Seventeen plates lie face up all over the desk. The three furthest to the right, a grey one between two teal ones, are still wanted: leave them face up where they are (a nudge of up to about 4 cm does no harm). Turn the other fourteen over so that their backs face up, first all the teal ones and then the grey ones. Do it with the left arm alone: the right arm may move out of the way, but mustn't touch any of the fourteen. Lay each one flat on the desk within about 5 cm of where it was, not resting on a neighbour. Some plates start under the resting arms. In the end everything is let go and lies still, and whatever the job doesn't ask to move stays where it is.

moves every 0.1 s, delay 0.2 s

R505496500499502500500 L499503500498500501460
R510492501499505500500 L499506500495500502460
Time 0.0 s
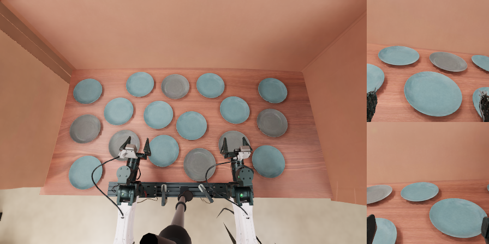C572 R563709296496500600600508503091 L446712296512507599599487489092

R519483501499509499500 L497509501491501503460
R527470500500512499500 L496508501489501504474
R532461500501514499500 L497501500489503505486
R532460500501514499500 L499491499491504505500
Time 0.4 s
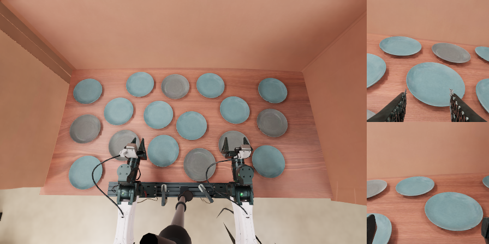C572 R566711297502506600600508498091 L445718296511518598599487491034

R531463499500513499500 L499489499492505504500
R531463499500513498500 L500491499492505504500
R531462499500513498500 L500492499491505503500
R531463499500512498500 L500492499491506502500
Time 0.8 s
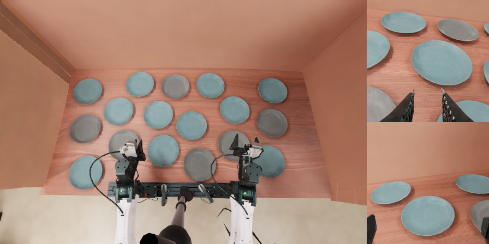C572 R578703297519510598598507480091 L444723295512535593599488492026

R532463498500513498500 L499491499491506501500
R532464498500512498500 L500492498492506500500
R532464498500512498500 L501491498492507499500
R534464497499513497500 L501492499492506499500
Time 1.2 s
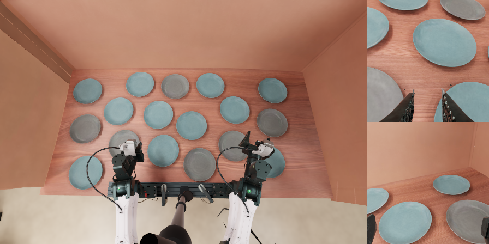C572 R589696296534514593593507465091 L443727293514551585599486492026

R534465496499512497500 L501491499493507498500
R535465495500513497500 L501492499493506497500
R536466494500513498500 L501492499494506496500
R536467493499512498500 L502492499494506495500
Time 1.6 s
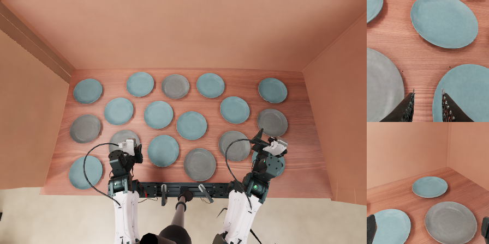C572 R600689295548518586587506450091 L442730290519563575598481492026

R538467491499513498500 L502492500494506493500
R538466491499512497500 L502492501495506492500
R538467490500512497500 L502493501496506492500
R539468488499512497500 L502493501497505491500
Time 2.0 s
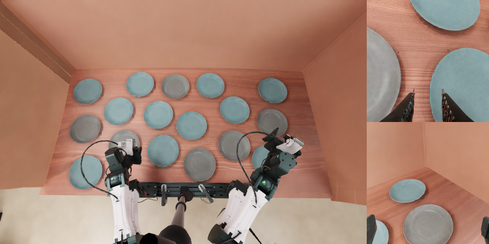C572 R613683293561523576577505437091 L442734287526572565596472493026

R525474491500508497500 L501489504500505494500
R525474490500508497500 L501489506501504494500
R530475488500509498500 L501491505500504492500
R525473489501508497500 L500491505501503494500
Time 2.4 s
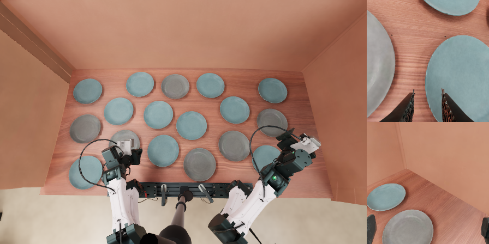C572 R625679290570527567568504427091 L443736285534575556592462495026

R526475488500508497500 L500491506501503493500
R530475485500509497500 L499491507501503492500
R526475487500508497500 L498491507502502493500
R527477485500508497500 L498492508503502493500
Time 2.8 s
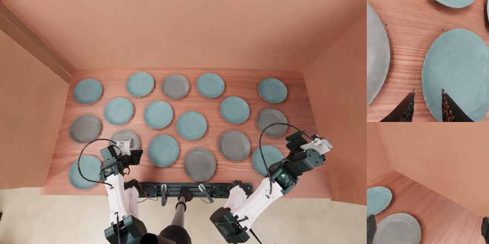C572 R634677286576529559561503420091 L443738284541576551589454497026

R530476482499509497500 L498493508503502492500
R527477483500508497500 L498492508503502493500
R523478485500506497500 L500494508502502494500
R520479485500506497500 L500494510501502496500
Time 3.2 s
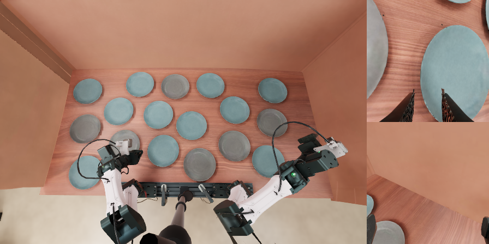C572 R644674281581532549551503414091 L443741283547574547584446501026

R520479486500505497500 L499495510500502496500
R517480488500505497500 L498495511500502497500
R514481491500503497500 L497494511501502497500
R511481492500503497500 L498494511501502497500
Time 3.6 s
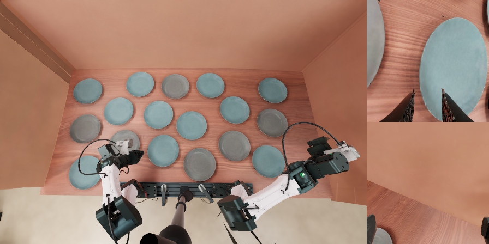C572 R650673276584533543545502411091 L444743282552574542581441504026

R510482492500503496500 L498494511501502497500
R509482492500502496500 L498495511501502497500
R509482492500502496500 L499495511501502497500
R509482492500502496500 L499496510501503497500
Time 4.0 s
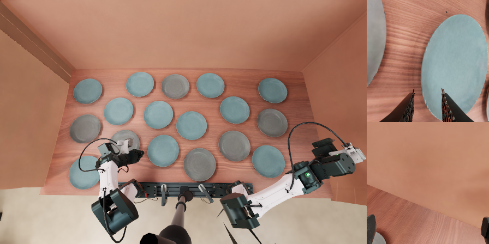C572 R654672274585535540542502409091 L444745282555574538578438507026

R508483493500502496500 L499495511501503497500
R505484495500501496500 L499494511503503498500
R503483497500500496500 L499492511505502499500
R502483497500500496500 L499491511506502500500
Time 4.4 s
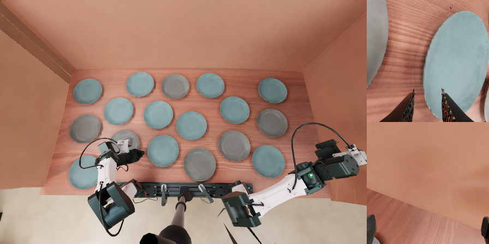C572 R656672272586535538539502408091 L444746282558574534576436510026

R503483498500500496500 L499491510505502500500
R502484498501500496500 L499491510505502500500
R502484498501500496500 L499491510505502500500
R501486498501500497500 L499492509504502500500
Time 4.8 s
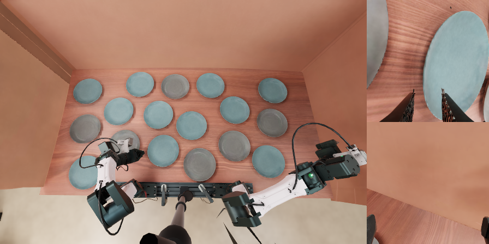C572 R656672272586535537539501408091 L444746283558574534576436510026

R501490499 L500495506503502500500
R500495500 L500498503
hold
hold
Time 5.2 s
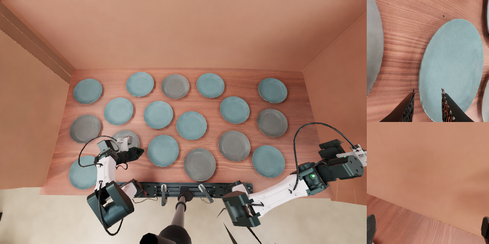C572 R657668271587532537539501408091 L444744285559572536576435506026

hold
hold
L502508500495500497500
L504516499490501494500
L505522499486502492500
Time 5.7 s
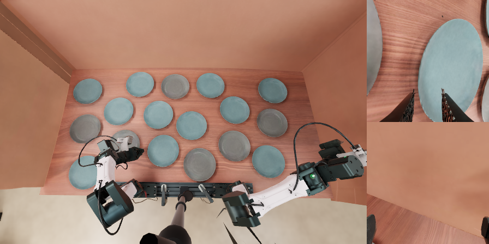C572 R657668271587532537539501408091 L444744285559572536576435506026

L504523500486501492500
L504521501487501493500
L504519500488501493500
L503512500492500496500
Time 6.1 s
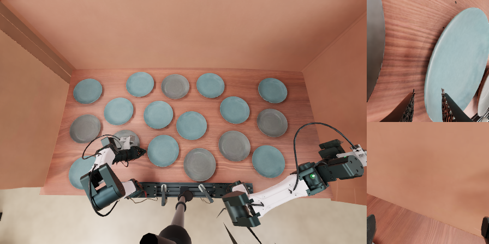C572 R657668271587532537539501408091 L446751285567571523570430514026

L503506500496501498500
L504503500
L507502501499503500500
L509502500498504500500
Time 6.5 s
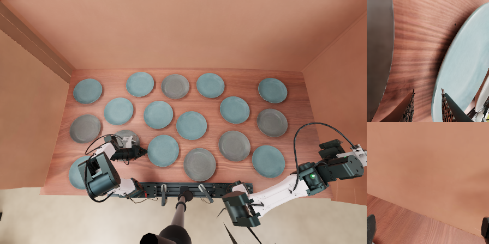C572 R657668271587532537539501408091 L447755285571569516567428518026

L508502500498503500500
L507502500498503500500
L507502499498503500500
L507502499498503500500
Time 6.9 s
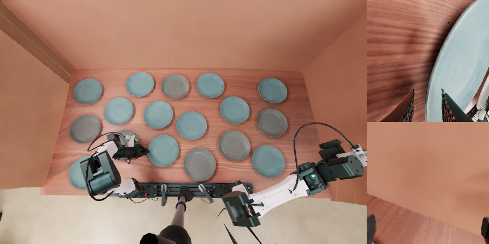C572 R657668271587532537539501408091 L450755285571569512568428513026

L505501500499502500500
L504500501500502500500
L502500500
hold
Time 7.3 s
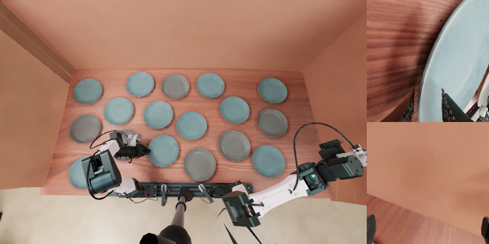C572 R657668271587532537539501408091 L452755286572569509569428510026

hold
hold
L500501499499499500474
L500501499499499500474
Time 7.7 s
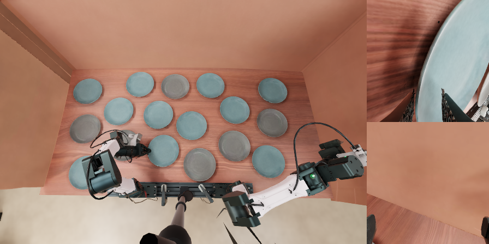C572 R657668271587532537539501408091 L452755286572569509569428509026

L501501499499499500493
L500501498
L500501498
L500501498
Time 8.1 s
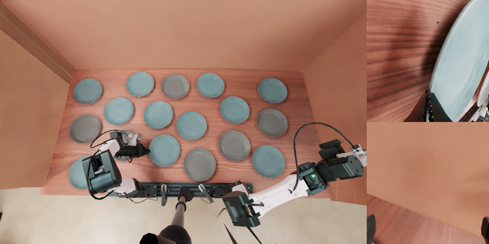C572 R657668271587532537539501408091 L452754286572569509568428509004

L499497501502500502496
L498493504505500503496
L496484508510500505496
L494477512514500507496
L498458507513505510497
L502442499508509512497
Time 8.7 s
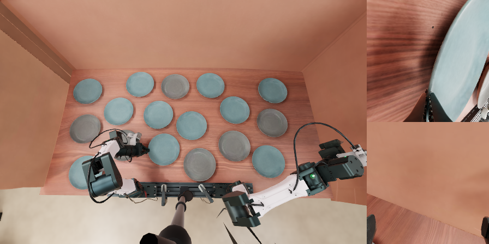C572 R657668271587532537539501408091 L452752288570571513570429506004

L503445500509513514497
L500459505512515517497
L500472500510517518497
L500475496508517519497
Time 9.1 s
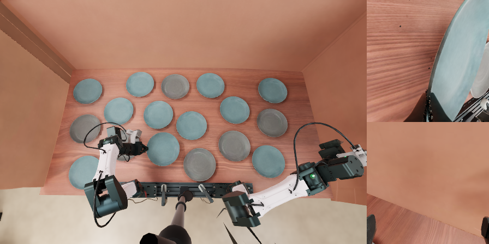C572 R657668271587532537539501408091 L453736287562577512578438493004

L498474499510517519497
L497473501512517519497
L496473502512518519497
L496472502512518519497
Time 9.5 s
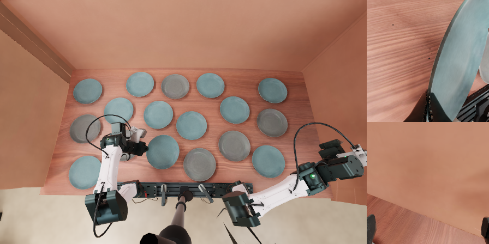C572 R657668271587532537539501408091 L454729285549587507585454475004

L495473503513517519497
L494473503513517519497
L494474504513517519497
L494474505514517519497
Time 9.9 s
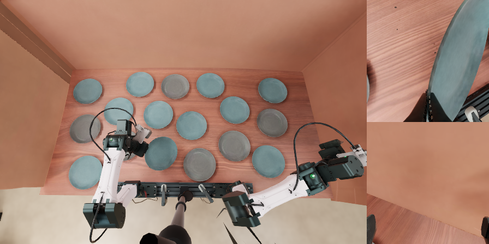C572 R657668271587532537539501408091 L455722285535594507585472455004

L494475506515516519497
L493475506515516519497
L493475507515515519497
L493476508516515519497
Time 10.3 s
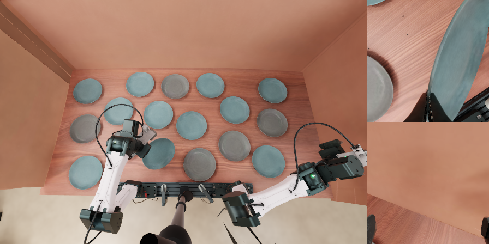C572 R657668271587532537539501408091 L456717285520597513578492438004

L494477509517515519497
L494477510518514519497
L495477513520514519497
L496477514521513518497
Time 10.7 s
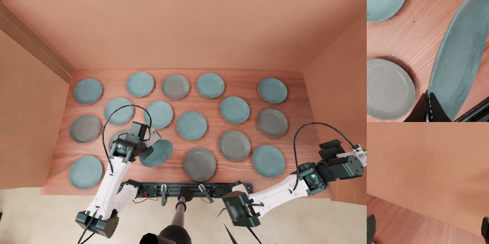C572 R657668271587532537539501408091 L457713286507597523566512425004

L496479513521512518497
L496483511520512518497
L495489509520511519497
L495494507519510520497
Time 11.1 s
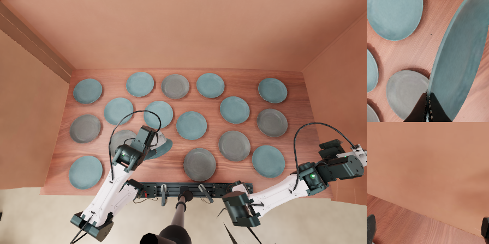C572 R657668271587532537539501408091 L460707290500591541549535421004

L495496506520509519497
L496497507521508518497
L495498505522507518497
L496499504523507518497
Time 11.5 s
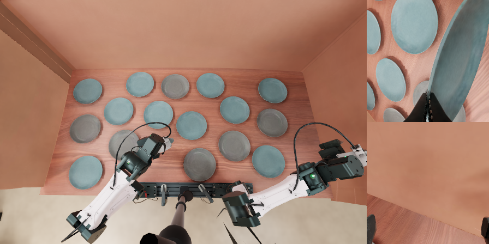C572 R657668271587532537539501408091 L464707291496581558532556424004

L496500502524506517497
L496500500525504516497
L495503498526503515497
L494504497526501514497
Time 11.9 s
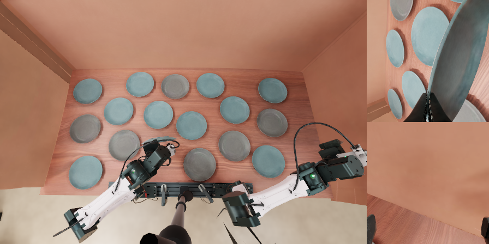C572 R657668271587532537539501408091 L468709292498566575516575435004

L491511495524499513497
L489514496521497511497
L487515496518496510497
L485507498514495508497
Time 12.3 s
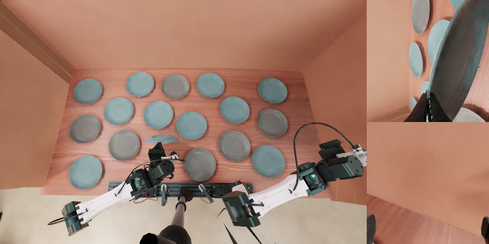C572 R657668271587532537539501408091 L472714290502546589506588454004

L485505499511494507497
L487503500509494505497
L488505500508495505497
L489505500507495504497
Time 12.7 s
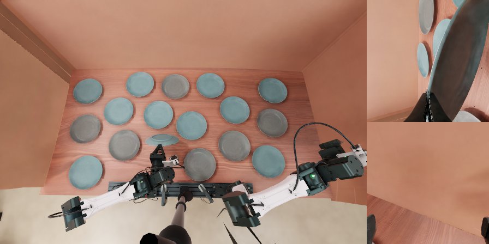C572 R657668271587532537539501408091 L472720288501537593502593463004

L489505500506496504497
L489504500506496504497
L490505500506496504497
L490505499505496505497
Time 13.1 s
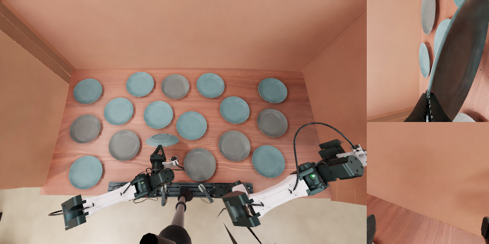C572 R657668271587532537539501408091 L472722288501533594503594467004

L490504499504495505497
L489503500503496505497
L489502500503496504497
L489502500503496504497
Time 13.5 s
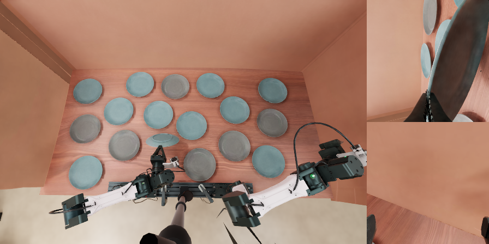C572 R657668271587532537539501408091 L472723288501531595503595469004

L489502500502496504497
L490502500502496504497
L491501500502497503497
L493500500502497503497
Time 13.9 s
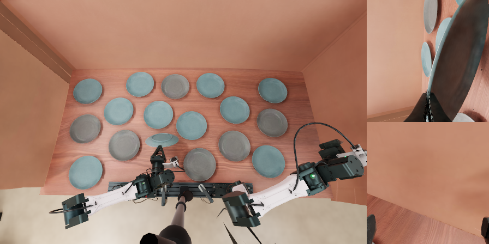C572 R657668271587532537539501408091 L471723288500530595502595470004

L496500501
L498499501
hold
hold
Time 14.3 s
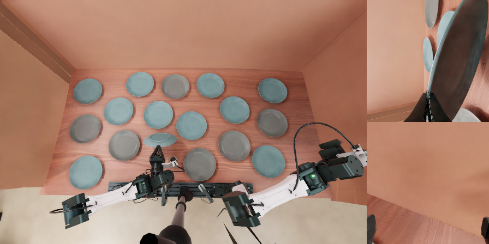C572 R657668271587532537539501408091 L470724288497529596501596471004

hold
L500499500500500499514
L501499500500500499511
L501501500499500499511
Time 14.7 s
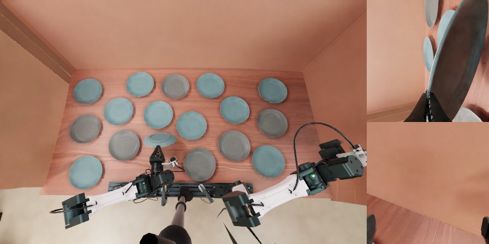C572 R657668271587532537539501408091 L469724288497528596500596472005

L501505500497500498500
L502510495494501498506
L503515491492501497500
L507516488491501494507
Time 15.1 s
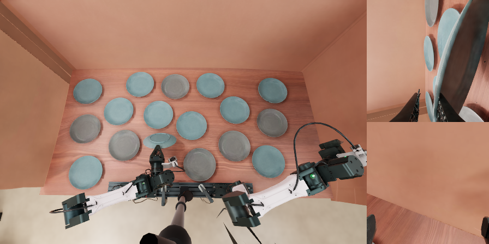C572 R657668271587532537539501408091 L469725287495529596498596471018

L512515487491501490505
L514516488490500488509
L514518488489499486507
L513521488487499487509
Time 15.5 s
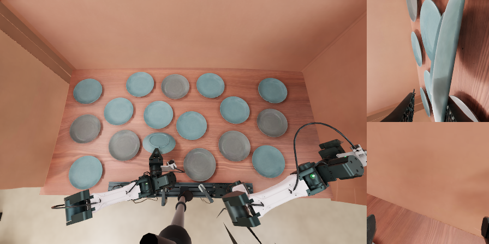C572 R657668271587532537539501408091 L466732284493537592491592462028

L513524489486499488506
L513527490484499489509
L512530491483500491506
L511529493484500492507
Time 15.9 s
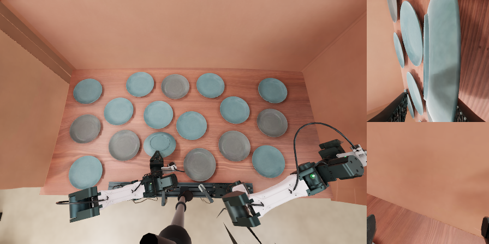C572 R657668271587532537539501408091 L467740280493548588496587452040

L506528494486500494500
L502525494488500497500
L499522495489501499500
L500517491487501499500
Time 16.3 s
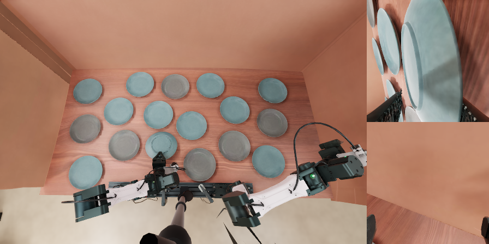C572 R657668271587532537539501408091 L470747279496559581501581441048

L500513487484501499500
L502510483482501499500
L509504484484500494500
L515489488489499491500
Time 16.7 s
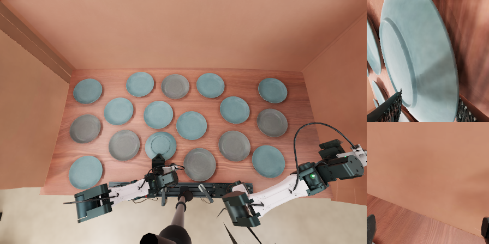C572 R657668271587532537539501408091 L467753276493568573497573432048

L516477490493499491500
L520468496496499490478
L526464501497501489478
L535471508498504489489
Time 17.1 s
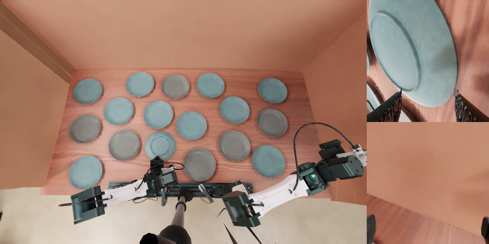C572 R657668271587532537539501408091 L466750273491574566496566425043

L542479513498507490500
L536488511497508494500
L536493514498510496500
L538496518499511496500
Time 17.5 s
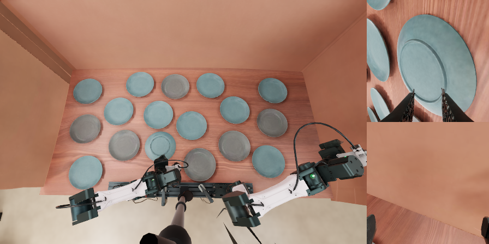C572 R657668271587532537539501408091 L475741276501573568501568427026

L543495522500512495500
L534496515499511497500
L533497517500512498500
L536496522502512496500
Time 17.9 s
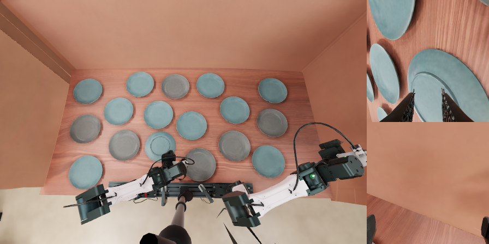C572 R657668271587532537539501408091 L486741283509571569499570428026

L540495527503513496500
L532496519502512498500
L530498519502512499500
L530498521503511498500
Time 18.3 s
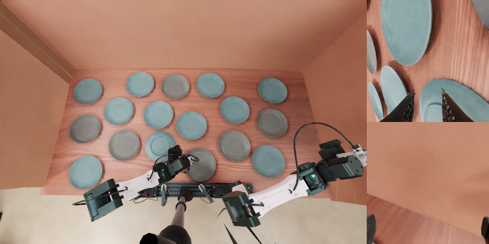C572 R657668271587532537539501408091 L495741290517567572495574432026

L529499522504511498500
L526499518503510499500
L520498511501508499500
L516501507499506500500
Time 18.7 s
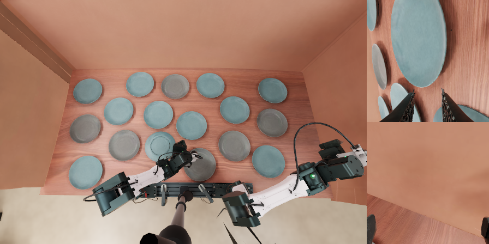C572 R657668271587532537539501408091 L501742297523563574491578438026

L514503505497505499500
L514505505497504499500
L513504505497503499500
L513503505497503498500
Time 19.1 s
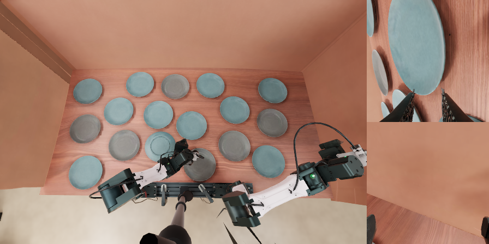C572 R657668271587532537539501408091 L502744298523564574486577438026

L513502505497502498500
L513503505497502498500
L513502505497502498500
L511500504498502497500
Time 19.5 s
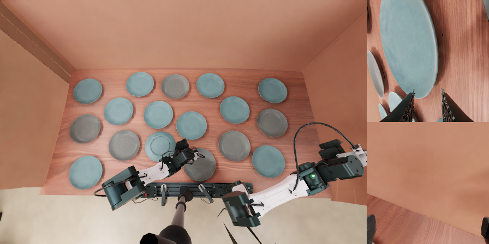C572 R657668271587532537539501408091 L503747299521565573483576437026

L511497503498502496500
L511496503498502496500
L511496503498502496500
L511496503498502496500
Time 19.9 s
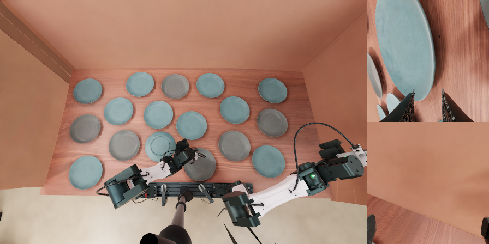C572 R657668271587532537539501408091 L503748299520566572483575436026

L509498502498502497500
L505500500
L502501499
hold
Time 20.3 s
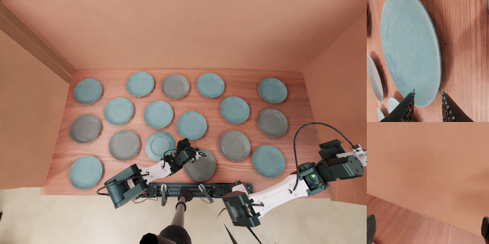C572 R657668271587532537539501408091 L505747300523566571484575436026

hold
hold
hold
L503510502499500503500
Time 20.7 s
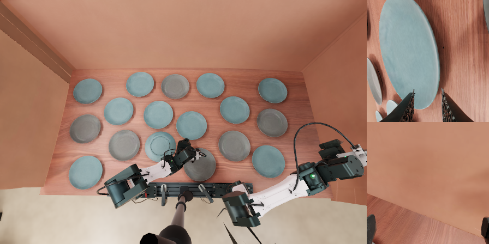C572 R657668271587532537539501408091 L506747300524567570484574435026

L506521503497499506500
L504519502497499506500
L501516501497499505500
L500514502498499504500
L500511502499499503500
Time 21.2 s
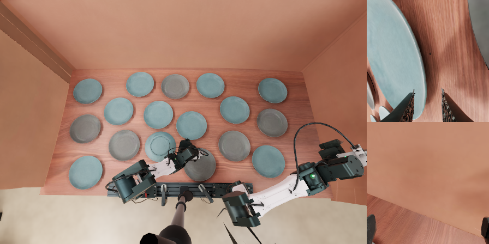C572 R657668271587532537539501408091 L507753301520571568480571432026

L498507503
L499502505501498500500
L501500508
L501501510501497500500
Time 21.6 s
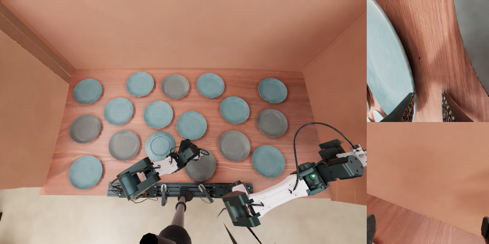C572 R657668271587532537539501408091 L507756301518573566478569431026

L501500508
L501500508
L500500508501497500500
L500501508
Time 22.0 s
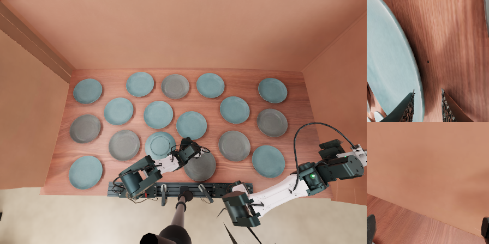C572 R657668271587532537539501408091 L508756304517572567479569431026

L500498506502498499500
L500495506502498498500
L500495505
L500495504
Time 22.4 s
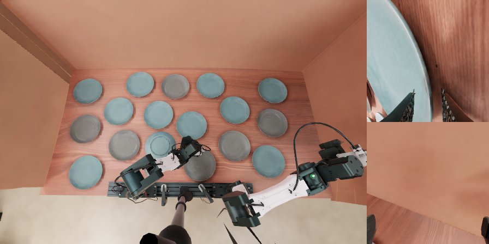C572 R657668271587532537539501408091 L509756306516572567481569431026

L501496502
L501496502
L501496502
L501496502
L501496502
L500497501
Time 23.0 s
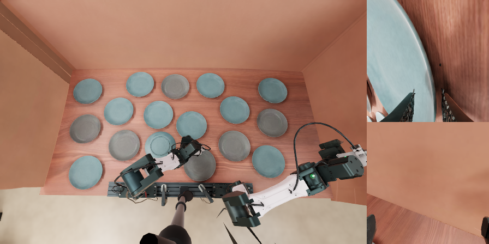C572 R657668271587532537539501408091 L509756307516572568481570431026

L500497501
L499498501
L499498500
hold
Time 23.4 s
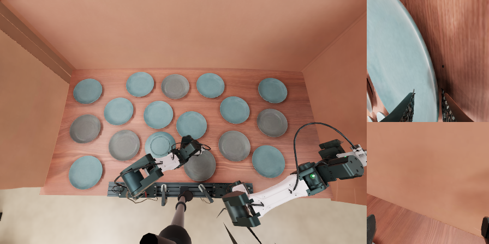C572 R657668271587532537539501408091 L509756307517571568482570431026

hold
hold
L500499499500500500474
L500499499500500500474
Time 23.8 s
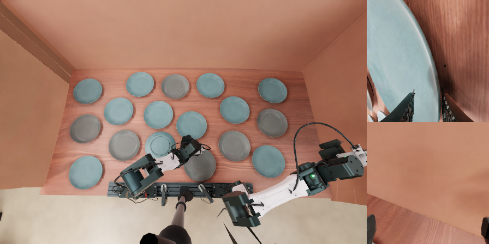C572 R657668271587532537539501408091 L509755307516571569483571431026

L500499499500500500493
L500503497
L500504497
L500504497
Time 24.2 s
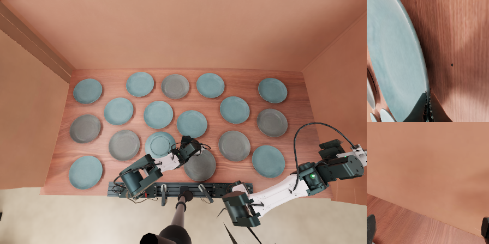C572 R657668271587532537539501408091 L509754308516570570484572432004

L501499499499501500497
L502493500500501499497
L504483501502501496497
L507475503504501494497
L507462505505499490497
L507449509506496486498
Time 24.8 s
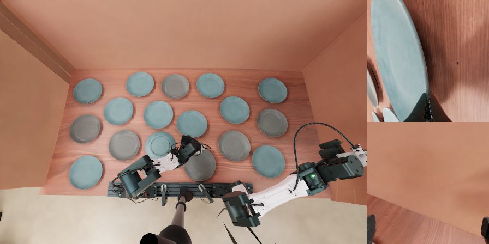C572 R657668271587532537539501408091 L509752308518569571485573433004

L508436513507494480498
L509430518508492476498
L509428520509491473498
L508428519509491473498
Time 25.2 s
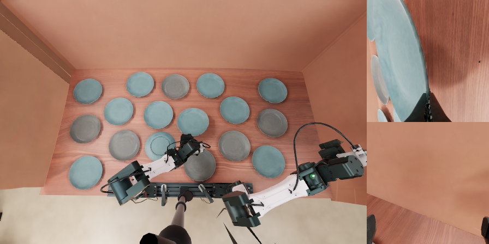C572 R657668271587532537539501408091 L510740308524564573495576435003

L506429517508492473498
L504427516508493473498
L503445512501487466498
L503463509493481459498
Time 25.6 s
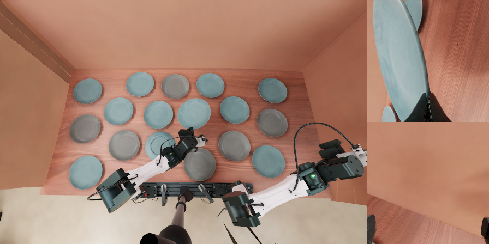C572 R657668271587532537539501408091 L512722312532553579519578440003

L503479506484474448498
L502483506480468439498
L502482507477465432498
L502482507476463429498
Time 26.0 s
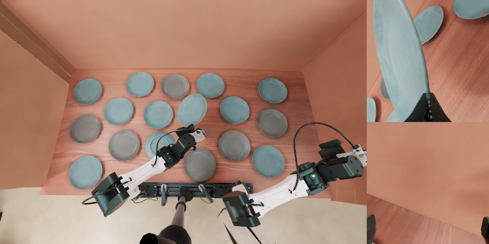C572 R657668271587532537539501408091 L512714313535548581557558441003

L502482507475462428498
L502482507475462427498
L503482507475462427498
L502482507475462427498
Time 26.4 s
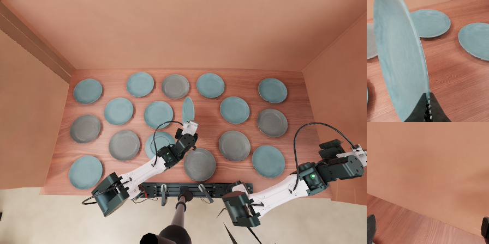C572 R657668271587532537539501408091 L512714314535548580593494463003

L502482507477464432498
L502482507479467437498
L501484510489476448498
L500488512497483458498
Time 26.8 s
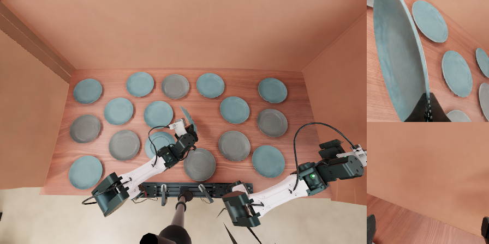C572 R657668271587532537539501408091 L512715313535548580574433507003

L495499511502489467498
L489519506501493476498
L490530504500495481498
L492536502499497487498
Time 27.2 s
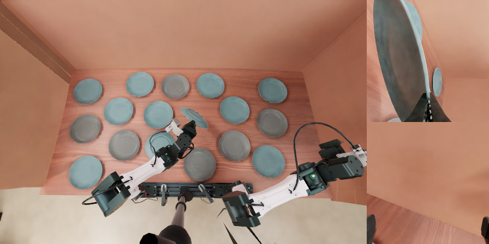C572 R657668271587532537539501408091 L513709317541530586532407518003

L493536501499498491498
L494526501499499495498
L495521501499499497498
L496516501
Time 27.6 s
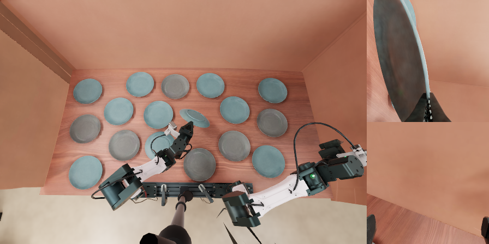C572 R657668271587532537539501408091 L511717318542522588514403517003

L496517501500500499498
L495518500500500499498
L495517500
L496517500
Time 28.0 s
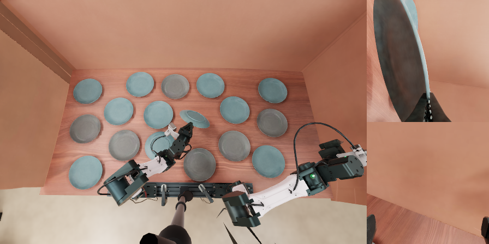C572 R657668271587532537539501408091 L511720318543519588510402517003

L496516500500499500498
L496513500
L495511500
L496507500
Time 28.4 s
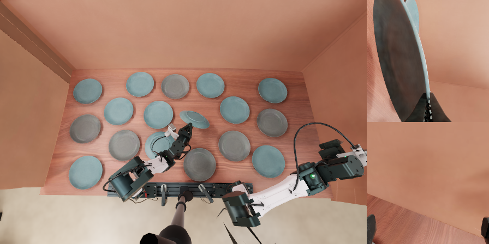C572 R657668271587532537539501408091 L511723318543518588508402516003

L496505500
L496505500
L496505500
L497505500
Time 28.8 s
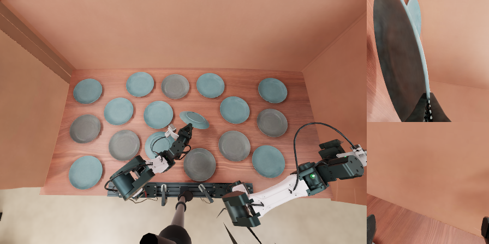C572 R657668271587532537539501408091 L511724318543519588508402517003

L498503500
hold
hold
hold
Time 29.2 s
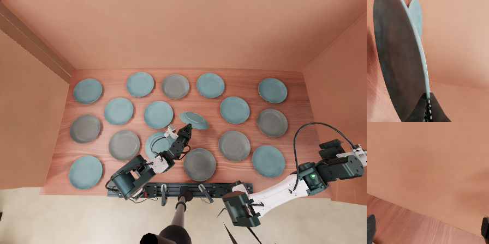C572 R657668271587532537539501408091 L510725318542519589508402517003

hold
hold
hold
L500500500500500500514
L500500500500500500512
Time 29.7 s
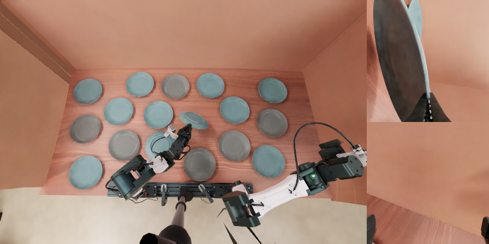C572 R657668271587532537539501408091 L510726318542519589509402517003

L498510497497500501514
L496519493494500503506
L494530488489500505512
L493538484485500507509
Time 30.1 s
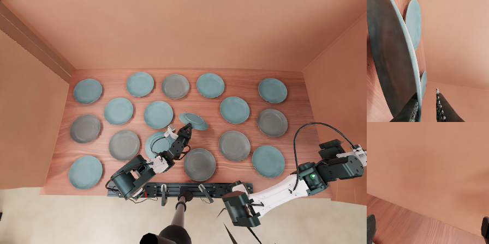C572 R657668271587532537539501408091 L510726318542519589509402517018

L495540484482500506514
L496537486482500504510
L500531490484500503512
L503528493485500502507
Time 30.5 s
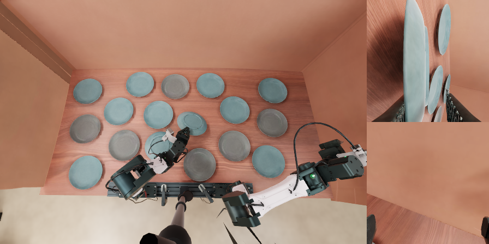C572 R657668271587532537539501408091 L506739314538538584520408533036

L506522497487500501506
L510514502491500499500
L511504505495499497500
L509502505496499497500
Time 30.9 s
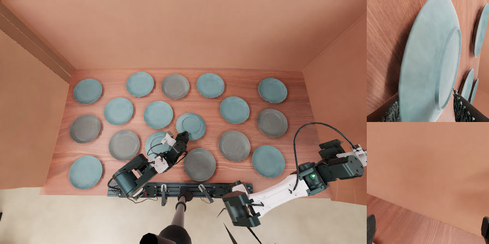C572 R657668271587532537539501408091 L504750310535555576527416548047

L505500500493499499500
L502500496489499501500
L502494494489498501500
L501493490489499500500
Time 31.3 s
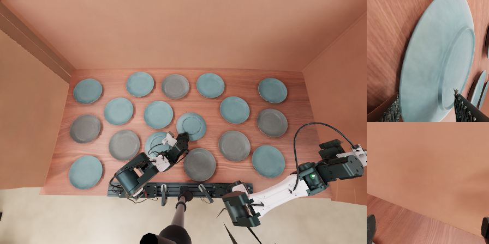C572 R657668271587532537539501408091 L504754309533561572530421554048

L502483491493499498500
L504472493497499496500
L511461501500500495478
L518454508502501494478
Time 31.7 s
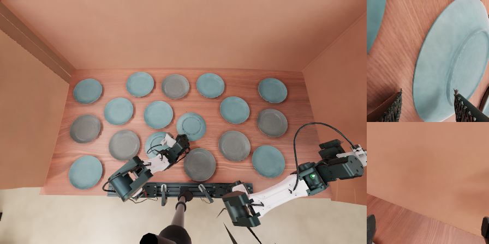C572 R657668271587532537539501408091 L501754305528572564534430563048

L531458517503505493489
L539466521502508494500
L532478515501508496500
L532491515499509499500
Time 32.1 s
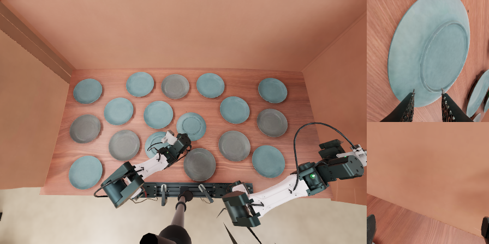C572 R657668271587532537539501408091 L506744308532570564533429562026

L534498517499510500500
L540496522500512499500
L541495523500513498500
L542493524501514497500
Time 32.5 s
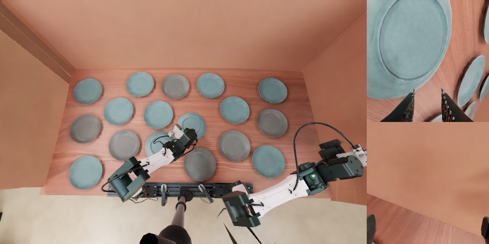C572 R657668271587532537539501408091 L516741313538570561537428559026

L543493524501514498500
L543494523501515498500
L543494523502516498500
L541496522502516498500
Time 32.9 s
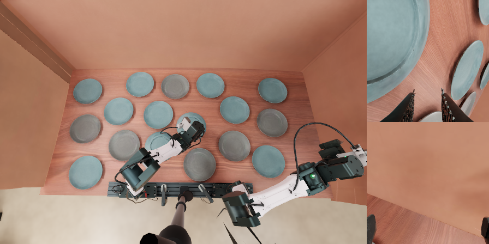C572 R657668271587532537539501408091 L528741321547568556543427553026

L541497522502516498500
L542497522502517497500
L541496522502517497500
L537498520503517497500
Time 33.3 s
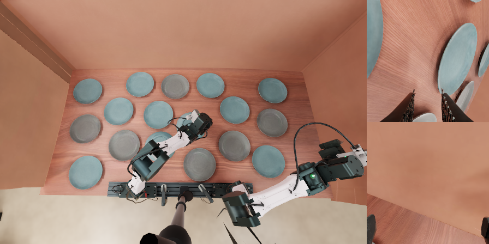C572 R657668271587532537539501408091 L541741330556566551548425545026

L533499516503516497500
L528500512502514498500
L522500508502511499500
L516502505501507499500
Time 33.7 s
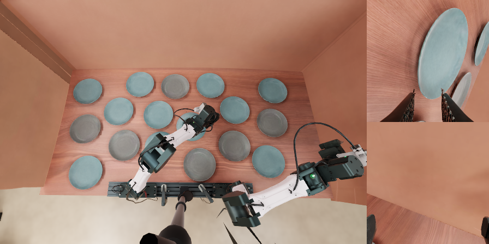C572 R657668271587532537539501408091 L550741336564562545551422536026

L511505503499505500500
L508508502498503500500
L507508502
L506507502
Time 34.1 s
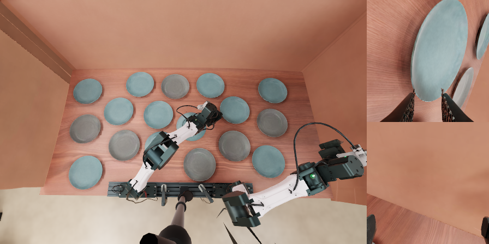C572 R657668271587532537539501408091 L555744338568562540554421530026

L506506503499501500500
L507504503
L507502504
L507499503
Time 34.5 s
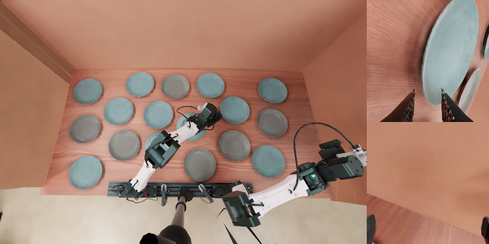C572 R657668271587532537539501408091 L555748338567564538555423532026

L507497503
L507495504
L507495504
L507495503
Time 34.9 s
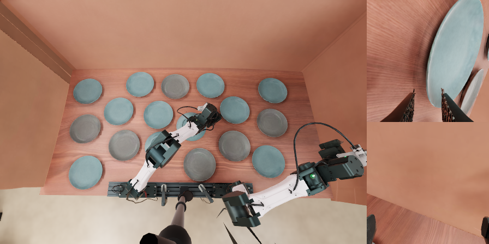C572 R657668271587532537539501408091 L555749338567564538556423532026

L506496503
L505497501
L503499500
L502500499
hold
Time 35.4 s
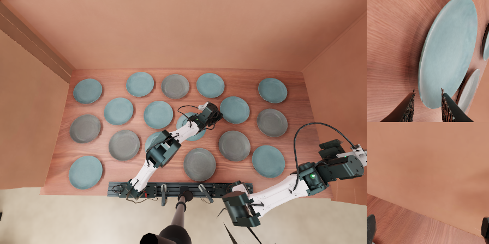C572 R657668271587532537539501408091 L556748339568563538555422531026

hold
hold
L502512501497500502500
L504524502496500503500
L504530502496500503500
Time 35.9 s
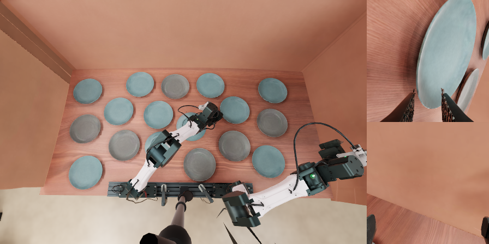C572 R657668271587532537539501408091 L557748340568563538555422531026

L502531499496500504500
L501518499497500502500
L502507501
L502508500
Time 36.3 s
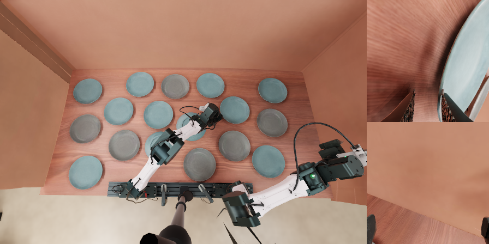C572 R657668271587532537539501408091 L558756340566566536557425533026

L505508502500500500500
L507508503
L507508503500500500500
L507508502500500500500
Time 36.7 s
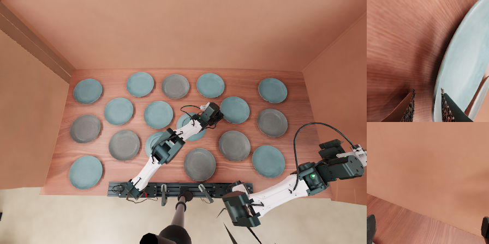C572 R657668271587532537539501408091 L560756342567565536556424533026

L505508500
L505503500500500500500
L505498499501500499500
L504498498
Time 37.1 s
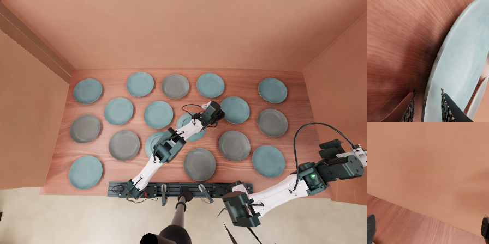C572 R657668271587532537539501408091 L562756344568564537555423532026

L503498498
L503498498
L503498498
L504498498
L504498498
L503498498
L503499498
L502499499
L501499499
hold
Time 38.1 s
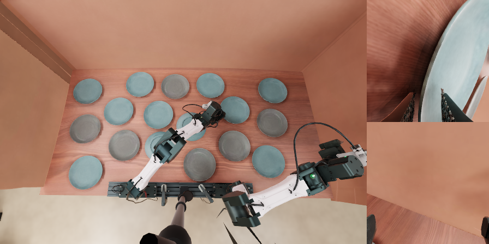C572 R657668271587532537539501408091 L563756344568563537555422531026

hold
hold
L500500500500500500474
L500500500500500500474
L500500500500500500494
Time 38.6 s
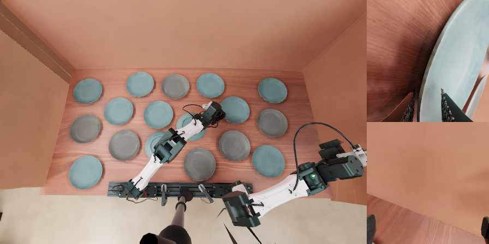C572 R657668271587532537539501408091 L563756344568563537555422531016

L497503499
L497503499
L497503499
L498498500
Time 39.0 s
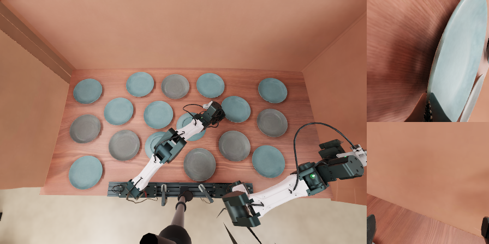C572 R657668271587532537539501408091 L564755344569562537554421530003

L499492501500500500498
L500482502502500499498
L501473503503500498498
L504455504509501499498
L507437506515501500498
L512420509523502500498
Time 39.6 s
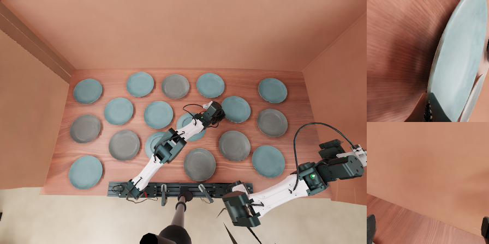C572 R657668271587532537539501408091 L564754344569562537555422530003

L514423511522502498498
L513428512518502495498
L512420513521502496498
L509430511518502496498
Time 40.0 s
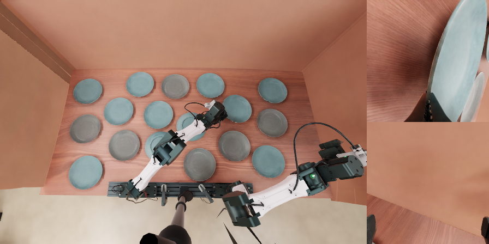C572 R657668271587532537539501408091 L565749343566563541559423523003

L512416510523502497498
L512421509520502496498
L510427508517502495498
L510418508521502495498
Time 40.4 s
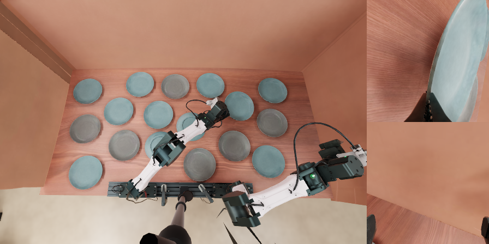C572 R657668271587532537539501408091 L566742345565560547561422514003

L507427508518501496498
L511414508523501497498
L510419506520501496498
L507426505517501495498
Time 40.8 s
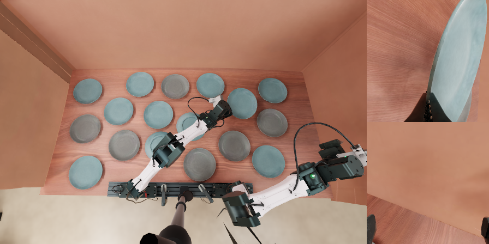C572 R657668271587532537539501408091 L568735346565556551563423505003

L507418505520501496498
L505425506518500496498
L504430505527508505498
L503438503535516515498
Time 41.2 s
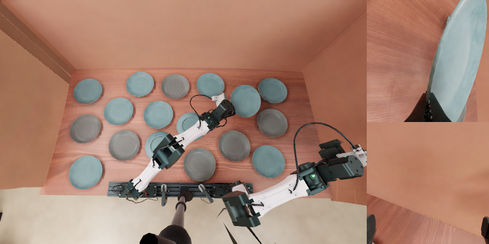C572 R657668271587532537539501408091 L570728346564552556565424496003

L502443503546525527498
L502444503554530535498
L502445503559534541498
L502444503562536543498
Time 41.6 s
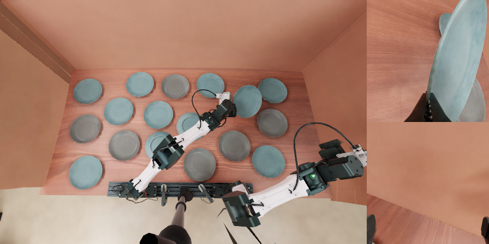C572 R657668271587532537539501408091 L571725347564551558575443467003

L503444502563537544498
L503445502564537545498
L502445502564538545498
L503445502564538545498
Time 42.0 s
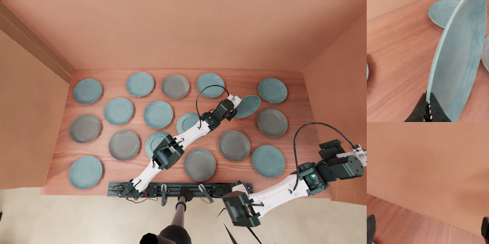C572 R657668271587532537539501408091 L571725347564551558565505424003

L502448502559535542498
L500456502555531539498
L502463502547520529498
L503469503541510519498
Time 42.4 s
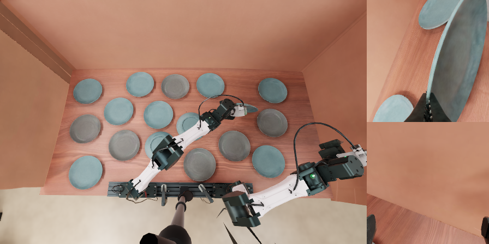C572 R657668271587532537539501408091 L572721346566548559518566427003

L504477500535503513498
L504486496530500511498
L502495495525498509498
L500503497521496507498
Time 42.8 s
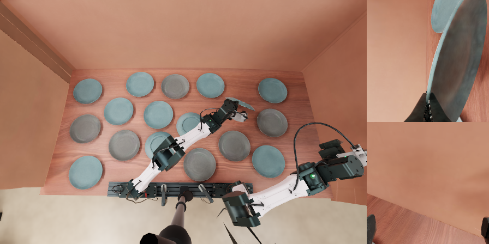C572 R657668271587532537539501408091 L574718347565535567495590457003

L497511499516496507498
L496512501510496506498
L496515501506497505498
L497513501505498503498
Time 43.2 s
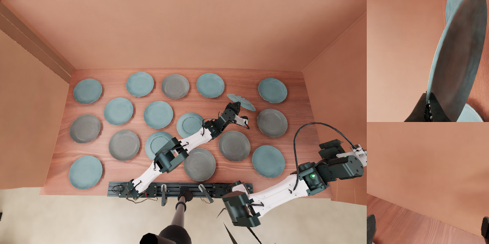C572 R657668271587532537539501408091 L575718346563523574491597477003

L499510499505499502498
L500510498504499502498
L500510498504499502498
L500510498504499501498
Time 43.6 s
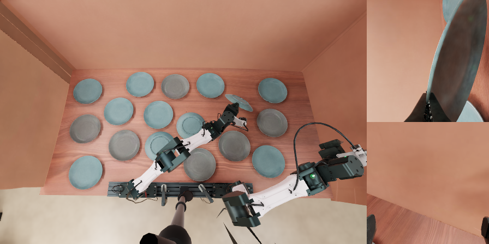C572 R657668271587532537539501408091 L575722346561522576489597481003

L500510498504499501498
L499508498
L499505498
hold
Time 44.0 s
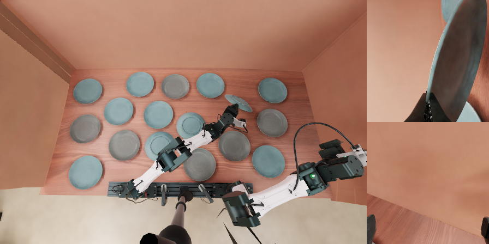C572 R657668271587532537539501408091 L575725346560521577488598483003

hold
hold
hold
hold
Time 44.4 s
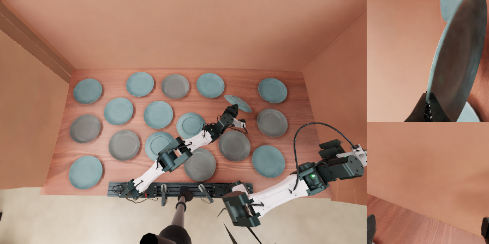C572 R657668271587532537539501408091 L575725346559520578488598484003

hold
hold
hold
L500499500500501500514
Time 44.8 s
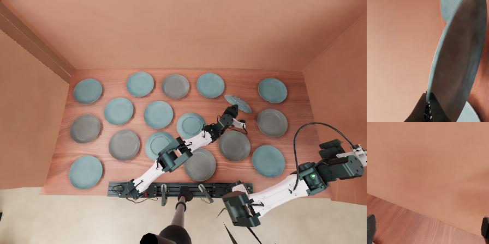C572 R657668271587532537539501408091 L575726346559520578487598485003

L500499500500501500512
L498511498497501502514
L496523495494500504506
L493533490490501507512
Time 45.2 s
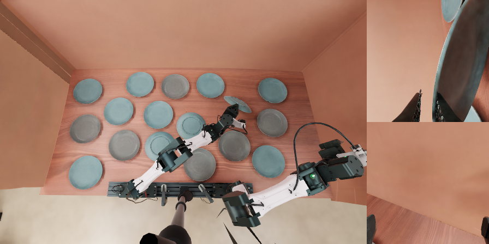C572 R657668271587532537539501408091 L575725346560519578488598485015

L491539487487500509509
L492539487484500510514
L494533488484500508510
L497527492485500506511
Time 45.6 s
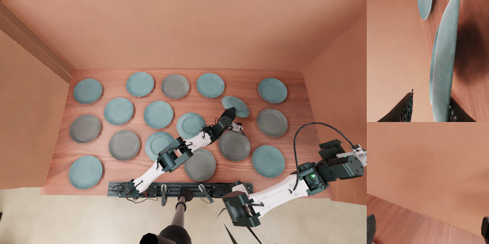C572 R657668271587532537539501408091 L572735344557530576479595478029

L501523496486500505507
L505515500489500502507
L508508503492500500500
L508502504494500498500
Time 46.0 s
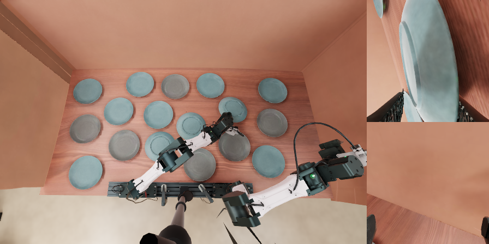C572 R657668271587532537539501408091 L568750339549553569464585461046

L507499504496500498500
L503497500493500500500
L499497496490500503500
L498496494489500503500
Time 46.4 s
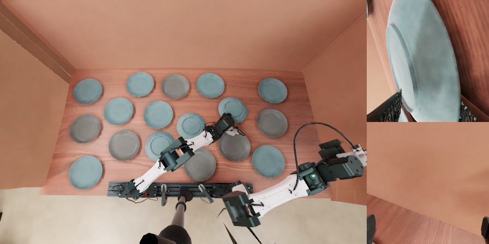C572 R657668271587532537539501408091 L569753339548558566462582456048

L496496491488500503500
L496485491491500501500
L497474492494500498500
L496463499497499497477
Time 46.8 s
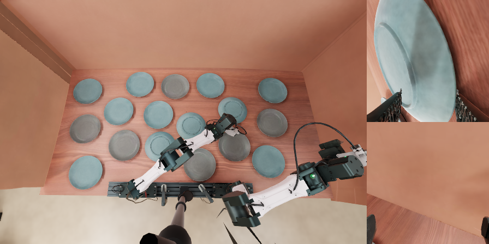C572 R657668271587532537539501408091 L567754337542568560456573448048

L496454505499498496477
L490449519501494494490
L485446533503491491500
L486450534504490491500
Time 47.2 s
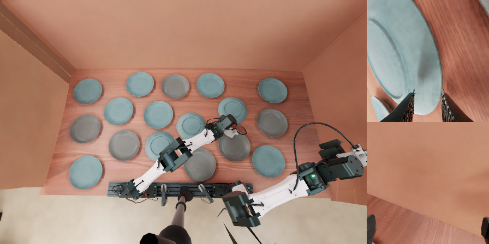C572 R657668271587532537539501408091 L564754334538573556452568444026

L478457540504488492500
L474462541505487492500
L471465543505487493500
L476466537505489493500
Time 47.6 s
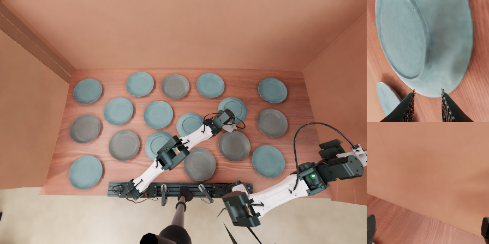C572 R657668271587532537539501408091 L560749342536572560458570442026

L474467537505488494500
L473467538506488493500
L470468541506486493500
L474470535505488494500
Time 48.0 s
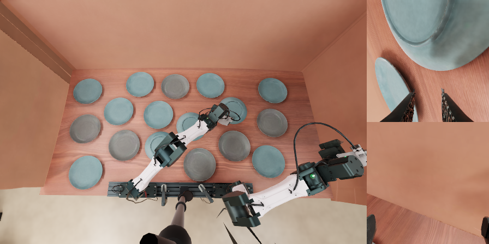C572 R657668271587532537539501408091 L552748351531570565465571439026

L473473534505488494500
L475477530505489495500
L475480529505490495500
L475482528504490495500
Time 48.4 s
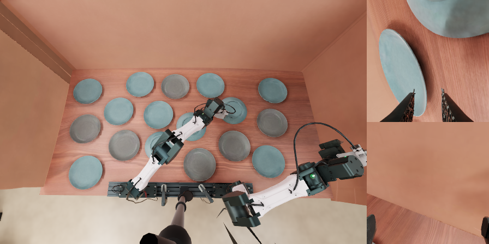C572 R657668271587532537539501408091 L544746359525567570472574439026

L481485521503492496500
L488492516501494497500
L494496512501496497500
L496499512500497498500
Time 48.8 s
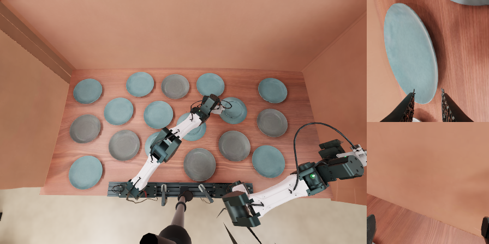C572 R657668271587532537539501408091 L539745365522565573478576439026

L495503511500497498500
L495506511499497499500
L494507511499497499500
L494507511499497499500
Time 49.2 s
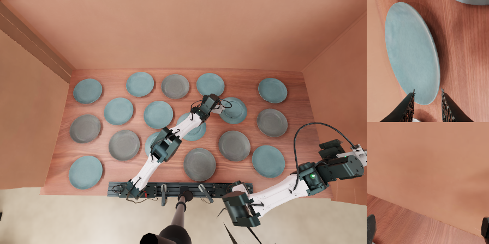C572 R657668271587532537539501408091 L539745365522564573478577439026

L493504511499497499500
L494500511500497498500
L494497511500497498500
L493497510500497498500
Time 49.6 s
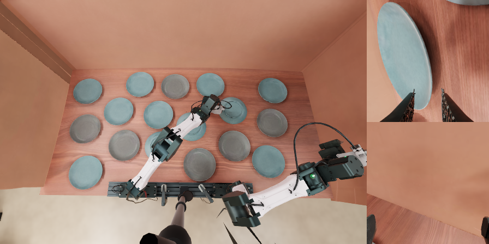C572 R657668271587532537539501408091 L539748366521565573477576439026

L493497510500497498500
L493497510500497498500
L494498508500497498500
L496500504
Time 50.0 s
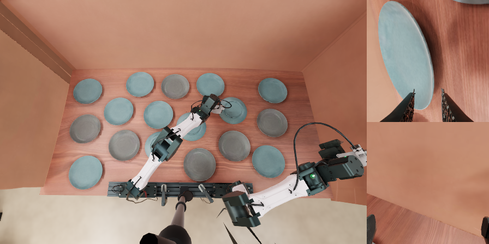C572 R657668271587532537539501408091 L539748367521565573478576439026

hold
hold
hold
hold
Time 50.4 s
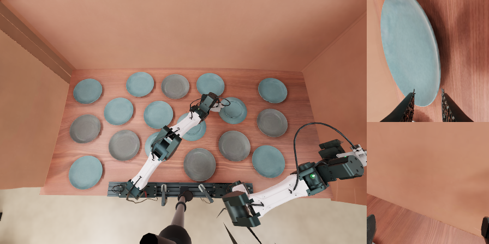C572 R657668271587532537539501408091 L537748369520565574481576438026

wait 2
L503511502499500501500
L505522505497500503500
L503521503497500503500
L501522502498500502500
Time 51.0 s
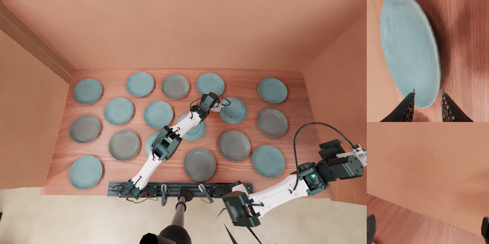C572 R657668271587532537539501408091 L538748369520565574481576438026

L501517502
L501509503500500500500
L501504505
L501504505
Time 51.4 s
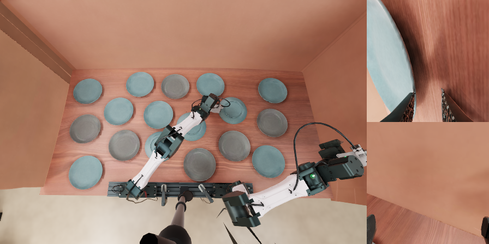C572 R657668271587532537539501408091 L538756370518568571479573435026

L501504507501499499500
L500504510502499499500
L500505511502499499500
L499505511502499499500
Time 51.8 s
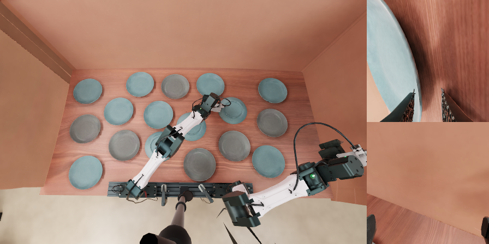C572 R657668271587532537539501408091 L540756372519567572480574436026

L498505509
L498501508502499499500
L498496508502499498500
L498496506
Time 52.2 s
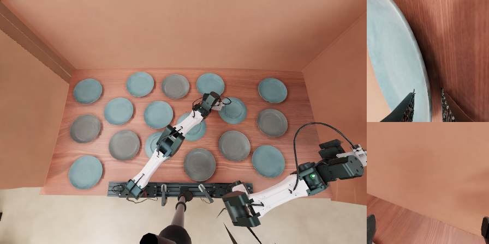C572 R657668271587532537539501408091 L541756374519565574482576438026

L498497505
L499498504
L499498503
L499499503
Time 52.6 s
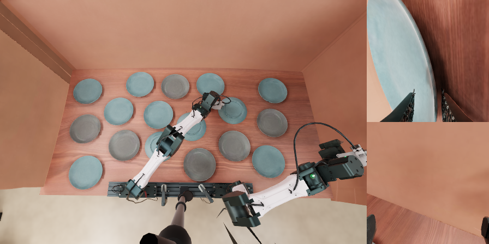C572 R657668271587532537539501408091 L540756375519564574483577438026

L499499503
L499499502
hold
hold
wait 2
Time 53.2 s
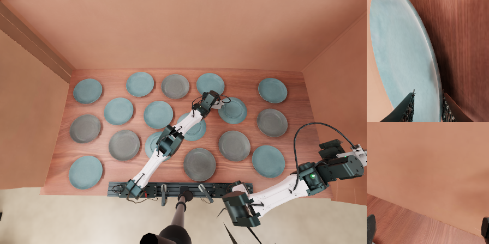C572 R657668271587532537539501408091 L540755376519563575483577439026

L500501499500501500474
L500501499500501501474
L500502499499500501493
L499503498
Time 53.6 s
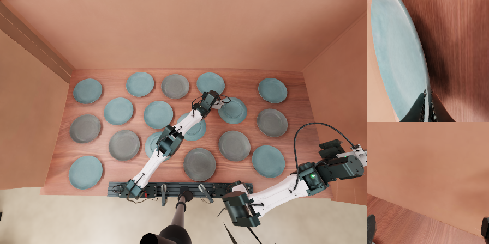C572 R657668271587532537539501408091 L540755377520563575484578439006

L499502499
L499502499
L500496500500500501497
L500491500501500500497
L501482502503500499497
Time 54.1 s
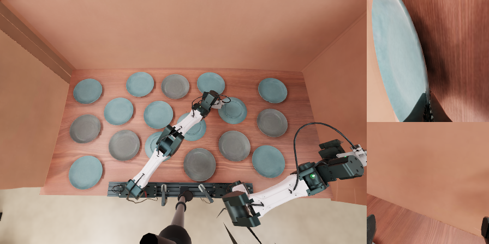C572 R657668271587532537539501408091 L541755376520563575484578439004

L502473503504500498497
L504449502505502492497
L505424501506504485497
L505426502506503486497
L506429505507502487497
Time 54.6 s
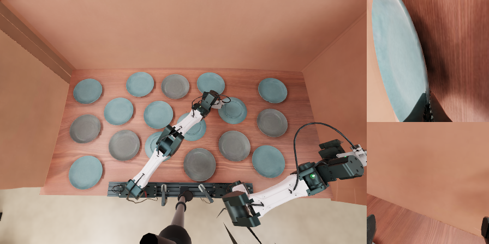C572 R657668271587532537539501408091 L540754376521564574484577439004

L506417505509504483497
L507405503509506478497
L505412503509505480497
L504424503509503485497
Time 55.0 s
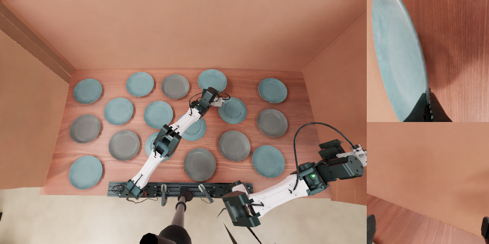C572 R657668271587532537539501408091 L541744376529561574489579439004

L504420498509505483497
L503413495508509480497
L502421495507508482497
L501428497508505486497
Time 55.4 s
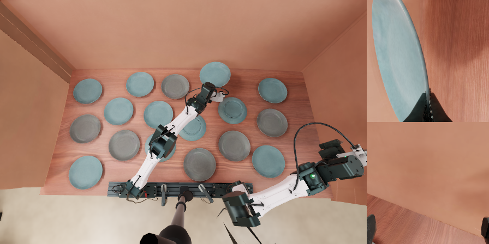C572 R657668271587532537539501408091 L542730377539553575498582443004

L501444496499495477497
L503459494489488467497
L503465495479479452497
L502462495473473442497
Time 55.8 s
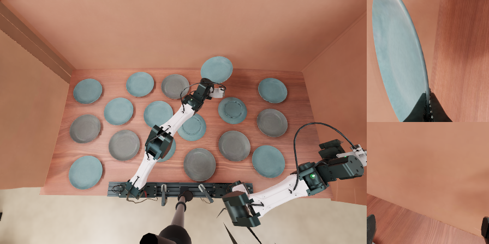C572 R657668271587532537539501408091 L542720378547547575511581442004

L502462496468469436497
L502462495466467433497
L502461496466466432497
L502461496465466431497
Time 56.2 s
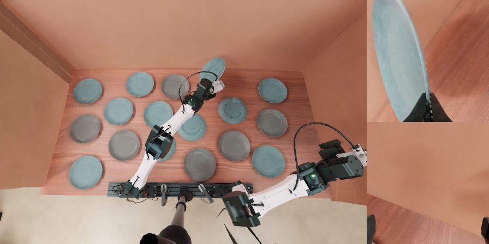C572 R657668271587532537539501408091 L542721378547547574561544434004

L502461496465466431497
L502460496465466431497
L502460496465466431497
L502460496465465431497
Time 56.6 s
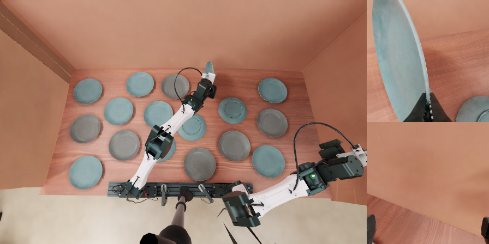C572 R657668271587532537539501408091 L542721378548547574588474460004

L501460497468468436497
L501460497471471441497
L500466506483485452497
L497472516495498460497
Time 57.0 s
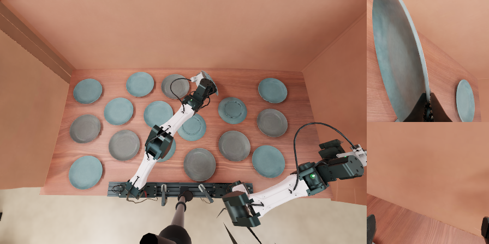C572 R657668271587532537539501408091 L542720378548547575561421511004

L494486519502506471497
L491507515501509481497
L495523508500509488497
L503525500499509493497
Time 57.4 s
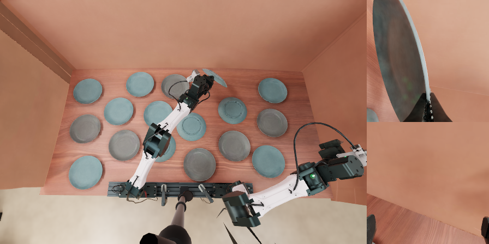C572 R657668271587532537539501408091 L540713385558528576523404518004

L506519497499508496497
L507507498501507496497
L504500500503505496497
L501498502504504497497
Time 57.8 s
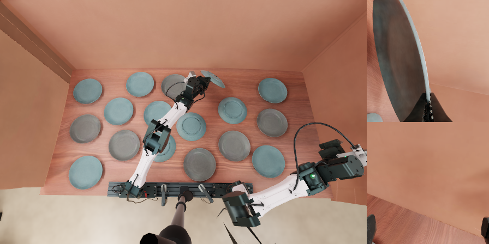C572 R657668271587532537539501408091 L538722387564526572517403519004

L500497504504503497497
L500496504504503497497
L500496504504503497497
L501497504504503497497
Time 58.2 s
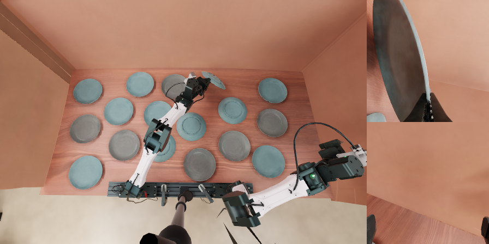C572 R657668271587532537539501408091 L539725388567524571516403518004

L501496503503502498497
L502494502503501499497
L502494501
L502494501
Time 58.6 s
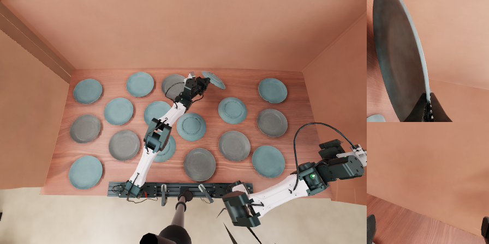C572 R657668271587532537539501408091 L538726388568521570514402516004

L502494501
L502494501
L501494501
L501494500
L501494500
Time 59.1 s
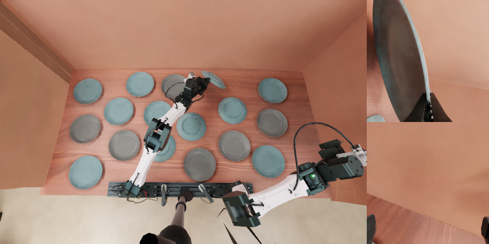C572 R657668271587532537539501408091 L538726389568521570514402516004

L501494500
L501494500502501499514
L501494500502501499511
L498507498498501502513
L495522495495500505505
L490533491491500508512
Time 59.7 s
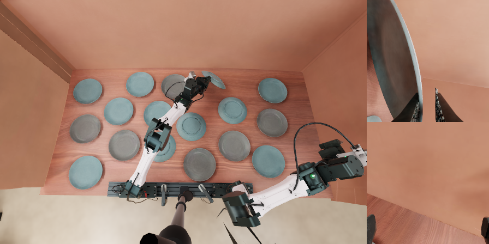C572 R657668271587532537539501408091 L539725389569519570513402514016

L486543487487500511510
L484551485484499515514
L485545487485499515510
L489536491487499514511
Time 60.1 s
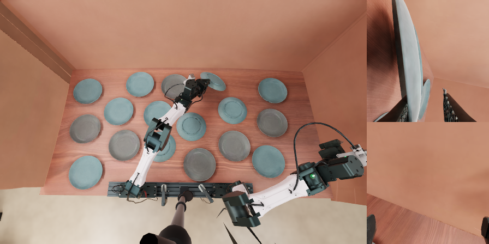C572 R657668271587532537539501408091 L537734387568530567521405522032

L491532495489499513507
L495522501493499510507
L496521502495498508500
L496519501496498506500
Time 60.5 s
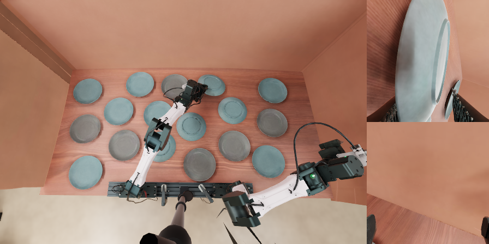C572 R657668271587532537539501408091 L535746383563550559535413536046

L496518500496498505500
L493515496494498508500
L490512492491498510500
L488508491491498511500
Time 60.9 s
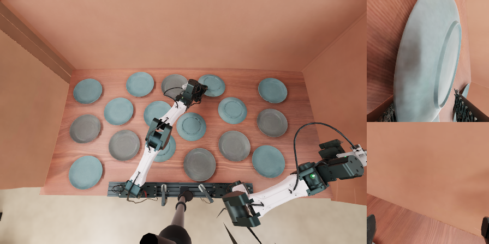C572 R657668271587532537539501408091 L534750383560556557539417540049

L488505491492498510500
L489495493496498508500
L489486494498498505500
L487477496499498504477
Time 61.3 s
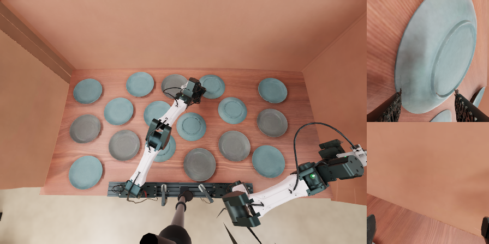C572 R657668271587532537539501408091 L532751380555567550547426548049

L484466499500498503477
L472459503503498502489
L461454508506498500500
L463460505505498500500
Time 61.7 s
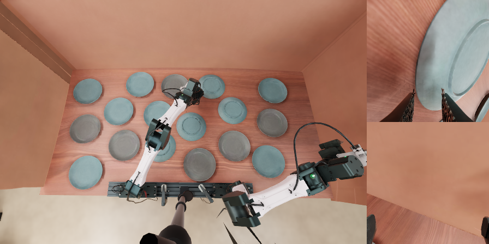C572 R657668271587532537539501408091 L529752378552572547550431552026

L460475499
L461490492500500502500
L458496487498501503500
L468493490
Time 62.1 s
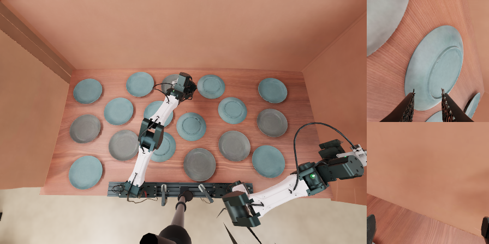C572 R657668271587532537539501408091 L517742382550568553548427548026

L467487490
L465484486
L459485483501501501500
L468486486
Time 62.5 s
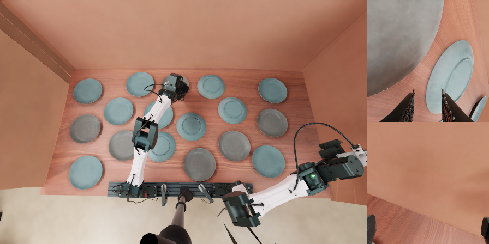C572 R657668271587532537539501408091 L505743381549570552550429550026

L468487484
L467490479
L462490475500501501500
L469489481
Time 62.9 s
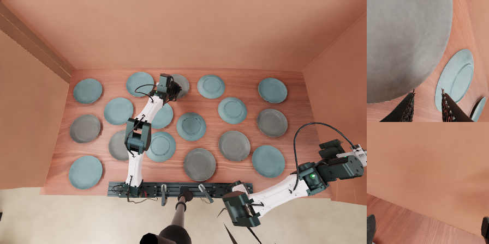C572 R657668271587532537539501408091 L494741379548570553550429549026

L469489479
L470490474501501501500
L465492469
L471491476
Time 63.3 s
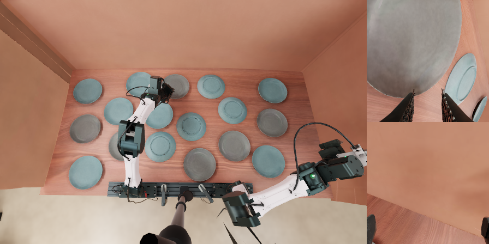C572 R657668271587532537539501408091 L483740375548570554550428549026

L472491475502501500500
L473493469
L469495462500501500500
L475494471
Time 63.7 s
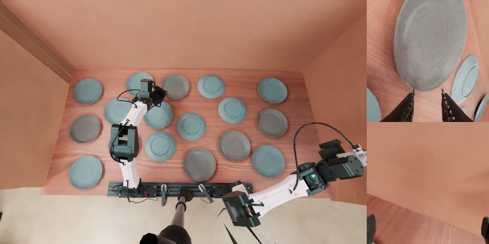C572 R657668271587532537539501408091 L473739370547569555550428547026

L478494469501501500500
L478496464501501500500
L473498457501501500500
L479497467
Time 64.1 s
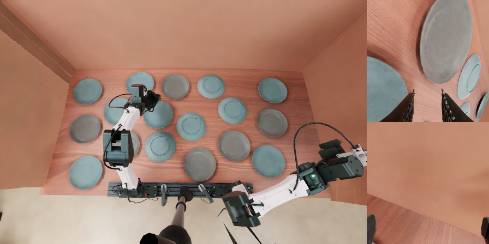C572 R657668271587532537539501408091 L463738362547568556550427547026

L482499465
L483501460501501500500
L479503453
L484501464
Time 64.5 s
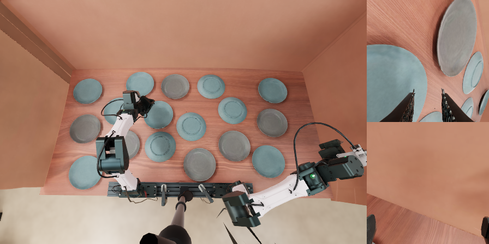C572 R657668271587532537539501408091 L455737354547567558550426545026

L487502463501501500500
L489505457502501500500
L485508449
L490505461
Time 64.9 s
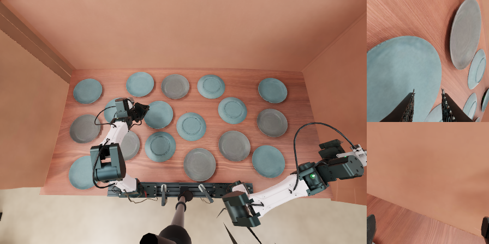C572 R657668271587532538539501408091 L448737345546566560550425544026

L494505463501501500500
L497508462
L496509460500501499500
L497508465
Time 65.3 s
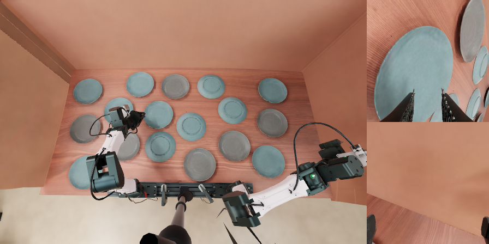C572 R657668271587532538539501408091 L443738335545565562550425543026

L501506474
L505510482498501499500
L506514486496501498500
L507518486494501497500
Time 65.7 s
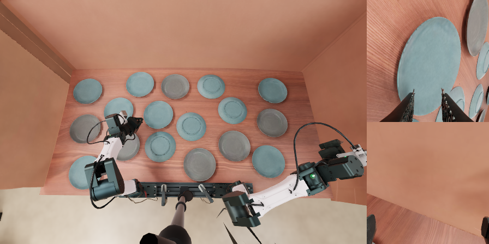C572 R657668271587532538539501408091 L441739328545564563550424541026

L507521486493501497500
L507523487492501497500
L507521488493501497500
L507519489493501497500
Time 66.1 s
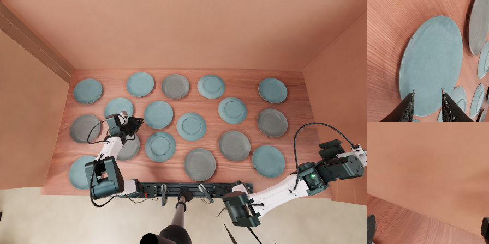C572 R657668271587532538539501408091 L441741328546564562550424542026

L507515490494501498500
L507512490496501498500
L506508491497501499500
L505508491497501499500
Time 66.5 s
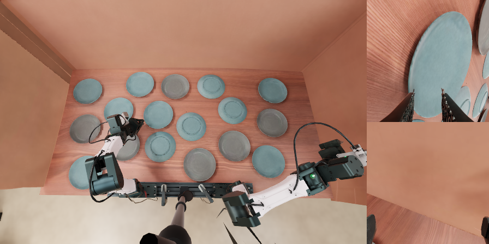C572 R657668271587532538539501408091 L441745327546566559549425545026

L505508490496501498500
L505508490496501498500
L505508491496501498500
L504508491496500499500
L503507492497500499500
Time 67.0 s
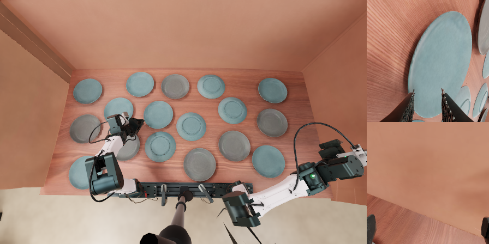C572 R657668271587532538539501408091 L441745327547566559549425545026

L503505494
L502503497
L501501498
hold
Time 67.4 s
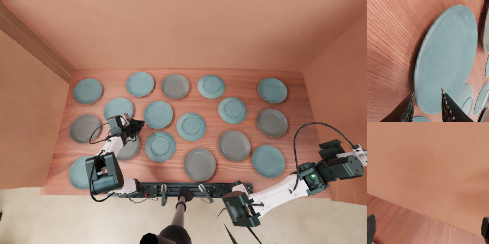C572 R657668271587532538539501408091 L442746326547567557549426546026

hold
hold
hold
L502511501497500499500
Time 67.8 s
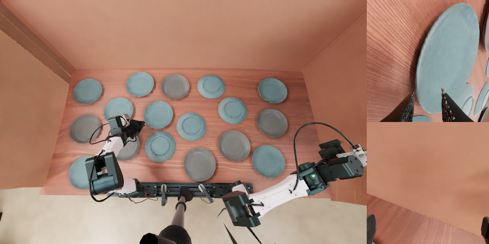C572 R657668271587532538539501408091 L442747325547567557548426547026

L503521501494501498500
L503521502494501498500
L502515505496501499500
L501510510498501499500
L500505511
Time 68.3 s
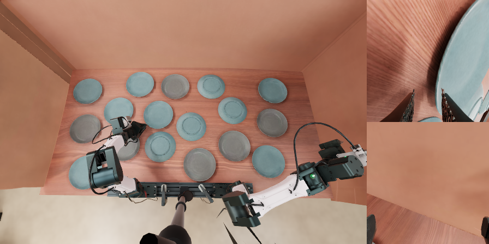C572 R657668271587532538539501408091 L443754323550571551547429553026

L500499514
L500500513502501502500
L503500515
L504500516502502502500
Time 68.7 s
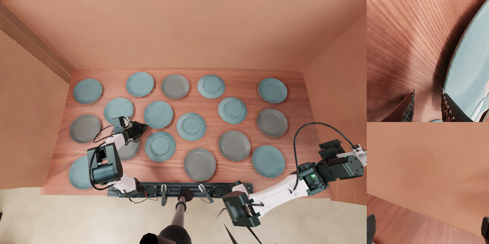C572 R657668271587532538539501408091 L444756323552571548546429554026

L502500515
L501500514
L501500514501501502500
L501500515
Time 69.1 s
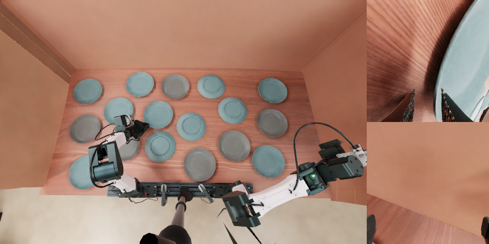C572 R657668271587532538539501408091 L447756325553570548548429552026

L500498515502501503500
L500496514503500503500
L498496513502500503500
L497496512502499503500
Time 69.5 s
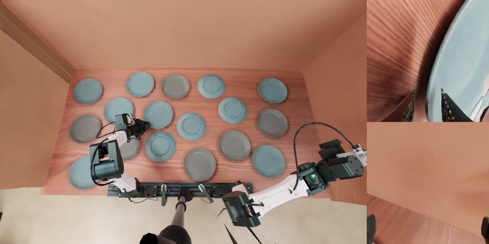C572 R657668271587532538539501408091 L448756327554570547549429550026

L496496512502499502500
L495496512502499502500
L495496512502499502500
L496496512502499502500
L497496509502499502500
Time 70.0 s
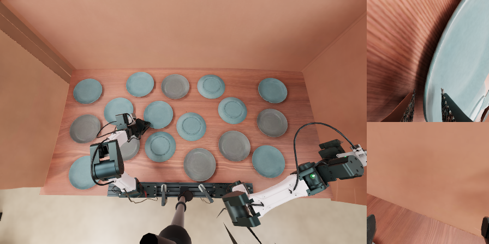C572 R657668271587532538539501408091 L449756327554570547549429550026

L498497506
L498498503
L499499502
hold
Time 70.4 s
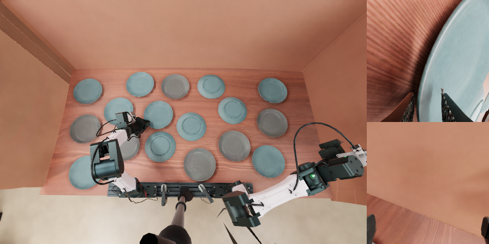C572 R657668271587532538539501408091 L448755329553570548550429549026

hold
hold
L500499501501500500474
L500499501501500500474
L500499500501500500494
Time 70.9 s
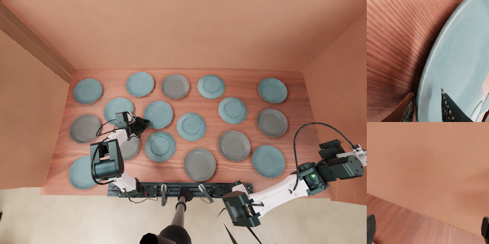C572 R657668271587532538539501408091 L448755330552570548550429549016

L500502498
L500501498
L500501498
L499497500501500501496
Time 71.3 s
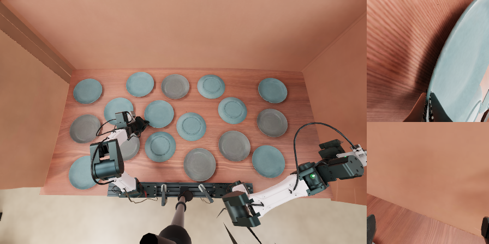C572 R657668271587532538539501408091 L448755330553570549550428548005

L499491501502500501496
L499482504505500502496
L498472506508500502496
L499455510513501505496
L502443511516502507497
L507432513520503508497
L509427515523504510497
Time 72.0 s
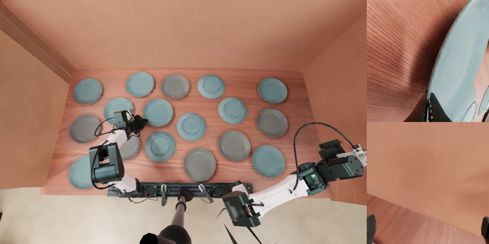C572 R657668271587532538539501408091 L447749332549569553553428545004

L509427515524504510497
L508427515524504511497
L508424515525504511497
L508421514527503511497
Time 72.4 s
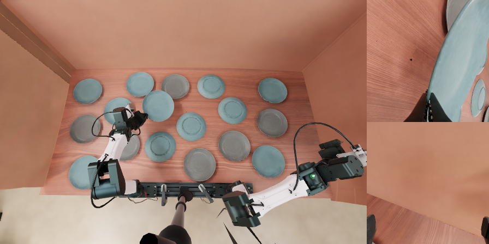C572 R657668271587532538539501408091 L450731335545562565560426529004

L505439510528511520497
L502458507528519531497
L500473505531528545497
L501477504534535555497
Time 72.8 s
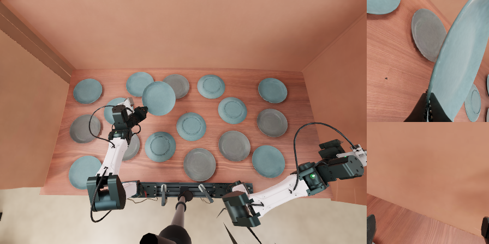C572 R657668271587532538539501408091 L452716338541552575572431509004

L502477503538540561497
L503477503539542564497
L503477503540543565497
L503477503540543566497
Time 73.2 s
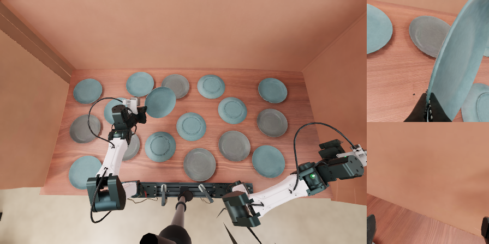C572 R657668271587532538539501408091 L452715338540552575592475469004

L503477503540544566497
L503478503540544566497
L503477503538541561497
L503478503535537556497
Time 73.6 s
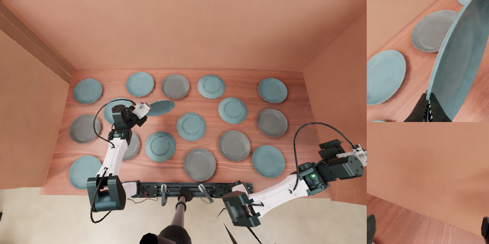C572 R657668271587532538539501408091 L452715338540553575565542436004

L506481504533526542497
L509484504532516529497
L512498497527508518497
L513513490521504512497
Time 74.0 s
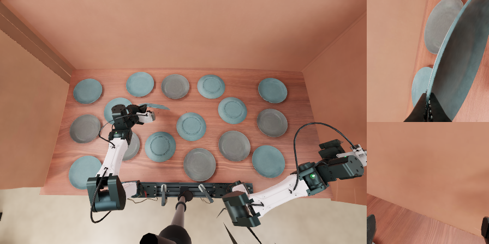C572 R657668271587532538539501408091 L452712341539546580511584447004

L510520489517502509497
L507525491512501506497
L505532492506500505497
L503525493502500503497
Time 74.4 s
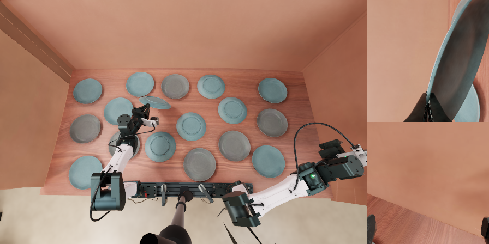C572 R657668271587532538539501408091 L456713340538525589497597474004

L502518494502500502497
L502512496503500502497
L503514496
L502515495501501501497
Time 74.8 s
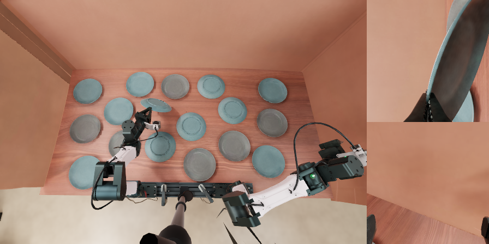C572 R657668271587532538539501408091 L457720339537521590495598479004

L502512495
L502511495
L502512495501501501497
L502509496
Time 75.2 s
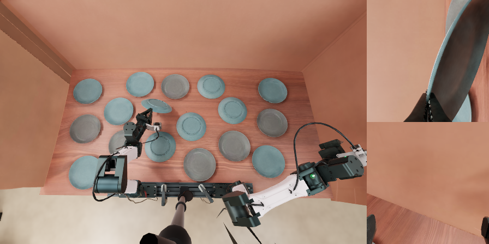C572 R657668271587532538539501408091 L457724339537520591494598481004

L502507496
L502504495
L502500496
L502500496
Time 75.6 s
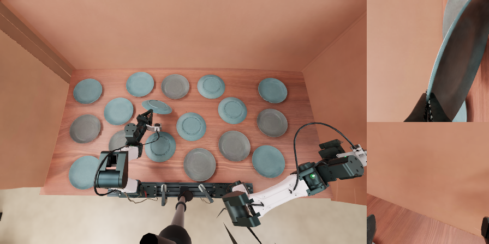C572 R657668271587532538539501408091 L457726338537519591494598482004

L502500496
L502500497
L501500498
hold
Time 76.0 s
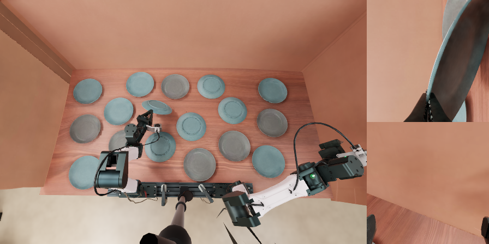C572 R657668271587532538539501408091 L457727338537519591494598482004

hold
L500499499500500500514
L500499499500500500511
L499506497497500501514
L498512495494500502506
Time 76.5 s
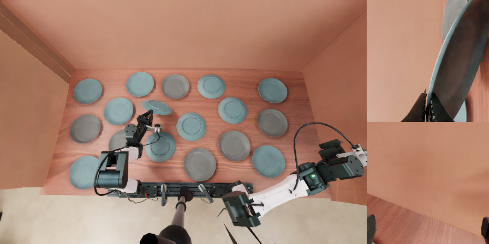C572 R657668271587532538539501408091 L457727337537519591493598482010

L496523489490500504512
L493528486488500506509
L492533486486500507514
L492534488485500508510
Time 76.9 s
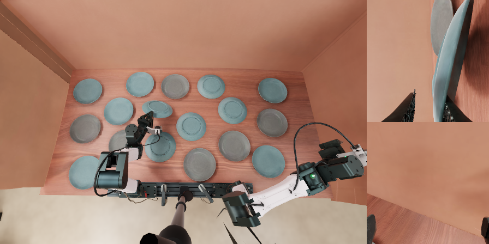C572 R657668271587532538539501408091 L457733335537528589491596473027

L492532493486499508511
L492530497487499508507
L493523502490498506507
L493518507493498505500
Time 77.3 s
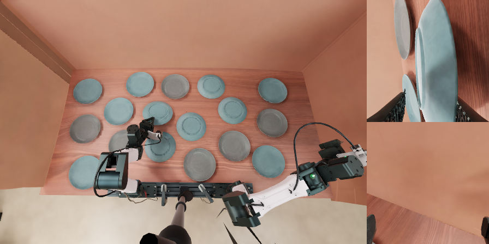C572 R657668271587532538539501408091 L457745329535548581483588455043

L494509511497499504500
L496506511498499503500
L495504505494499504500
L494503500490499505500
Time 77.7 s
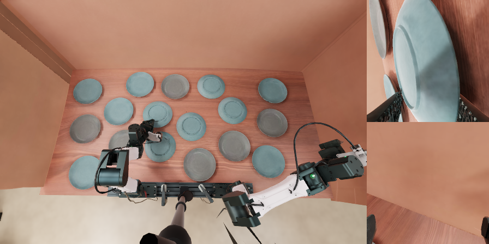C572 R657668271587532538539501408091 L455752328532556576480583448048

L493497498491500505500
L492495495492500506500
L493484497496500504500
L493474500
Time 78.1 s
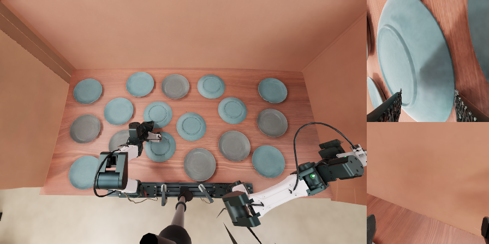C572 R657668271587532538539501408091 L454754325529567568476574437048

L492462510503498502477
L492455519504496501477
L488460534505492501489
L484469543504488501500
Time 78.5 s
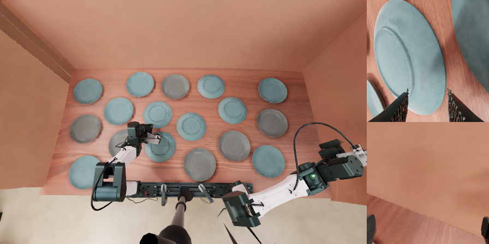C572 R657668271587532538539501408091 L454751321528572563474569433037

L480482547502485500500
L477495545499483499500
L478501540498483499500
L477499542499482498500
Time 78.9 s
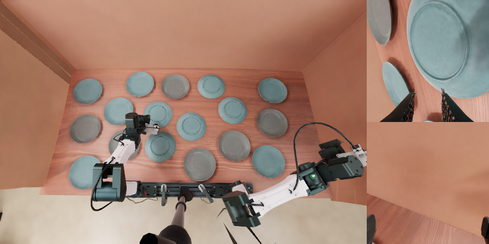C572 R657668271587532538539501408091 L450740334521569570478573435026

L476497545500481498500
L476497543501481498500
L475498542501480498500
L474499543501480498500
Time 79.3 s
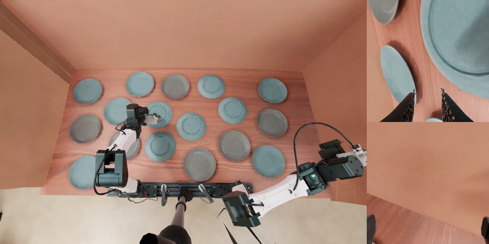C572 R657668271587532538539501408091 L446741346511569572488572432026

L474499541501481498500
L475501536501482498500
L477503531501483498500
L478504528501484498500
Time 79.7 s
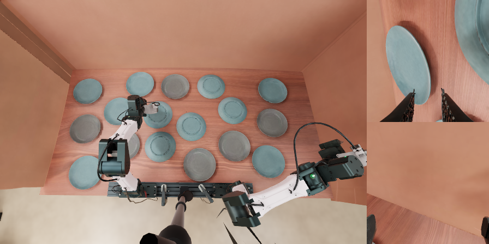C572 R657668271587532538539501408091 L441740359500567574499574433026

L481504521501487499500
L485507514499490499500
L488510510498493499500
L490512509498495499500
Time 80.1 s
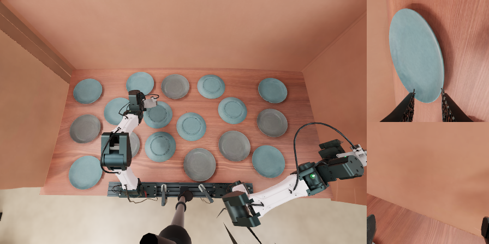C572 R657668271587532538539501408091 L437741366492566574507575434026

L491512508498496499500
L492511507498496499500
L492509508498496499500
L492509509498497499500
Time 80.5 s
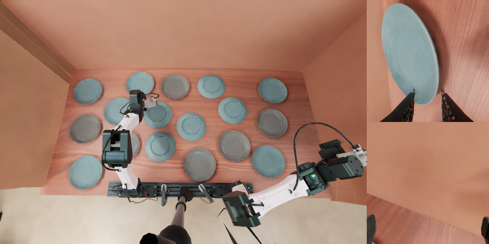C572 R657668271587532538539501408091 L437745367490568573508573433026

L492508508499497499500
L492507506499497499500
L492504506499497499500
L492503506499497499500
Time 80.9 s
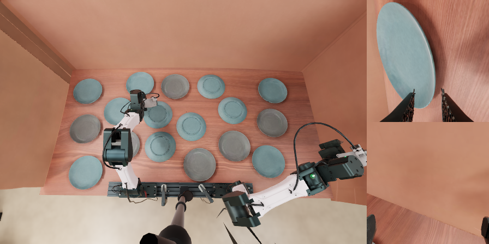C572 R657668271587532538539501408091 L437747368490569572509572432026

L492503506500497499500
L492503506500497499500
L492503504499497499500
L494501503
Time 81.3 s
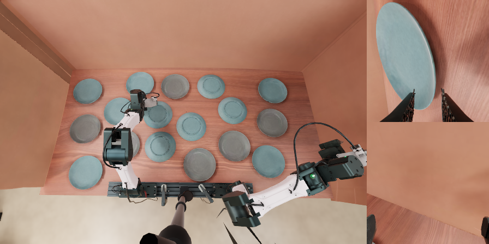C572 R657668271587532538539501408091 L437747368490569572509572432026

L496499502
hold
hold
hold
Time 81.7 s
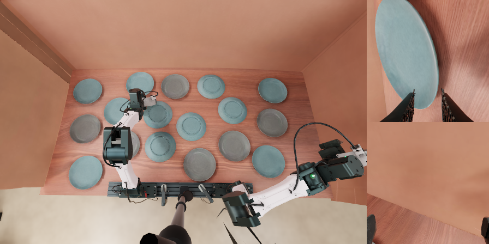C572 R657668271587532538539501408091 L435747369489569571511572432026

hold
hold
hold
L499510502498500500500
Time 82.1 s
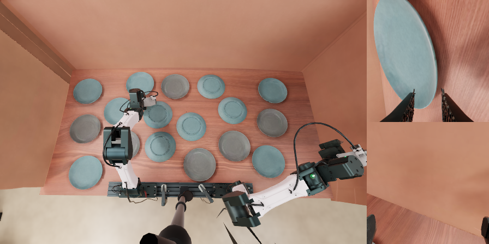C572 R657668271587532538539501408091 L435748369489570571511572431026

L498521505496500500500
L498519504496500500500
L499519502496500500500
L500515503
L500509503
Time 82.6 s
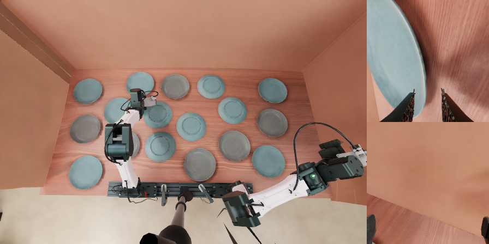C572 R657668271587532538539501408091 L434753370489573568511569428026

L500506503
L499501505
L499502508
L498502510
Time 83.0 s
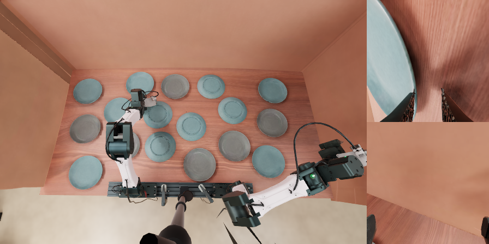C572 R657668271587532538539501408091 L434756371488573567512568427026

L499501511502500500500
L499501509
L500502507
L500497507502500500500
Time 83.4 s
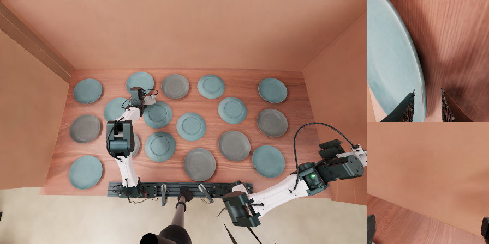C572 R657668271587532538539501408091 L433756375488572568512569429026

L499494506
L500494504
L500496503
hold
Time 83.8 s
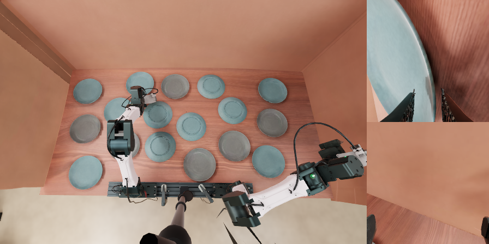C572 R657668271587532538539501408091 L433756377488571569512570430026

hold
hold
L501500500501501500474
L501500500501501500474
L501500500501501500494
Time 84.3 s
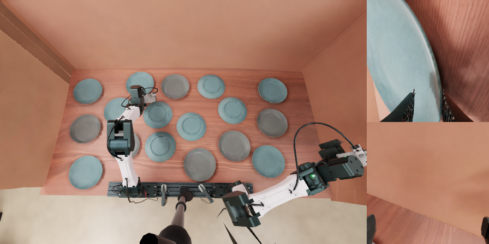C572 R657668271587532538539501408091 L433755377488571569512570430016

L500503498
L500503498
L500502497
L500497498
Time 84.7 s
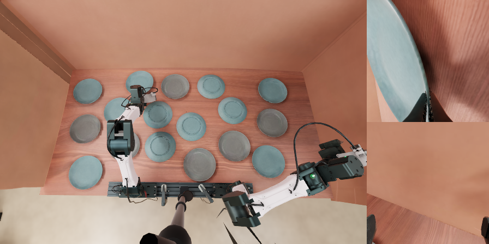C572 R657668271587532538539501408091 L433754378488570570512571431005

L500492499501500500496
L499482501503500500496
L499473502505500501496
L499455498509497496496
L499437494513494492497
L498425496517491487497
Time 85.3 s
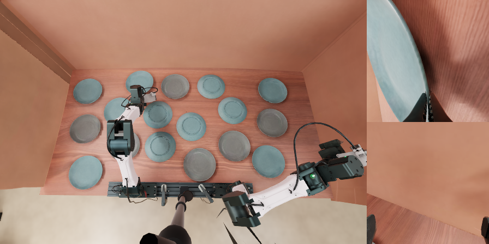C572 R657668271587532538539501408091 L433753378488570571512572431004

L499416503521489484497
L500413507523489481497
L501415506523489480497
L501418506522490479497
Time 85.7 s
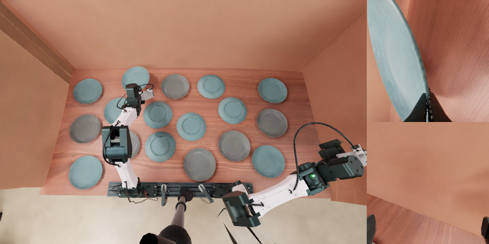C572 R657668271587532538539501408091 L431738377488562577525577442004

L501419506522491478497
L501434505520486469497
L502446505518481459497
L503455504517474446497
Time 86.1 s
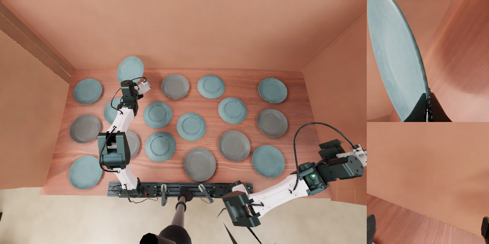C572 R657668271587532538539501408091 L431723378489552584547578458004

L503458504518470437497
L503458504518466430497
L502458504519464427497
L502458504519463426497
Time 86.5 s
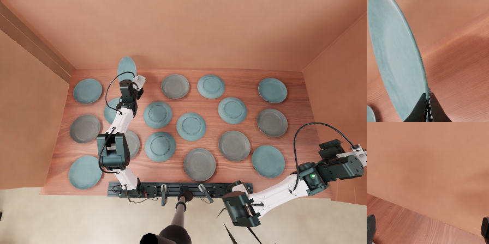C572 R657668271587532538539501408091 L431721378490551585587547482004

L502458504519463426497
L502458504519463425497
L502457504519463425497
L502457504518466431497
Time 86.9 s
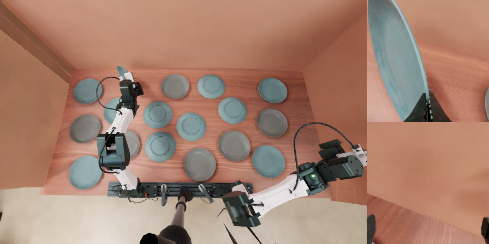C572 R657668271587532538539501408091 L431721378490551586595480523004

L502457504517469437497
L501462509520477450497
L501468513522484461497
L501478513522490469497
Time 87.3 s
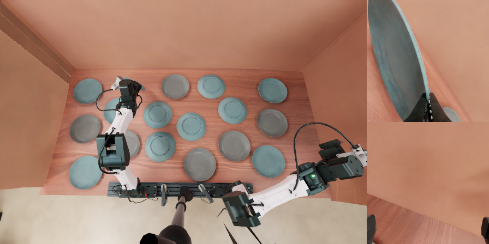C572 R657668271587532538539501408091 L430719379490549587550427547004

L500501508517494473497
L501521506512496477497
L502530504507498481497
L503527503505499485497
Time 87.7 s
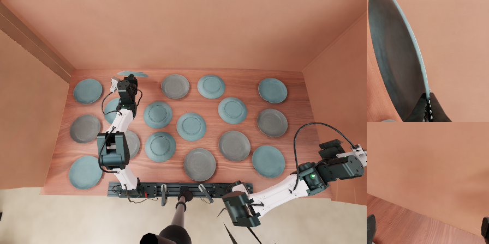C572 R657668271587532538539501408091 L429711384491527596518406528004

L503513501504500490497
L502506501504500493497
L502503501504501496497
L502505502504501497497
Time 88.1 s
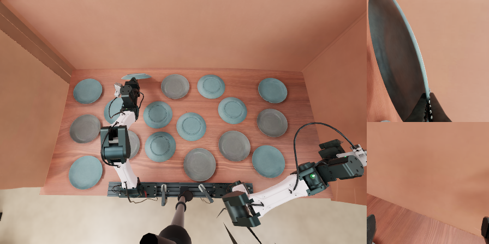C572 R657668271587532538539501408091 L429721385492524597504403524004

L502508501502501497497
L503508501502501497497
L503506501502501498497
L503505501503501498497
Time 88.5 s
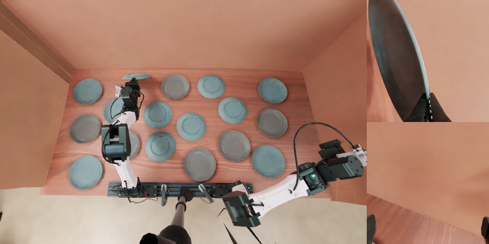C572 R657668271587532538539501408091 L429723386492522597501402522004

L503503500
L503500499
L503498499
L503497499
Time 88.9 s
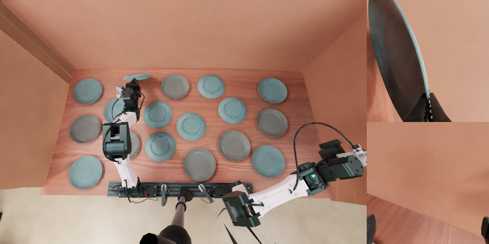C572 R657668271587532538539501408091 L429726387492520598499402520004

L502497499
L503497499
L502498499
L502497500
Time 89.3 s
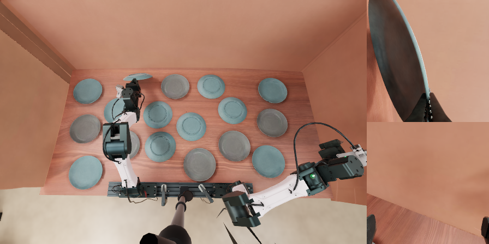C572 R657668271587532538539501408091 L429726387492520598499402520004

L501497500
L501497500
L501498500
L500497500500500500514
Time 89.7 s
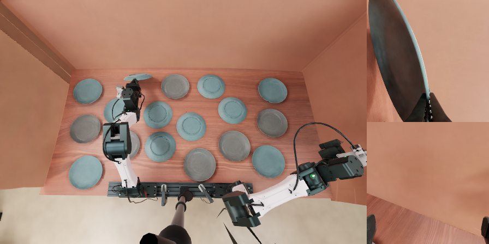C572 R657668271587532538539501408091 L430726387493520598499402520004

L500498500500500500511
L501506497497500500514
L501514494494500500506
L501526488489500499512
L502535483484500499509
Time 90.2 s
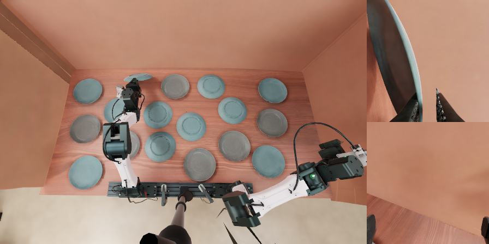C572 R657668271587532538539501408091 L430726387493520598499402520019

L502538482482500499514
L501534485482500499510
L500528490484500499511
L500526494486500499507
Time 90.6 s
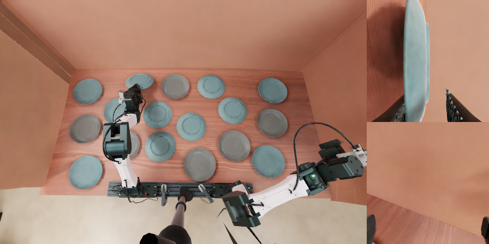C572 R657668271587532538539501408091 L430740381494539592497408539036

L499517501490500499507
L499512506493500500500
L498509508496499500500
L498508507497499500500
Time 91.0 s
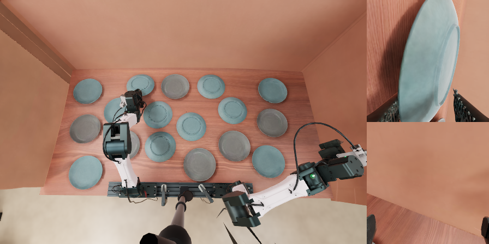C572 R657668271587532538539501408091 L431749377495554584496416554048

L499506501493499500500
L499505496488500499500
L500500494488500499500
L500494493490500500500
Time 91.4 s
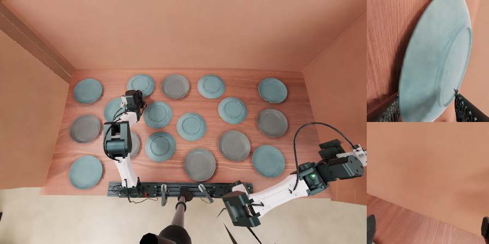C572 R657668271587532538539501408091 L431753376495561579496421561048

L500483491494499500500
L499473493
L495464498501499501477
L490457502503499501477
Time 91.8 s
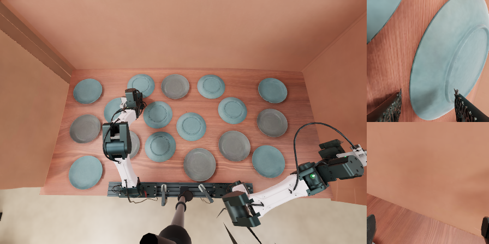C572 R657668271587532538539501408091 L431754373496570571495429570048

L476460505503497501489
L462464508504496501500
L466470508504497501500
L465475506503497502500
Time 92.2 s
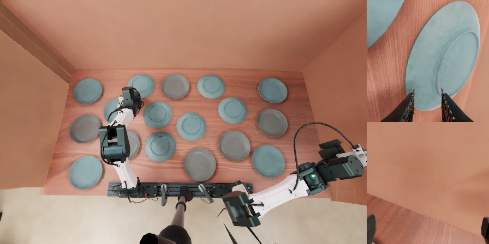C572 R657668271587532538539501408091 L427748371495572569493430571026

L465478505503498502500
L459480504503497503500
L468484503502498503500
L469488501501498503500
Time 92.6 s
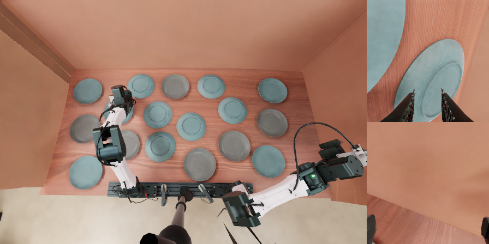C572 R657668271587532538539501408091 L415744372491571570488429570026

L467490500501498502500
L459491499501498502500
L467494500
L468498498499499502500
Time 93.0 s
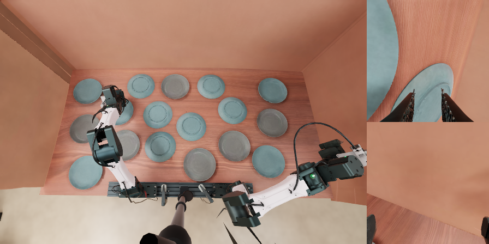C572 R657668271587532538539501408091 L404742371487569571485428568026

L468502496498499502500
L462504495498498501500
L469504496498498501500
L469504494498498501500
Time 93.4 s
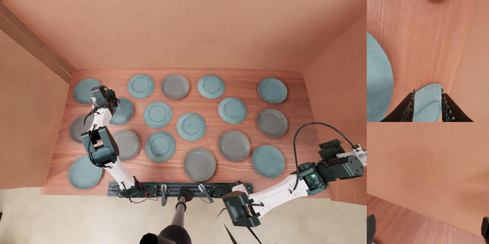C572 R657668271587532538539501408091 L392740369484568571483427566026

L468503493498498501500
L461503491499498501500
L469503493
L470504492498499501500
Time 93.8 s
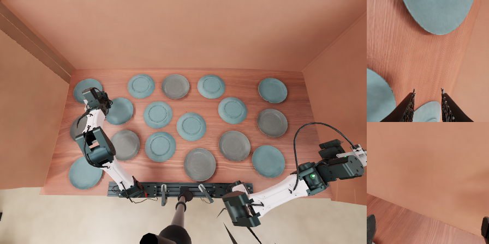C572 R657668271587532538539501408091 L381740366480568571480427565026

L469504492498499501500
L464503490499498502500
L470504491
L472505490498499501500
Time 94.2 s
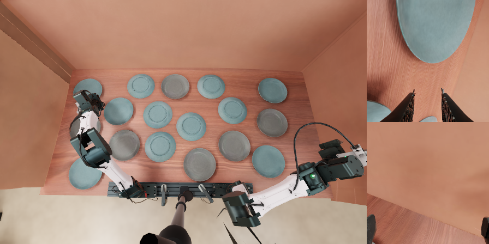C572 R657668271587532538539501408091 L370740363477568570477426564026

L476505492498500501500
L475505492499500501500
L476506491498499501500
L485505496
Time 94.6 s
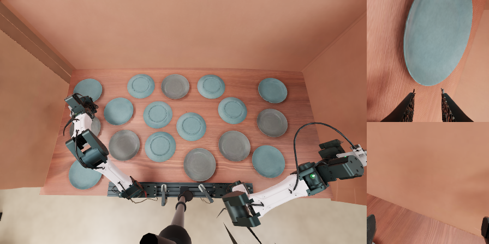C572 R657668271587532538539501408091 L361740358474567569475426563026

L493509501
L497512505498502500500
L498515505497502500500
L497514506497502500500
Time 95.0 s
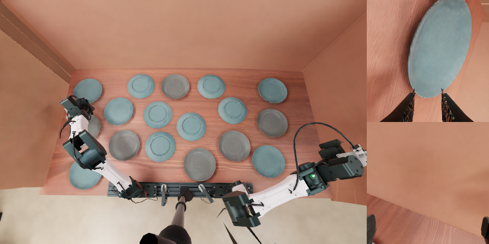C572 R657668271587532538539501408091 L356742356473568568474426563026

L497511506
L497510506
L498511505498502500500
L497509506
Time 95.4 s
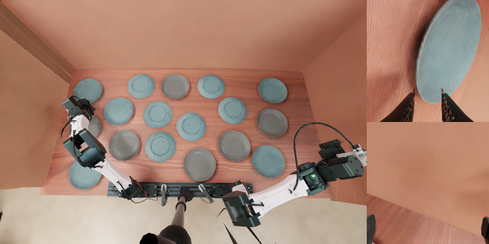C572 R657668271587532538539501408091 L356745357474569567473428564026

L497506506
L498503505
L498502504
L498502504
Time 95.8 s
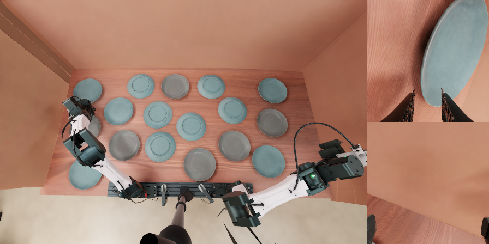C572 R657668271587532538539501408091 L356748357475570567473429565026

L498502504
L499503503
L500503501
L501503500
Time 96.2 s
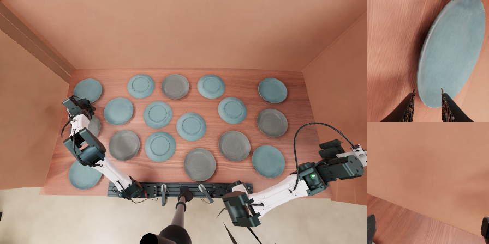C572 R657668271587532538539501408091 L355747358474569567474428564026

hold
hold
hold
L499510501498500498500
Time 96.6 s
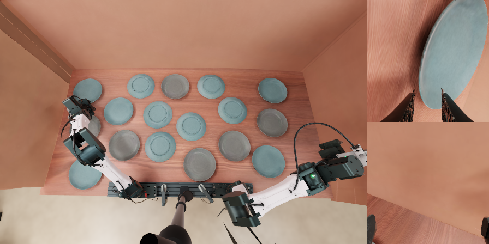C572 R657668271587532538539501408091 L355748358475570567475429565026

L498519501497500497500
L499525502496500497500
L500526501497500497500
L500515501
L498505503
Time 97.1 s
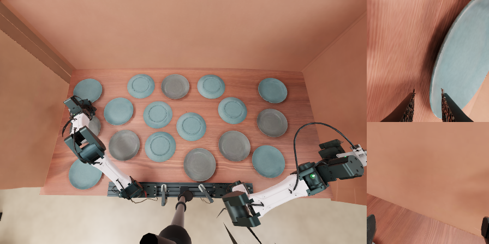C572 R657668271587532538539501408091 L355754358477573564473432568026

L498501505
L497502508501500501500
L497502509
L496502509501500501500
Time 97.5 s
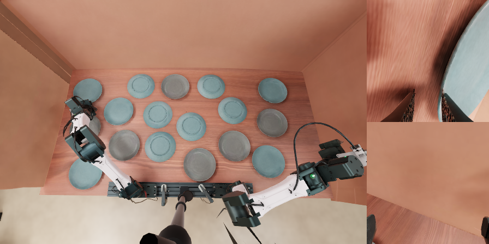C572 R657668271587532538539501408091 L354756360477573564472432568026

L497502508
L498502506501500501500
L499498506
L500494507502500502500
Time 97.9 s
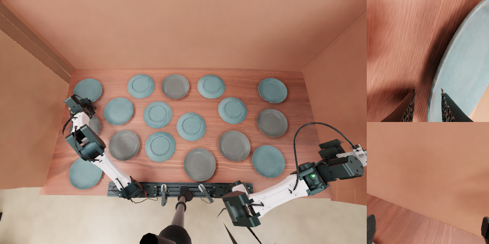C572 R657668271587532538539501408091 L352756362476572565473431567026

L500494506
L501496504
L501496504
L501496504
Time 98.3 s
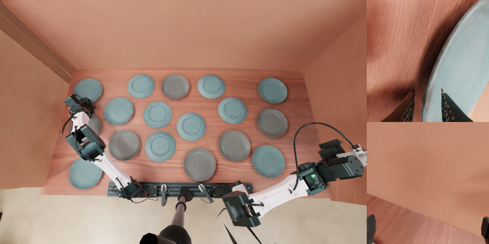C572 R657668271587532538539501408091 L352756363476572565474430567026

L501496504
L501496504
L502497503
L503498503
L502498502
hold
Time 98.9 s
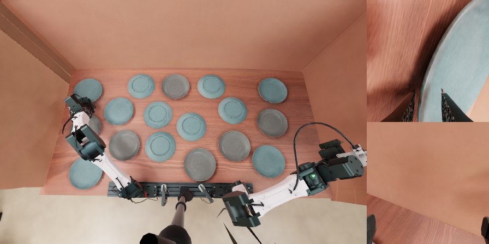C572 R657668271587532538539501408091 L352755364476571566474429566026

hold
hold
L500499499500500500474
L500499499500500500474
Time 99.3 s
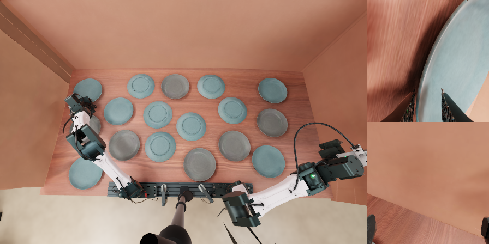C572 R657668271587532538539501408091 L352755364476571567475429566026

L500499499500500500494
hold
hold
hold
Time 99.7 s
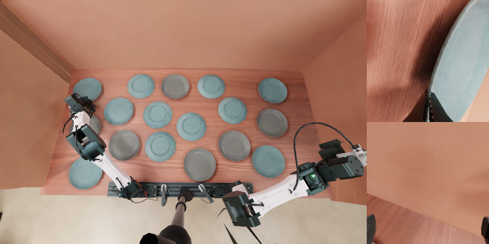C572 R657668271587532538539501408091 L352755365476570567475429566005

L500495499
L499490500501500500496
L498480501503500502496
L497470502504500503496
L495452506503500509496
L494435510503500515496
L491422516502500523496
L491431517504501521497
L489421519505501524497
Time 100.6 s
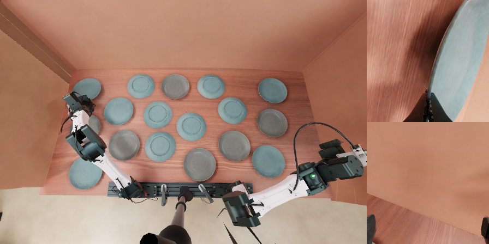C572 R657668271587532538539501408091 L352750365473570566478429567004

L487415517504499527497
L488425513504499523497
L490418514505499525497
L491412513504498527497
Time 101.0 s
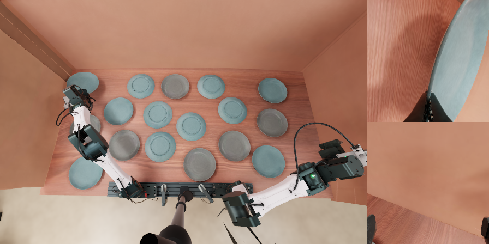C572 R657668271587532538539501408091 L352738369462565565493427568004

L491424510504497522497
L493417510505497524497
L494430506495506530497
L493441502485514537497
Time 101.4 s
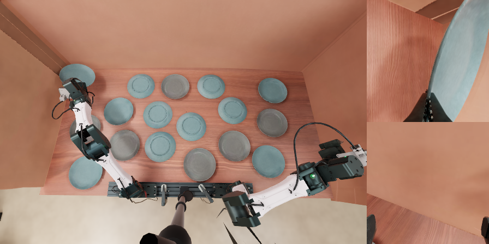C572 R657668271587532538539501408091 L351726374450558565506428569004

L494450501474525546497
L495455500466531552497
L496455501462536556497
L497456501459538558497
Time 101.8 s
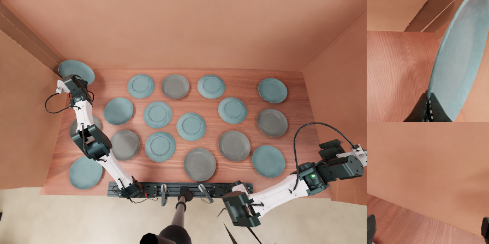C572 R657668271587532538539501408091 L350721375445554563538449577004

L497455502458539559497
L497456502458540560497
L498456502458540560497
L498456502457540560497
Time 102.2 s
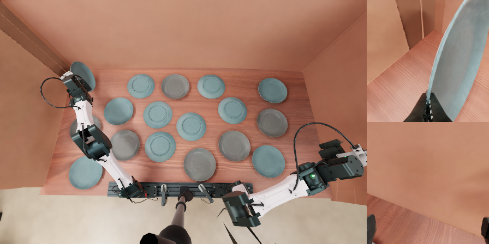C572 R657668271587532538539501408091 L350721374444554563579511560004

L498456502461537556497
L498456502465534552497
L499463504476521545497
L500469507486510540497
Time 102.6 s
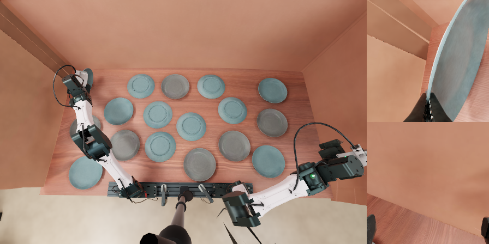C572 R657668271587532538539501408091 L350720375444553563573567508004

L505481505492500534497
L509493502493494529497
L508502498495492524497
L504508495495490520497
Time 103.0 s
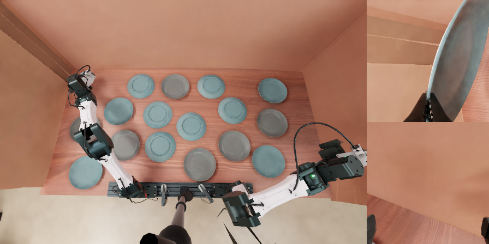C572 R657668271587532538539501408091 L351716379434538565541591489004

L501519492494490514497
L498521492494492509497
L498525493495494506497
L499522495497496504497
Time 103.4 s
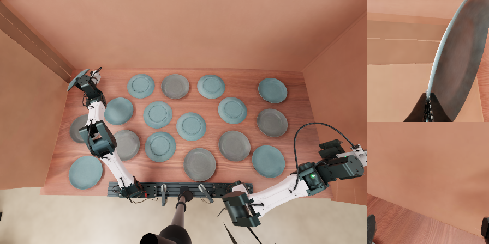C572 R657668271587532538539501408091 L353715379424523560522597491004

L500520497497496503497
L502519498498497502497
L503518499498498502497
L503518498499498502497
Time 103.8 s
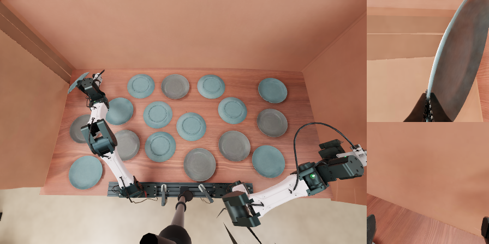C572 R657668271587532538539501408091 L353719378420521557518598489004

L502519498499498502497
L502517498498498502497
L502515499
L501511499
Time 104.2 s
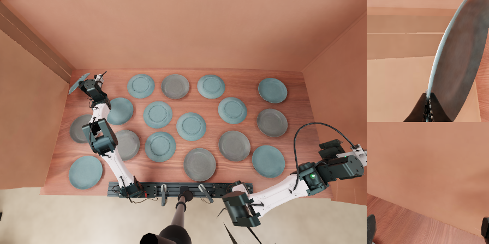C572 R657668271587532538539501408091 L353722378419519556516598490004

L501508499
L501507499
L501507499
L501508499
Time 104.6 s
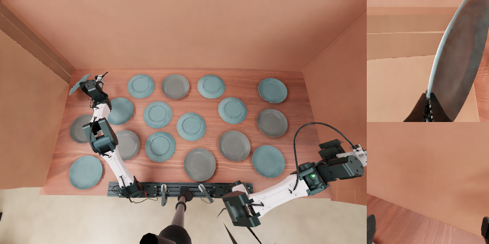C572 R657668271587532538539501408091 L353723378419519555515598488004

L501507499
L501504499
L500501500
hold
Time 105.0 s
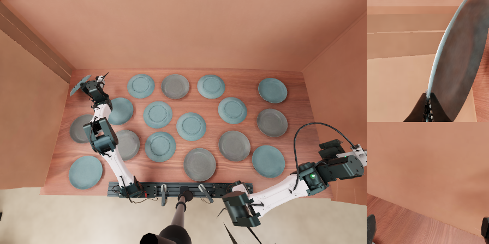C572 R657668271587532538539501408091 L354725378419520555515598488004

hold
hold
L500499500501500500514
L500498500501500500511
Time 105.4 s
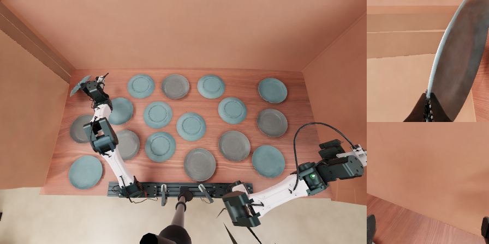C572 R657668271587532538539501408091 L354725378419520555515598488004

L500500500500500499507
hold
hold
hold
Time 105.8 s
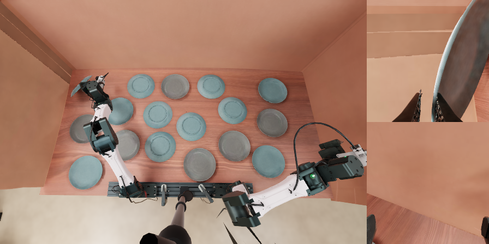C572 R657668271587532538539501408091 L354725378418519555515598489015

L502509499499500497506
L504518497497500495506
L509527494495500491512
L514535491493500487509
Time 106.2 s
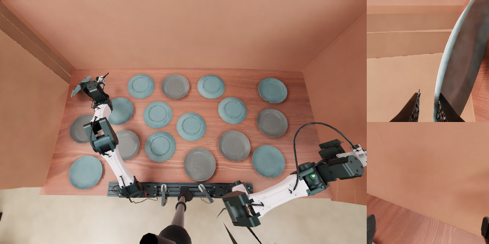C572 R657668271587532538539501408091 L354726378419521554516598487019

L515540491492500484514
L514535493494500483510
L509529497496500484511
L506526502498500485507
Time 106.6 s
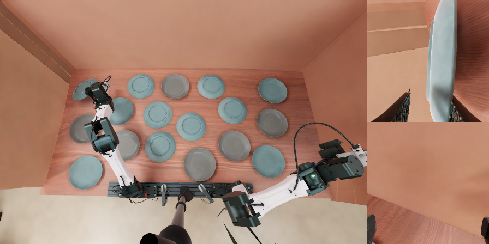C572 R657668271587532538539501408091 L358740374422539549530592474036

L502517507500500488507
L499512509502500491500
L497505509503500494500
L496501508503500495500
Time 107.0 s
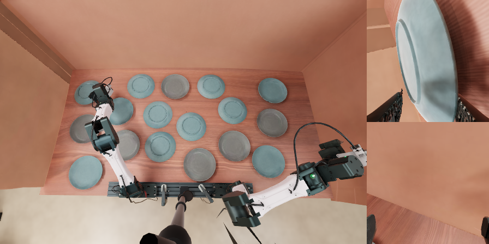C572 R657668271587532538539501408091 L361751371429555544543583465048

L499499504501500493500
L503498500499500490500
L505496499498500489500
L507494499499500489500
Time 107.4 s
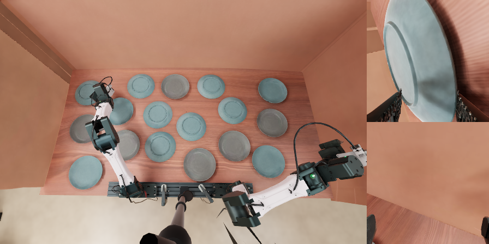C572 R657668271587532538539501408091 L362754371433561542549579462048

L506483499501500492500
L506472500503500494500
L508463501504501496477
L510454505506501498477
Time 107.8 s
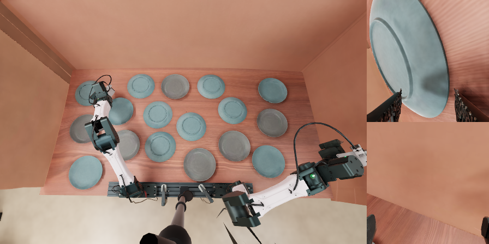C572 R657668271587532538539501408091 L364754369438569536556572458048

L521450507509501501489
L532450506510502502500
L527461503508501502500
L528474497507500501500
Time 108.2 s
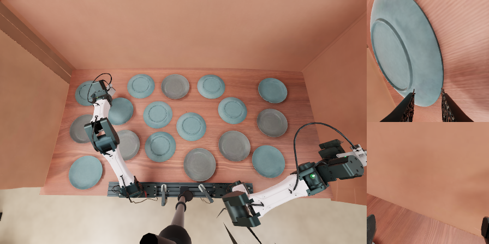C572 R657668271587532538539501408091 L368751367440572535558569457026

L529483490506499501500
L533485486505499502500
L537481487506499502500
L537478486507499502500
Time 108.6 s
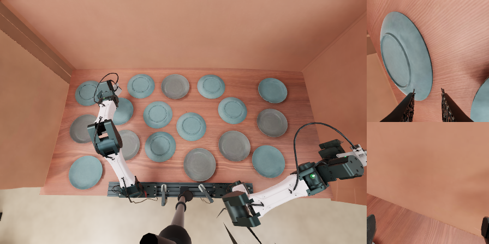C572 R657668271587532538539501408091 L381746367441570540556571458026

L533478484508498502500
L531479480508498503500
L531481477507498502500
L530483477507499502500
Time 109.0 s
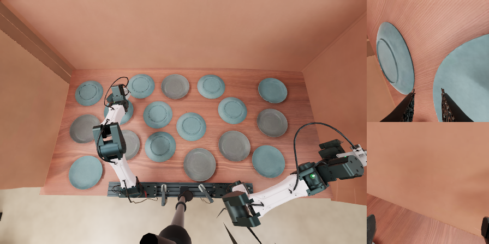C572 R657668271587532538539501408091 L394745362441568544554573459026

L529483476508499502500
L528484473508499502500
L527485472507498502500
L525485471507498502500
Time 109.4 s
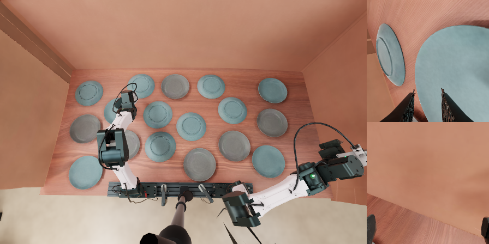C572 R657668271587532538539501408091 L406744354441565547552576461026

L524485469508498501500
L522486468508499501500
L519488470508499501500
L515491472507498501500
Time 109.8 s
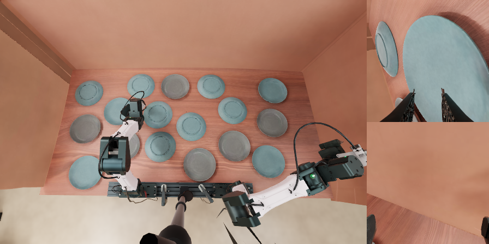C572 R657668271587532538539501408091 L416743344441562551550578463026

L511493475506498501500
L508492480506498501500
L502496489504498501500
L498500495502497500500
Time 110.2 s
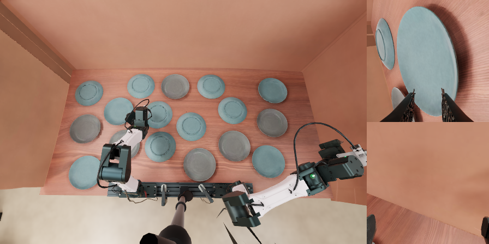C572 R657668271587532538539501408091 L422743335441560554549580465026

L496502498
L496505499500498500500
L496508499498498501500
L495510499498498501500
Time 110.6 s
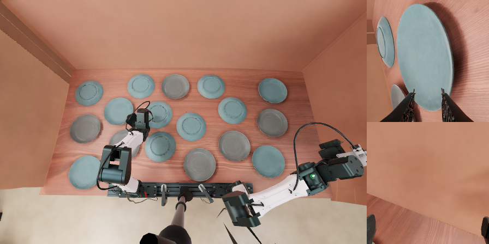C572 R657668271587532538539501408091 L422743334440559554549580467026

L495509500498498501500
L495505501
L495502502
L495499502
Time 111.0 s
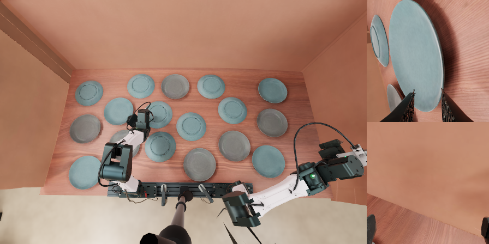C572 R657668271587532538539501408091 L422747333440561552549579464026

L495498502
L495497502
L495498502
L495498502
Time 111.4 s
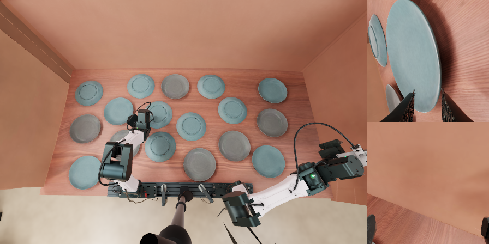C572 R657668271587532538539501408091 L422748333440561551549579463026

L497498502
L498498502
L498498502
L498498502
L499498502
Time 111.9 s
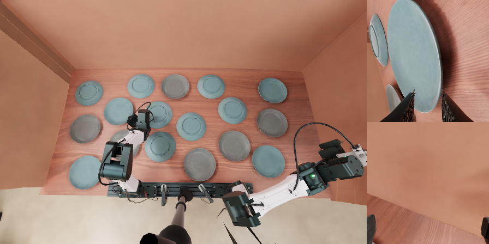C572 R657668271587532538539501408091 L422748333439560551549580464026

L499498502
L499498502
hold
hold
hold
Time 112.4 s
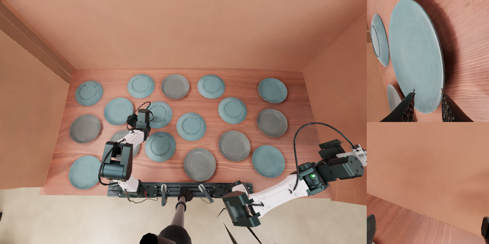C572 R657668271587532538539501408091 L422747334439560552549580465026

hold
L499511501497499500500
L499521502494499500500
L499520500494499500500
L498518498494500500500
L497515499495499500500
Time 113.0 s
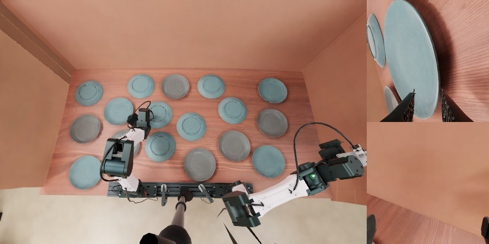C572 R657668271587532538539501408091 L422751335438561549549579463026

L498512499496500500500
L498509499497500500500
L497504500
L495503502499499500500
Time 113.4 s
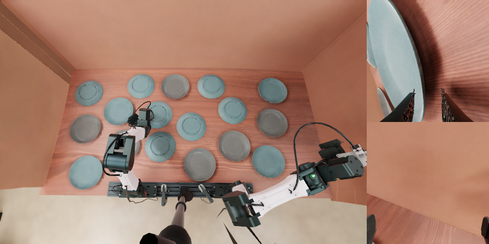C572 R657668271587532538539501408091 L421755335438563546549578460026

L493502504499498500500
L495502503
L495502502
L495503501499499500500
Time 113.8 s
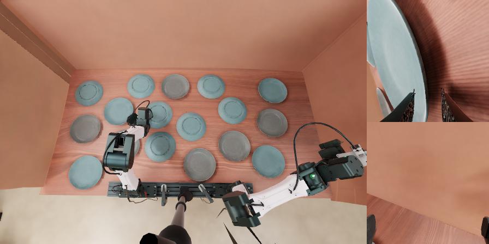C572 R657668271587532538539501408091 L419756336437563545550578462026

L495503501
L496500502499499500500
L497497503500499500500
L498497502
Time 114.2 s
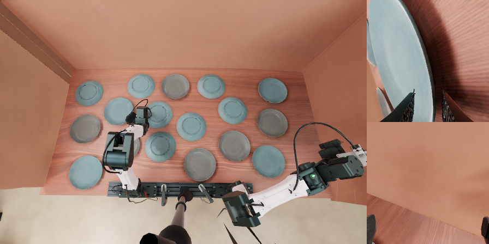C572 R657668271587532538539501408091 L417756337436563544551578463026

hold
L499501497
L500501498
L500501498
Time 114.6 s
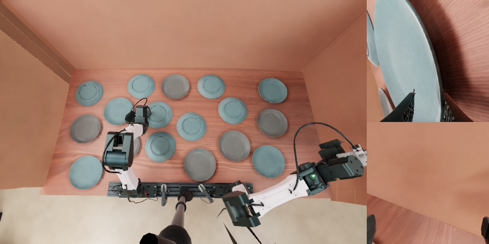C572 R657668271587532538539501408091 L416755339436562545551578464026

hold
hold
hold
hold
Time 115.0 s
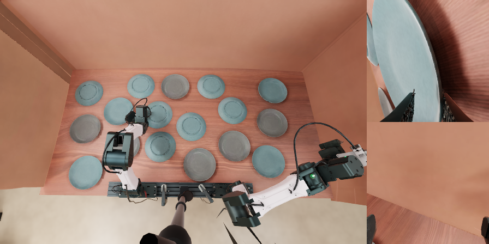C572 R657668271587532538539501408091 L416755338436563544551578464026

L500500499500500500474
L500500500500500500474
L500500500500500500493
hold
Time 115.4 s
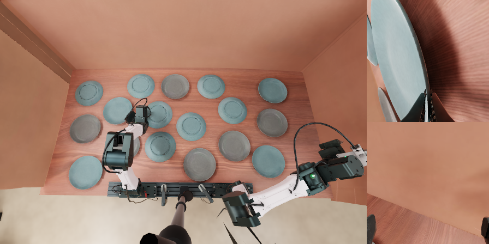C572 R657668271587532538539501408091 L416755338435563544551578464005

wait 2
L501495501502501500497
L501490503503501500497
L501481505505501500497
L501472507508501500497
L498456511511501494497
L495442513513501489497
L491433518517502483497
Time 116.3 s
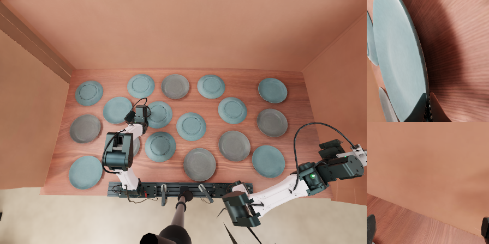C572 R657668271587532538539501408091 L416753338436563544552578464004

L491429525521502480497
L493431525521504478497
L496434524520506477497
L498435522521507477497
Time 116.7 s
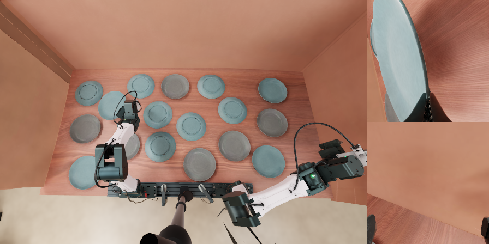C572 R657668271587532538539501408091 L412738341446568550564572472004

L499432522522508478497
L500430520523510479497
L500428518524511479497
L504444513524498473497
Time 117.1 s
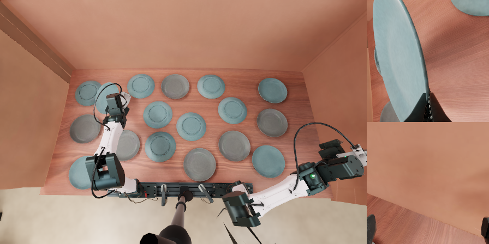C572 R657668271587532538539501408091 L407723346463570562579559480004

L509459510523485466497
L512472507522472455497
L509477504523462447497
L506475505525455443498
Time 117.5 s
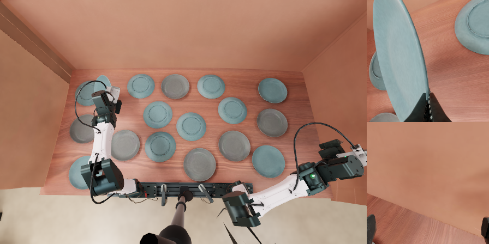C572 R657668271587532538539501408091 L406713349476566571593537497003

L504475505525452441498
L503475504526450439498
L503476504526450439498
L503477504524454443498
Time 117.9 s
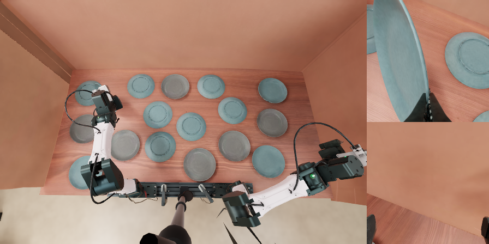C572 R657668271587532538539501408091 L407713349478566571589483543003

L503477504523458448498
L499477506522474458498
L494479507522489467498
L492484504522501475498
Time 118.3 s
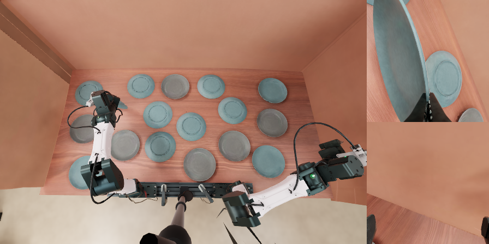C572 R657668271587532538539501408091 L407712350479566573539437568003

L497498497519509478498
L504507492517515480498
L507508490518518482498
L508511486518520484498
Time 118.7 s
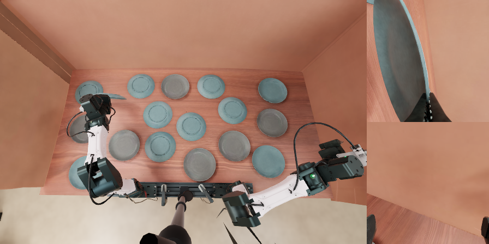C572 R657668271587532538539501408091 L399709351488551585515416552003

L509518482516522485498
L512527479512522486498
L515529480510521489498
L518526482508519491498
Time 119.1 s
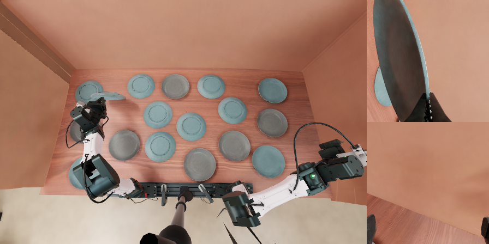C572 R657668271587532538539501408091 L394711348504532595509406532003

L518518486505515493498
L517515488504512495498
L514512491504510497498
L512513491502508497498
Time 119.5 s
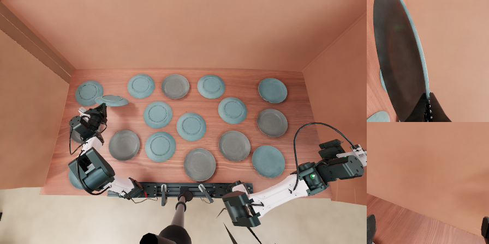C572 R657668271587532538539501408091 L395719344518523596505403523003

L511515491501507497498
L511512491502506498498
L510512492502506499498
L509512491501506498498
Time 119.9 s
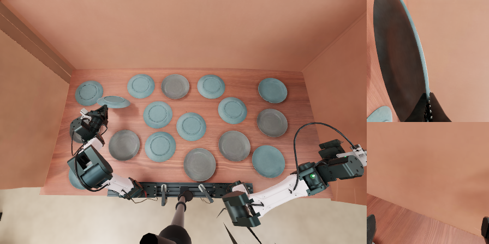C572 R657668271587532538539501408091 L395722343522520595504402520003

L509511492501506499498
L509507493501505499498
L510505494501505499498
L510503494501504500498
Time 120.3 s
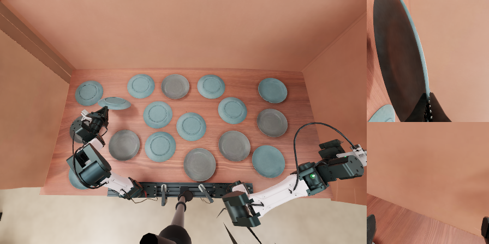C572 R657668271587532538539501408091 L395724342524520595503402519003

L509503494501504500498
L509503494501504500498
L509503494501504500498
L508502496501503500498
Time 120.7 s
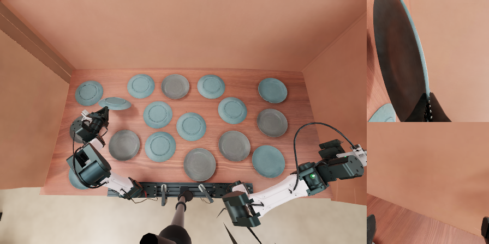C572 R657668271587532538539501408091 L396725342525519595503402519003

L505501497
L502500499
hold
hold
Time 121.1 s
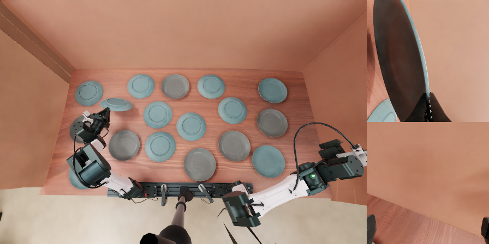C572 R657668271587532538539501408091 L397725341528518594503402518003

hold
hold
L500500500500500500514
L500500500500500500512
L500500500500500500508
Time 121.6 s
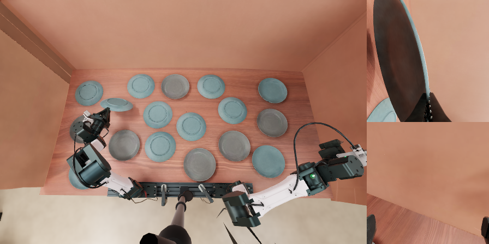C572 R657668271587532538539501408091 L398725341528518594503402518005

hold
hold
hold
L499510497497500501506
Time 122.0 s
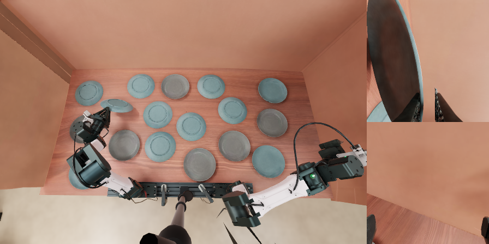C572 R657668271587532538539501408091 L398725341528518594503402518015

L498518494494500502506
L496529489489500503512
L495533486486500505509
L494535488485500508514
L492533492485500512510
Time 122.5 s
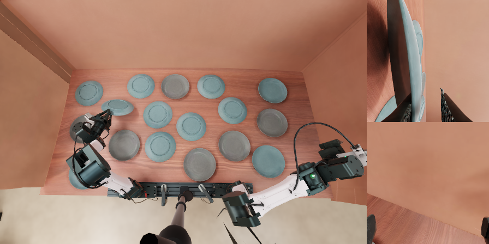C572 R657668271587532538539501408091 L398730338529524593502403525025

L489529498487500513511
L487526503488500514507
L488520506490500512507
L490515507492500510500
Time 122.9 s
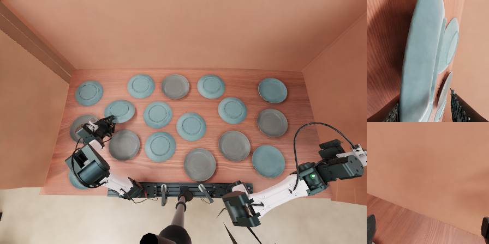C572 R657668271587532538539501408091 L398745332529546584505411546044

L492508508495500508500
L495505509497501506500
L496503505493501506500
L496502500489501506500
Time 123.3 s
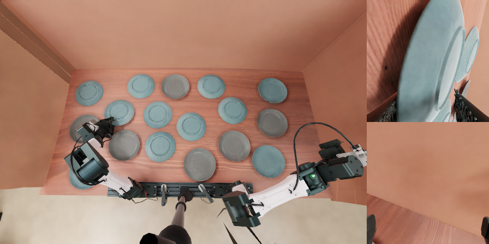C572 R657668271587532538539501408091 L396751331525555580511416554049

L493498497489501508500
L491494496490501509500
L491483496493501509500
L490472497497500509500
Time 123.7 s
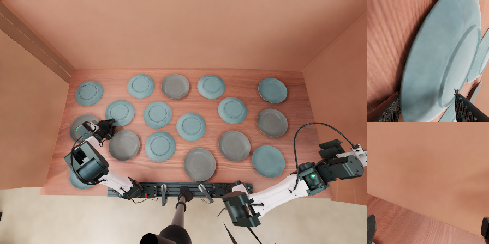C572 R657668271587532538539501408091 L396754329526564572512423563049

L486464498501499508477
L483459500503498508477
L473462491504495508489
L467468482504493508500
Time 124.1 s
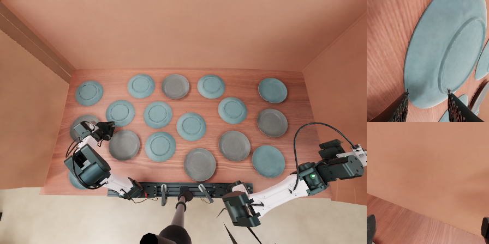C572 R657668271587532538539501408091 L396750325525569567515428568032

L471475482503493507500
L476482478503493506500
L479488472502493505500
L478492464502492504500
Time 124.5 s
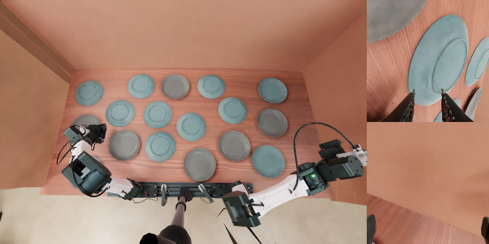C572 R657668271587532538539501408091 L387743320516568571513427567026

L484493473502495503500
L488492473502495503500
L489492470503494504500
L486492463503492504500
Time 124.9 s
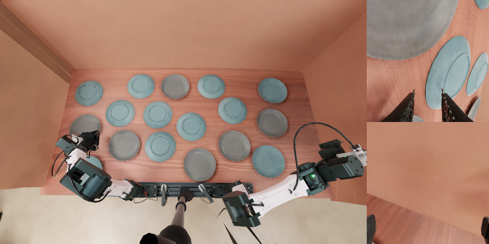C572 R657668271587532538539501408091 L379743309507568573509427567026

L489491473502495504500
L491491473502495504500
L493492469502494505500
L491493461502492505500
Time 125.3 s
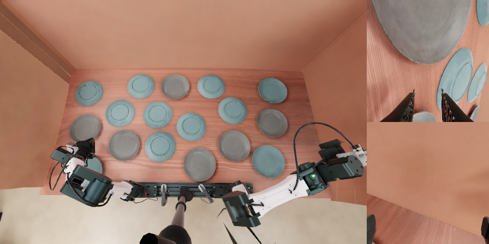C572 R657668271587532538539501408091 L374743299499567574505426567026

L494493471502494504500
L496492471502494505500
L498493468502493505500
L496492461502491506500
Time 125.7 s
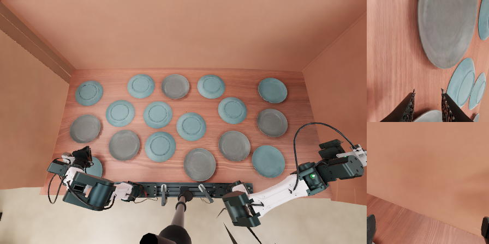C572 R657668271587532538539501408091 L370742287489566574500425566026

L497493471502494505500
L500493471502494505500
L503494468501493505500
L503494461501490506500
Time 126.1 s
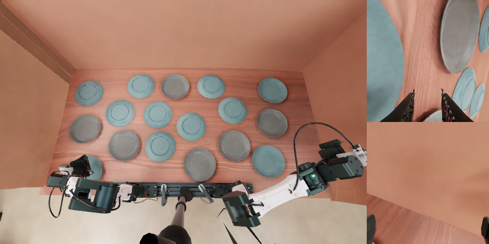C572 R657668271587532538539501408091 L368742275479565573496424565026

L504494471501493505500
L507495472501493505500
L510496469501491505500
L512496462500489506500
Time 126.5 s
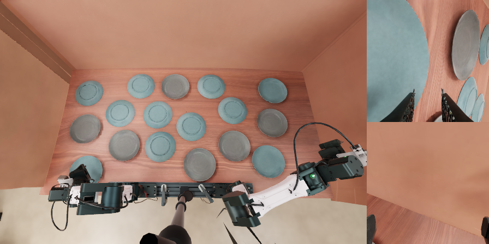C572 R657668271587532538539501408091 L368741262467563570492424564026

L509496473500492505500
L512496474500492505500
L515497471500490505500
L518497466499488506500
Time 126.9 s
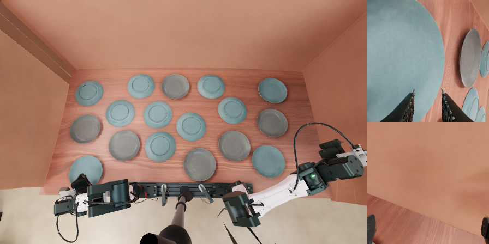C572 R657668271587532538539501408091 L370741250454561565488423563026

L518499471499489506500
L517501477498491506500
L515502483499492505500
L512501489499495504500
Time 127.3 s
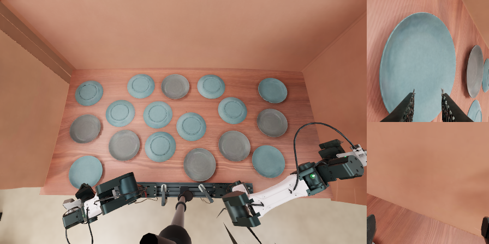C572 R657668271587532538539501408091 L375741238441559555482424562026

L507504497502499500500
L503507502504501496500
L502510505506502494500
L500505503504501496500
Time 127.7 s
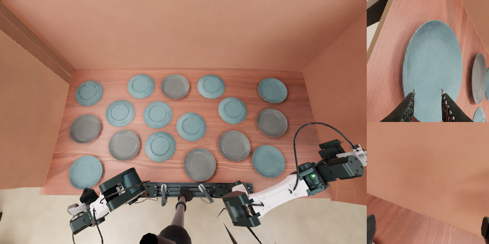C572 R657668271587532538539501408091 L378743234436558551480424561026

L498502502503502497500
L497501502503502497500
L496502502504502496500
L494501501503502497500
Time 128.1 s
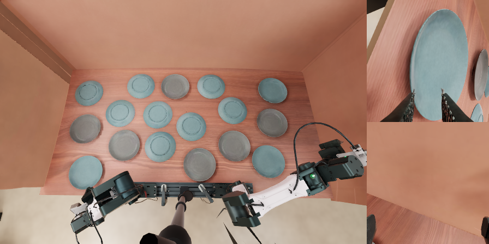C572 R657668271587532538539501408091 L379747235441560554474422558026

L493499500502502498500
L493496500
L493493500
L493493500
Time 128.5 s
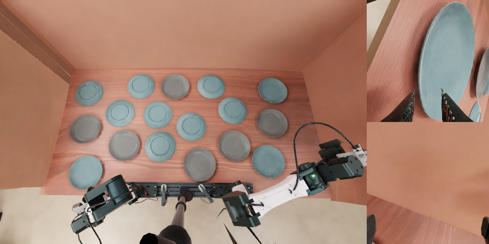C572 R657668271587532538539501408091 L380749235444561556470422555026

L493493500
L493493500
L495494501
L498497501
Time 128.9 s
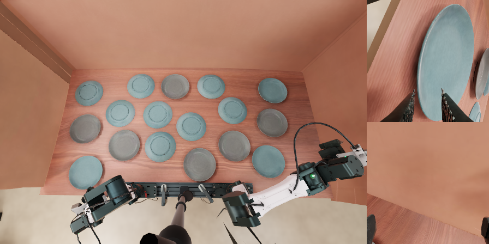C572 R657668271587532538539501408091 L379749235444561556471422555026

L499498501
hold
hold
hold
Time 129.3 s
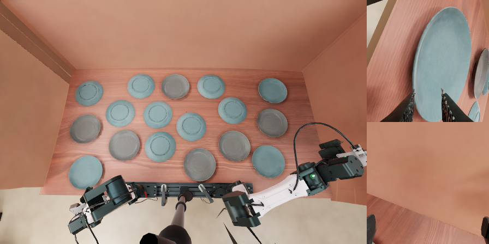C572 R657668271587532538539501408091 L378748235444561557472422556026

hold
L499510499504500494500
L498519498508501489500
L499518498507501490500
L500515500504502493500
L500513501503502495500
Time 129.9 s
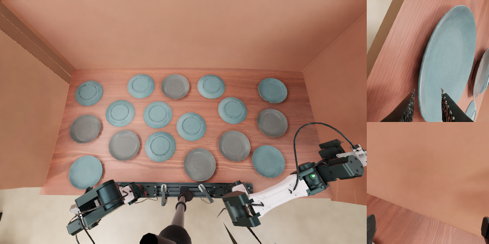C572 R657668271587532538539501408091 L377751235450561561465421551026

L501511502502502496500
L501507504501503498500
L499503504500503500500
L497503507500505501500
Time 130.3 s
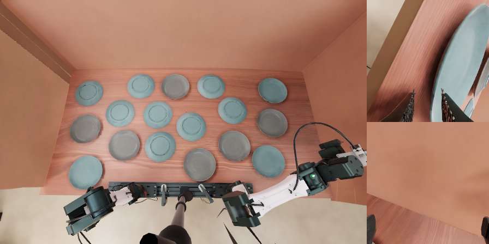C572 R657668271587532538539501408091 L377755235454562564461422548026

L497503509500506500500
L498502507500505500500
L498501506499504501500
L498502506499504501500
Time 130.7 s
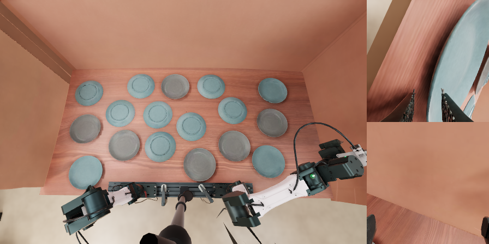C572 R657668271587532538539501408091 L376756237458562566463422549026

L499502507500505500500
L498501505499504501500
L497499504499503502500
L499499502499502502500
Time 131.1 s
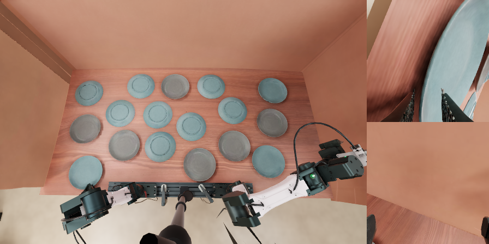C572 R657668271587532538539501408091 L375755239460562568465421551026

hold
hold
hold
hold
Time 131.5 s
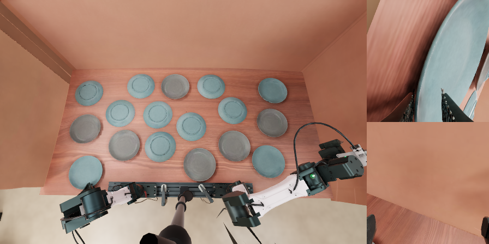C572 R657668271587532538539501408091 L374755240461562568466421552026

L500500500499501501474
L500500500499501501474
L500500500499500501493
hold
hold
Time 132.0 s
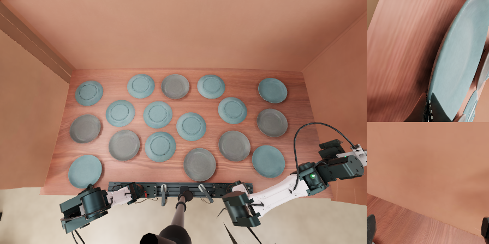C572 R657668271587532538539501408091 L374755240461562569467421552004

hold
L498496499499500502497
L496491498498500504497
L493483496496500508497
L491476496495500511497
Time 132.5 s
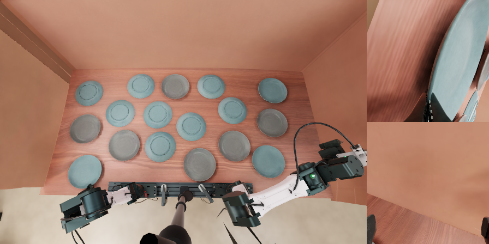C572 R657668271587532538539501408091 L374755240461562568468422553004

L491466499491503511497
L493459502488505508497
L490458503483507508497
L483460499479508511497
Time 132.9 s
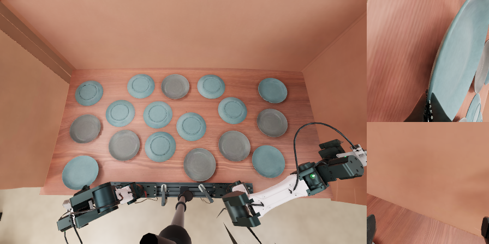C572 R657668271587532538539501408091 L372747239456563564476423560004

L482464498477507511497
L483467498477506511497
L482467498477505511497
L481465497476505512497
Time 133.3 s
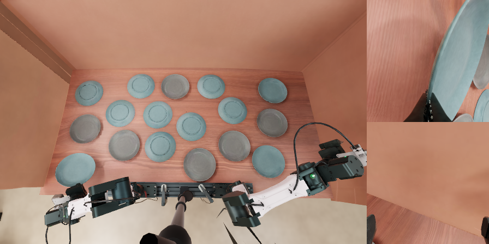C572 R657668271587532538539501408091 L369734242455570555491435576004

L481464498476504513497
L481463497476503514497
L481463498477502515497
L480463498477501515497
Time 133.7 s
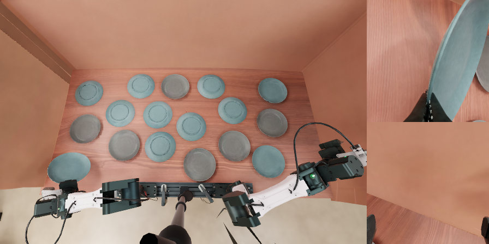C572 R657668271587532538539501408091 L364724244449575542505454589004

L481462499477500516497
L480459500477499518497
L484468496472510519497
L488477491467520518497
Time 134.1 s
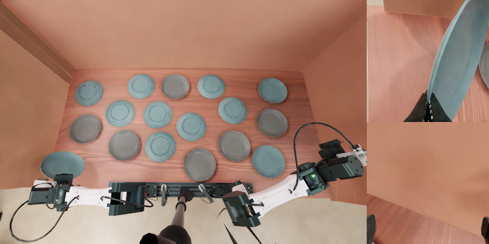C572 R657668271587532538539501408091 L360715247441575530517475595004

L492487489457534517497
L493488492450544518497
L494488495450547518497
L494488496452546517497
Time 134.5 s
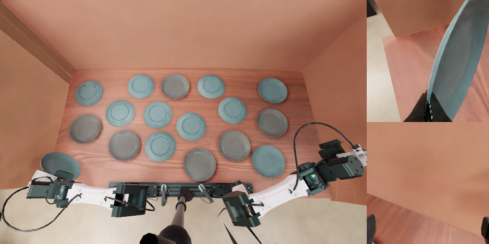C572 R657668271587532538539501408091 L358711247435573522541509591004

L491487502460531518497
L489486506467518520497
L492491509473507520497
L499505505475499516497
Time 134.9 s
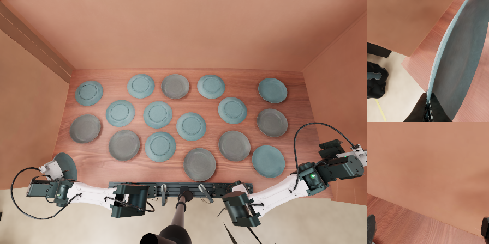C572 R657668271587532538539501408091 L356709249431569520567552553004

L503513503476494515497
L506514500477491515497
L513513497478489516497
L517512494478487517497
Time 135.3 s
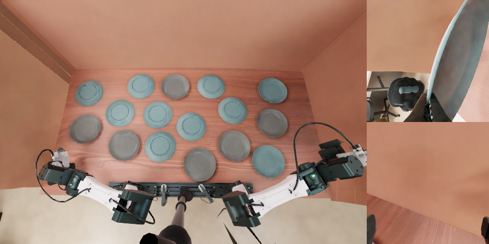C572 R657668271587532538539501408091 L355708257418555514557575533004

L524514491478485517497
L529515488478482517497
L530520482480482515497
L526521477483481512497
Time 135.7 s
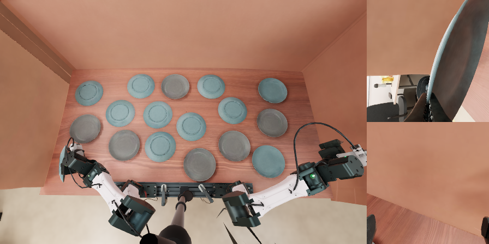C572 R657668271587532538539501408091 L361712264408539505539590519004

L521522474486482509497
L516518477488484507497
L512518479490487505497
L510516481492489503497
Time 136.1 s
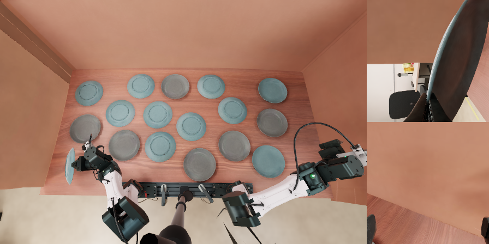C572 R657668271587532538539501408091 L369718263404526493525596510004

L509517483493491502497
L508515485495492502497
L507514486495492501497
L507513487495493501497
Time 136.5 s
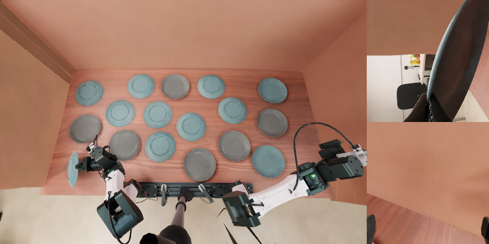C572 R657668271587532538539501408091 L371722262403521487520598506004

L506512487496493501497
L507512487496493501497
L506510487496494501497
L505507488497494501497
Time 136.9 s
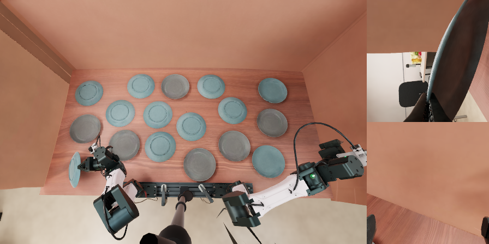C572 R657668271587532538539501408091 L372725261403520485519598505004

L504505488496494500497
L504505488497494500497
L503504488497495500497
L503504489497495500497
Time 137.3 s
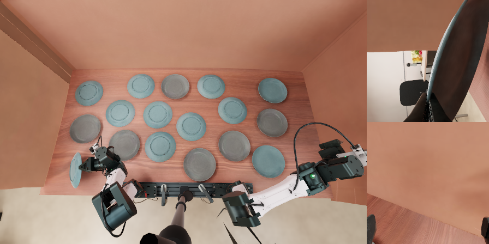C572 R657668271587532538539501408091 L373726261403519484519598504004

L503504491498496500497
L502503493498496500497
L501501496
L500501498
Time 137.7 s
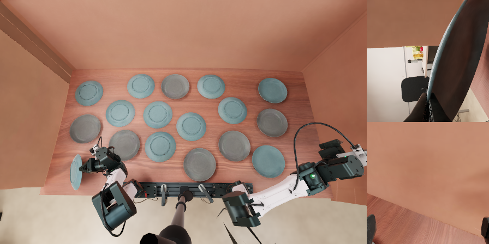C572 R657668271587532538539501408091 L373727259404519481519598502004

hold
hold
hold
hold
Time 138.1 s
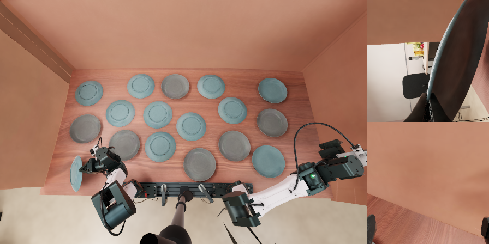C572 R657668271587532538539501408091 L374727258404518479519598502004

L500500501501501500514
L500500501501501500511
L503507502501501497513
L507514502502501494506
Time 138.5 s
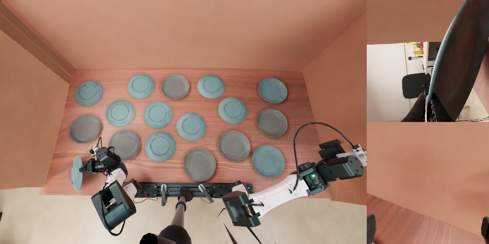C572 R657668271587532538539501408091 L374727258404518479518598502011

L511522505505501491512
L512522508510500490509
L510524512514499488514
L506525516518498487510
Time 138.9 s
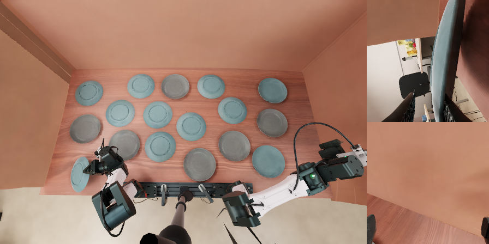C572 R657668271587532538539501408091 L378735256407528477530595494027

L502526517518498487512
L501528515516499486507
L498523513513499488506
L497519511510500489500
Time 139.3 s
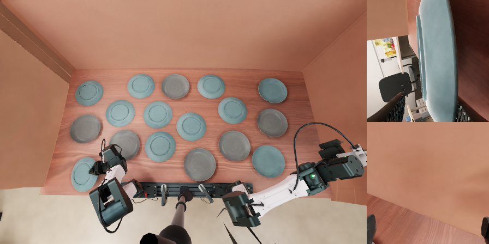C572 R657668271587532538539501408091 L381745257413544478545589501044

L496512509507500492500
L495507509506500495500
L499503511507500493500
L503501511507499489500
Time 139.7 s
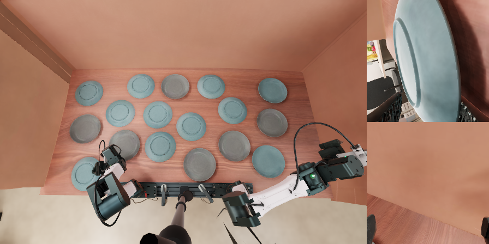C572 R657668271587532538539501408091 L383752257419555481555583506048

L507499512508499488500
L506495516511499490500
L505485516511499494500
L504475516509499497500
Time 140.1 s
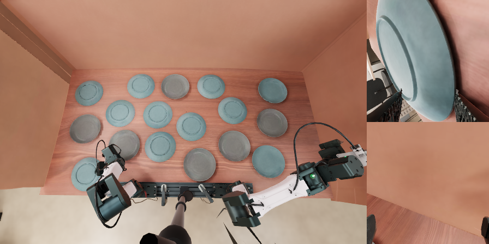C572 R657668271587532538539501408091 L386754257426565479565576506048

L499466520509501500478
L494462524509503501478
L490468535509508500490
L488475545508513499500
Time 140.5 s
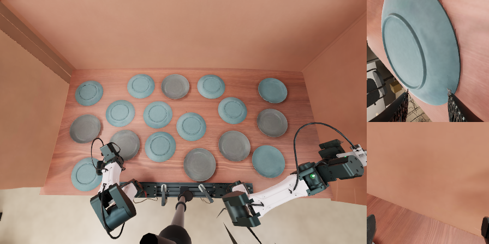C572 R657668271587532538539501408091 L388748258430569481568572510032

L492485538505512498500
L492492540503515498500
L492496544503517499500
L490495550502519499500
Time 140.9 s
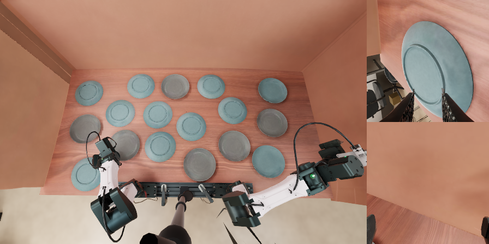C572 R657668271587532538539501408091 L385741268428569491568573510027

L492495552501520499500
L492495553501521500500
L494495551502521500500
L495495551501522501500
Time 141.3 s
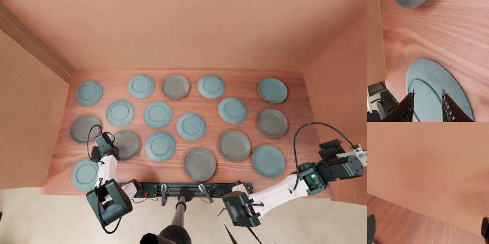C572 R657668271587532538539501408091 L382741281427568504568573503027

L495496553501522501500
L496496551501521501500
L498497548500520502500
L499497544501519503500
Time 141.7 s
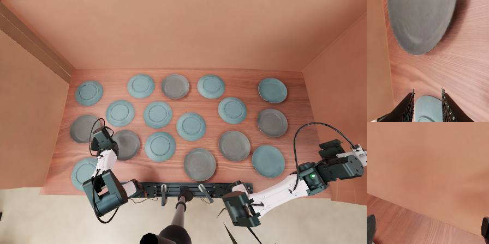C572 R657668271587532538539501408091 L379741295427566519566575493027

L500498539501517503500
L500498531500514502500
L500502524498511500500
L499504519498508499500
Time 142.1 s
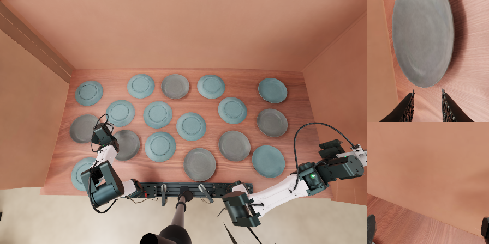C572 R657668271587532538539501408091 L379742305428563530562577485027

L499504516498506498500
L498503514499505499500
L497502514500504499500
L497503513499504498500
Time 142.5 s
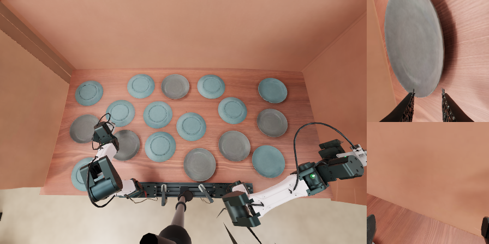C572 R657668271587532538539501408091 L379745307430565530562576479027

L497503513500503498500
L497500512500503499500
L498500510500503499500
L497497510501503499500
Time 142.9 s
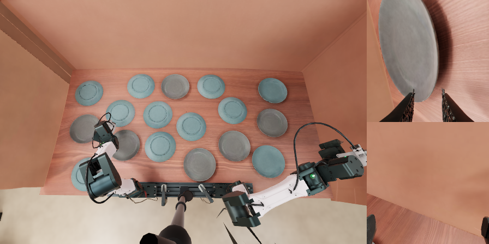C572 R657668271587532538539501408091 L378748308431567529563575477027

L497496511501503500500
L497496511501503500500
L498496510501503500500
L499496508501503499500
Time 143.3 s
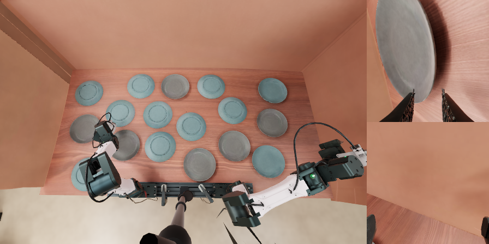C572 R657668271587532538539501408091 L378748308432567529563574477027

L499498505
L500499503
L500501500
hold
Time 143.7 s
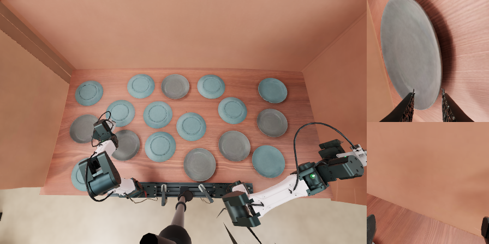C572 R657668271587532538539501408091 L378747311433567532563574476027

hold
hold
L498512500497499499500
L497522502494499497500
L497520501495499498500
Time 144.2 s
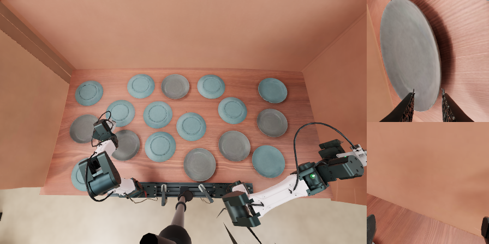C572 R657668271587532538539501408091 L378748311433567532563574475027

L496515500496499499500
L495513501497499499500
L495509501
L494505500
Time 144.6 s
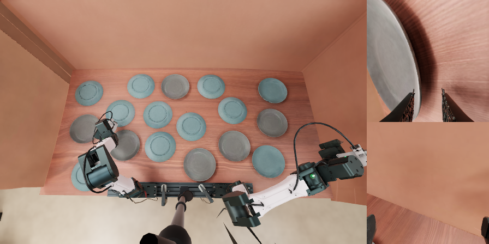C572 R657668271587532538539501408091 L378755311436572527565570470027

L492501500500498501500
L490501500501497501500
L487501501501496501500
L489501499501497501500
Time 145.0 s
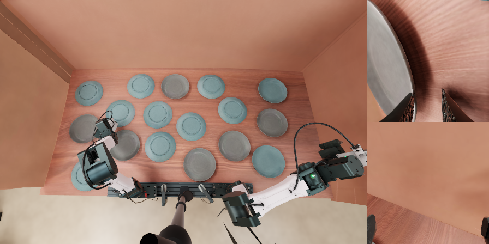C572 R657668271587532538539501408091 L377757312436572526566569470027

L490501499501497501500
L490501499
L490501500501497500500
L490498501501497501500
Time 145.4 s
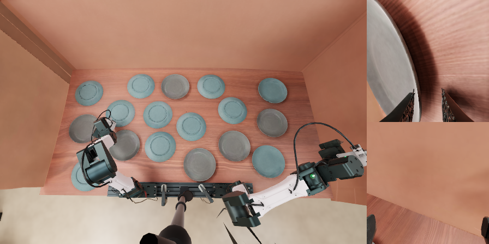C572 R657668271587532538539501408091 L375757313435572525566570471027

L491496501502498501500
L493496500
L495498499
L496498500
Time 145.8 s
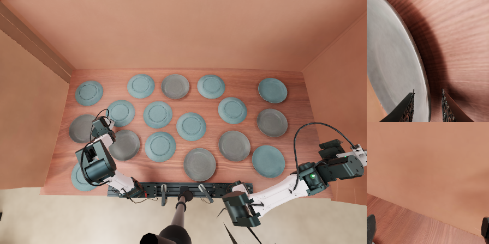C572 R657668271587532538539501408091 L372756314435571525566570473027

L496498500
L497498499
L497498499
L497499499
L498498500
L499498500
hold
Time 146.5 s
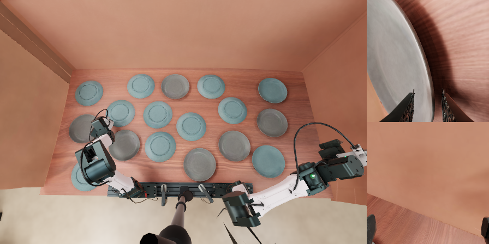C572 R657668271587532538539501408091 L372756314434571525566570473027

hold
L499499500500499500473
L500499500500499500473
L499499500500499501493
hold
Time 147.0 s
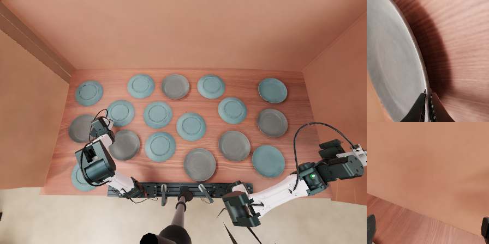C572 R657668271587532538539501408091 L371756314434571525566571474006

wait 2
L500496500501500501496
L499491501502500501496
L498481503505500503496
L497471505507500504496
L495458507512499501496
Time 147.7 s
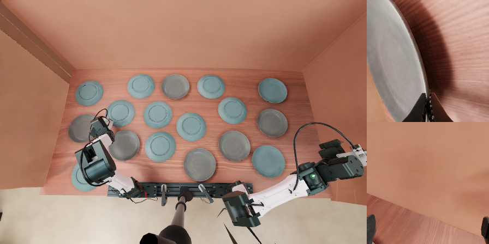C572 R657668271587532538539501408091 L371755314434570525566571474005

L493450509516499497497
L489442512522499493497
L485433518528499493497
L486431520531500492497
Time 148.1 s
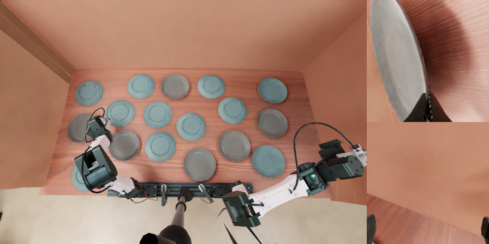C572 R657668271587532538539501408091 L370748314435570529568571480004

L489434519530501491497
L491436517530503490497
L492435516530504490497
L493433514530505491497
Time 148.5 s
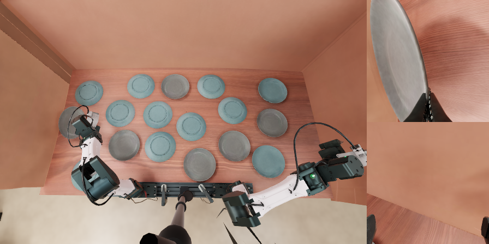C572 R657668271587532538539501408091 L365731317440567544575567500004

L495431513531506491497
L500446512533496484497
L504461510534486475497
L507474509538475464497
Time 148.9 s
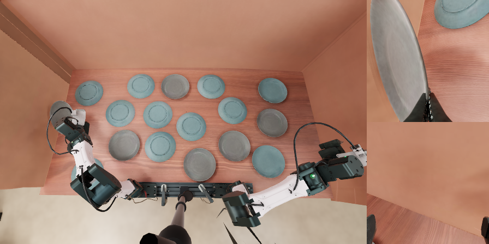C572 R657668271587532538539501408091 L360717318446560560581556517004

L505478506542467456497
L502477505545461452497
L502477504547458449497
L501477504547457448497
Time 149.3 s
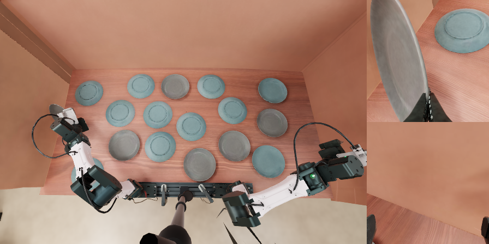C572 R657668271587532538539501408091 L361715320450558564584514552004

L501477504548457447497
L501476504545460452497
L501477504541463456497
L496479503537477467497
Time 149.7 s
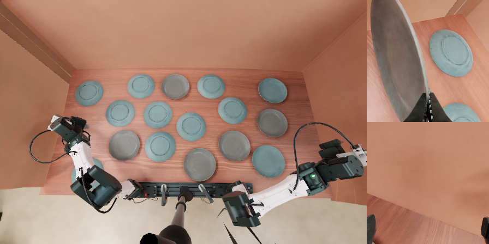C572 R657668271587532538539501408091 L361715320451558565543452576004

L491481502534489477497
L490488498531500485497
L498508494526507485497
L505521492523512485497
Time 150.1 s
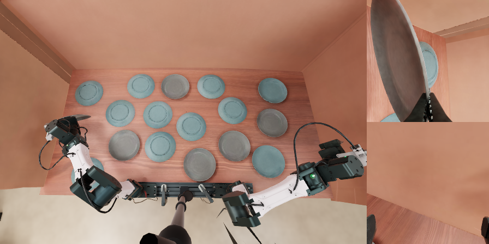C572 R657668271587532538539501408091 L356708320449547572506418557004

L509526492521515485497
L513531491518516486497
L515531492515516488497
L517530493511515490497
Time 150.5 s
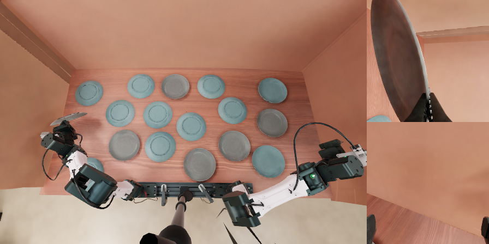C572 R657668271587532538539501408091 L351711316456530584500406534004

L517522496508513492497
L516517498505510494497
L515514499504508496497
L513515498503507497497
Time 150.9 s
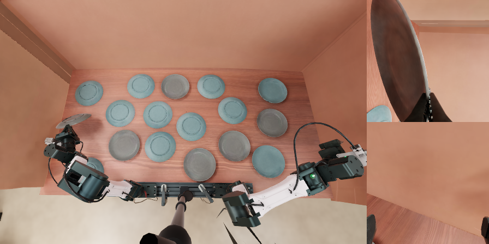C572 R657668271587532538539501408091 L352719314466522591496403522004

L511517496502506497497
L510516496502505497497
L510514496502505497497
L510514497501505497497
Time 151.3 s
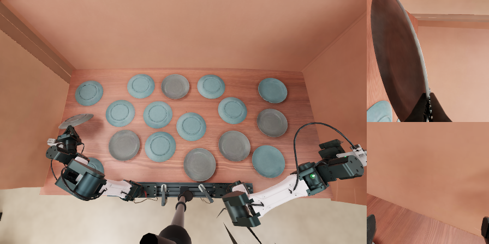C572 R657668271587532538539501408091 L352722313469519593495402519004

L510513497501505497497
L510510498501504498497
L510507498501504498497
L509506498500503499497
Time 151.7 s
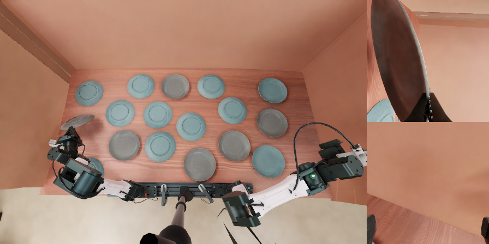C572 R657668271587532538539501408091 L352725313471518594494402517004

L509505498500503499497
L509505498500503499497
L507504499
L504502500
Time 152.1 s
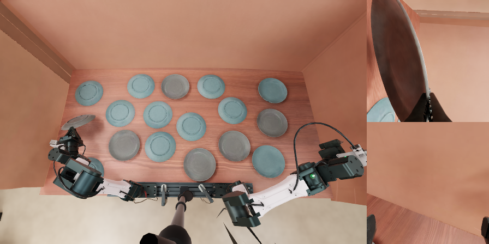C572 R657668271587532538539501408091 L353725312472518594493402517004

L502500500
hold
hold
hold
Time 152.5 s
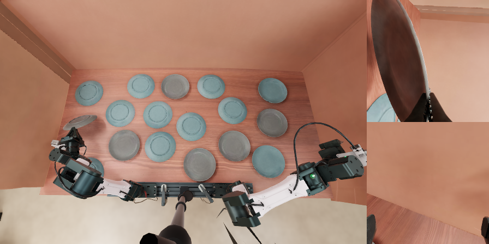C572 R657668271587532538539501408091 L355726312474518595493402517004

hold
L500500500500500501514
L500500500500500501511
L500501500500500500507
L500502500
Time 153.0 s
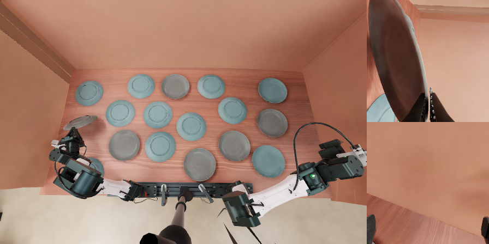C572 R657668271587532538539501408091 L355726312474518595494402517011

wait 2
L501509497496500499506
L501516495493500498506
L503525489489500497512
L503528486487500499509
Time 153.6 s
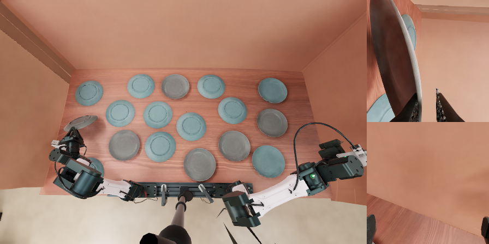C572 R657668271587532538539501408091 L355728312475520595492402519018

L502531485484500500514
L501533486482500501510
L497530491483500502512
L492526495484500504507
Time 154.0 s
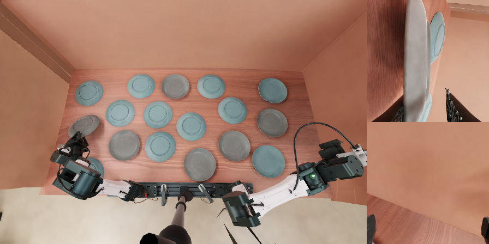C572 R657668271587532538539501408091 L358740307479538590483408535036

L488519499487499504507
L487512502490500505500
L487505504493499505500
L489502505495500504500
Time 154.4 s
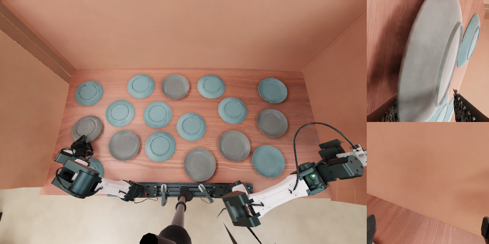C572 R657668271587532538539501408091 L360751303481553583480415550048

L492499502492500502500
L494498498489501501500
L495496494487501502500
L497495490486500502500
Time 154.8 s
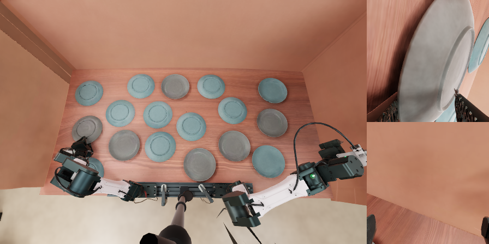C572 R657668271587532538539501408091 L359754302482559579479420556049

L496485491490499504500
L494474492494499505500
L494464493496500507477
L494454495499502509477
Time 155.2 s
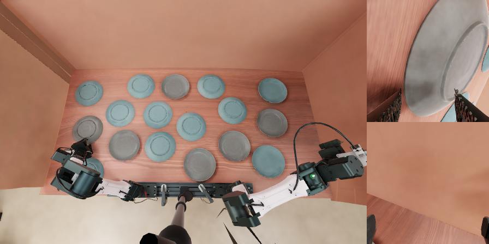C572 R657668271587532538539501408091 L361754299486569572477428565049

L499455488499506513489
L507462480499510515500
L507472483500510513500
L519484481500512511500
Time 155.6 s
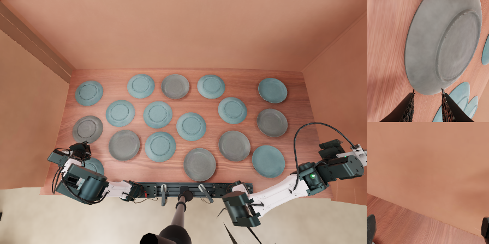C572 R657668271587532538539501408091 L364746295486571569481430568026

L529492479499514510500
L536493475499516511500
L524490484501513511500
L524490486502514512500
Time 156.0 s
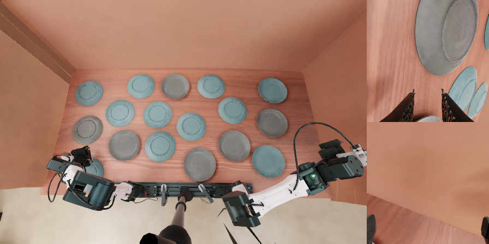C572 R657668271587532538539501408091 L370743287488571569494430571026

L530492485502515511500
L538493481502516512500
L526492489502513511500
L527492491503513513500
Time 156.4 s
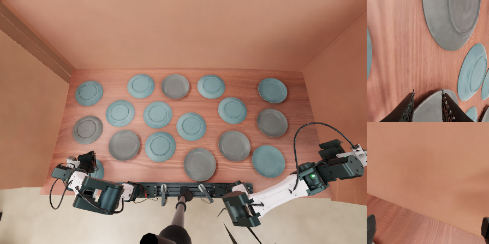C572 R657668271587532538539501408091 L380742280491570571508430570026

L532493489504514513500
L539494486504515513500
L536495490505515515500
L531497494505514515500
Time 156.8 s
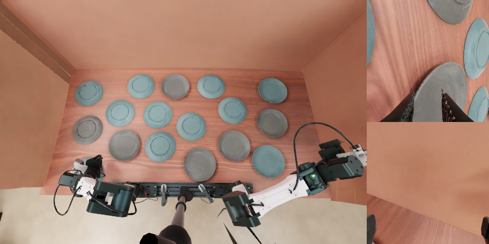C572 R657668271587532538539501408091 L390741275493568573523430567026

L527498496505512513500
L521498498504510510500
L513502501503508503500
L508505503502506496500
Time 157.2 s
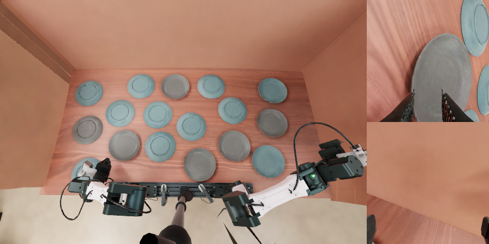C572 R657668271587532538539501408091 L400742271495564576538431561026

L506508503501504492500
L502503503501502494500
L499500503502502496500
L498499504502502495500
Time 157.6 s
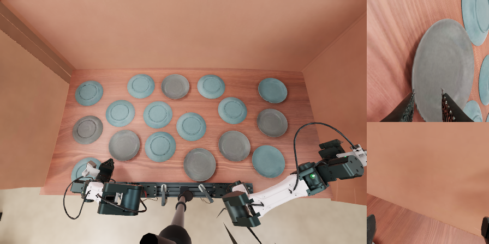C572 R657668271587532538539501408091 L403745271501564577538429559026

L497500505501502494500
L495499505501502495500
L494497504501501496500
L494495504
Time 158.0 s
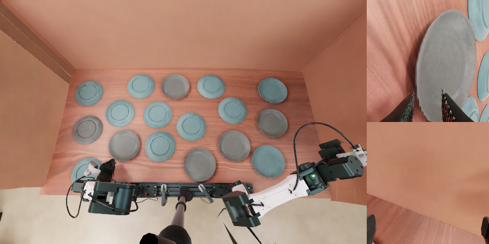C572 R657668271587532538539501408091 L404748271507564576533426559026

L493493504
L494492504
L494492504
L494492504
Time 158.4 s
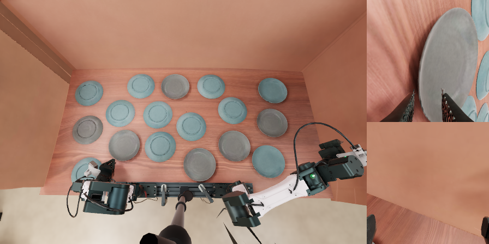C572 R657668271587532538539501408091 L404749271510564576530425559026

L495493504
L498496503
L500498502
hold
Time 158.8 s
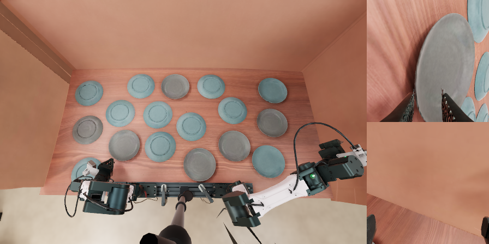C572 R657668271587532538539501408091 L403747272509563577532425558026

hold
hold
hold
L500510500499501493500
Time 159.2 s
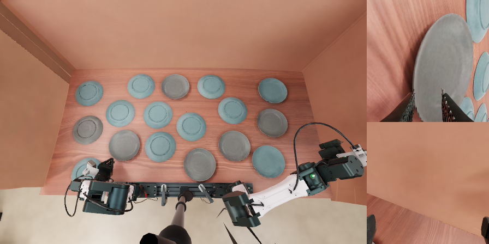C572 R657668271587532538539501408091 L403747272510563577531425558026

L501520500498501486500
L502520500498501486500
L504518501499502488500
L503516502499503490500
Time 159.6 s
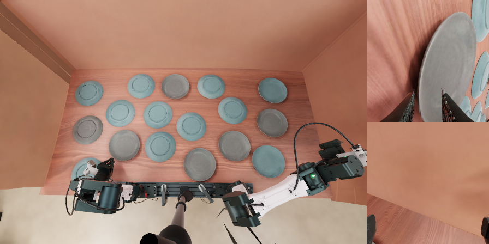C572 R657668271587532538539501408091 L403750273516563576524422559026

L503513502499503493500
L504507502500503497500
L504504503500504499500
L505504506500506500500
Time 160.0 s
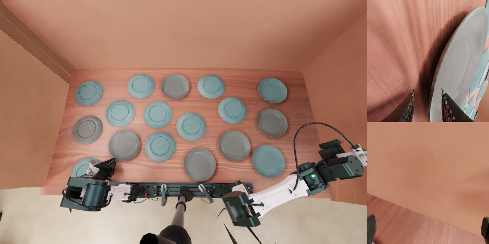C572 R657668271587532538539501408091 L404755273524561575516421559026

L506503507500507500500
L506503505500506500500
L505503505500505500500
L506503506500506500500
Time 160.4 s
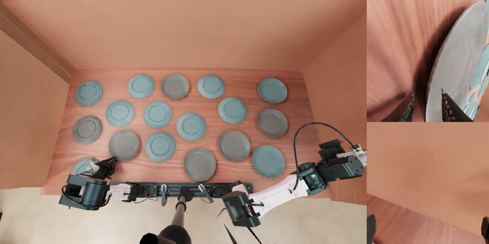C572 R657668271587532538539501408091 L404755276528561574519421558026

L506503506500506500500
L504502504500505501500
L503502503500504501500
L502502501500503501500
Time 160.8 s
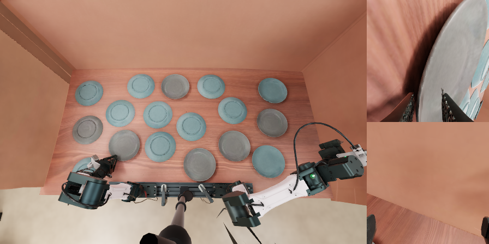C572 R657668271587532538539501408091 L405755278532561572523421557026

L502502500
L502503499
L503503499
L503503499
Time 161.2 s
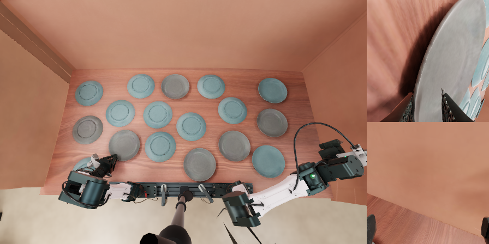C572 R657668271587532538539501408091 L406754279533561572524421556026

L503503499
L502503499
L502503499
L502502499
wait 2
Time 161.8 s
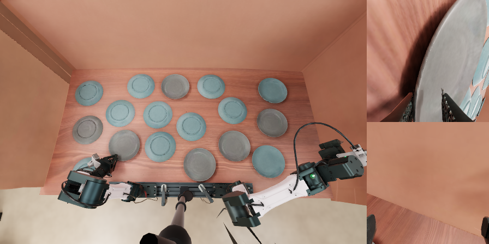C572 R657668271587532538539501408091 L406755279534561572525421556026

hold
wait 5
L501501499500500500474
L501501499500500500474
L501500500500500499493
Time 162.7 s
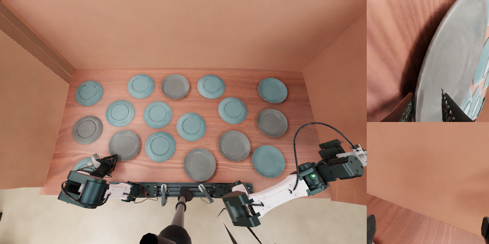C572 R657668271587532538539501408091 L406755278534562571525421556017

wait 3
L498496500501500503498
L495492501501500506498
L490484502503500511498
L486476504504500515498
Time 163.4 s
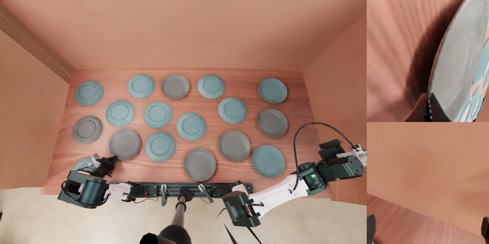C572 R657668271587532538539501408091 L406755278534562571526421556003

L490460505501504516498
L497448506497508515498
L495450508494511518498
L488457509494513523498
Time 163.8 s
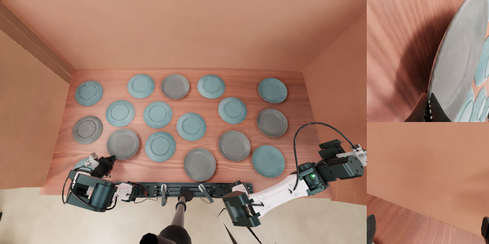C572 R657668271587532538539501408091 L406748278530566569535425557003

L490465507492513522498
L492468505491513522498
L489466506491513523498
L488465506492513524498
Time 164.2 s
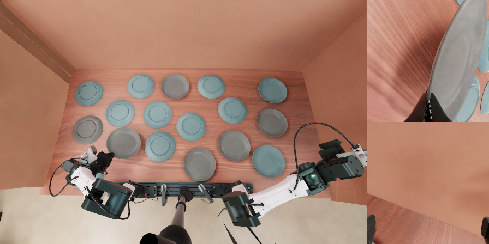C572 R657668271587532538539501408091 L407737280528577558555438556003

L487465507493513525498
L487465507493513525498
L487464507493512526498
L487463508494511526498
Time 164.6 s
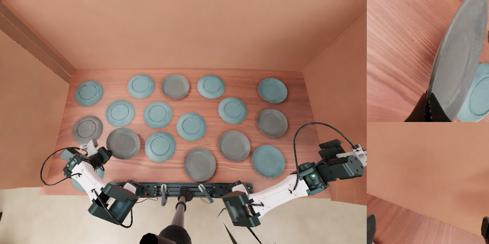C572 R657668271587532538539501408091 L407730282520587544575457550003

L487463508494511527498
L487463508495511527498
L486464508495510527498
L487465508496509528498
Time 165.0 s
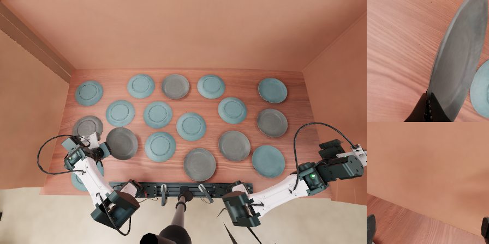C572 R657668271587532538539501408091 L406722284506594534590480540003

L488466508497509528498
L488466508497509529498
L488466509498508529498
L488466509499508530498
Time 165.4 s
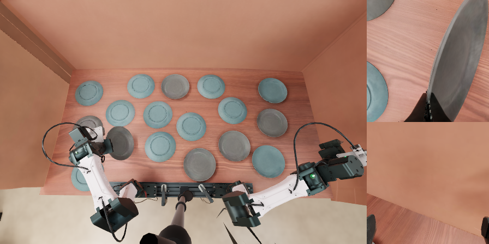C572 R657668271587532538539501408091 L406717287489596527597504526003

L489467509501507530498
L489467509502507531498
L492471507502506531498
L494477503501506530498
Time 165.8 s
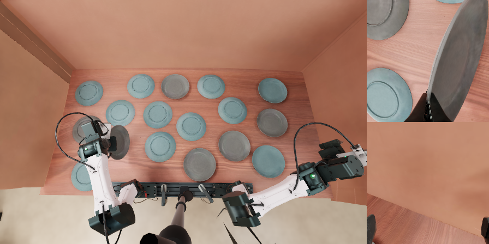C572 R657668271587532538539501408091 L407713290470592526595528510003

L496484498499505530498
L496486497499504530498
L497487496500504530498
L497487496502504530498
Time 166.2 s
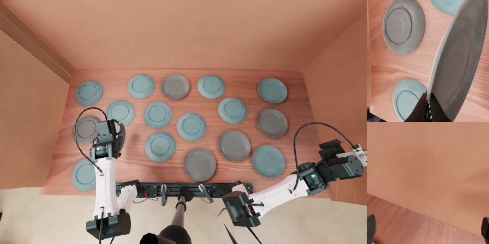C572 R657668271587532538539501408091 L410710293451582531585552497003

L498488494503504531498
L498489493503503531498
L499491491504503531498
L500492491506502531498
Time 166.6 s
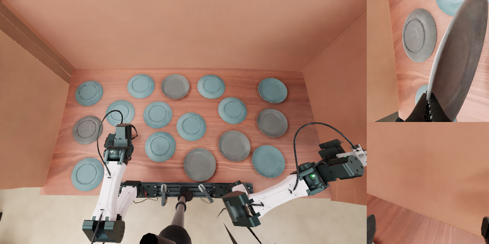C572 R657668271587532538539501408091 L414712294436568537568572486003

L501493490507503531498
L502494490508502531498
L501500489508501528498
L499503490509499525498
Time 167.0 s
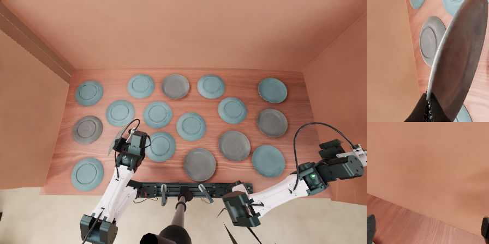C572 R657668271587532538539501408091 L418716293427552545549585481003

L498504491508498521498
L496497492506497516498
L495495494506497512498
L496495496508497510498
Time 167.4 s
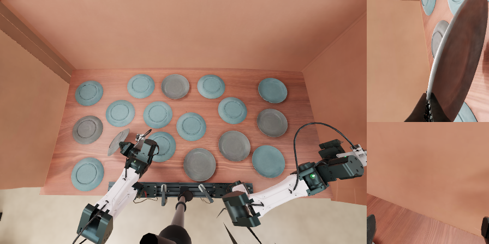C572 R657668271587532538539501408091 L421723291421532552527595482003

L496498495506497509498
L496498494504497509498
L496497495505497507498
L497499496504497506498
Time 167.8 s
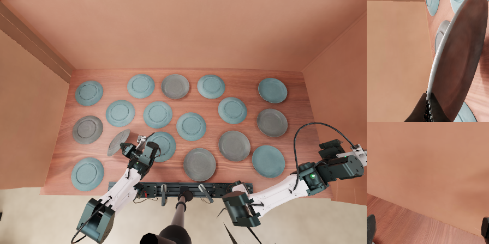C572 R657668271587532538539501408091 L421726291420526554521597485003

L497500496503497506498
L498502496503498505498
L497501496504498503498
L497499496503498502498
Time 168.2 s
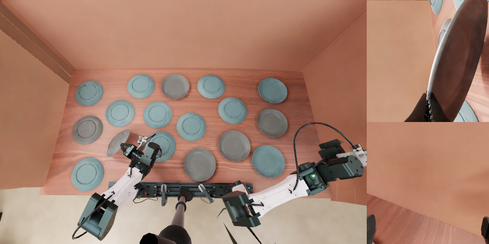C572 R657668271587532538539501408091 L421727291418522554517598486003

L498498497502499502498
L498498498
L498498497
L498498498
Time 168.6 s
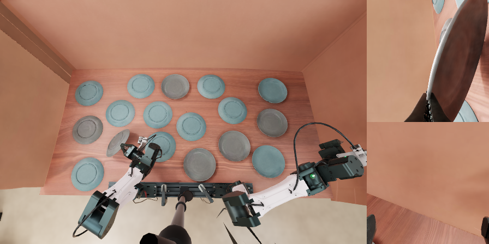C572 R657668271587532538539501408091 L421727290418520554515598487003

L498497498
L498497498
L499497499
L499497500
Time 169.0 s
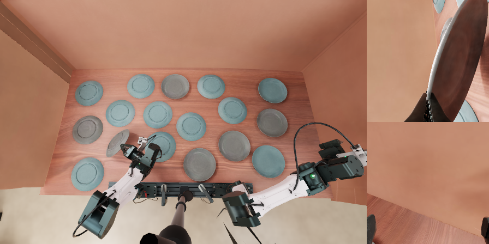C572 R657668271587532538539501408091 L421728290418519554515598488003

L499497500
L499497500
L499497500
L500497500
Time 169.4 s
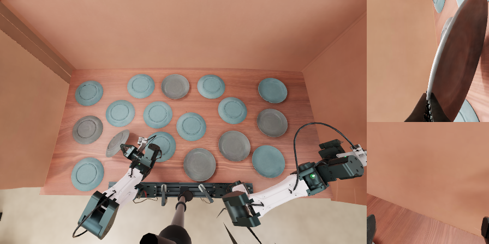C572 R657668271587532538539501408091 L421728290418519554514598487003

L500498500
L500497500
L500498500
L500498501
L500498501
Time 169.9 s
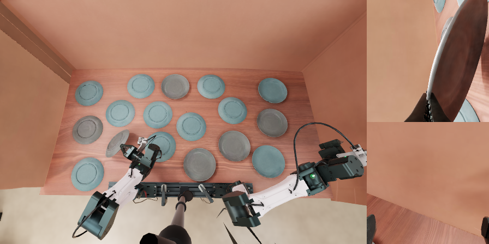C572 R657668271587532538539501408091 L420728289418519554514598488003

L500498501
L501499501
L501499501
L501499501
L501499502
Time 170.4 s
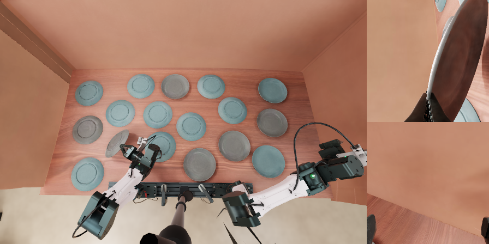C572 R657668271587532538539501408091 L420727289417518553514598489003

L501499502
L501499502500500500514
L501499502500500500512
L503506500499500497514
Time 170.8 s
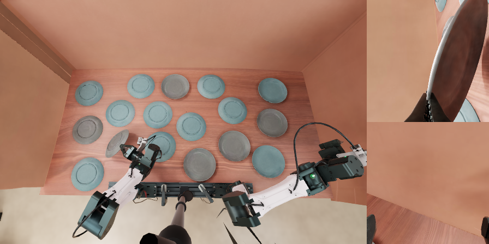C572 R657668271587532538539501408091 L420727289417518553514598489005

L506514498497500493506
L511525496497500487512
L516533496499500481509
L516542495499499476514
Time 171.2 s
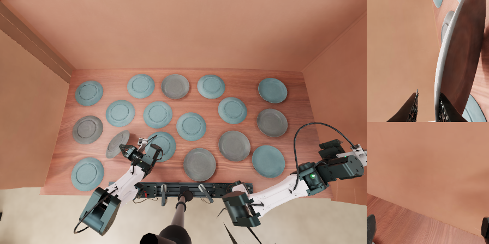C572 R657668271587532538539501408091 L421729288416519551511598481022

L514547494497497473510
L510546494493497475511
L508546494491498477507
L504540493490500482507
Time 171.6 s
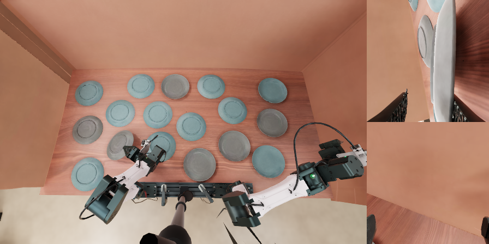C572 R657668271587532538539501408091 L425738287421535550527594478040

L499536488487500488500
L496530485486501493500
L496525486489501494500
L500521485488501492500
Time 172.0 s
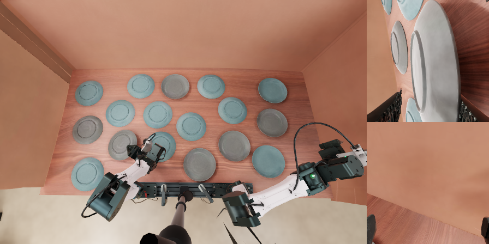C572 R657668271587532538539501408091 L427746289428549549544587476048

L505519482487501489500
L509516481487501487500
L514512486490500484500
L515499491495499486500
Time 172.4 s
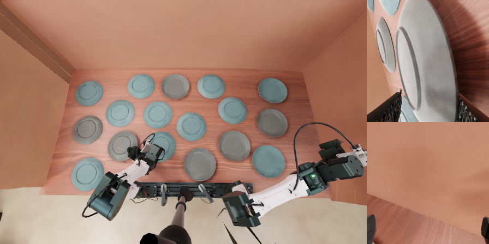C572 R657668271587532538539501408091 L427750287430556545546583468048

L515487495498499489500
L515476502501500491477
L515470507501501492477
L520478518500504491490
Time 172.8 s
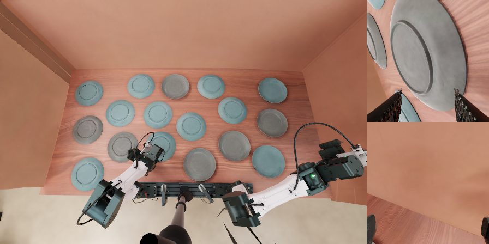C572 R657668271587532538539501408091 L430747283435565539552576461043

L526487527499507491500
L522498520496507493500
L523505521494509495500
L526508525494511495500
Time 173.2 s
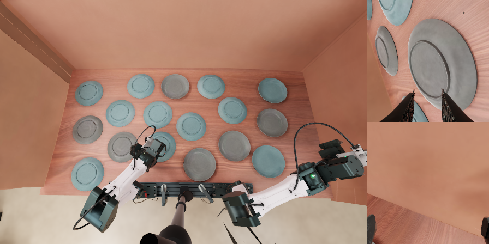C572 R657668271587532538539501408091 L435738290439567543555575463026

L530507531494513494500
L523507521494511495500
L523507521494511496500
L525508525494512496500
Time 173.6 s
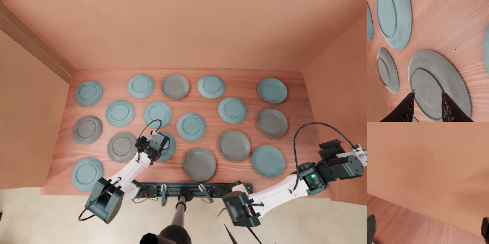C572 R657668271587532538539501408091 L442737299445568548554573458026

L529508532495513496500
L522508521494511497500
L522508521494512497500
L525508526495513497500
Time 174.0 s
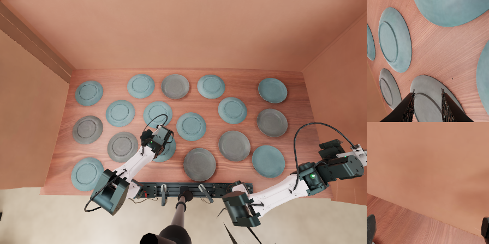C572 R657668271587532538539501408091 L449737309450569552551572453026

L530507533496514496500
L522508522495512497500
L522508522495512497500
L525508527496513497500
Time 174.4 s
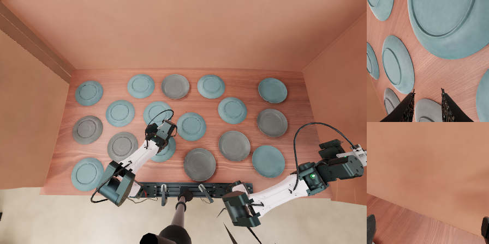C572 R657668271587532538539501408091 L456737318456570557547572448026

L529507534497515497500
L522508523496512498500
L522509522496513499500
L525508527498514499500
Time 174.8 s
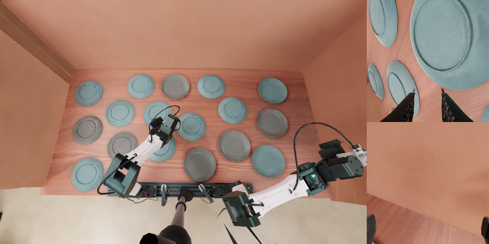C572 R657668271587532538539501408091 L463737327463569562541572444026

L529508534498516499500
L522508523497513499500
L522509524497514499500
L524508528499514499500
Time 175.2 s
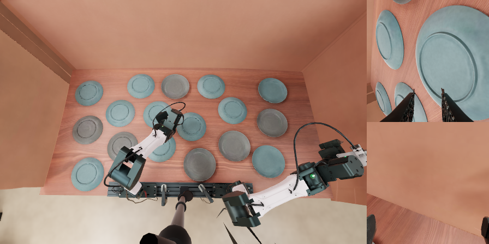C572 R657668271587532538539501408091 L470737337469568567535573442026

L528508535499516500500
L520509524498513500500
L520509525498514501500
L523508529500515501500
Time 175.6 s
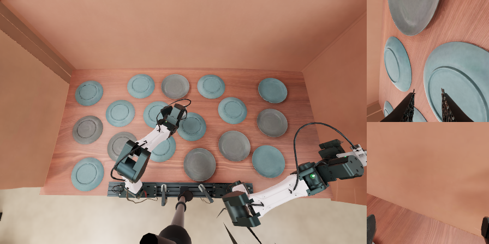C572 R657668271587532538539501408091 L477737346475565572528576441026

L527508536501517501500
L519510525499514501500
L518512523499514502500
L518511523500513502500
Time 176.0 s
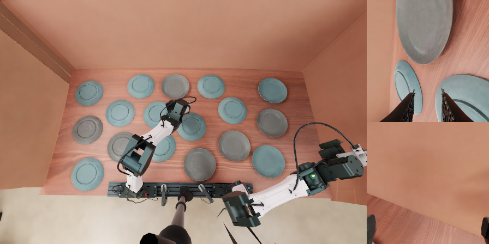C572 R657668271587532538539501408091 L484737356482562577520579441026

L519511525500513502500
L516512521500513502500
L511511514499510500500
L506515508497508500500
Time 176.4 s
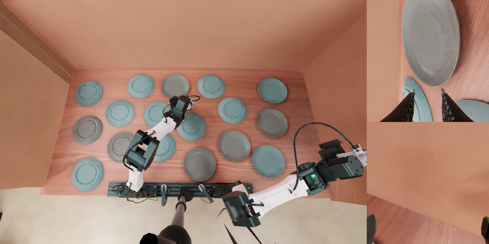C572 R657668271587532538539501408091 L489738363487558580512581443026

L503518505496506500500
L503519505496505499500
L502519505496504499500
L502517505496504498500
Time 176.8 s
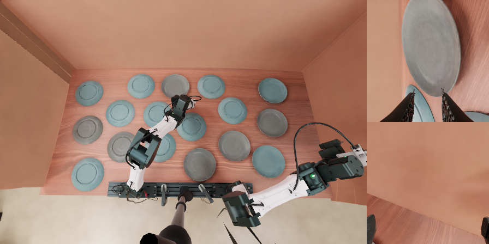C572 R657668271587532538539501408091 L491741365489558581508581442026

L502516505496504498500
L502517505496504498500
L502516504496504498500
L502514502496504498500
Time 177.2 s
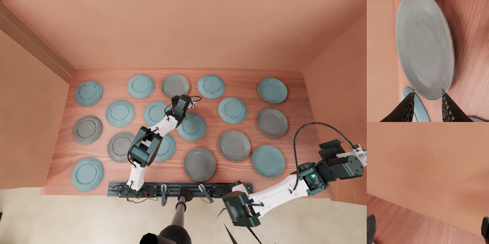C572 R657668271587532538539501408091 L491743366488559580507581441026

L502511502497504498500
L502510502497504498500
L502510502497504498500
L502510502497504498500
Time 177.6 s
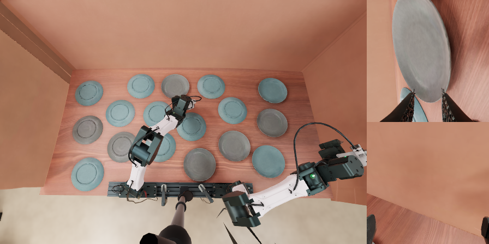C572 R657668271587532538539501408091 L491745366488560579507580441026

L501508501497504498500
L502505501498503499500
L502502501
L502501500
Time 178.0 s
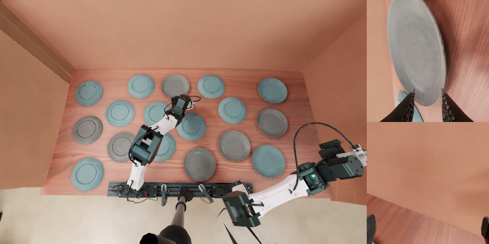C572 R657668271587532538539501408091 L490747366491562578506579439026

hold
hold
hold
L500512502499499501500
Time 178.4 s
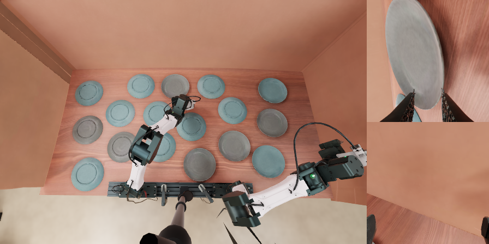C572 R657668271587532538539501408091 L491747367492562578506578438026

L500523504497499502500
L499522502497499502500
L498520501497499502500
L497515503498499501500
L498510503
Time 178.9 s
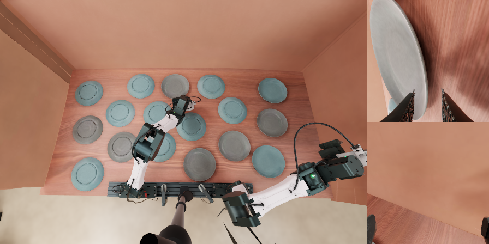C572 R657668271587532538539501408091 L491754367491565576504576435026

L497507503
L497503504
L496503507500498500500
L496503509501498500500
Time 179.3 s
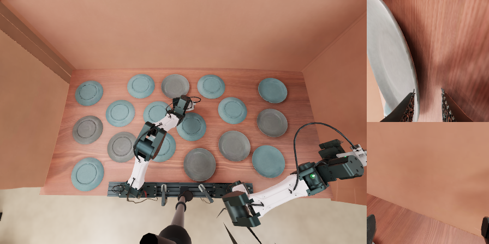C572 R657668271587532538539501408091 L492756368491565575504576435026

L496503510
L495503509501498500500
L495503507
L496499506501498500500
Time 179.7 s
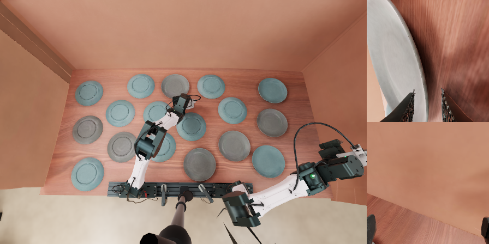C572 R657668271587532538539501408091 L491756372490564576506577436026

L497495506501498499500
L498495504
L497497502
L497500499
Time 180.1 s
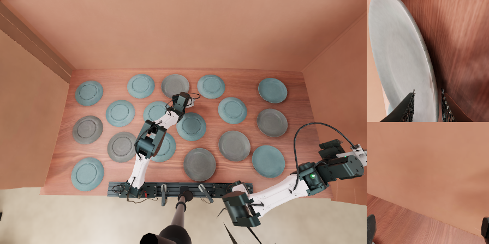C572 R657668271587532538539501408091 L491755374490563577507578437026

L497501499
L497501499
L497501499
L497500499
L498500500
hold
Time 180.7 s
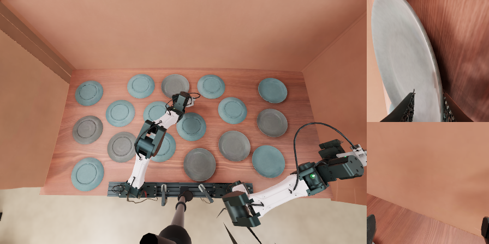C572 R657668271587532538539501408091 L491755374490563577507578437026

hold
hold
L500499500501500500474
L500499500501500500474
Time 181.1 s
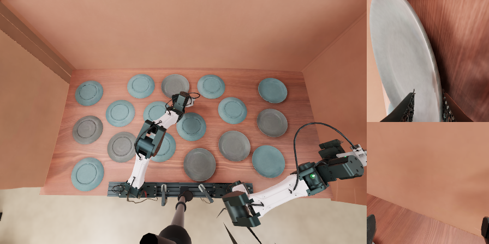C572 R657668271587532538539501408091 L490755374490563577508577437026

L499499500501500501493
hold
hold
hold
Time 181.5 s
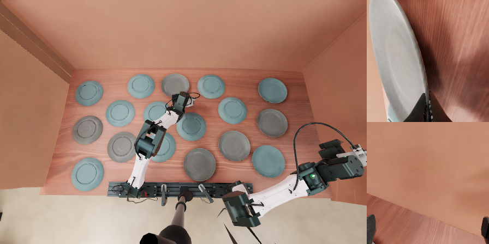C572 R657668271587532538539501408091 L490755374490563577508577437004

L500494501501500500497
L500490501502500500497
L501480503504500499497
L501470504505500498497
L502451505505502492497
L503432505506504486497
L504414508507507479497
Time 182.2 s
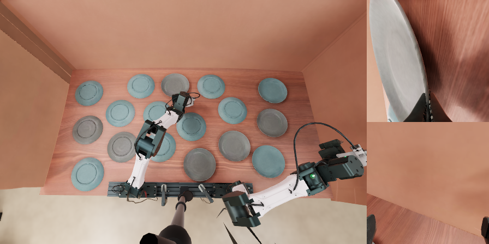C572 R657668271587532538539501408091 L490755374490563577508577437004

L505425507508506481497
L508429505506508479497
L510435502504510477497
L510427501504513474497
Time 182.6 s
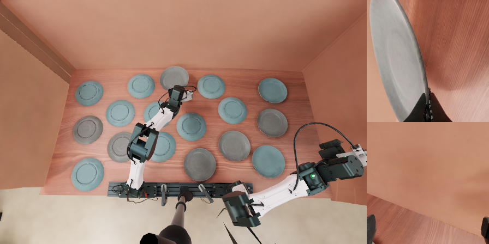C572 R657668271587532538539501408091 L489738377500561579517578440004

L509411503507514472497
L511420503508511478497
L512416502509512477497
L513437498502501469497
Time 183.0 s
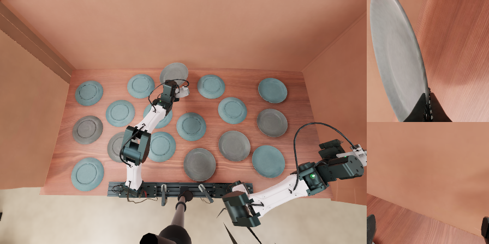C572 R657668271587532538539501408091 L487727377518560578528573437004

L512451496495491460497
L510460497488478448497
L509462497484470440497
L507461498482464434497
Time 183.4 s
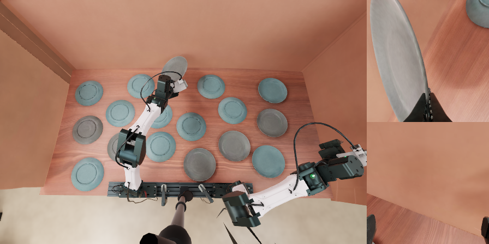C572 R657668271587532538539501408091 L489719378530556577549560437004

L506461499480461431497
L505461499479460430497
L505461499479460429497
L505461499479460429497
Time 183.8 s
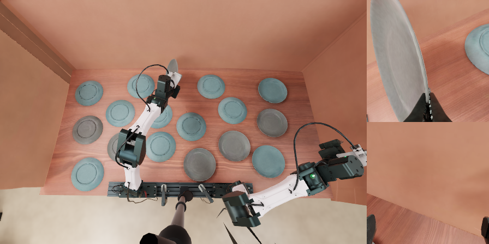C572 R657668271587532538539501408091 L489719378531556577591506458004

L505462499479459429497
L505462499481462435497
L504462499483466440497
L502464507491482451497
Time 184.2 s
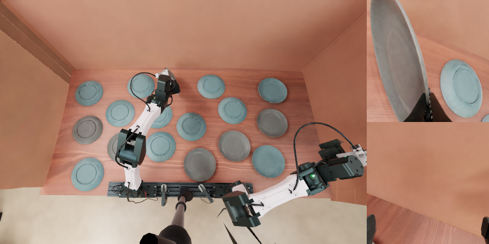C572 R657668271587532538539501408091 L490718378532556576582444507004

L499466514498497460497
L495473517503508467497
L495489515503515473497
L499502510502521476497
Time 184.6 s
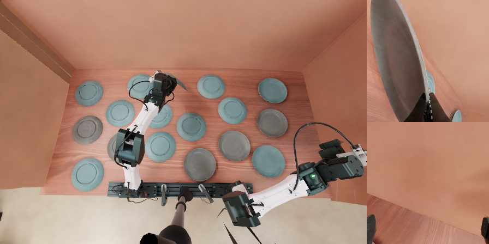C572 R657668271587532538539501408091 L487713381539547579545415528004

L502509504501524478497
L503509499502524481497
L504505497504522484497
L506503495504520487497
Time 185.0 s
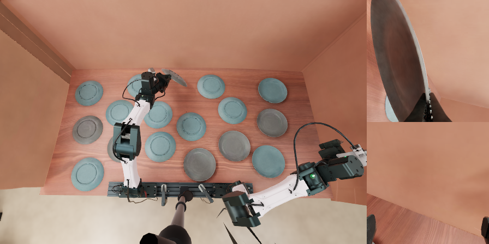C572 R657668271587532538539501408091 L481717388557534575526406522004

L508499494503516491497
L508498495502513493497
L508494497503510495497
L506494499504509496497
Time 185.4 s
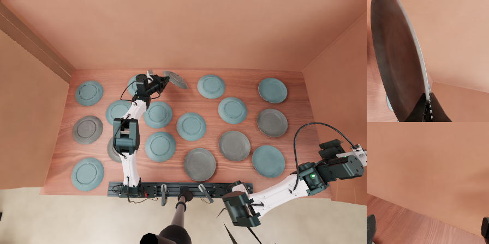C572 R657668271587532538539501408091 L480723388570525567518403518004

L504496499503508497497
L503497500503507497497
L502496500503506497497
L503496500503506497497
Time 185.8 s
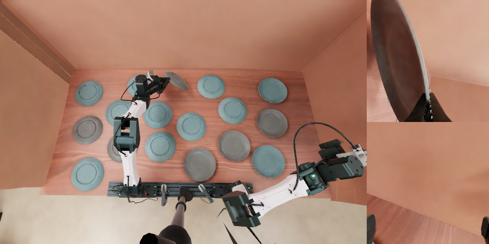C572 R657668271587532538539501408091 L480725388573523564516403517004

L503496499503506498497
L504495499502505498497
L504494499502505498497
L504494499502505499497
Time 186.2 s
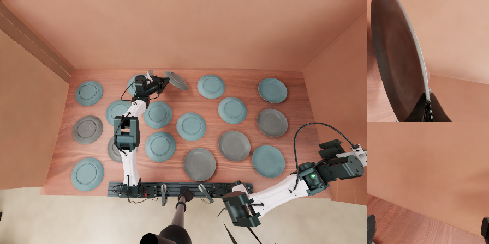C572 R657668271587532538539501408091 L479726388575521563515402515004

L504494499502505499497
L504494498502504499497
L503494498502503499497
L502495499
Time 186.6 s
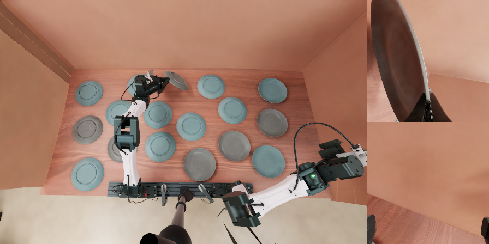C572 R657668271587532538539501408091 L480726388576520562514402514004

L501495500
L501496500
L500498500
hold
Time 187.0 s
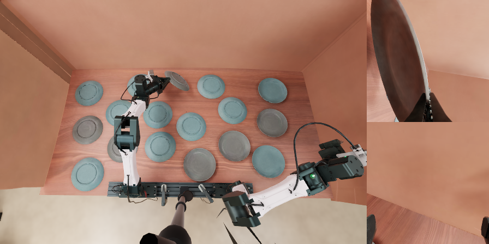C572 R657668271587532538539501408091 L480725388578519560514402513004

hold
hold
L500500500500500500514
L500500500499500500511
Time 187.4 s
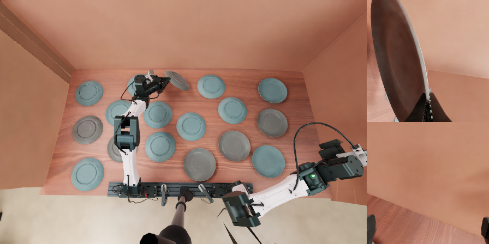C572 R657668271587532538539501408091 L481725388578518560514402512004

L500500500499500500507
hold
hold
hold
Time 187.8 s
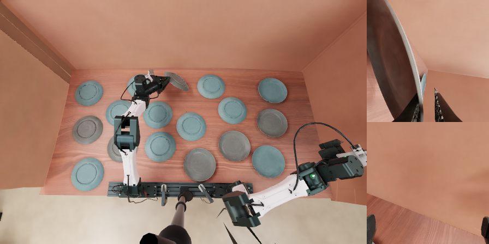C572 R657668271587532538539501408091 L480725388578518560514402512015

L496510497497500503506
L493520494496500505506
L489528491495500509512
L486534489493500512509
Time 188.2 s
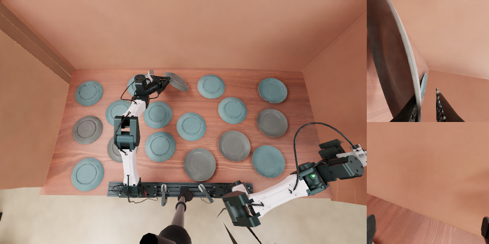C572 R657668271587532538539501408091 L480726388578521560514402515018

L487540488492500516514
L488541491493500518510
L491537496495501518512
L492533501497501518507
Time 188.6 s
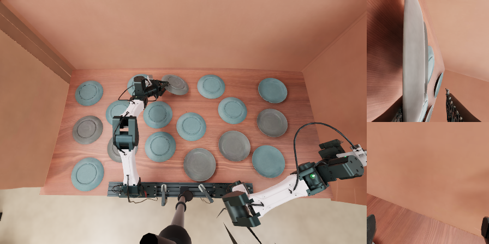C572 R657668271587532538539501408091 L476738383575537555524407529036

L495531503498501515507
L497531502498500513500
L499525501498500510500
L500520500498500508500
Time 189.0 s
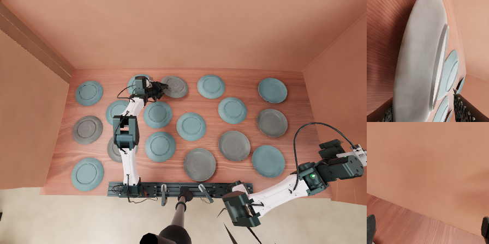C572 R657668271587532538539501408091 L474745383569551551537414535048

L497515497496501509500
L495515493494501512500
L492513492494501513500
L490511492495501514500
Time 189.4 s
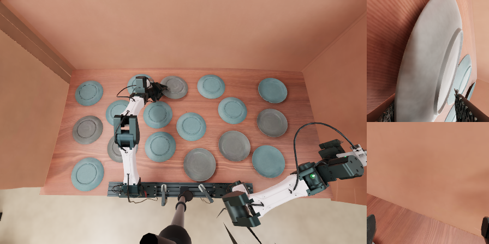C572 R657668271587532538539501408091 L472749382565558549543419540049

L492498494498501510500
L493485497501501507500
L499475496502502505477
L505467495504503504477
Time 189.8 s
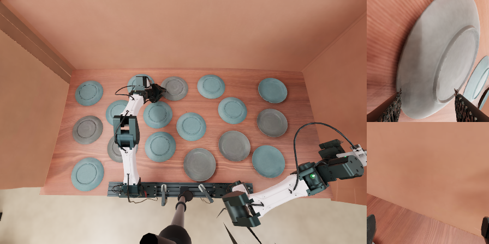C572 R657668271587532538539501408091 L469752379560568543551427546049

L514463487507506503489
L522463479508508503500
L523474477506508503500
L529486470504509503500
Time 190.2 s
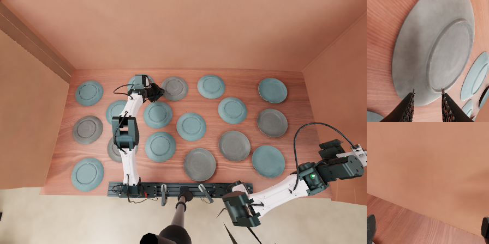C572 R657668271587532538539501408091 L470746377559569542553427544026

L529495463502510502500
L531495457502511502500
L524492468503509502500
L524488467504509501500
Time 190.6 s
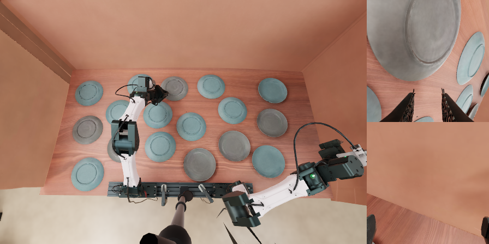C572 R657668271587532538539501408091 L476741369561568540557427537026

L524488462504510501500
L527490454503511501500
L523491464503510501500
L521491463503510501500
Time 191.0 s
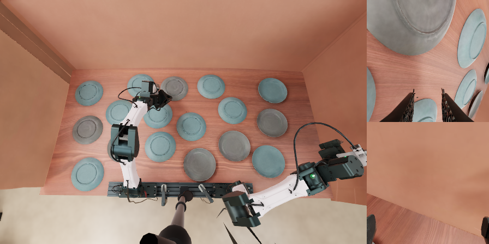C572 R657668271587532538539501408091 L482738360564567537560426531026

L520493458503510501500
L522493451504511501500
L520493461504510500500
L517495460503510500500
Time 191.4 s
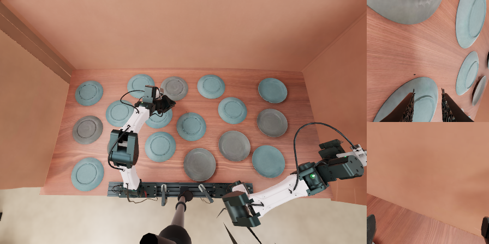C572 R657668271587532538539501408091 L488736350566567534562426525026

L516498456503510501500
L518499447503511501500
L516498458503510500500
L513499458503510500500
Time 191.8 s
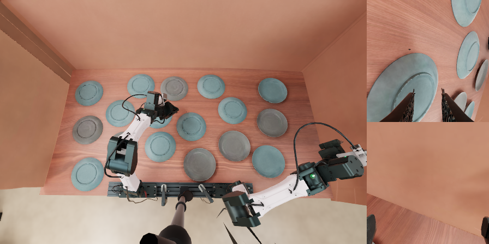C572 R657668271587532538539501408091 L492734339569566530564425517026

L511502454503510500500
L513504446503511501500
L512502457502509501500
L509504457503509500500
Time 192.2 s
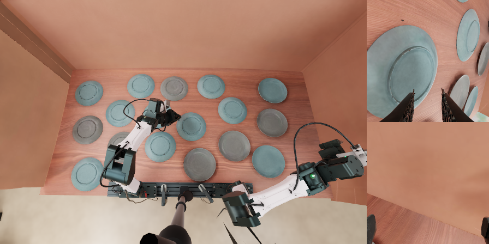C572 R657668271587532538539501408091 L495732328572565527565424510026

L507507453503510500500
L507509445502512501500
L507507457502510501500
L505508457503510500500
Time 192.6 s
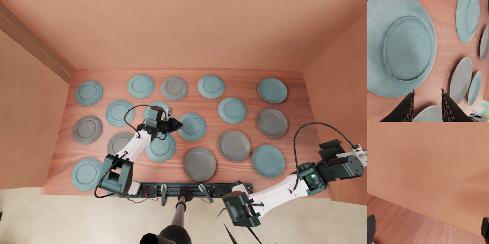C572 R657668271587532538539501408091 L497732316574564523565424503026

L503512452502510500500
L503514444502511500500
L504510457502509500500
L502512457502510500500
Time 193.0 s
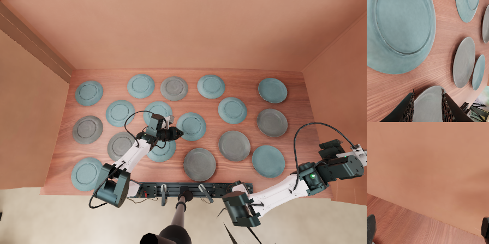C572 R657668271587532538539501408091 L498733305576563519564424496026

L500515454502510501500
L498519445502512501500
L499515457502509500500
L497515460502509500500
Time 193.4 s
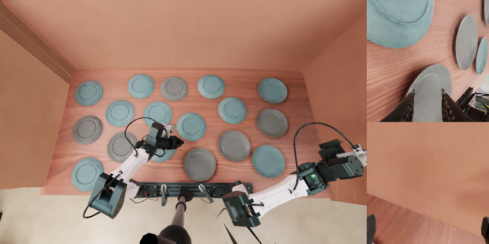C572 R657668271587532538539501408091 L499735293577562514563424489026

L497517461502509500500
L496518460502509500500
L496517464501508501500
L497514473500506501500
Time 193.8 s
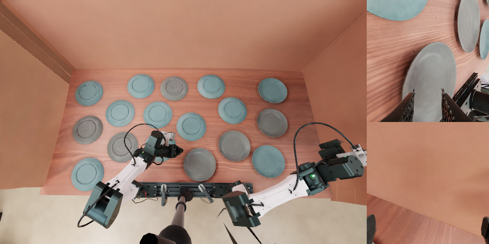C572 R657668271587532538539501408091 L498737283579561511562423482026

L499516480498505502500
L500520483495505503500
L500523484493505504500
L500523485493504504500
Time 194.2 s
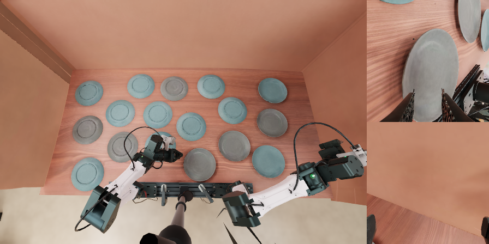C572 R657668271587532538539501408091 L498739279579561509561423479026

L501518487495504504500
L502516488495504503500
L502515490495504503500
L502512492497504503500
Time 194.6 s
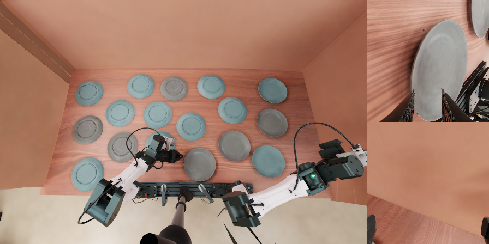C572 R657668271587532538539501408091 L498744277577564503563424484026

L502506493499504501500
L502503494500503500500
L502503493500503500500
L502503493
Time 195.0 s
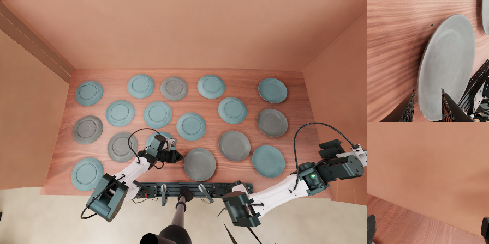C572 R657668271587532538539501408091 L498747277576566500565425486026

L502503493
L501503494
L500503496
L499503496
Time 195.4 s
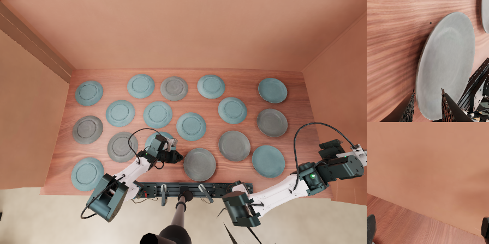C572 R657668271587532538539501408091 L498746276576565499565425485026

L499503497
L499503497
L499503497
L498503497
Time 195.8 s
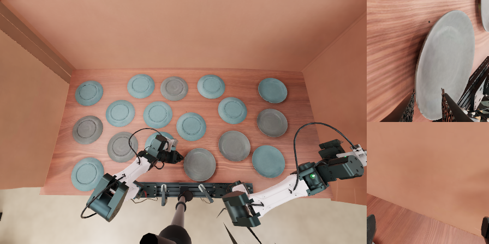C572 R657668271587532538539501408091 L499747276576565499564425484026

L498503497
L498503497
L499502498
hold
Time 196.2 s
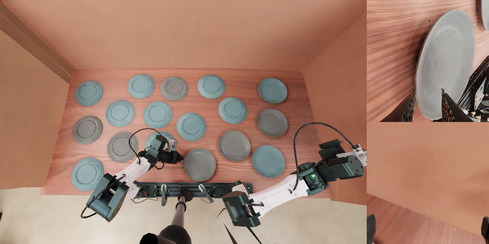C572 R657668271587532538539501408091 L499747275576565499564425484026

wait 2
L501510499495500503500
L502520498491501506500
L502516500493500505500
L505509505495500503500
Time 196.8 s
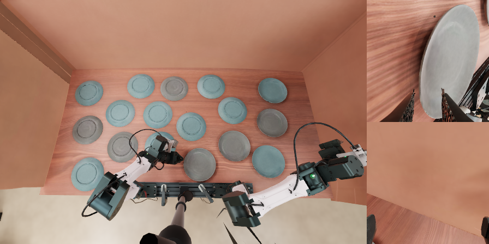C572 R657668271587532538539501408091 L498750274574567495566426487026

L507506509497500502500
L507504510
L509499510500501501500
L509498509
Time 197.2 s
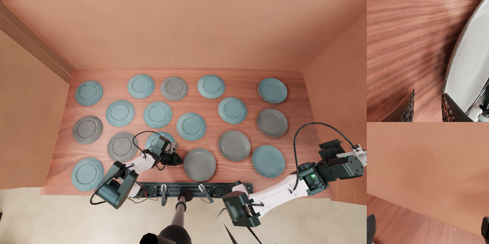C572 R657668271587532538539501408091 L498756271570570488570429493026

L511498508502502501500
L511498507502502501500
L509498508
L509498509502501501500
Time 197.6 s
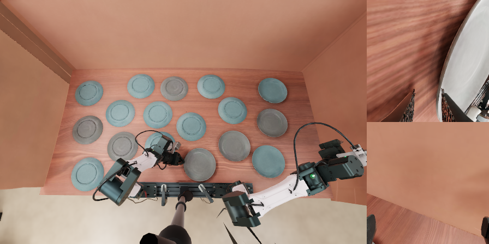C572 R657668271587532538539501408091 L500756271570570485569428491026

L510498509502501501500
L511498509502502501500
L510496509503501501500
L509494510504501500500
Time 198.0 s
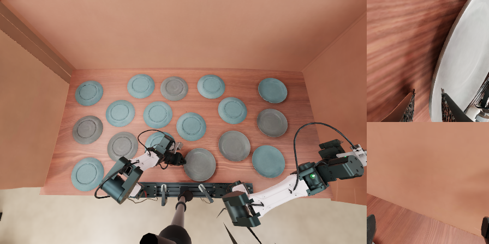C572 R657668271587532538539501408091 L503756271570569482569428489026

L507494511504500500500
L506494512504499500500
L506495512504499500500
L505495512504499500500
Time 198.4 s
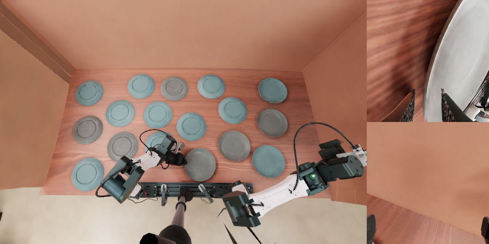C572 R657668271587532538539501408091 L504756270569569481568428487026

L505494512503499500500
L505494512503499500500
L504496510
L501499505
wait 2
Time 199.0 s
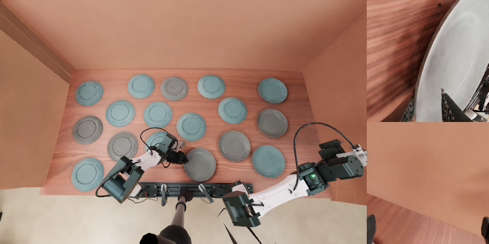C572 R657668271587532538539501408091 L505755273570569483568428485026

hold
hold
hold
L500500500500499500474
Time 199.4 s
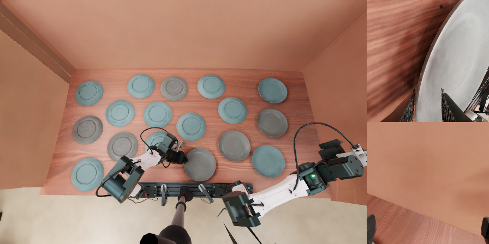C572 R657668271587532538539501408091 L505755273570570483568429485026

L500500500500499500474
L500499499500500500493
hold
hold
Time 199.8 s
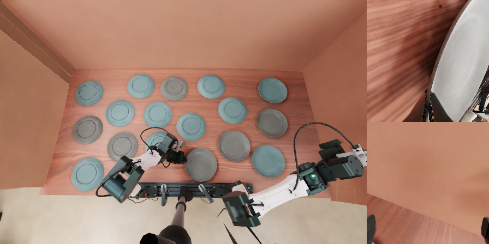C572 R657668271587532538539501408091 L505755273570570483568428486005

hold
L501495502502499499496
L502490504504499498496
L504481506507500496496
L505474508509500494496
L508460506513501492496
L511447503515503491497
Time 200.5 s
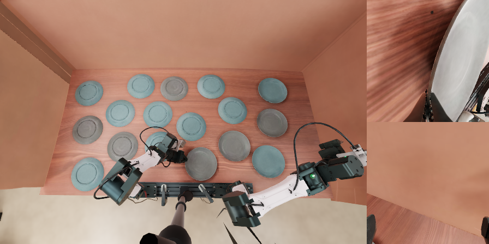C572 R657668271587532538539501408091 L506752274571569487567428483004

L515437500518504489497
L518433501520505488497
L518431501522504487497
L517431500522504486497
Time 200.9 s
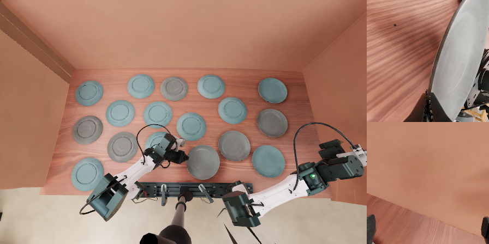C572 R657668271587532538539501408091 L508738275575566496563428471004

L515431498521504486497
L514431497520503486497
L510450497529511491497
L506469499537519497497
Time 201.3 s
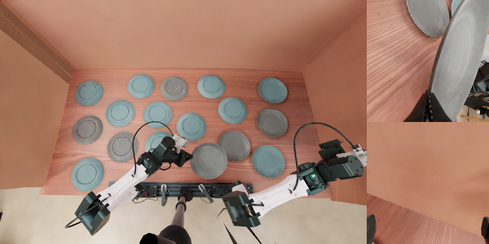C572 R657668271587532538539501408091 L512719275583556507552429453004

L504484500551528502497
L504486500562535505497
L504486500569539506497
L504486499573542506497
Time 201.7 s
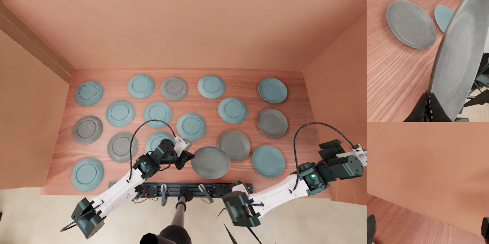C572 R657668271587532538539501408091 L513712274585551511540449424004

L504486499575543506497
L504486499575543507497
L504487499575543507497
L504487499575543507497
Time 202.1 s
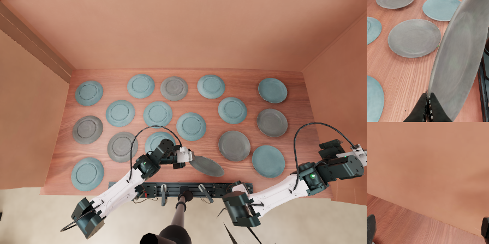C572 R657668271587532538539501408091 L513712274585552511506512401004

L504487498570541506497
L504487498565538505497
L506490495552527498497
L508493492541517492497
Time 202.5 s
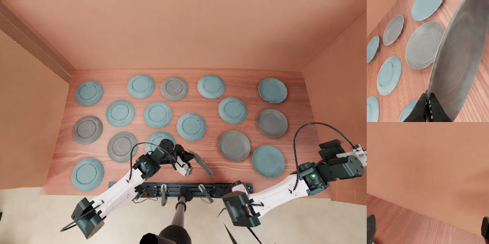C572 R657668271587532538539501408091 L513712274585552512467568435004

L505505485530510489497
L501518481521506490497
L498527483515503491497
L497530486511502492497
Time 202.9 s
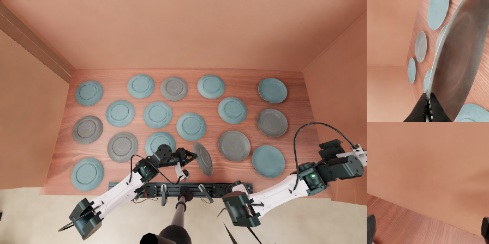C572 R657668271587532538539501408091 L516709274591538517467591475004

L496530488508502495497
L496526491504501499497
L497522492502501500497
L498517494503501499497
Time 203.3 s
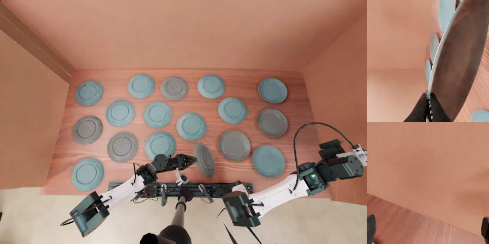C572 R657668271587532538539501408091 L516717270595523520479597491004

L498517494
L497518493501502501497
L497515493502502500497
L497513493
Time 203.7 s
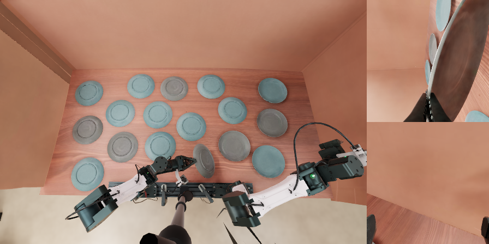C572 R657668271587532538539501408091 L516721269596521521480598493004

L497514493501502500497
L497512493
L497510494
L497507493
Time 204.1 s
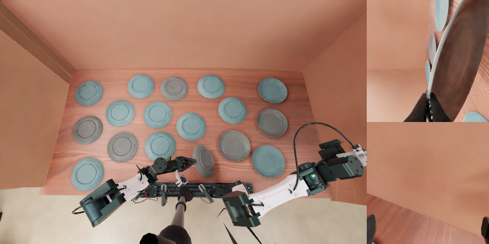C572 R657668271587532538539501408091 L516724269596519521482598495004

L498504494
L498502494
L498503494
L498503494
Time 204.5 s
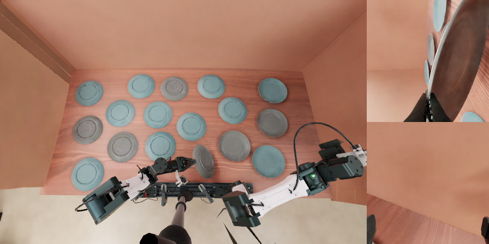C572 R657668271587532538539501408091 L516726269596520521481598494004

L498502495
L499501496
L500501497
L500501498
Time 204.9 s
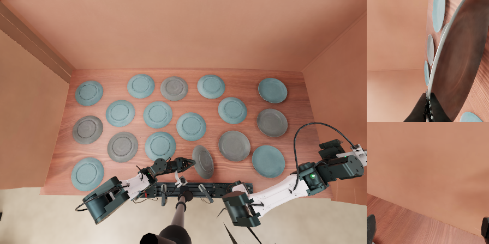C572 R657668271587532538539501408091 L515726268596520520481598495004

hold
hold
L500501499500500500514
L500500499500500500511
L497507499499500503513
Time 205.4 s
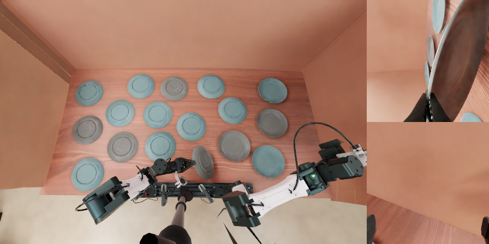C572 R657668271587532538539501408091 L515726267596519520481598496005

L494515499498500506505
L488525498498500511512
L484530498498499514510
L483532499499499516514
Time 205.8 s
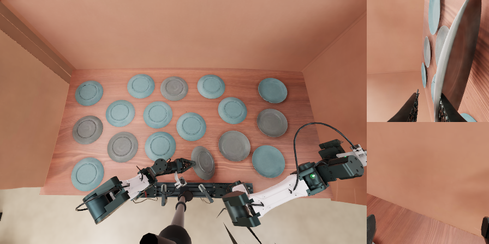C572 R657668271587532538539501408091 L515730266595524518477597494022

L485532503500499516510
L489531505500498515511
L493531507500498515507
L496525509501497513507
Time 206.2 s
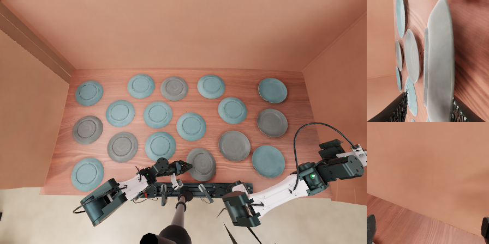C572 R657668271587532538539501408091 L510742263589543514459590490040

L500517511502497510500
L505506513503498506500
L506502511503498504500
L502498509502498506500
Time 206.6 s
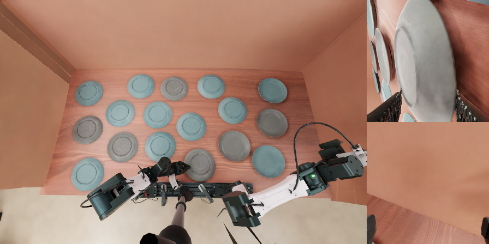C572 R657668271587532538539501408091 L506752263582556514446583487048

L496498507501499510500
L494493508502499510500
L492493508503499510500
L494483510504498506500
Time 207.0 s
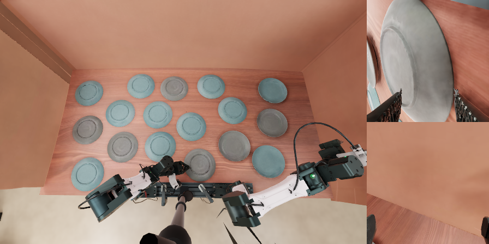C572 R657668271587532538539501408091 L504754262575565511437576484048

L496472511505498502500
L505461516506498498477
L513455520507498496477
L523462527506497496490
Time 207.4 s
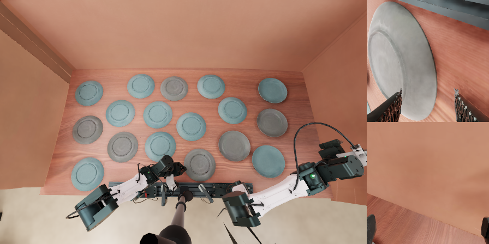C572 R657668271587532538539501408091 L501752260569572509430569484042

L531471531505496497500
L524482525503496499500
L526487525503496499500
L532488526503496498500
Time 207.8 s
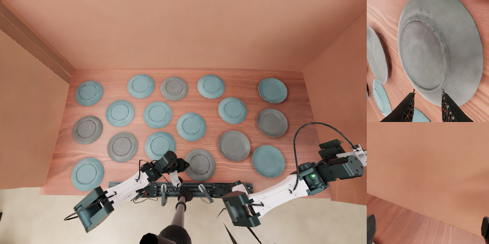C572 R657668271587532538539501408091 L507743266571570512432572487026

L539488531502496498500
L541489531502495498500
L542489530502495498500
L542489529502495498500
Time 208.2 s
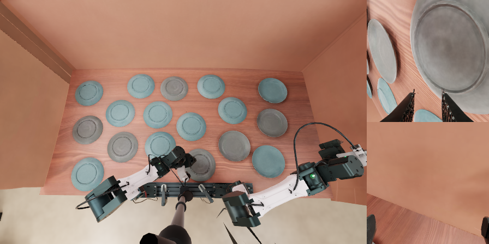C572 R657668271587532538539501408091 L517742273571569513432572487026

L530490523502495498500
L530491523502495498500
L534493523502495498500
L542493527502495497500
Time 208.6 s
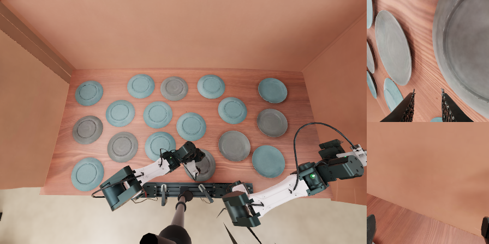C572 R657668271587532538539501408091 L528741279572568515433573487026

L532493522501495497500
L529495520501495498500
L529496519501496498500
L531497519502496498500
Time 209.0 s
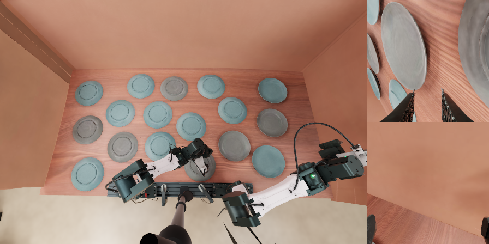C572 R657668271587532538539501408091 L538742284572567517434574487026

L527497517501496498500
L518495513501496498500
L512498511500496499500
L509502510500497500500
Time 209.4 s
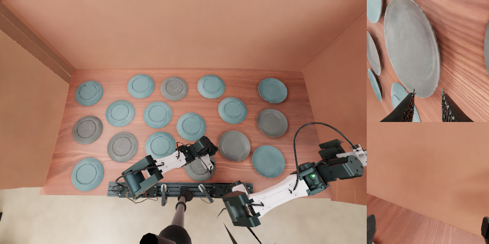C572 R657668271587532538539501408091 L546743287573567517435575487026

L509504509500497501500
L509504508
L509502509
L509502509500497500500
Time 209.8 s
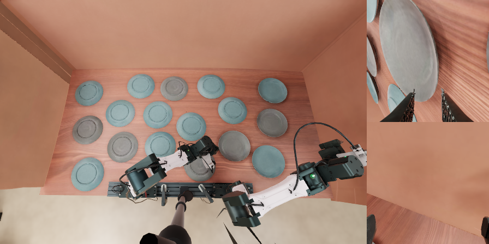C572 R657668271587532538539501408091 L547746288572568517434573486026

L508503509
L508501508
L507498508
L507496508
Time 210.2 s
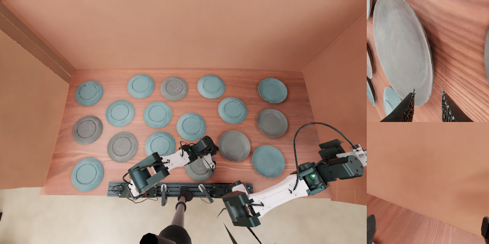C572 R657668271587532538539501408091 L548749288571569516433573485026

L507494508
L507494508
L507494508
L505496506
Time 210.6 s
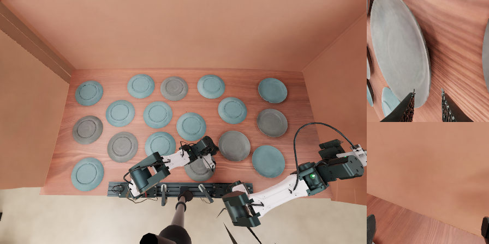C572 R657668271587532538539501408091 L548749288571569516433573485026

L502499503
hold
hold
hold
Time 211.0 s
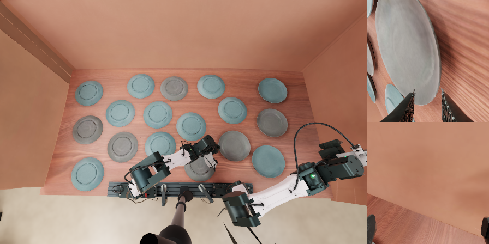C572 R657668271587532538539501408091 L549748290571568519434573484026

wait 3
L501511497498501503500
L502521495497501505500
L502527495496501506500
L500527496497500506500
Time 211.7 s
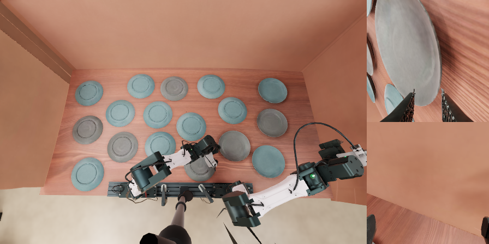C572 R657668271587532538539501408091 L550749290570569518433573484026

L500516499498500504500
L501508500
L503503501
L505504501500500500500
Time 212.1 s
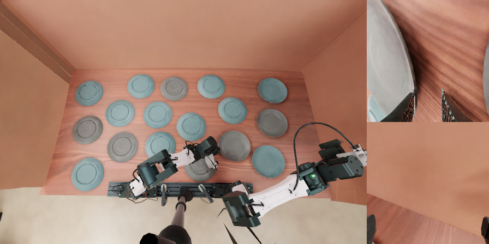C572 R657668271587532538539501408091 L551756289567573516430569482026

L507504501
L508502501
L508502501500501500500
L506503501
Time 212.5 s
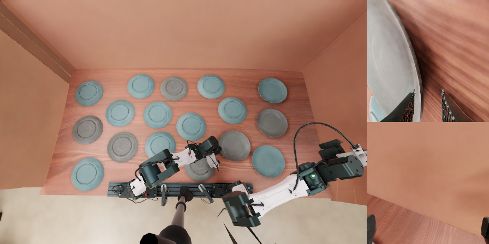C572 R657668271587532538539501408091 L553756290567572516430569482026

L504499501500501500500
L504495501501501499500
L503495500
L501497499
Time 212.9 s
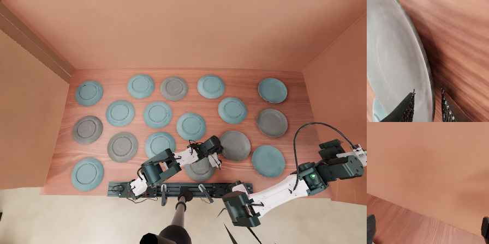C572 R657668271587532538539501408091 L556756290568571516431570483026

L500498499
hold
hold
hold
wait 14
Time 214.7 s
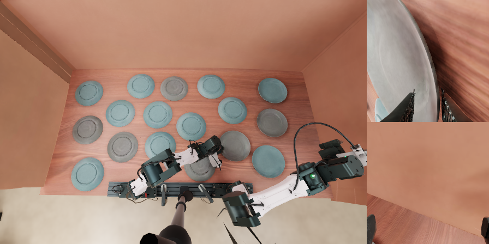C572 R657668271587532538539501408091 L556756290568571516431570484026

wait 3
L500498500500500499474
L500498500500500499474
L500499500500500499493
L498506500
L497508500
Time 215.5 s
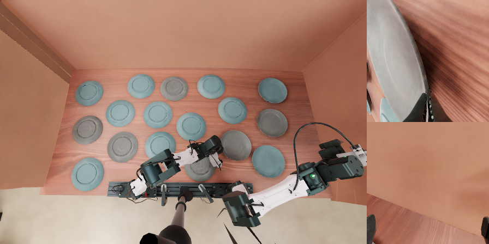C572 R657668271587532538539501408091 L557754290570570516432572485004

L497508500
L498503500
L499498501500499500497
L501487502501499498497
L502478503502499496497
L507463504496498493497
L511449504490498490497
L519436507484497485497
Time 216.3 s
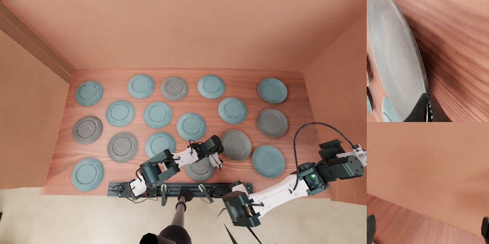C572 R657668271587532538539501408091 L557753290570570516432572485004

L526426510481497481497
L526420513479497479497
L524419511478498480497
L521420508476499481497
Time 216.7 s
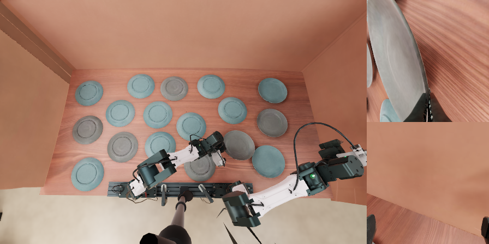C572 R657668271587532538539501408091 L560744290573568506436571470004

L519420507476500481497
L516420507475500482497
L513423507474501483497
L509441505467493489497
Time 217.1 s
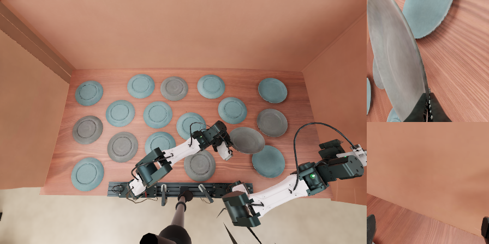C572 R657668271587532538539501408091 L565727292581559493446568450004

L506460502459486495497
L502478500447477502497
L502483502438470506497
L502483504432466508497
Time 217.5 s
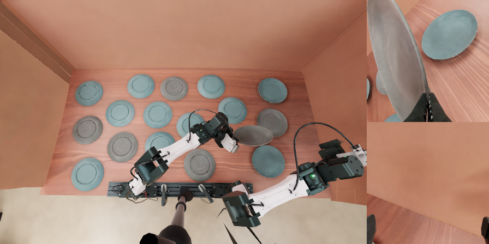C572 R657668271587532538539501408091 L568714293585549484457550425004

L502484505430464508497
L502483506429463508497
L502483506428462509497
L503483506434465508497
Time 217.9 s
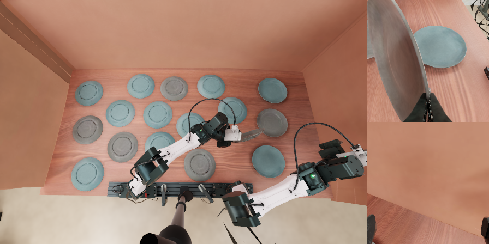C572 R657668271587532538539501408091 L568714292585549482486488402004

L503483506439468507497
L504484508451480502497
L505486510460490497497
L505490513467497493497
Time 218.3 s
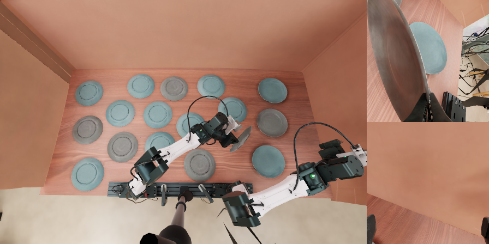C572 R657668271587532538539501408091 L568714292585549482524432430004

L503495513469502493497
L500497511470505493497
L498495509472507492497
L496499508475508493497
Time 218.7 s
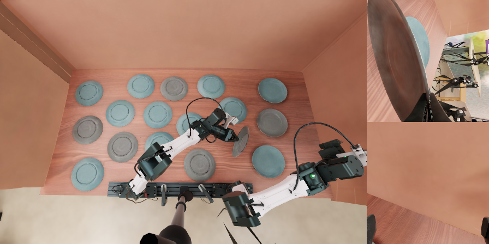C572 R657668271587532538539501408091 L569716295588539472526412460004

L495502507479508494497
L496504506484507495497
L497500504489506495497
L498498504493505495497
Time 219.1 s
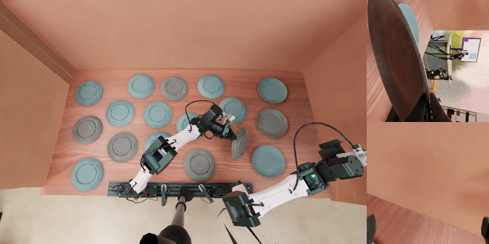C572 R657668271587532538539501408091 L568720298588527460522404482004

L498498505496504496497
L497501506497503497497
L497503507497502497497
L498502508498502496497
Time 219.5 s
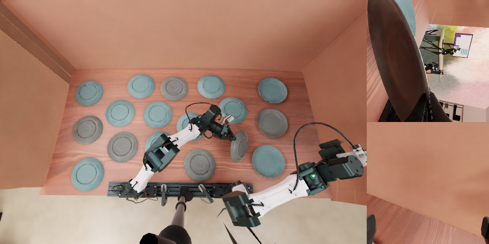C572 R657668271587532538539501408091 L567723297586523455520403490004

L497503507497502497497
L496506506497502498497
L497504506498502498497
L497501506499502497497
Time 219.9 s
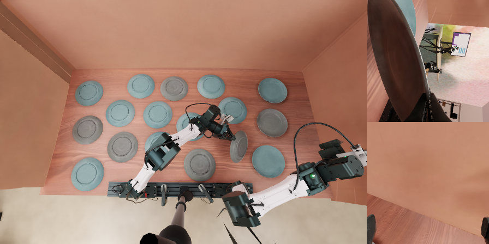C572 R657668271587532538539501408091 L567725298586521454519402492004

L497498506500501497497
L498498506
L497498506
L497499506
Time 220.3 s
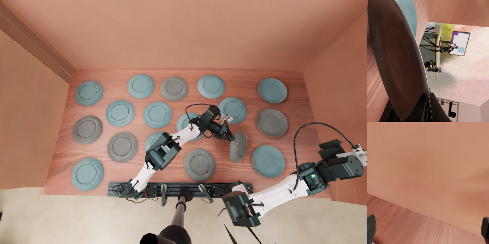C572 R657668271587532538539501408091 L567726298586520453519402493004

L498499505
L499499503
L501497501
L501497501
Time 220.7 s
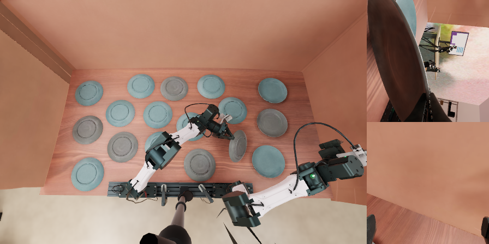C572 R657668271587532538539501408091 L566726299586519453518402493004

L501497501
L501497501
L501498501
L501498501
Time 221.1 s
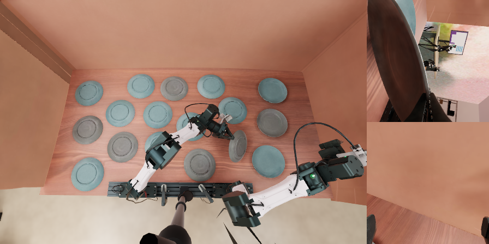C572 R657668271587532538539501408091 L566726299586518453517402493004

hold
hold
hold
hold
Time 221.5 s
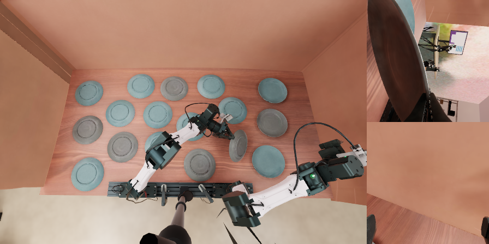C572 R657668271587532538539501408091 L566725299586518453517402493004

L500500500500500500514
L500500500500500500511
L498508501501500503514
L495517502502500506506
L490528506506500509512
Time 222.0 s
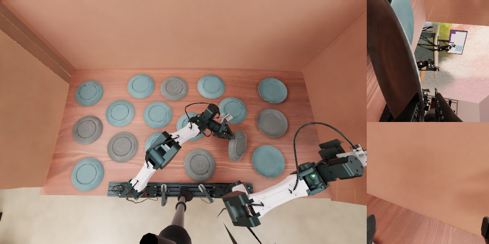C572 R657668271587532538539501408091 L566725299586518452517402493016

L486538510511499511509
L487545512515499513514
L488548513518500514510
L493547510519501514511
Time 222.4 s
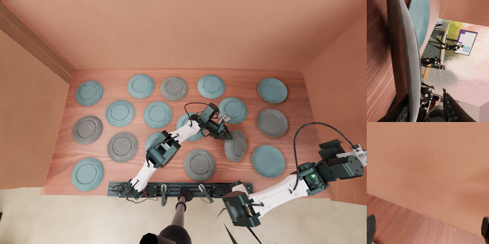C572 R657668271587532538539501408091 L563732299583528451530405495031

L495545508518501514507
L496538506515501512507
L497532503512501511500
L498524501509501509500
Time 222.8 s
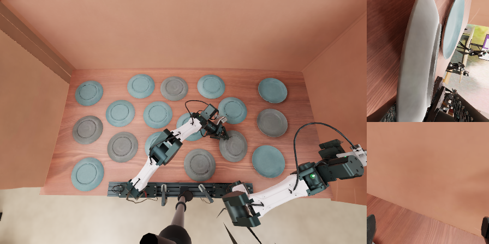C572 R657668271587532538539501408091 L560744302577545456543411483046

L499519499506501507500
L496515499507501509500
L491514499507501513500
L488513501509502514500
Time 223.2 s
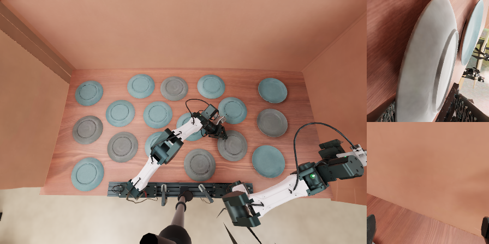C572 R657668271587532538539501408091 L559749305574554460549416477049

L488511503510502514500
L490500503508502510500
L491490503506502506500
L493484501505502504506
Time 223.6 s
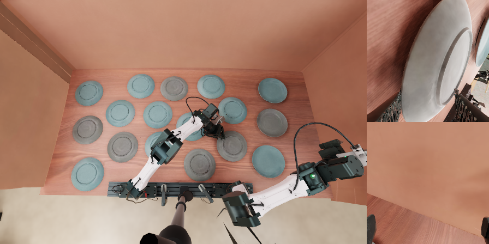C572 R657668271587532538539501408091 L556750306567564462558423473049

L495481499505502503506
L494471496505501502513
L492460493505501501510
L487449488506501500515
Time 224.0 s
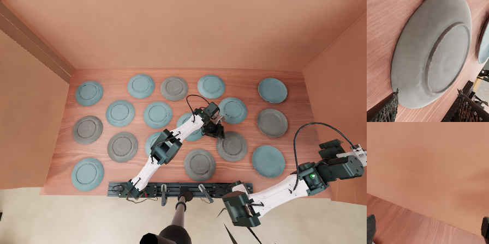C572 R657668271587532538539501408091 L554748305564567462561426472057

L483442484506501499511
L475446475505501500514
L469456469503501502510
L467467466501501503512
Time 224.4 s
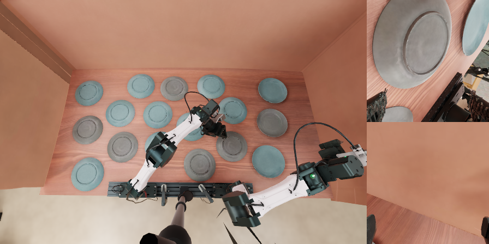C572 R657668271587532538539501408091 L551733303565567464560426470077

L467472466501501503507
L475484474501501503500
L484493483501501503500
L489502489501501504500
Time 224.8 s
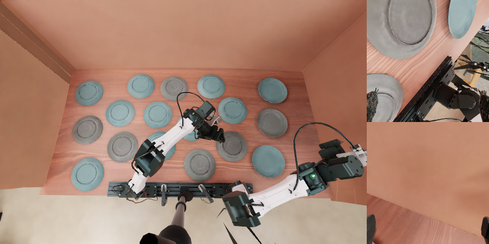C572 R657668271587532538539501408091 L544720295566567464559425469090

L490506490500501504500
L490505490500501504500
L490505490500501504500
L493502494501501503500
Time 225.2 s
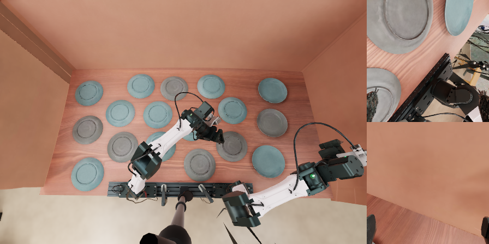C572 R657668271587532538539501408091 L542719294566567464559425469090

L496498497
L498498499
hold
hold
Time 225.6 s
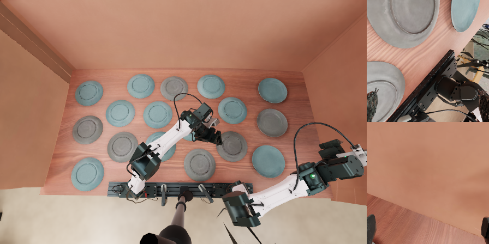C572 R657668271587532538539501408091 L540720292564568464561427469090

hold
hold
hold
hold
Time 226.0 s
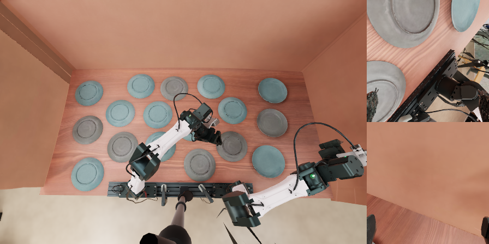C572 R657668271587532538539501408091 L540719292563569465561427468090

hold
hold
hold
hold
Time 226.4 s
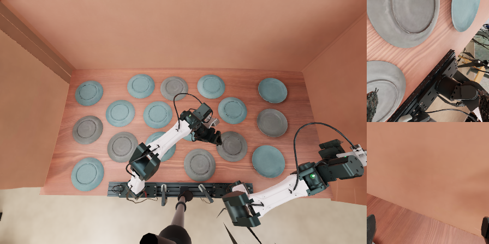C572 R657668271587532538539501408091 L540719292563569465561427468090

hold
hold
hold
hold
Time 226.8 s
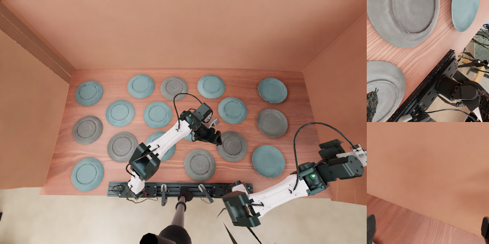C572 R657668271587532538539501408091 L540719292563569465561427468090

hold
hold
hold
hold
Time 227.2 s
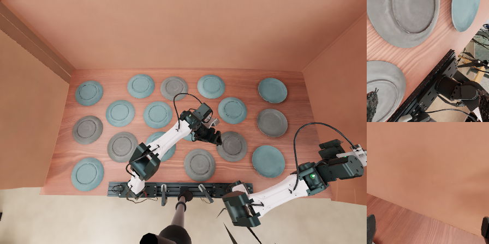C572 R657668271587532538539501408091 L540719292563569465561427468090

done
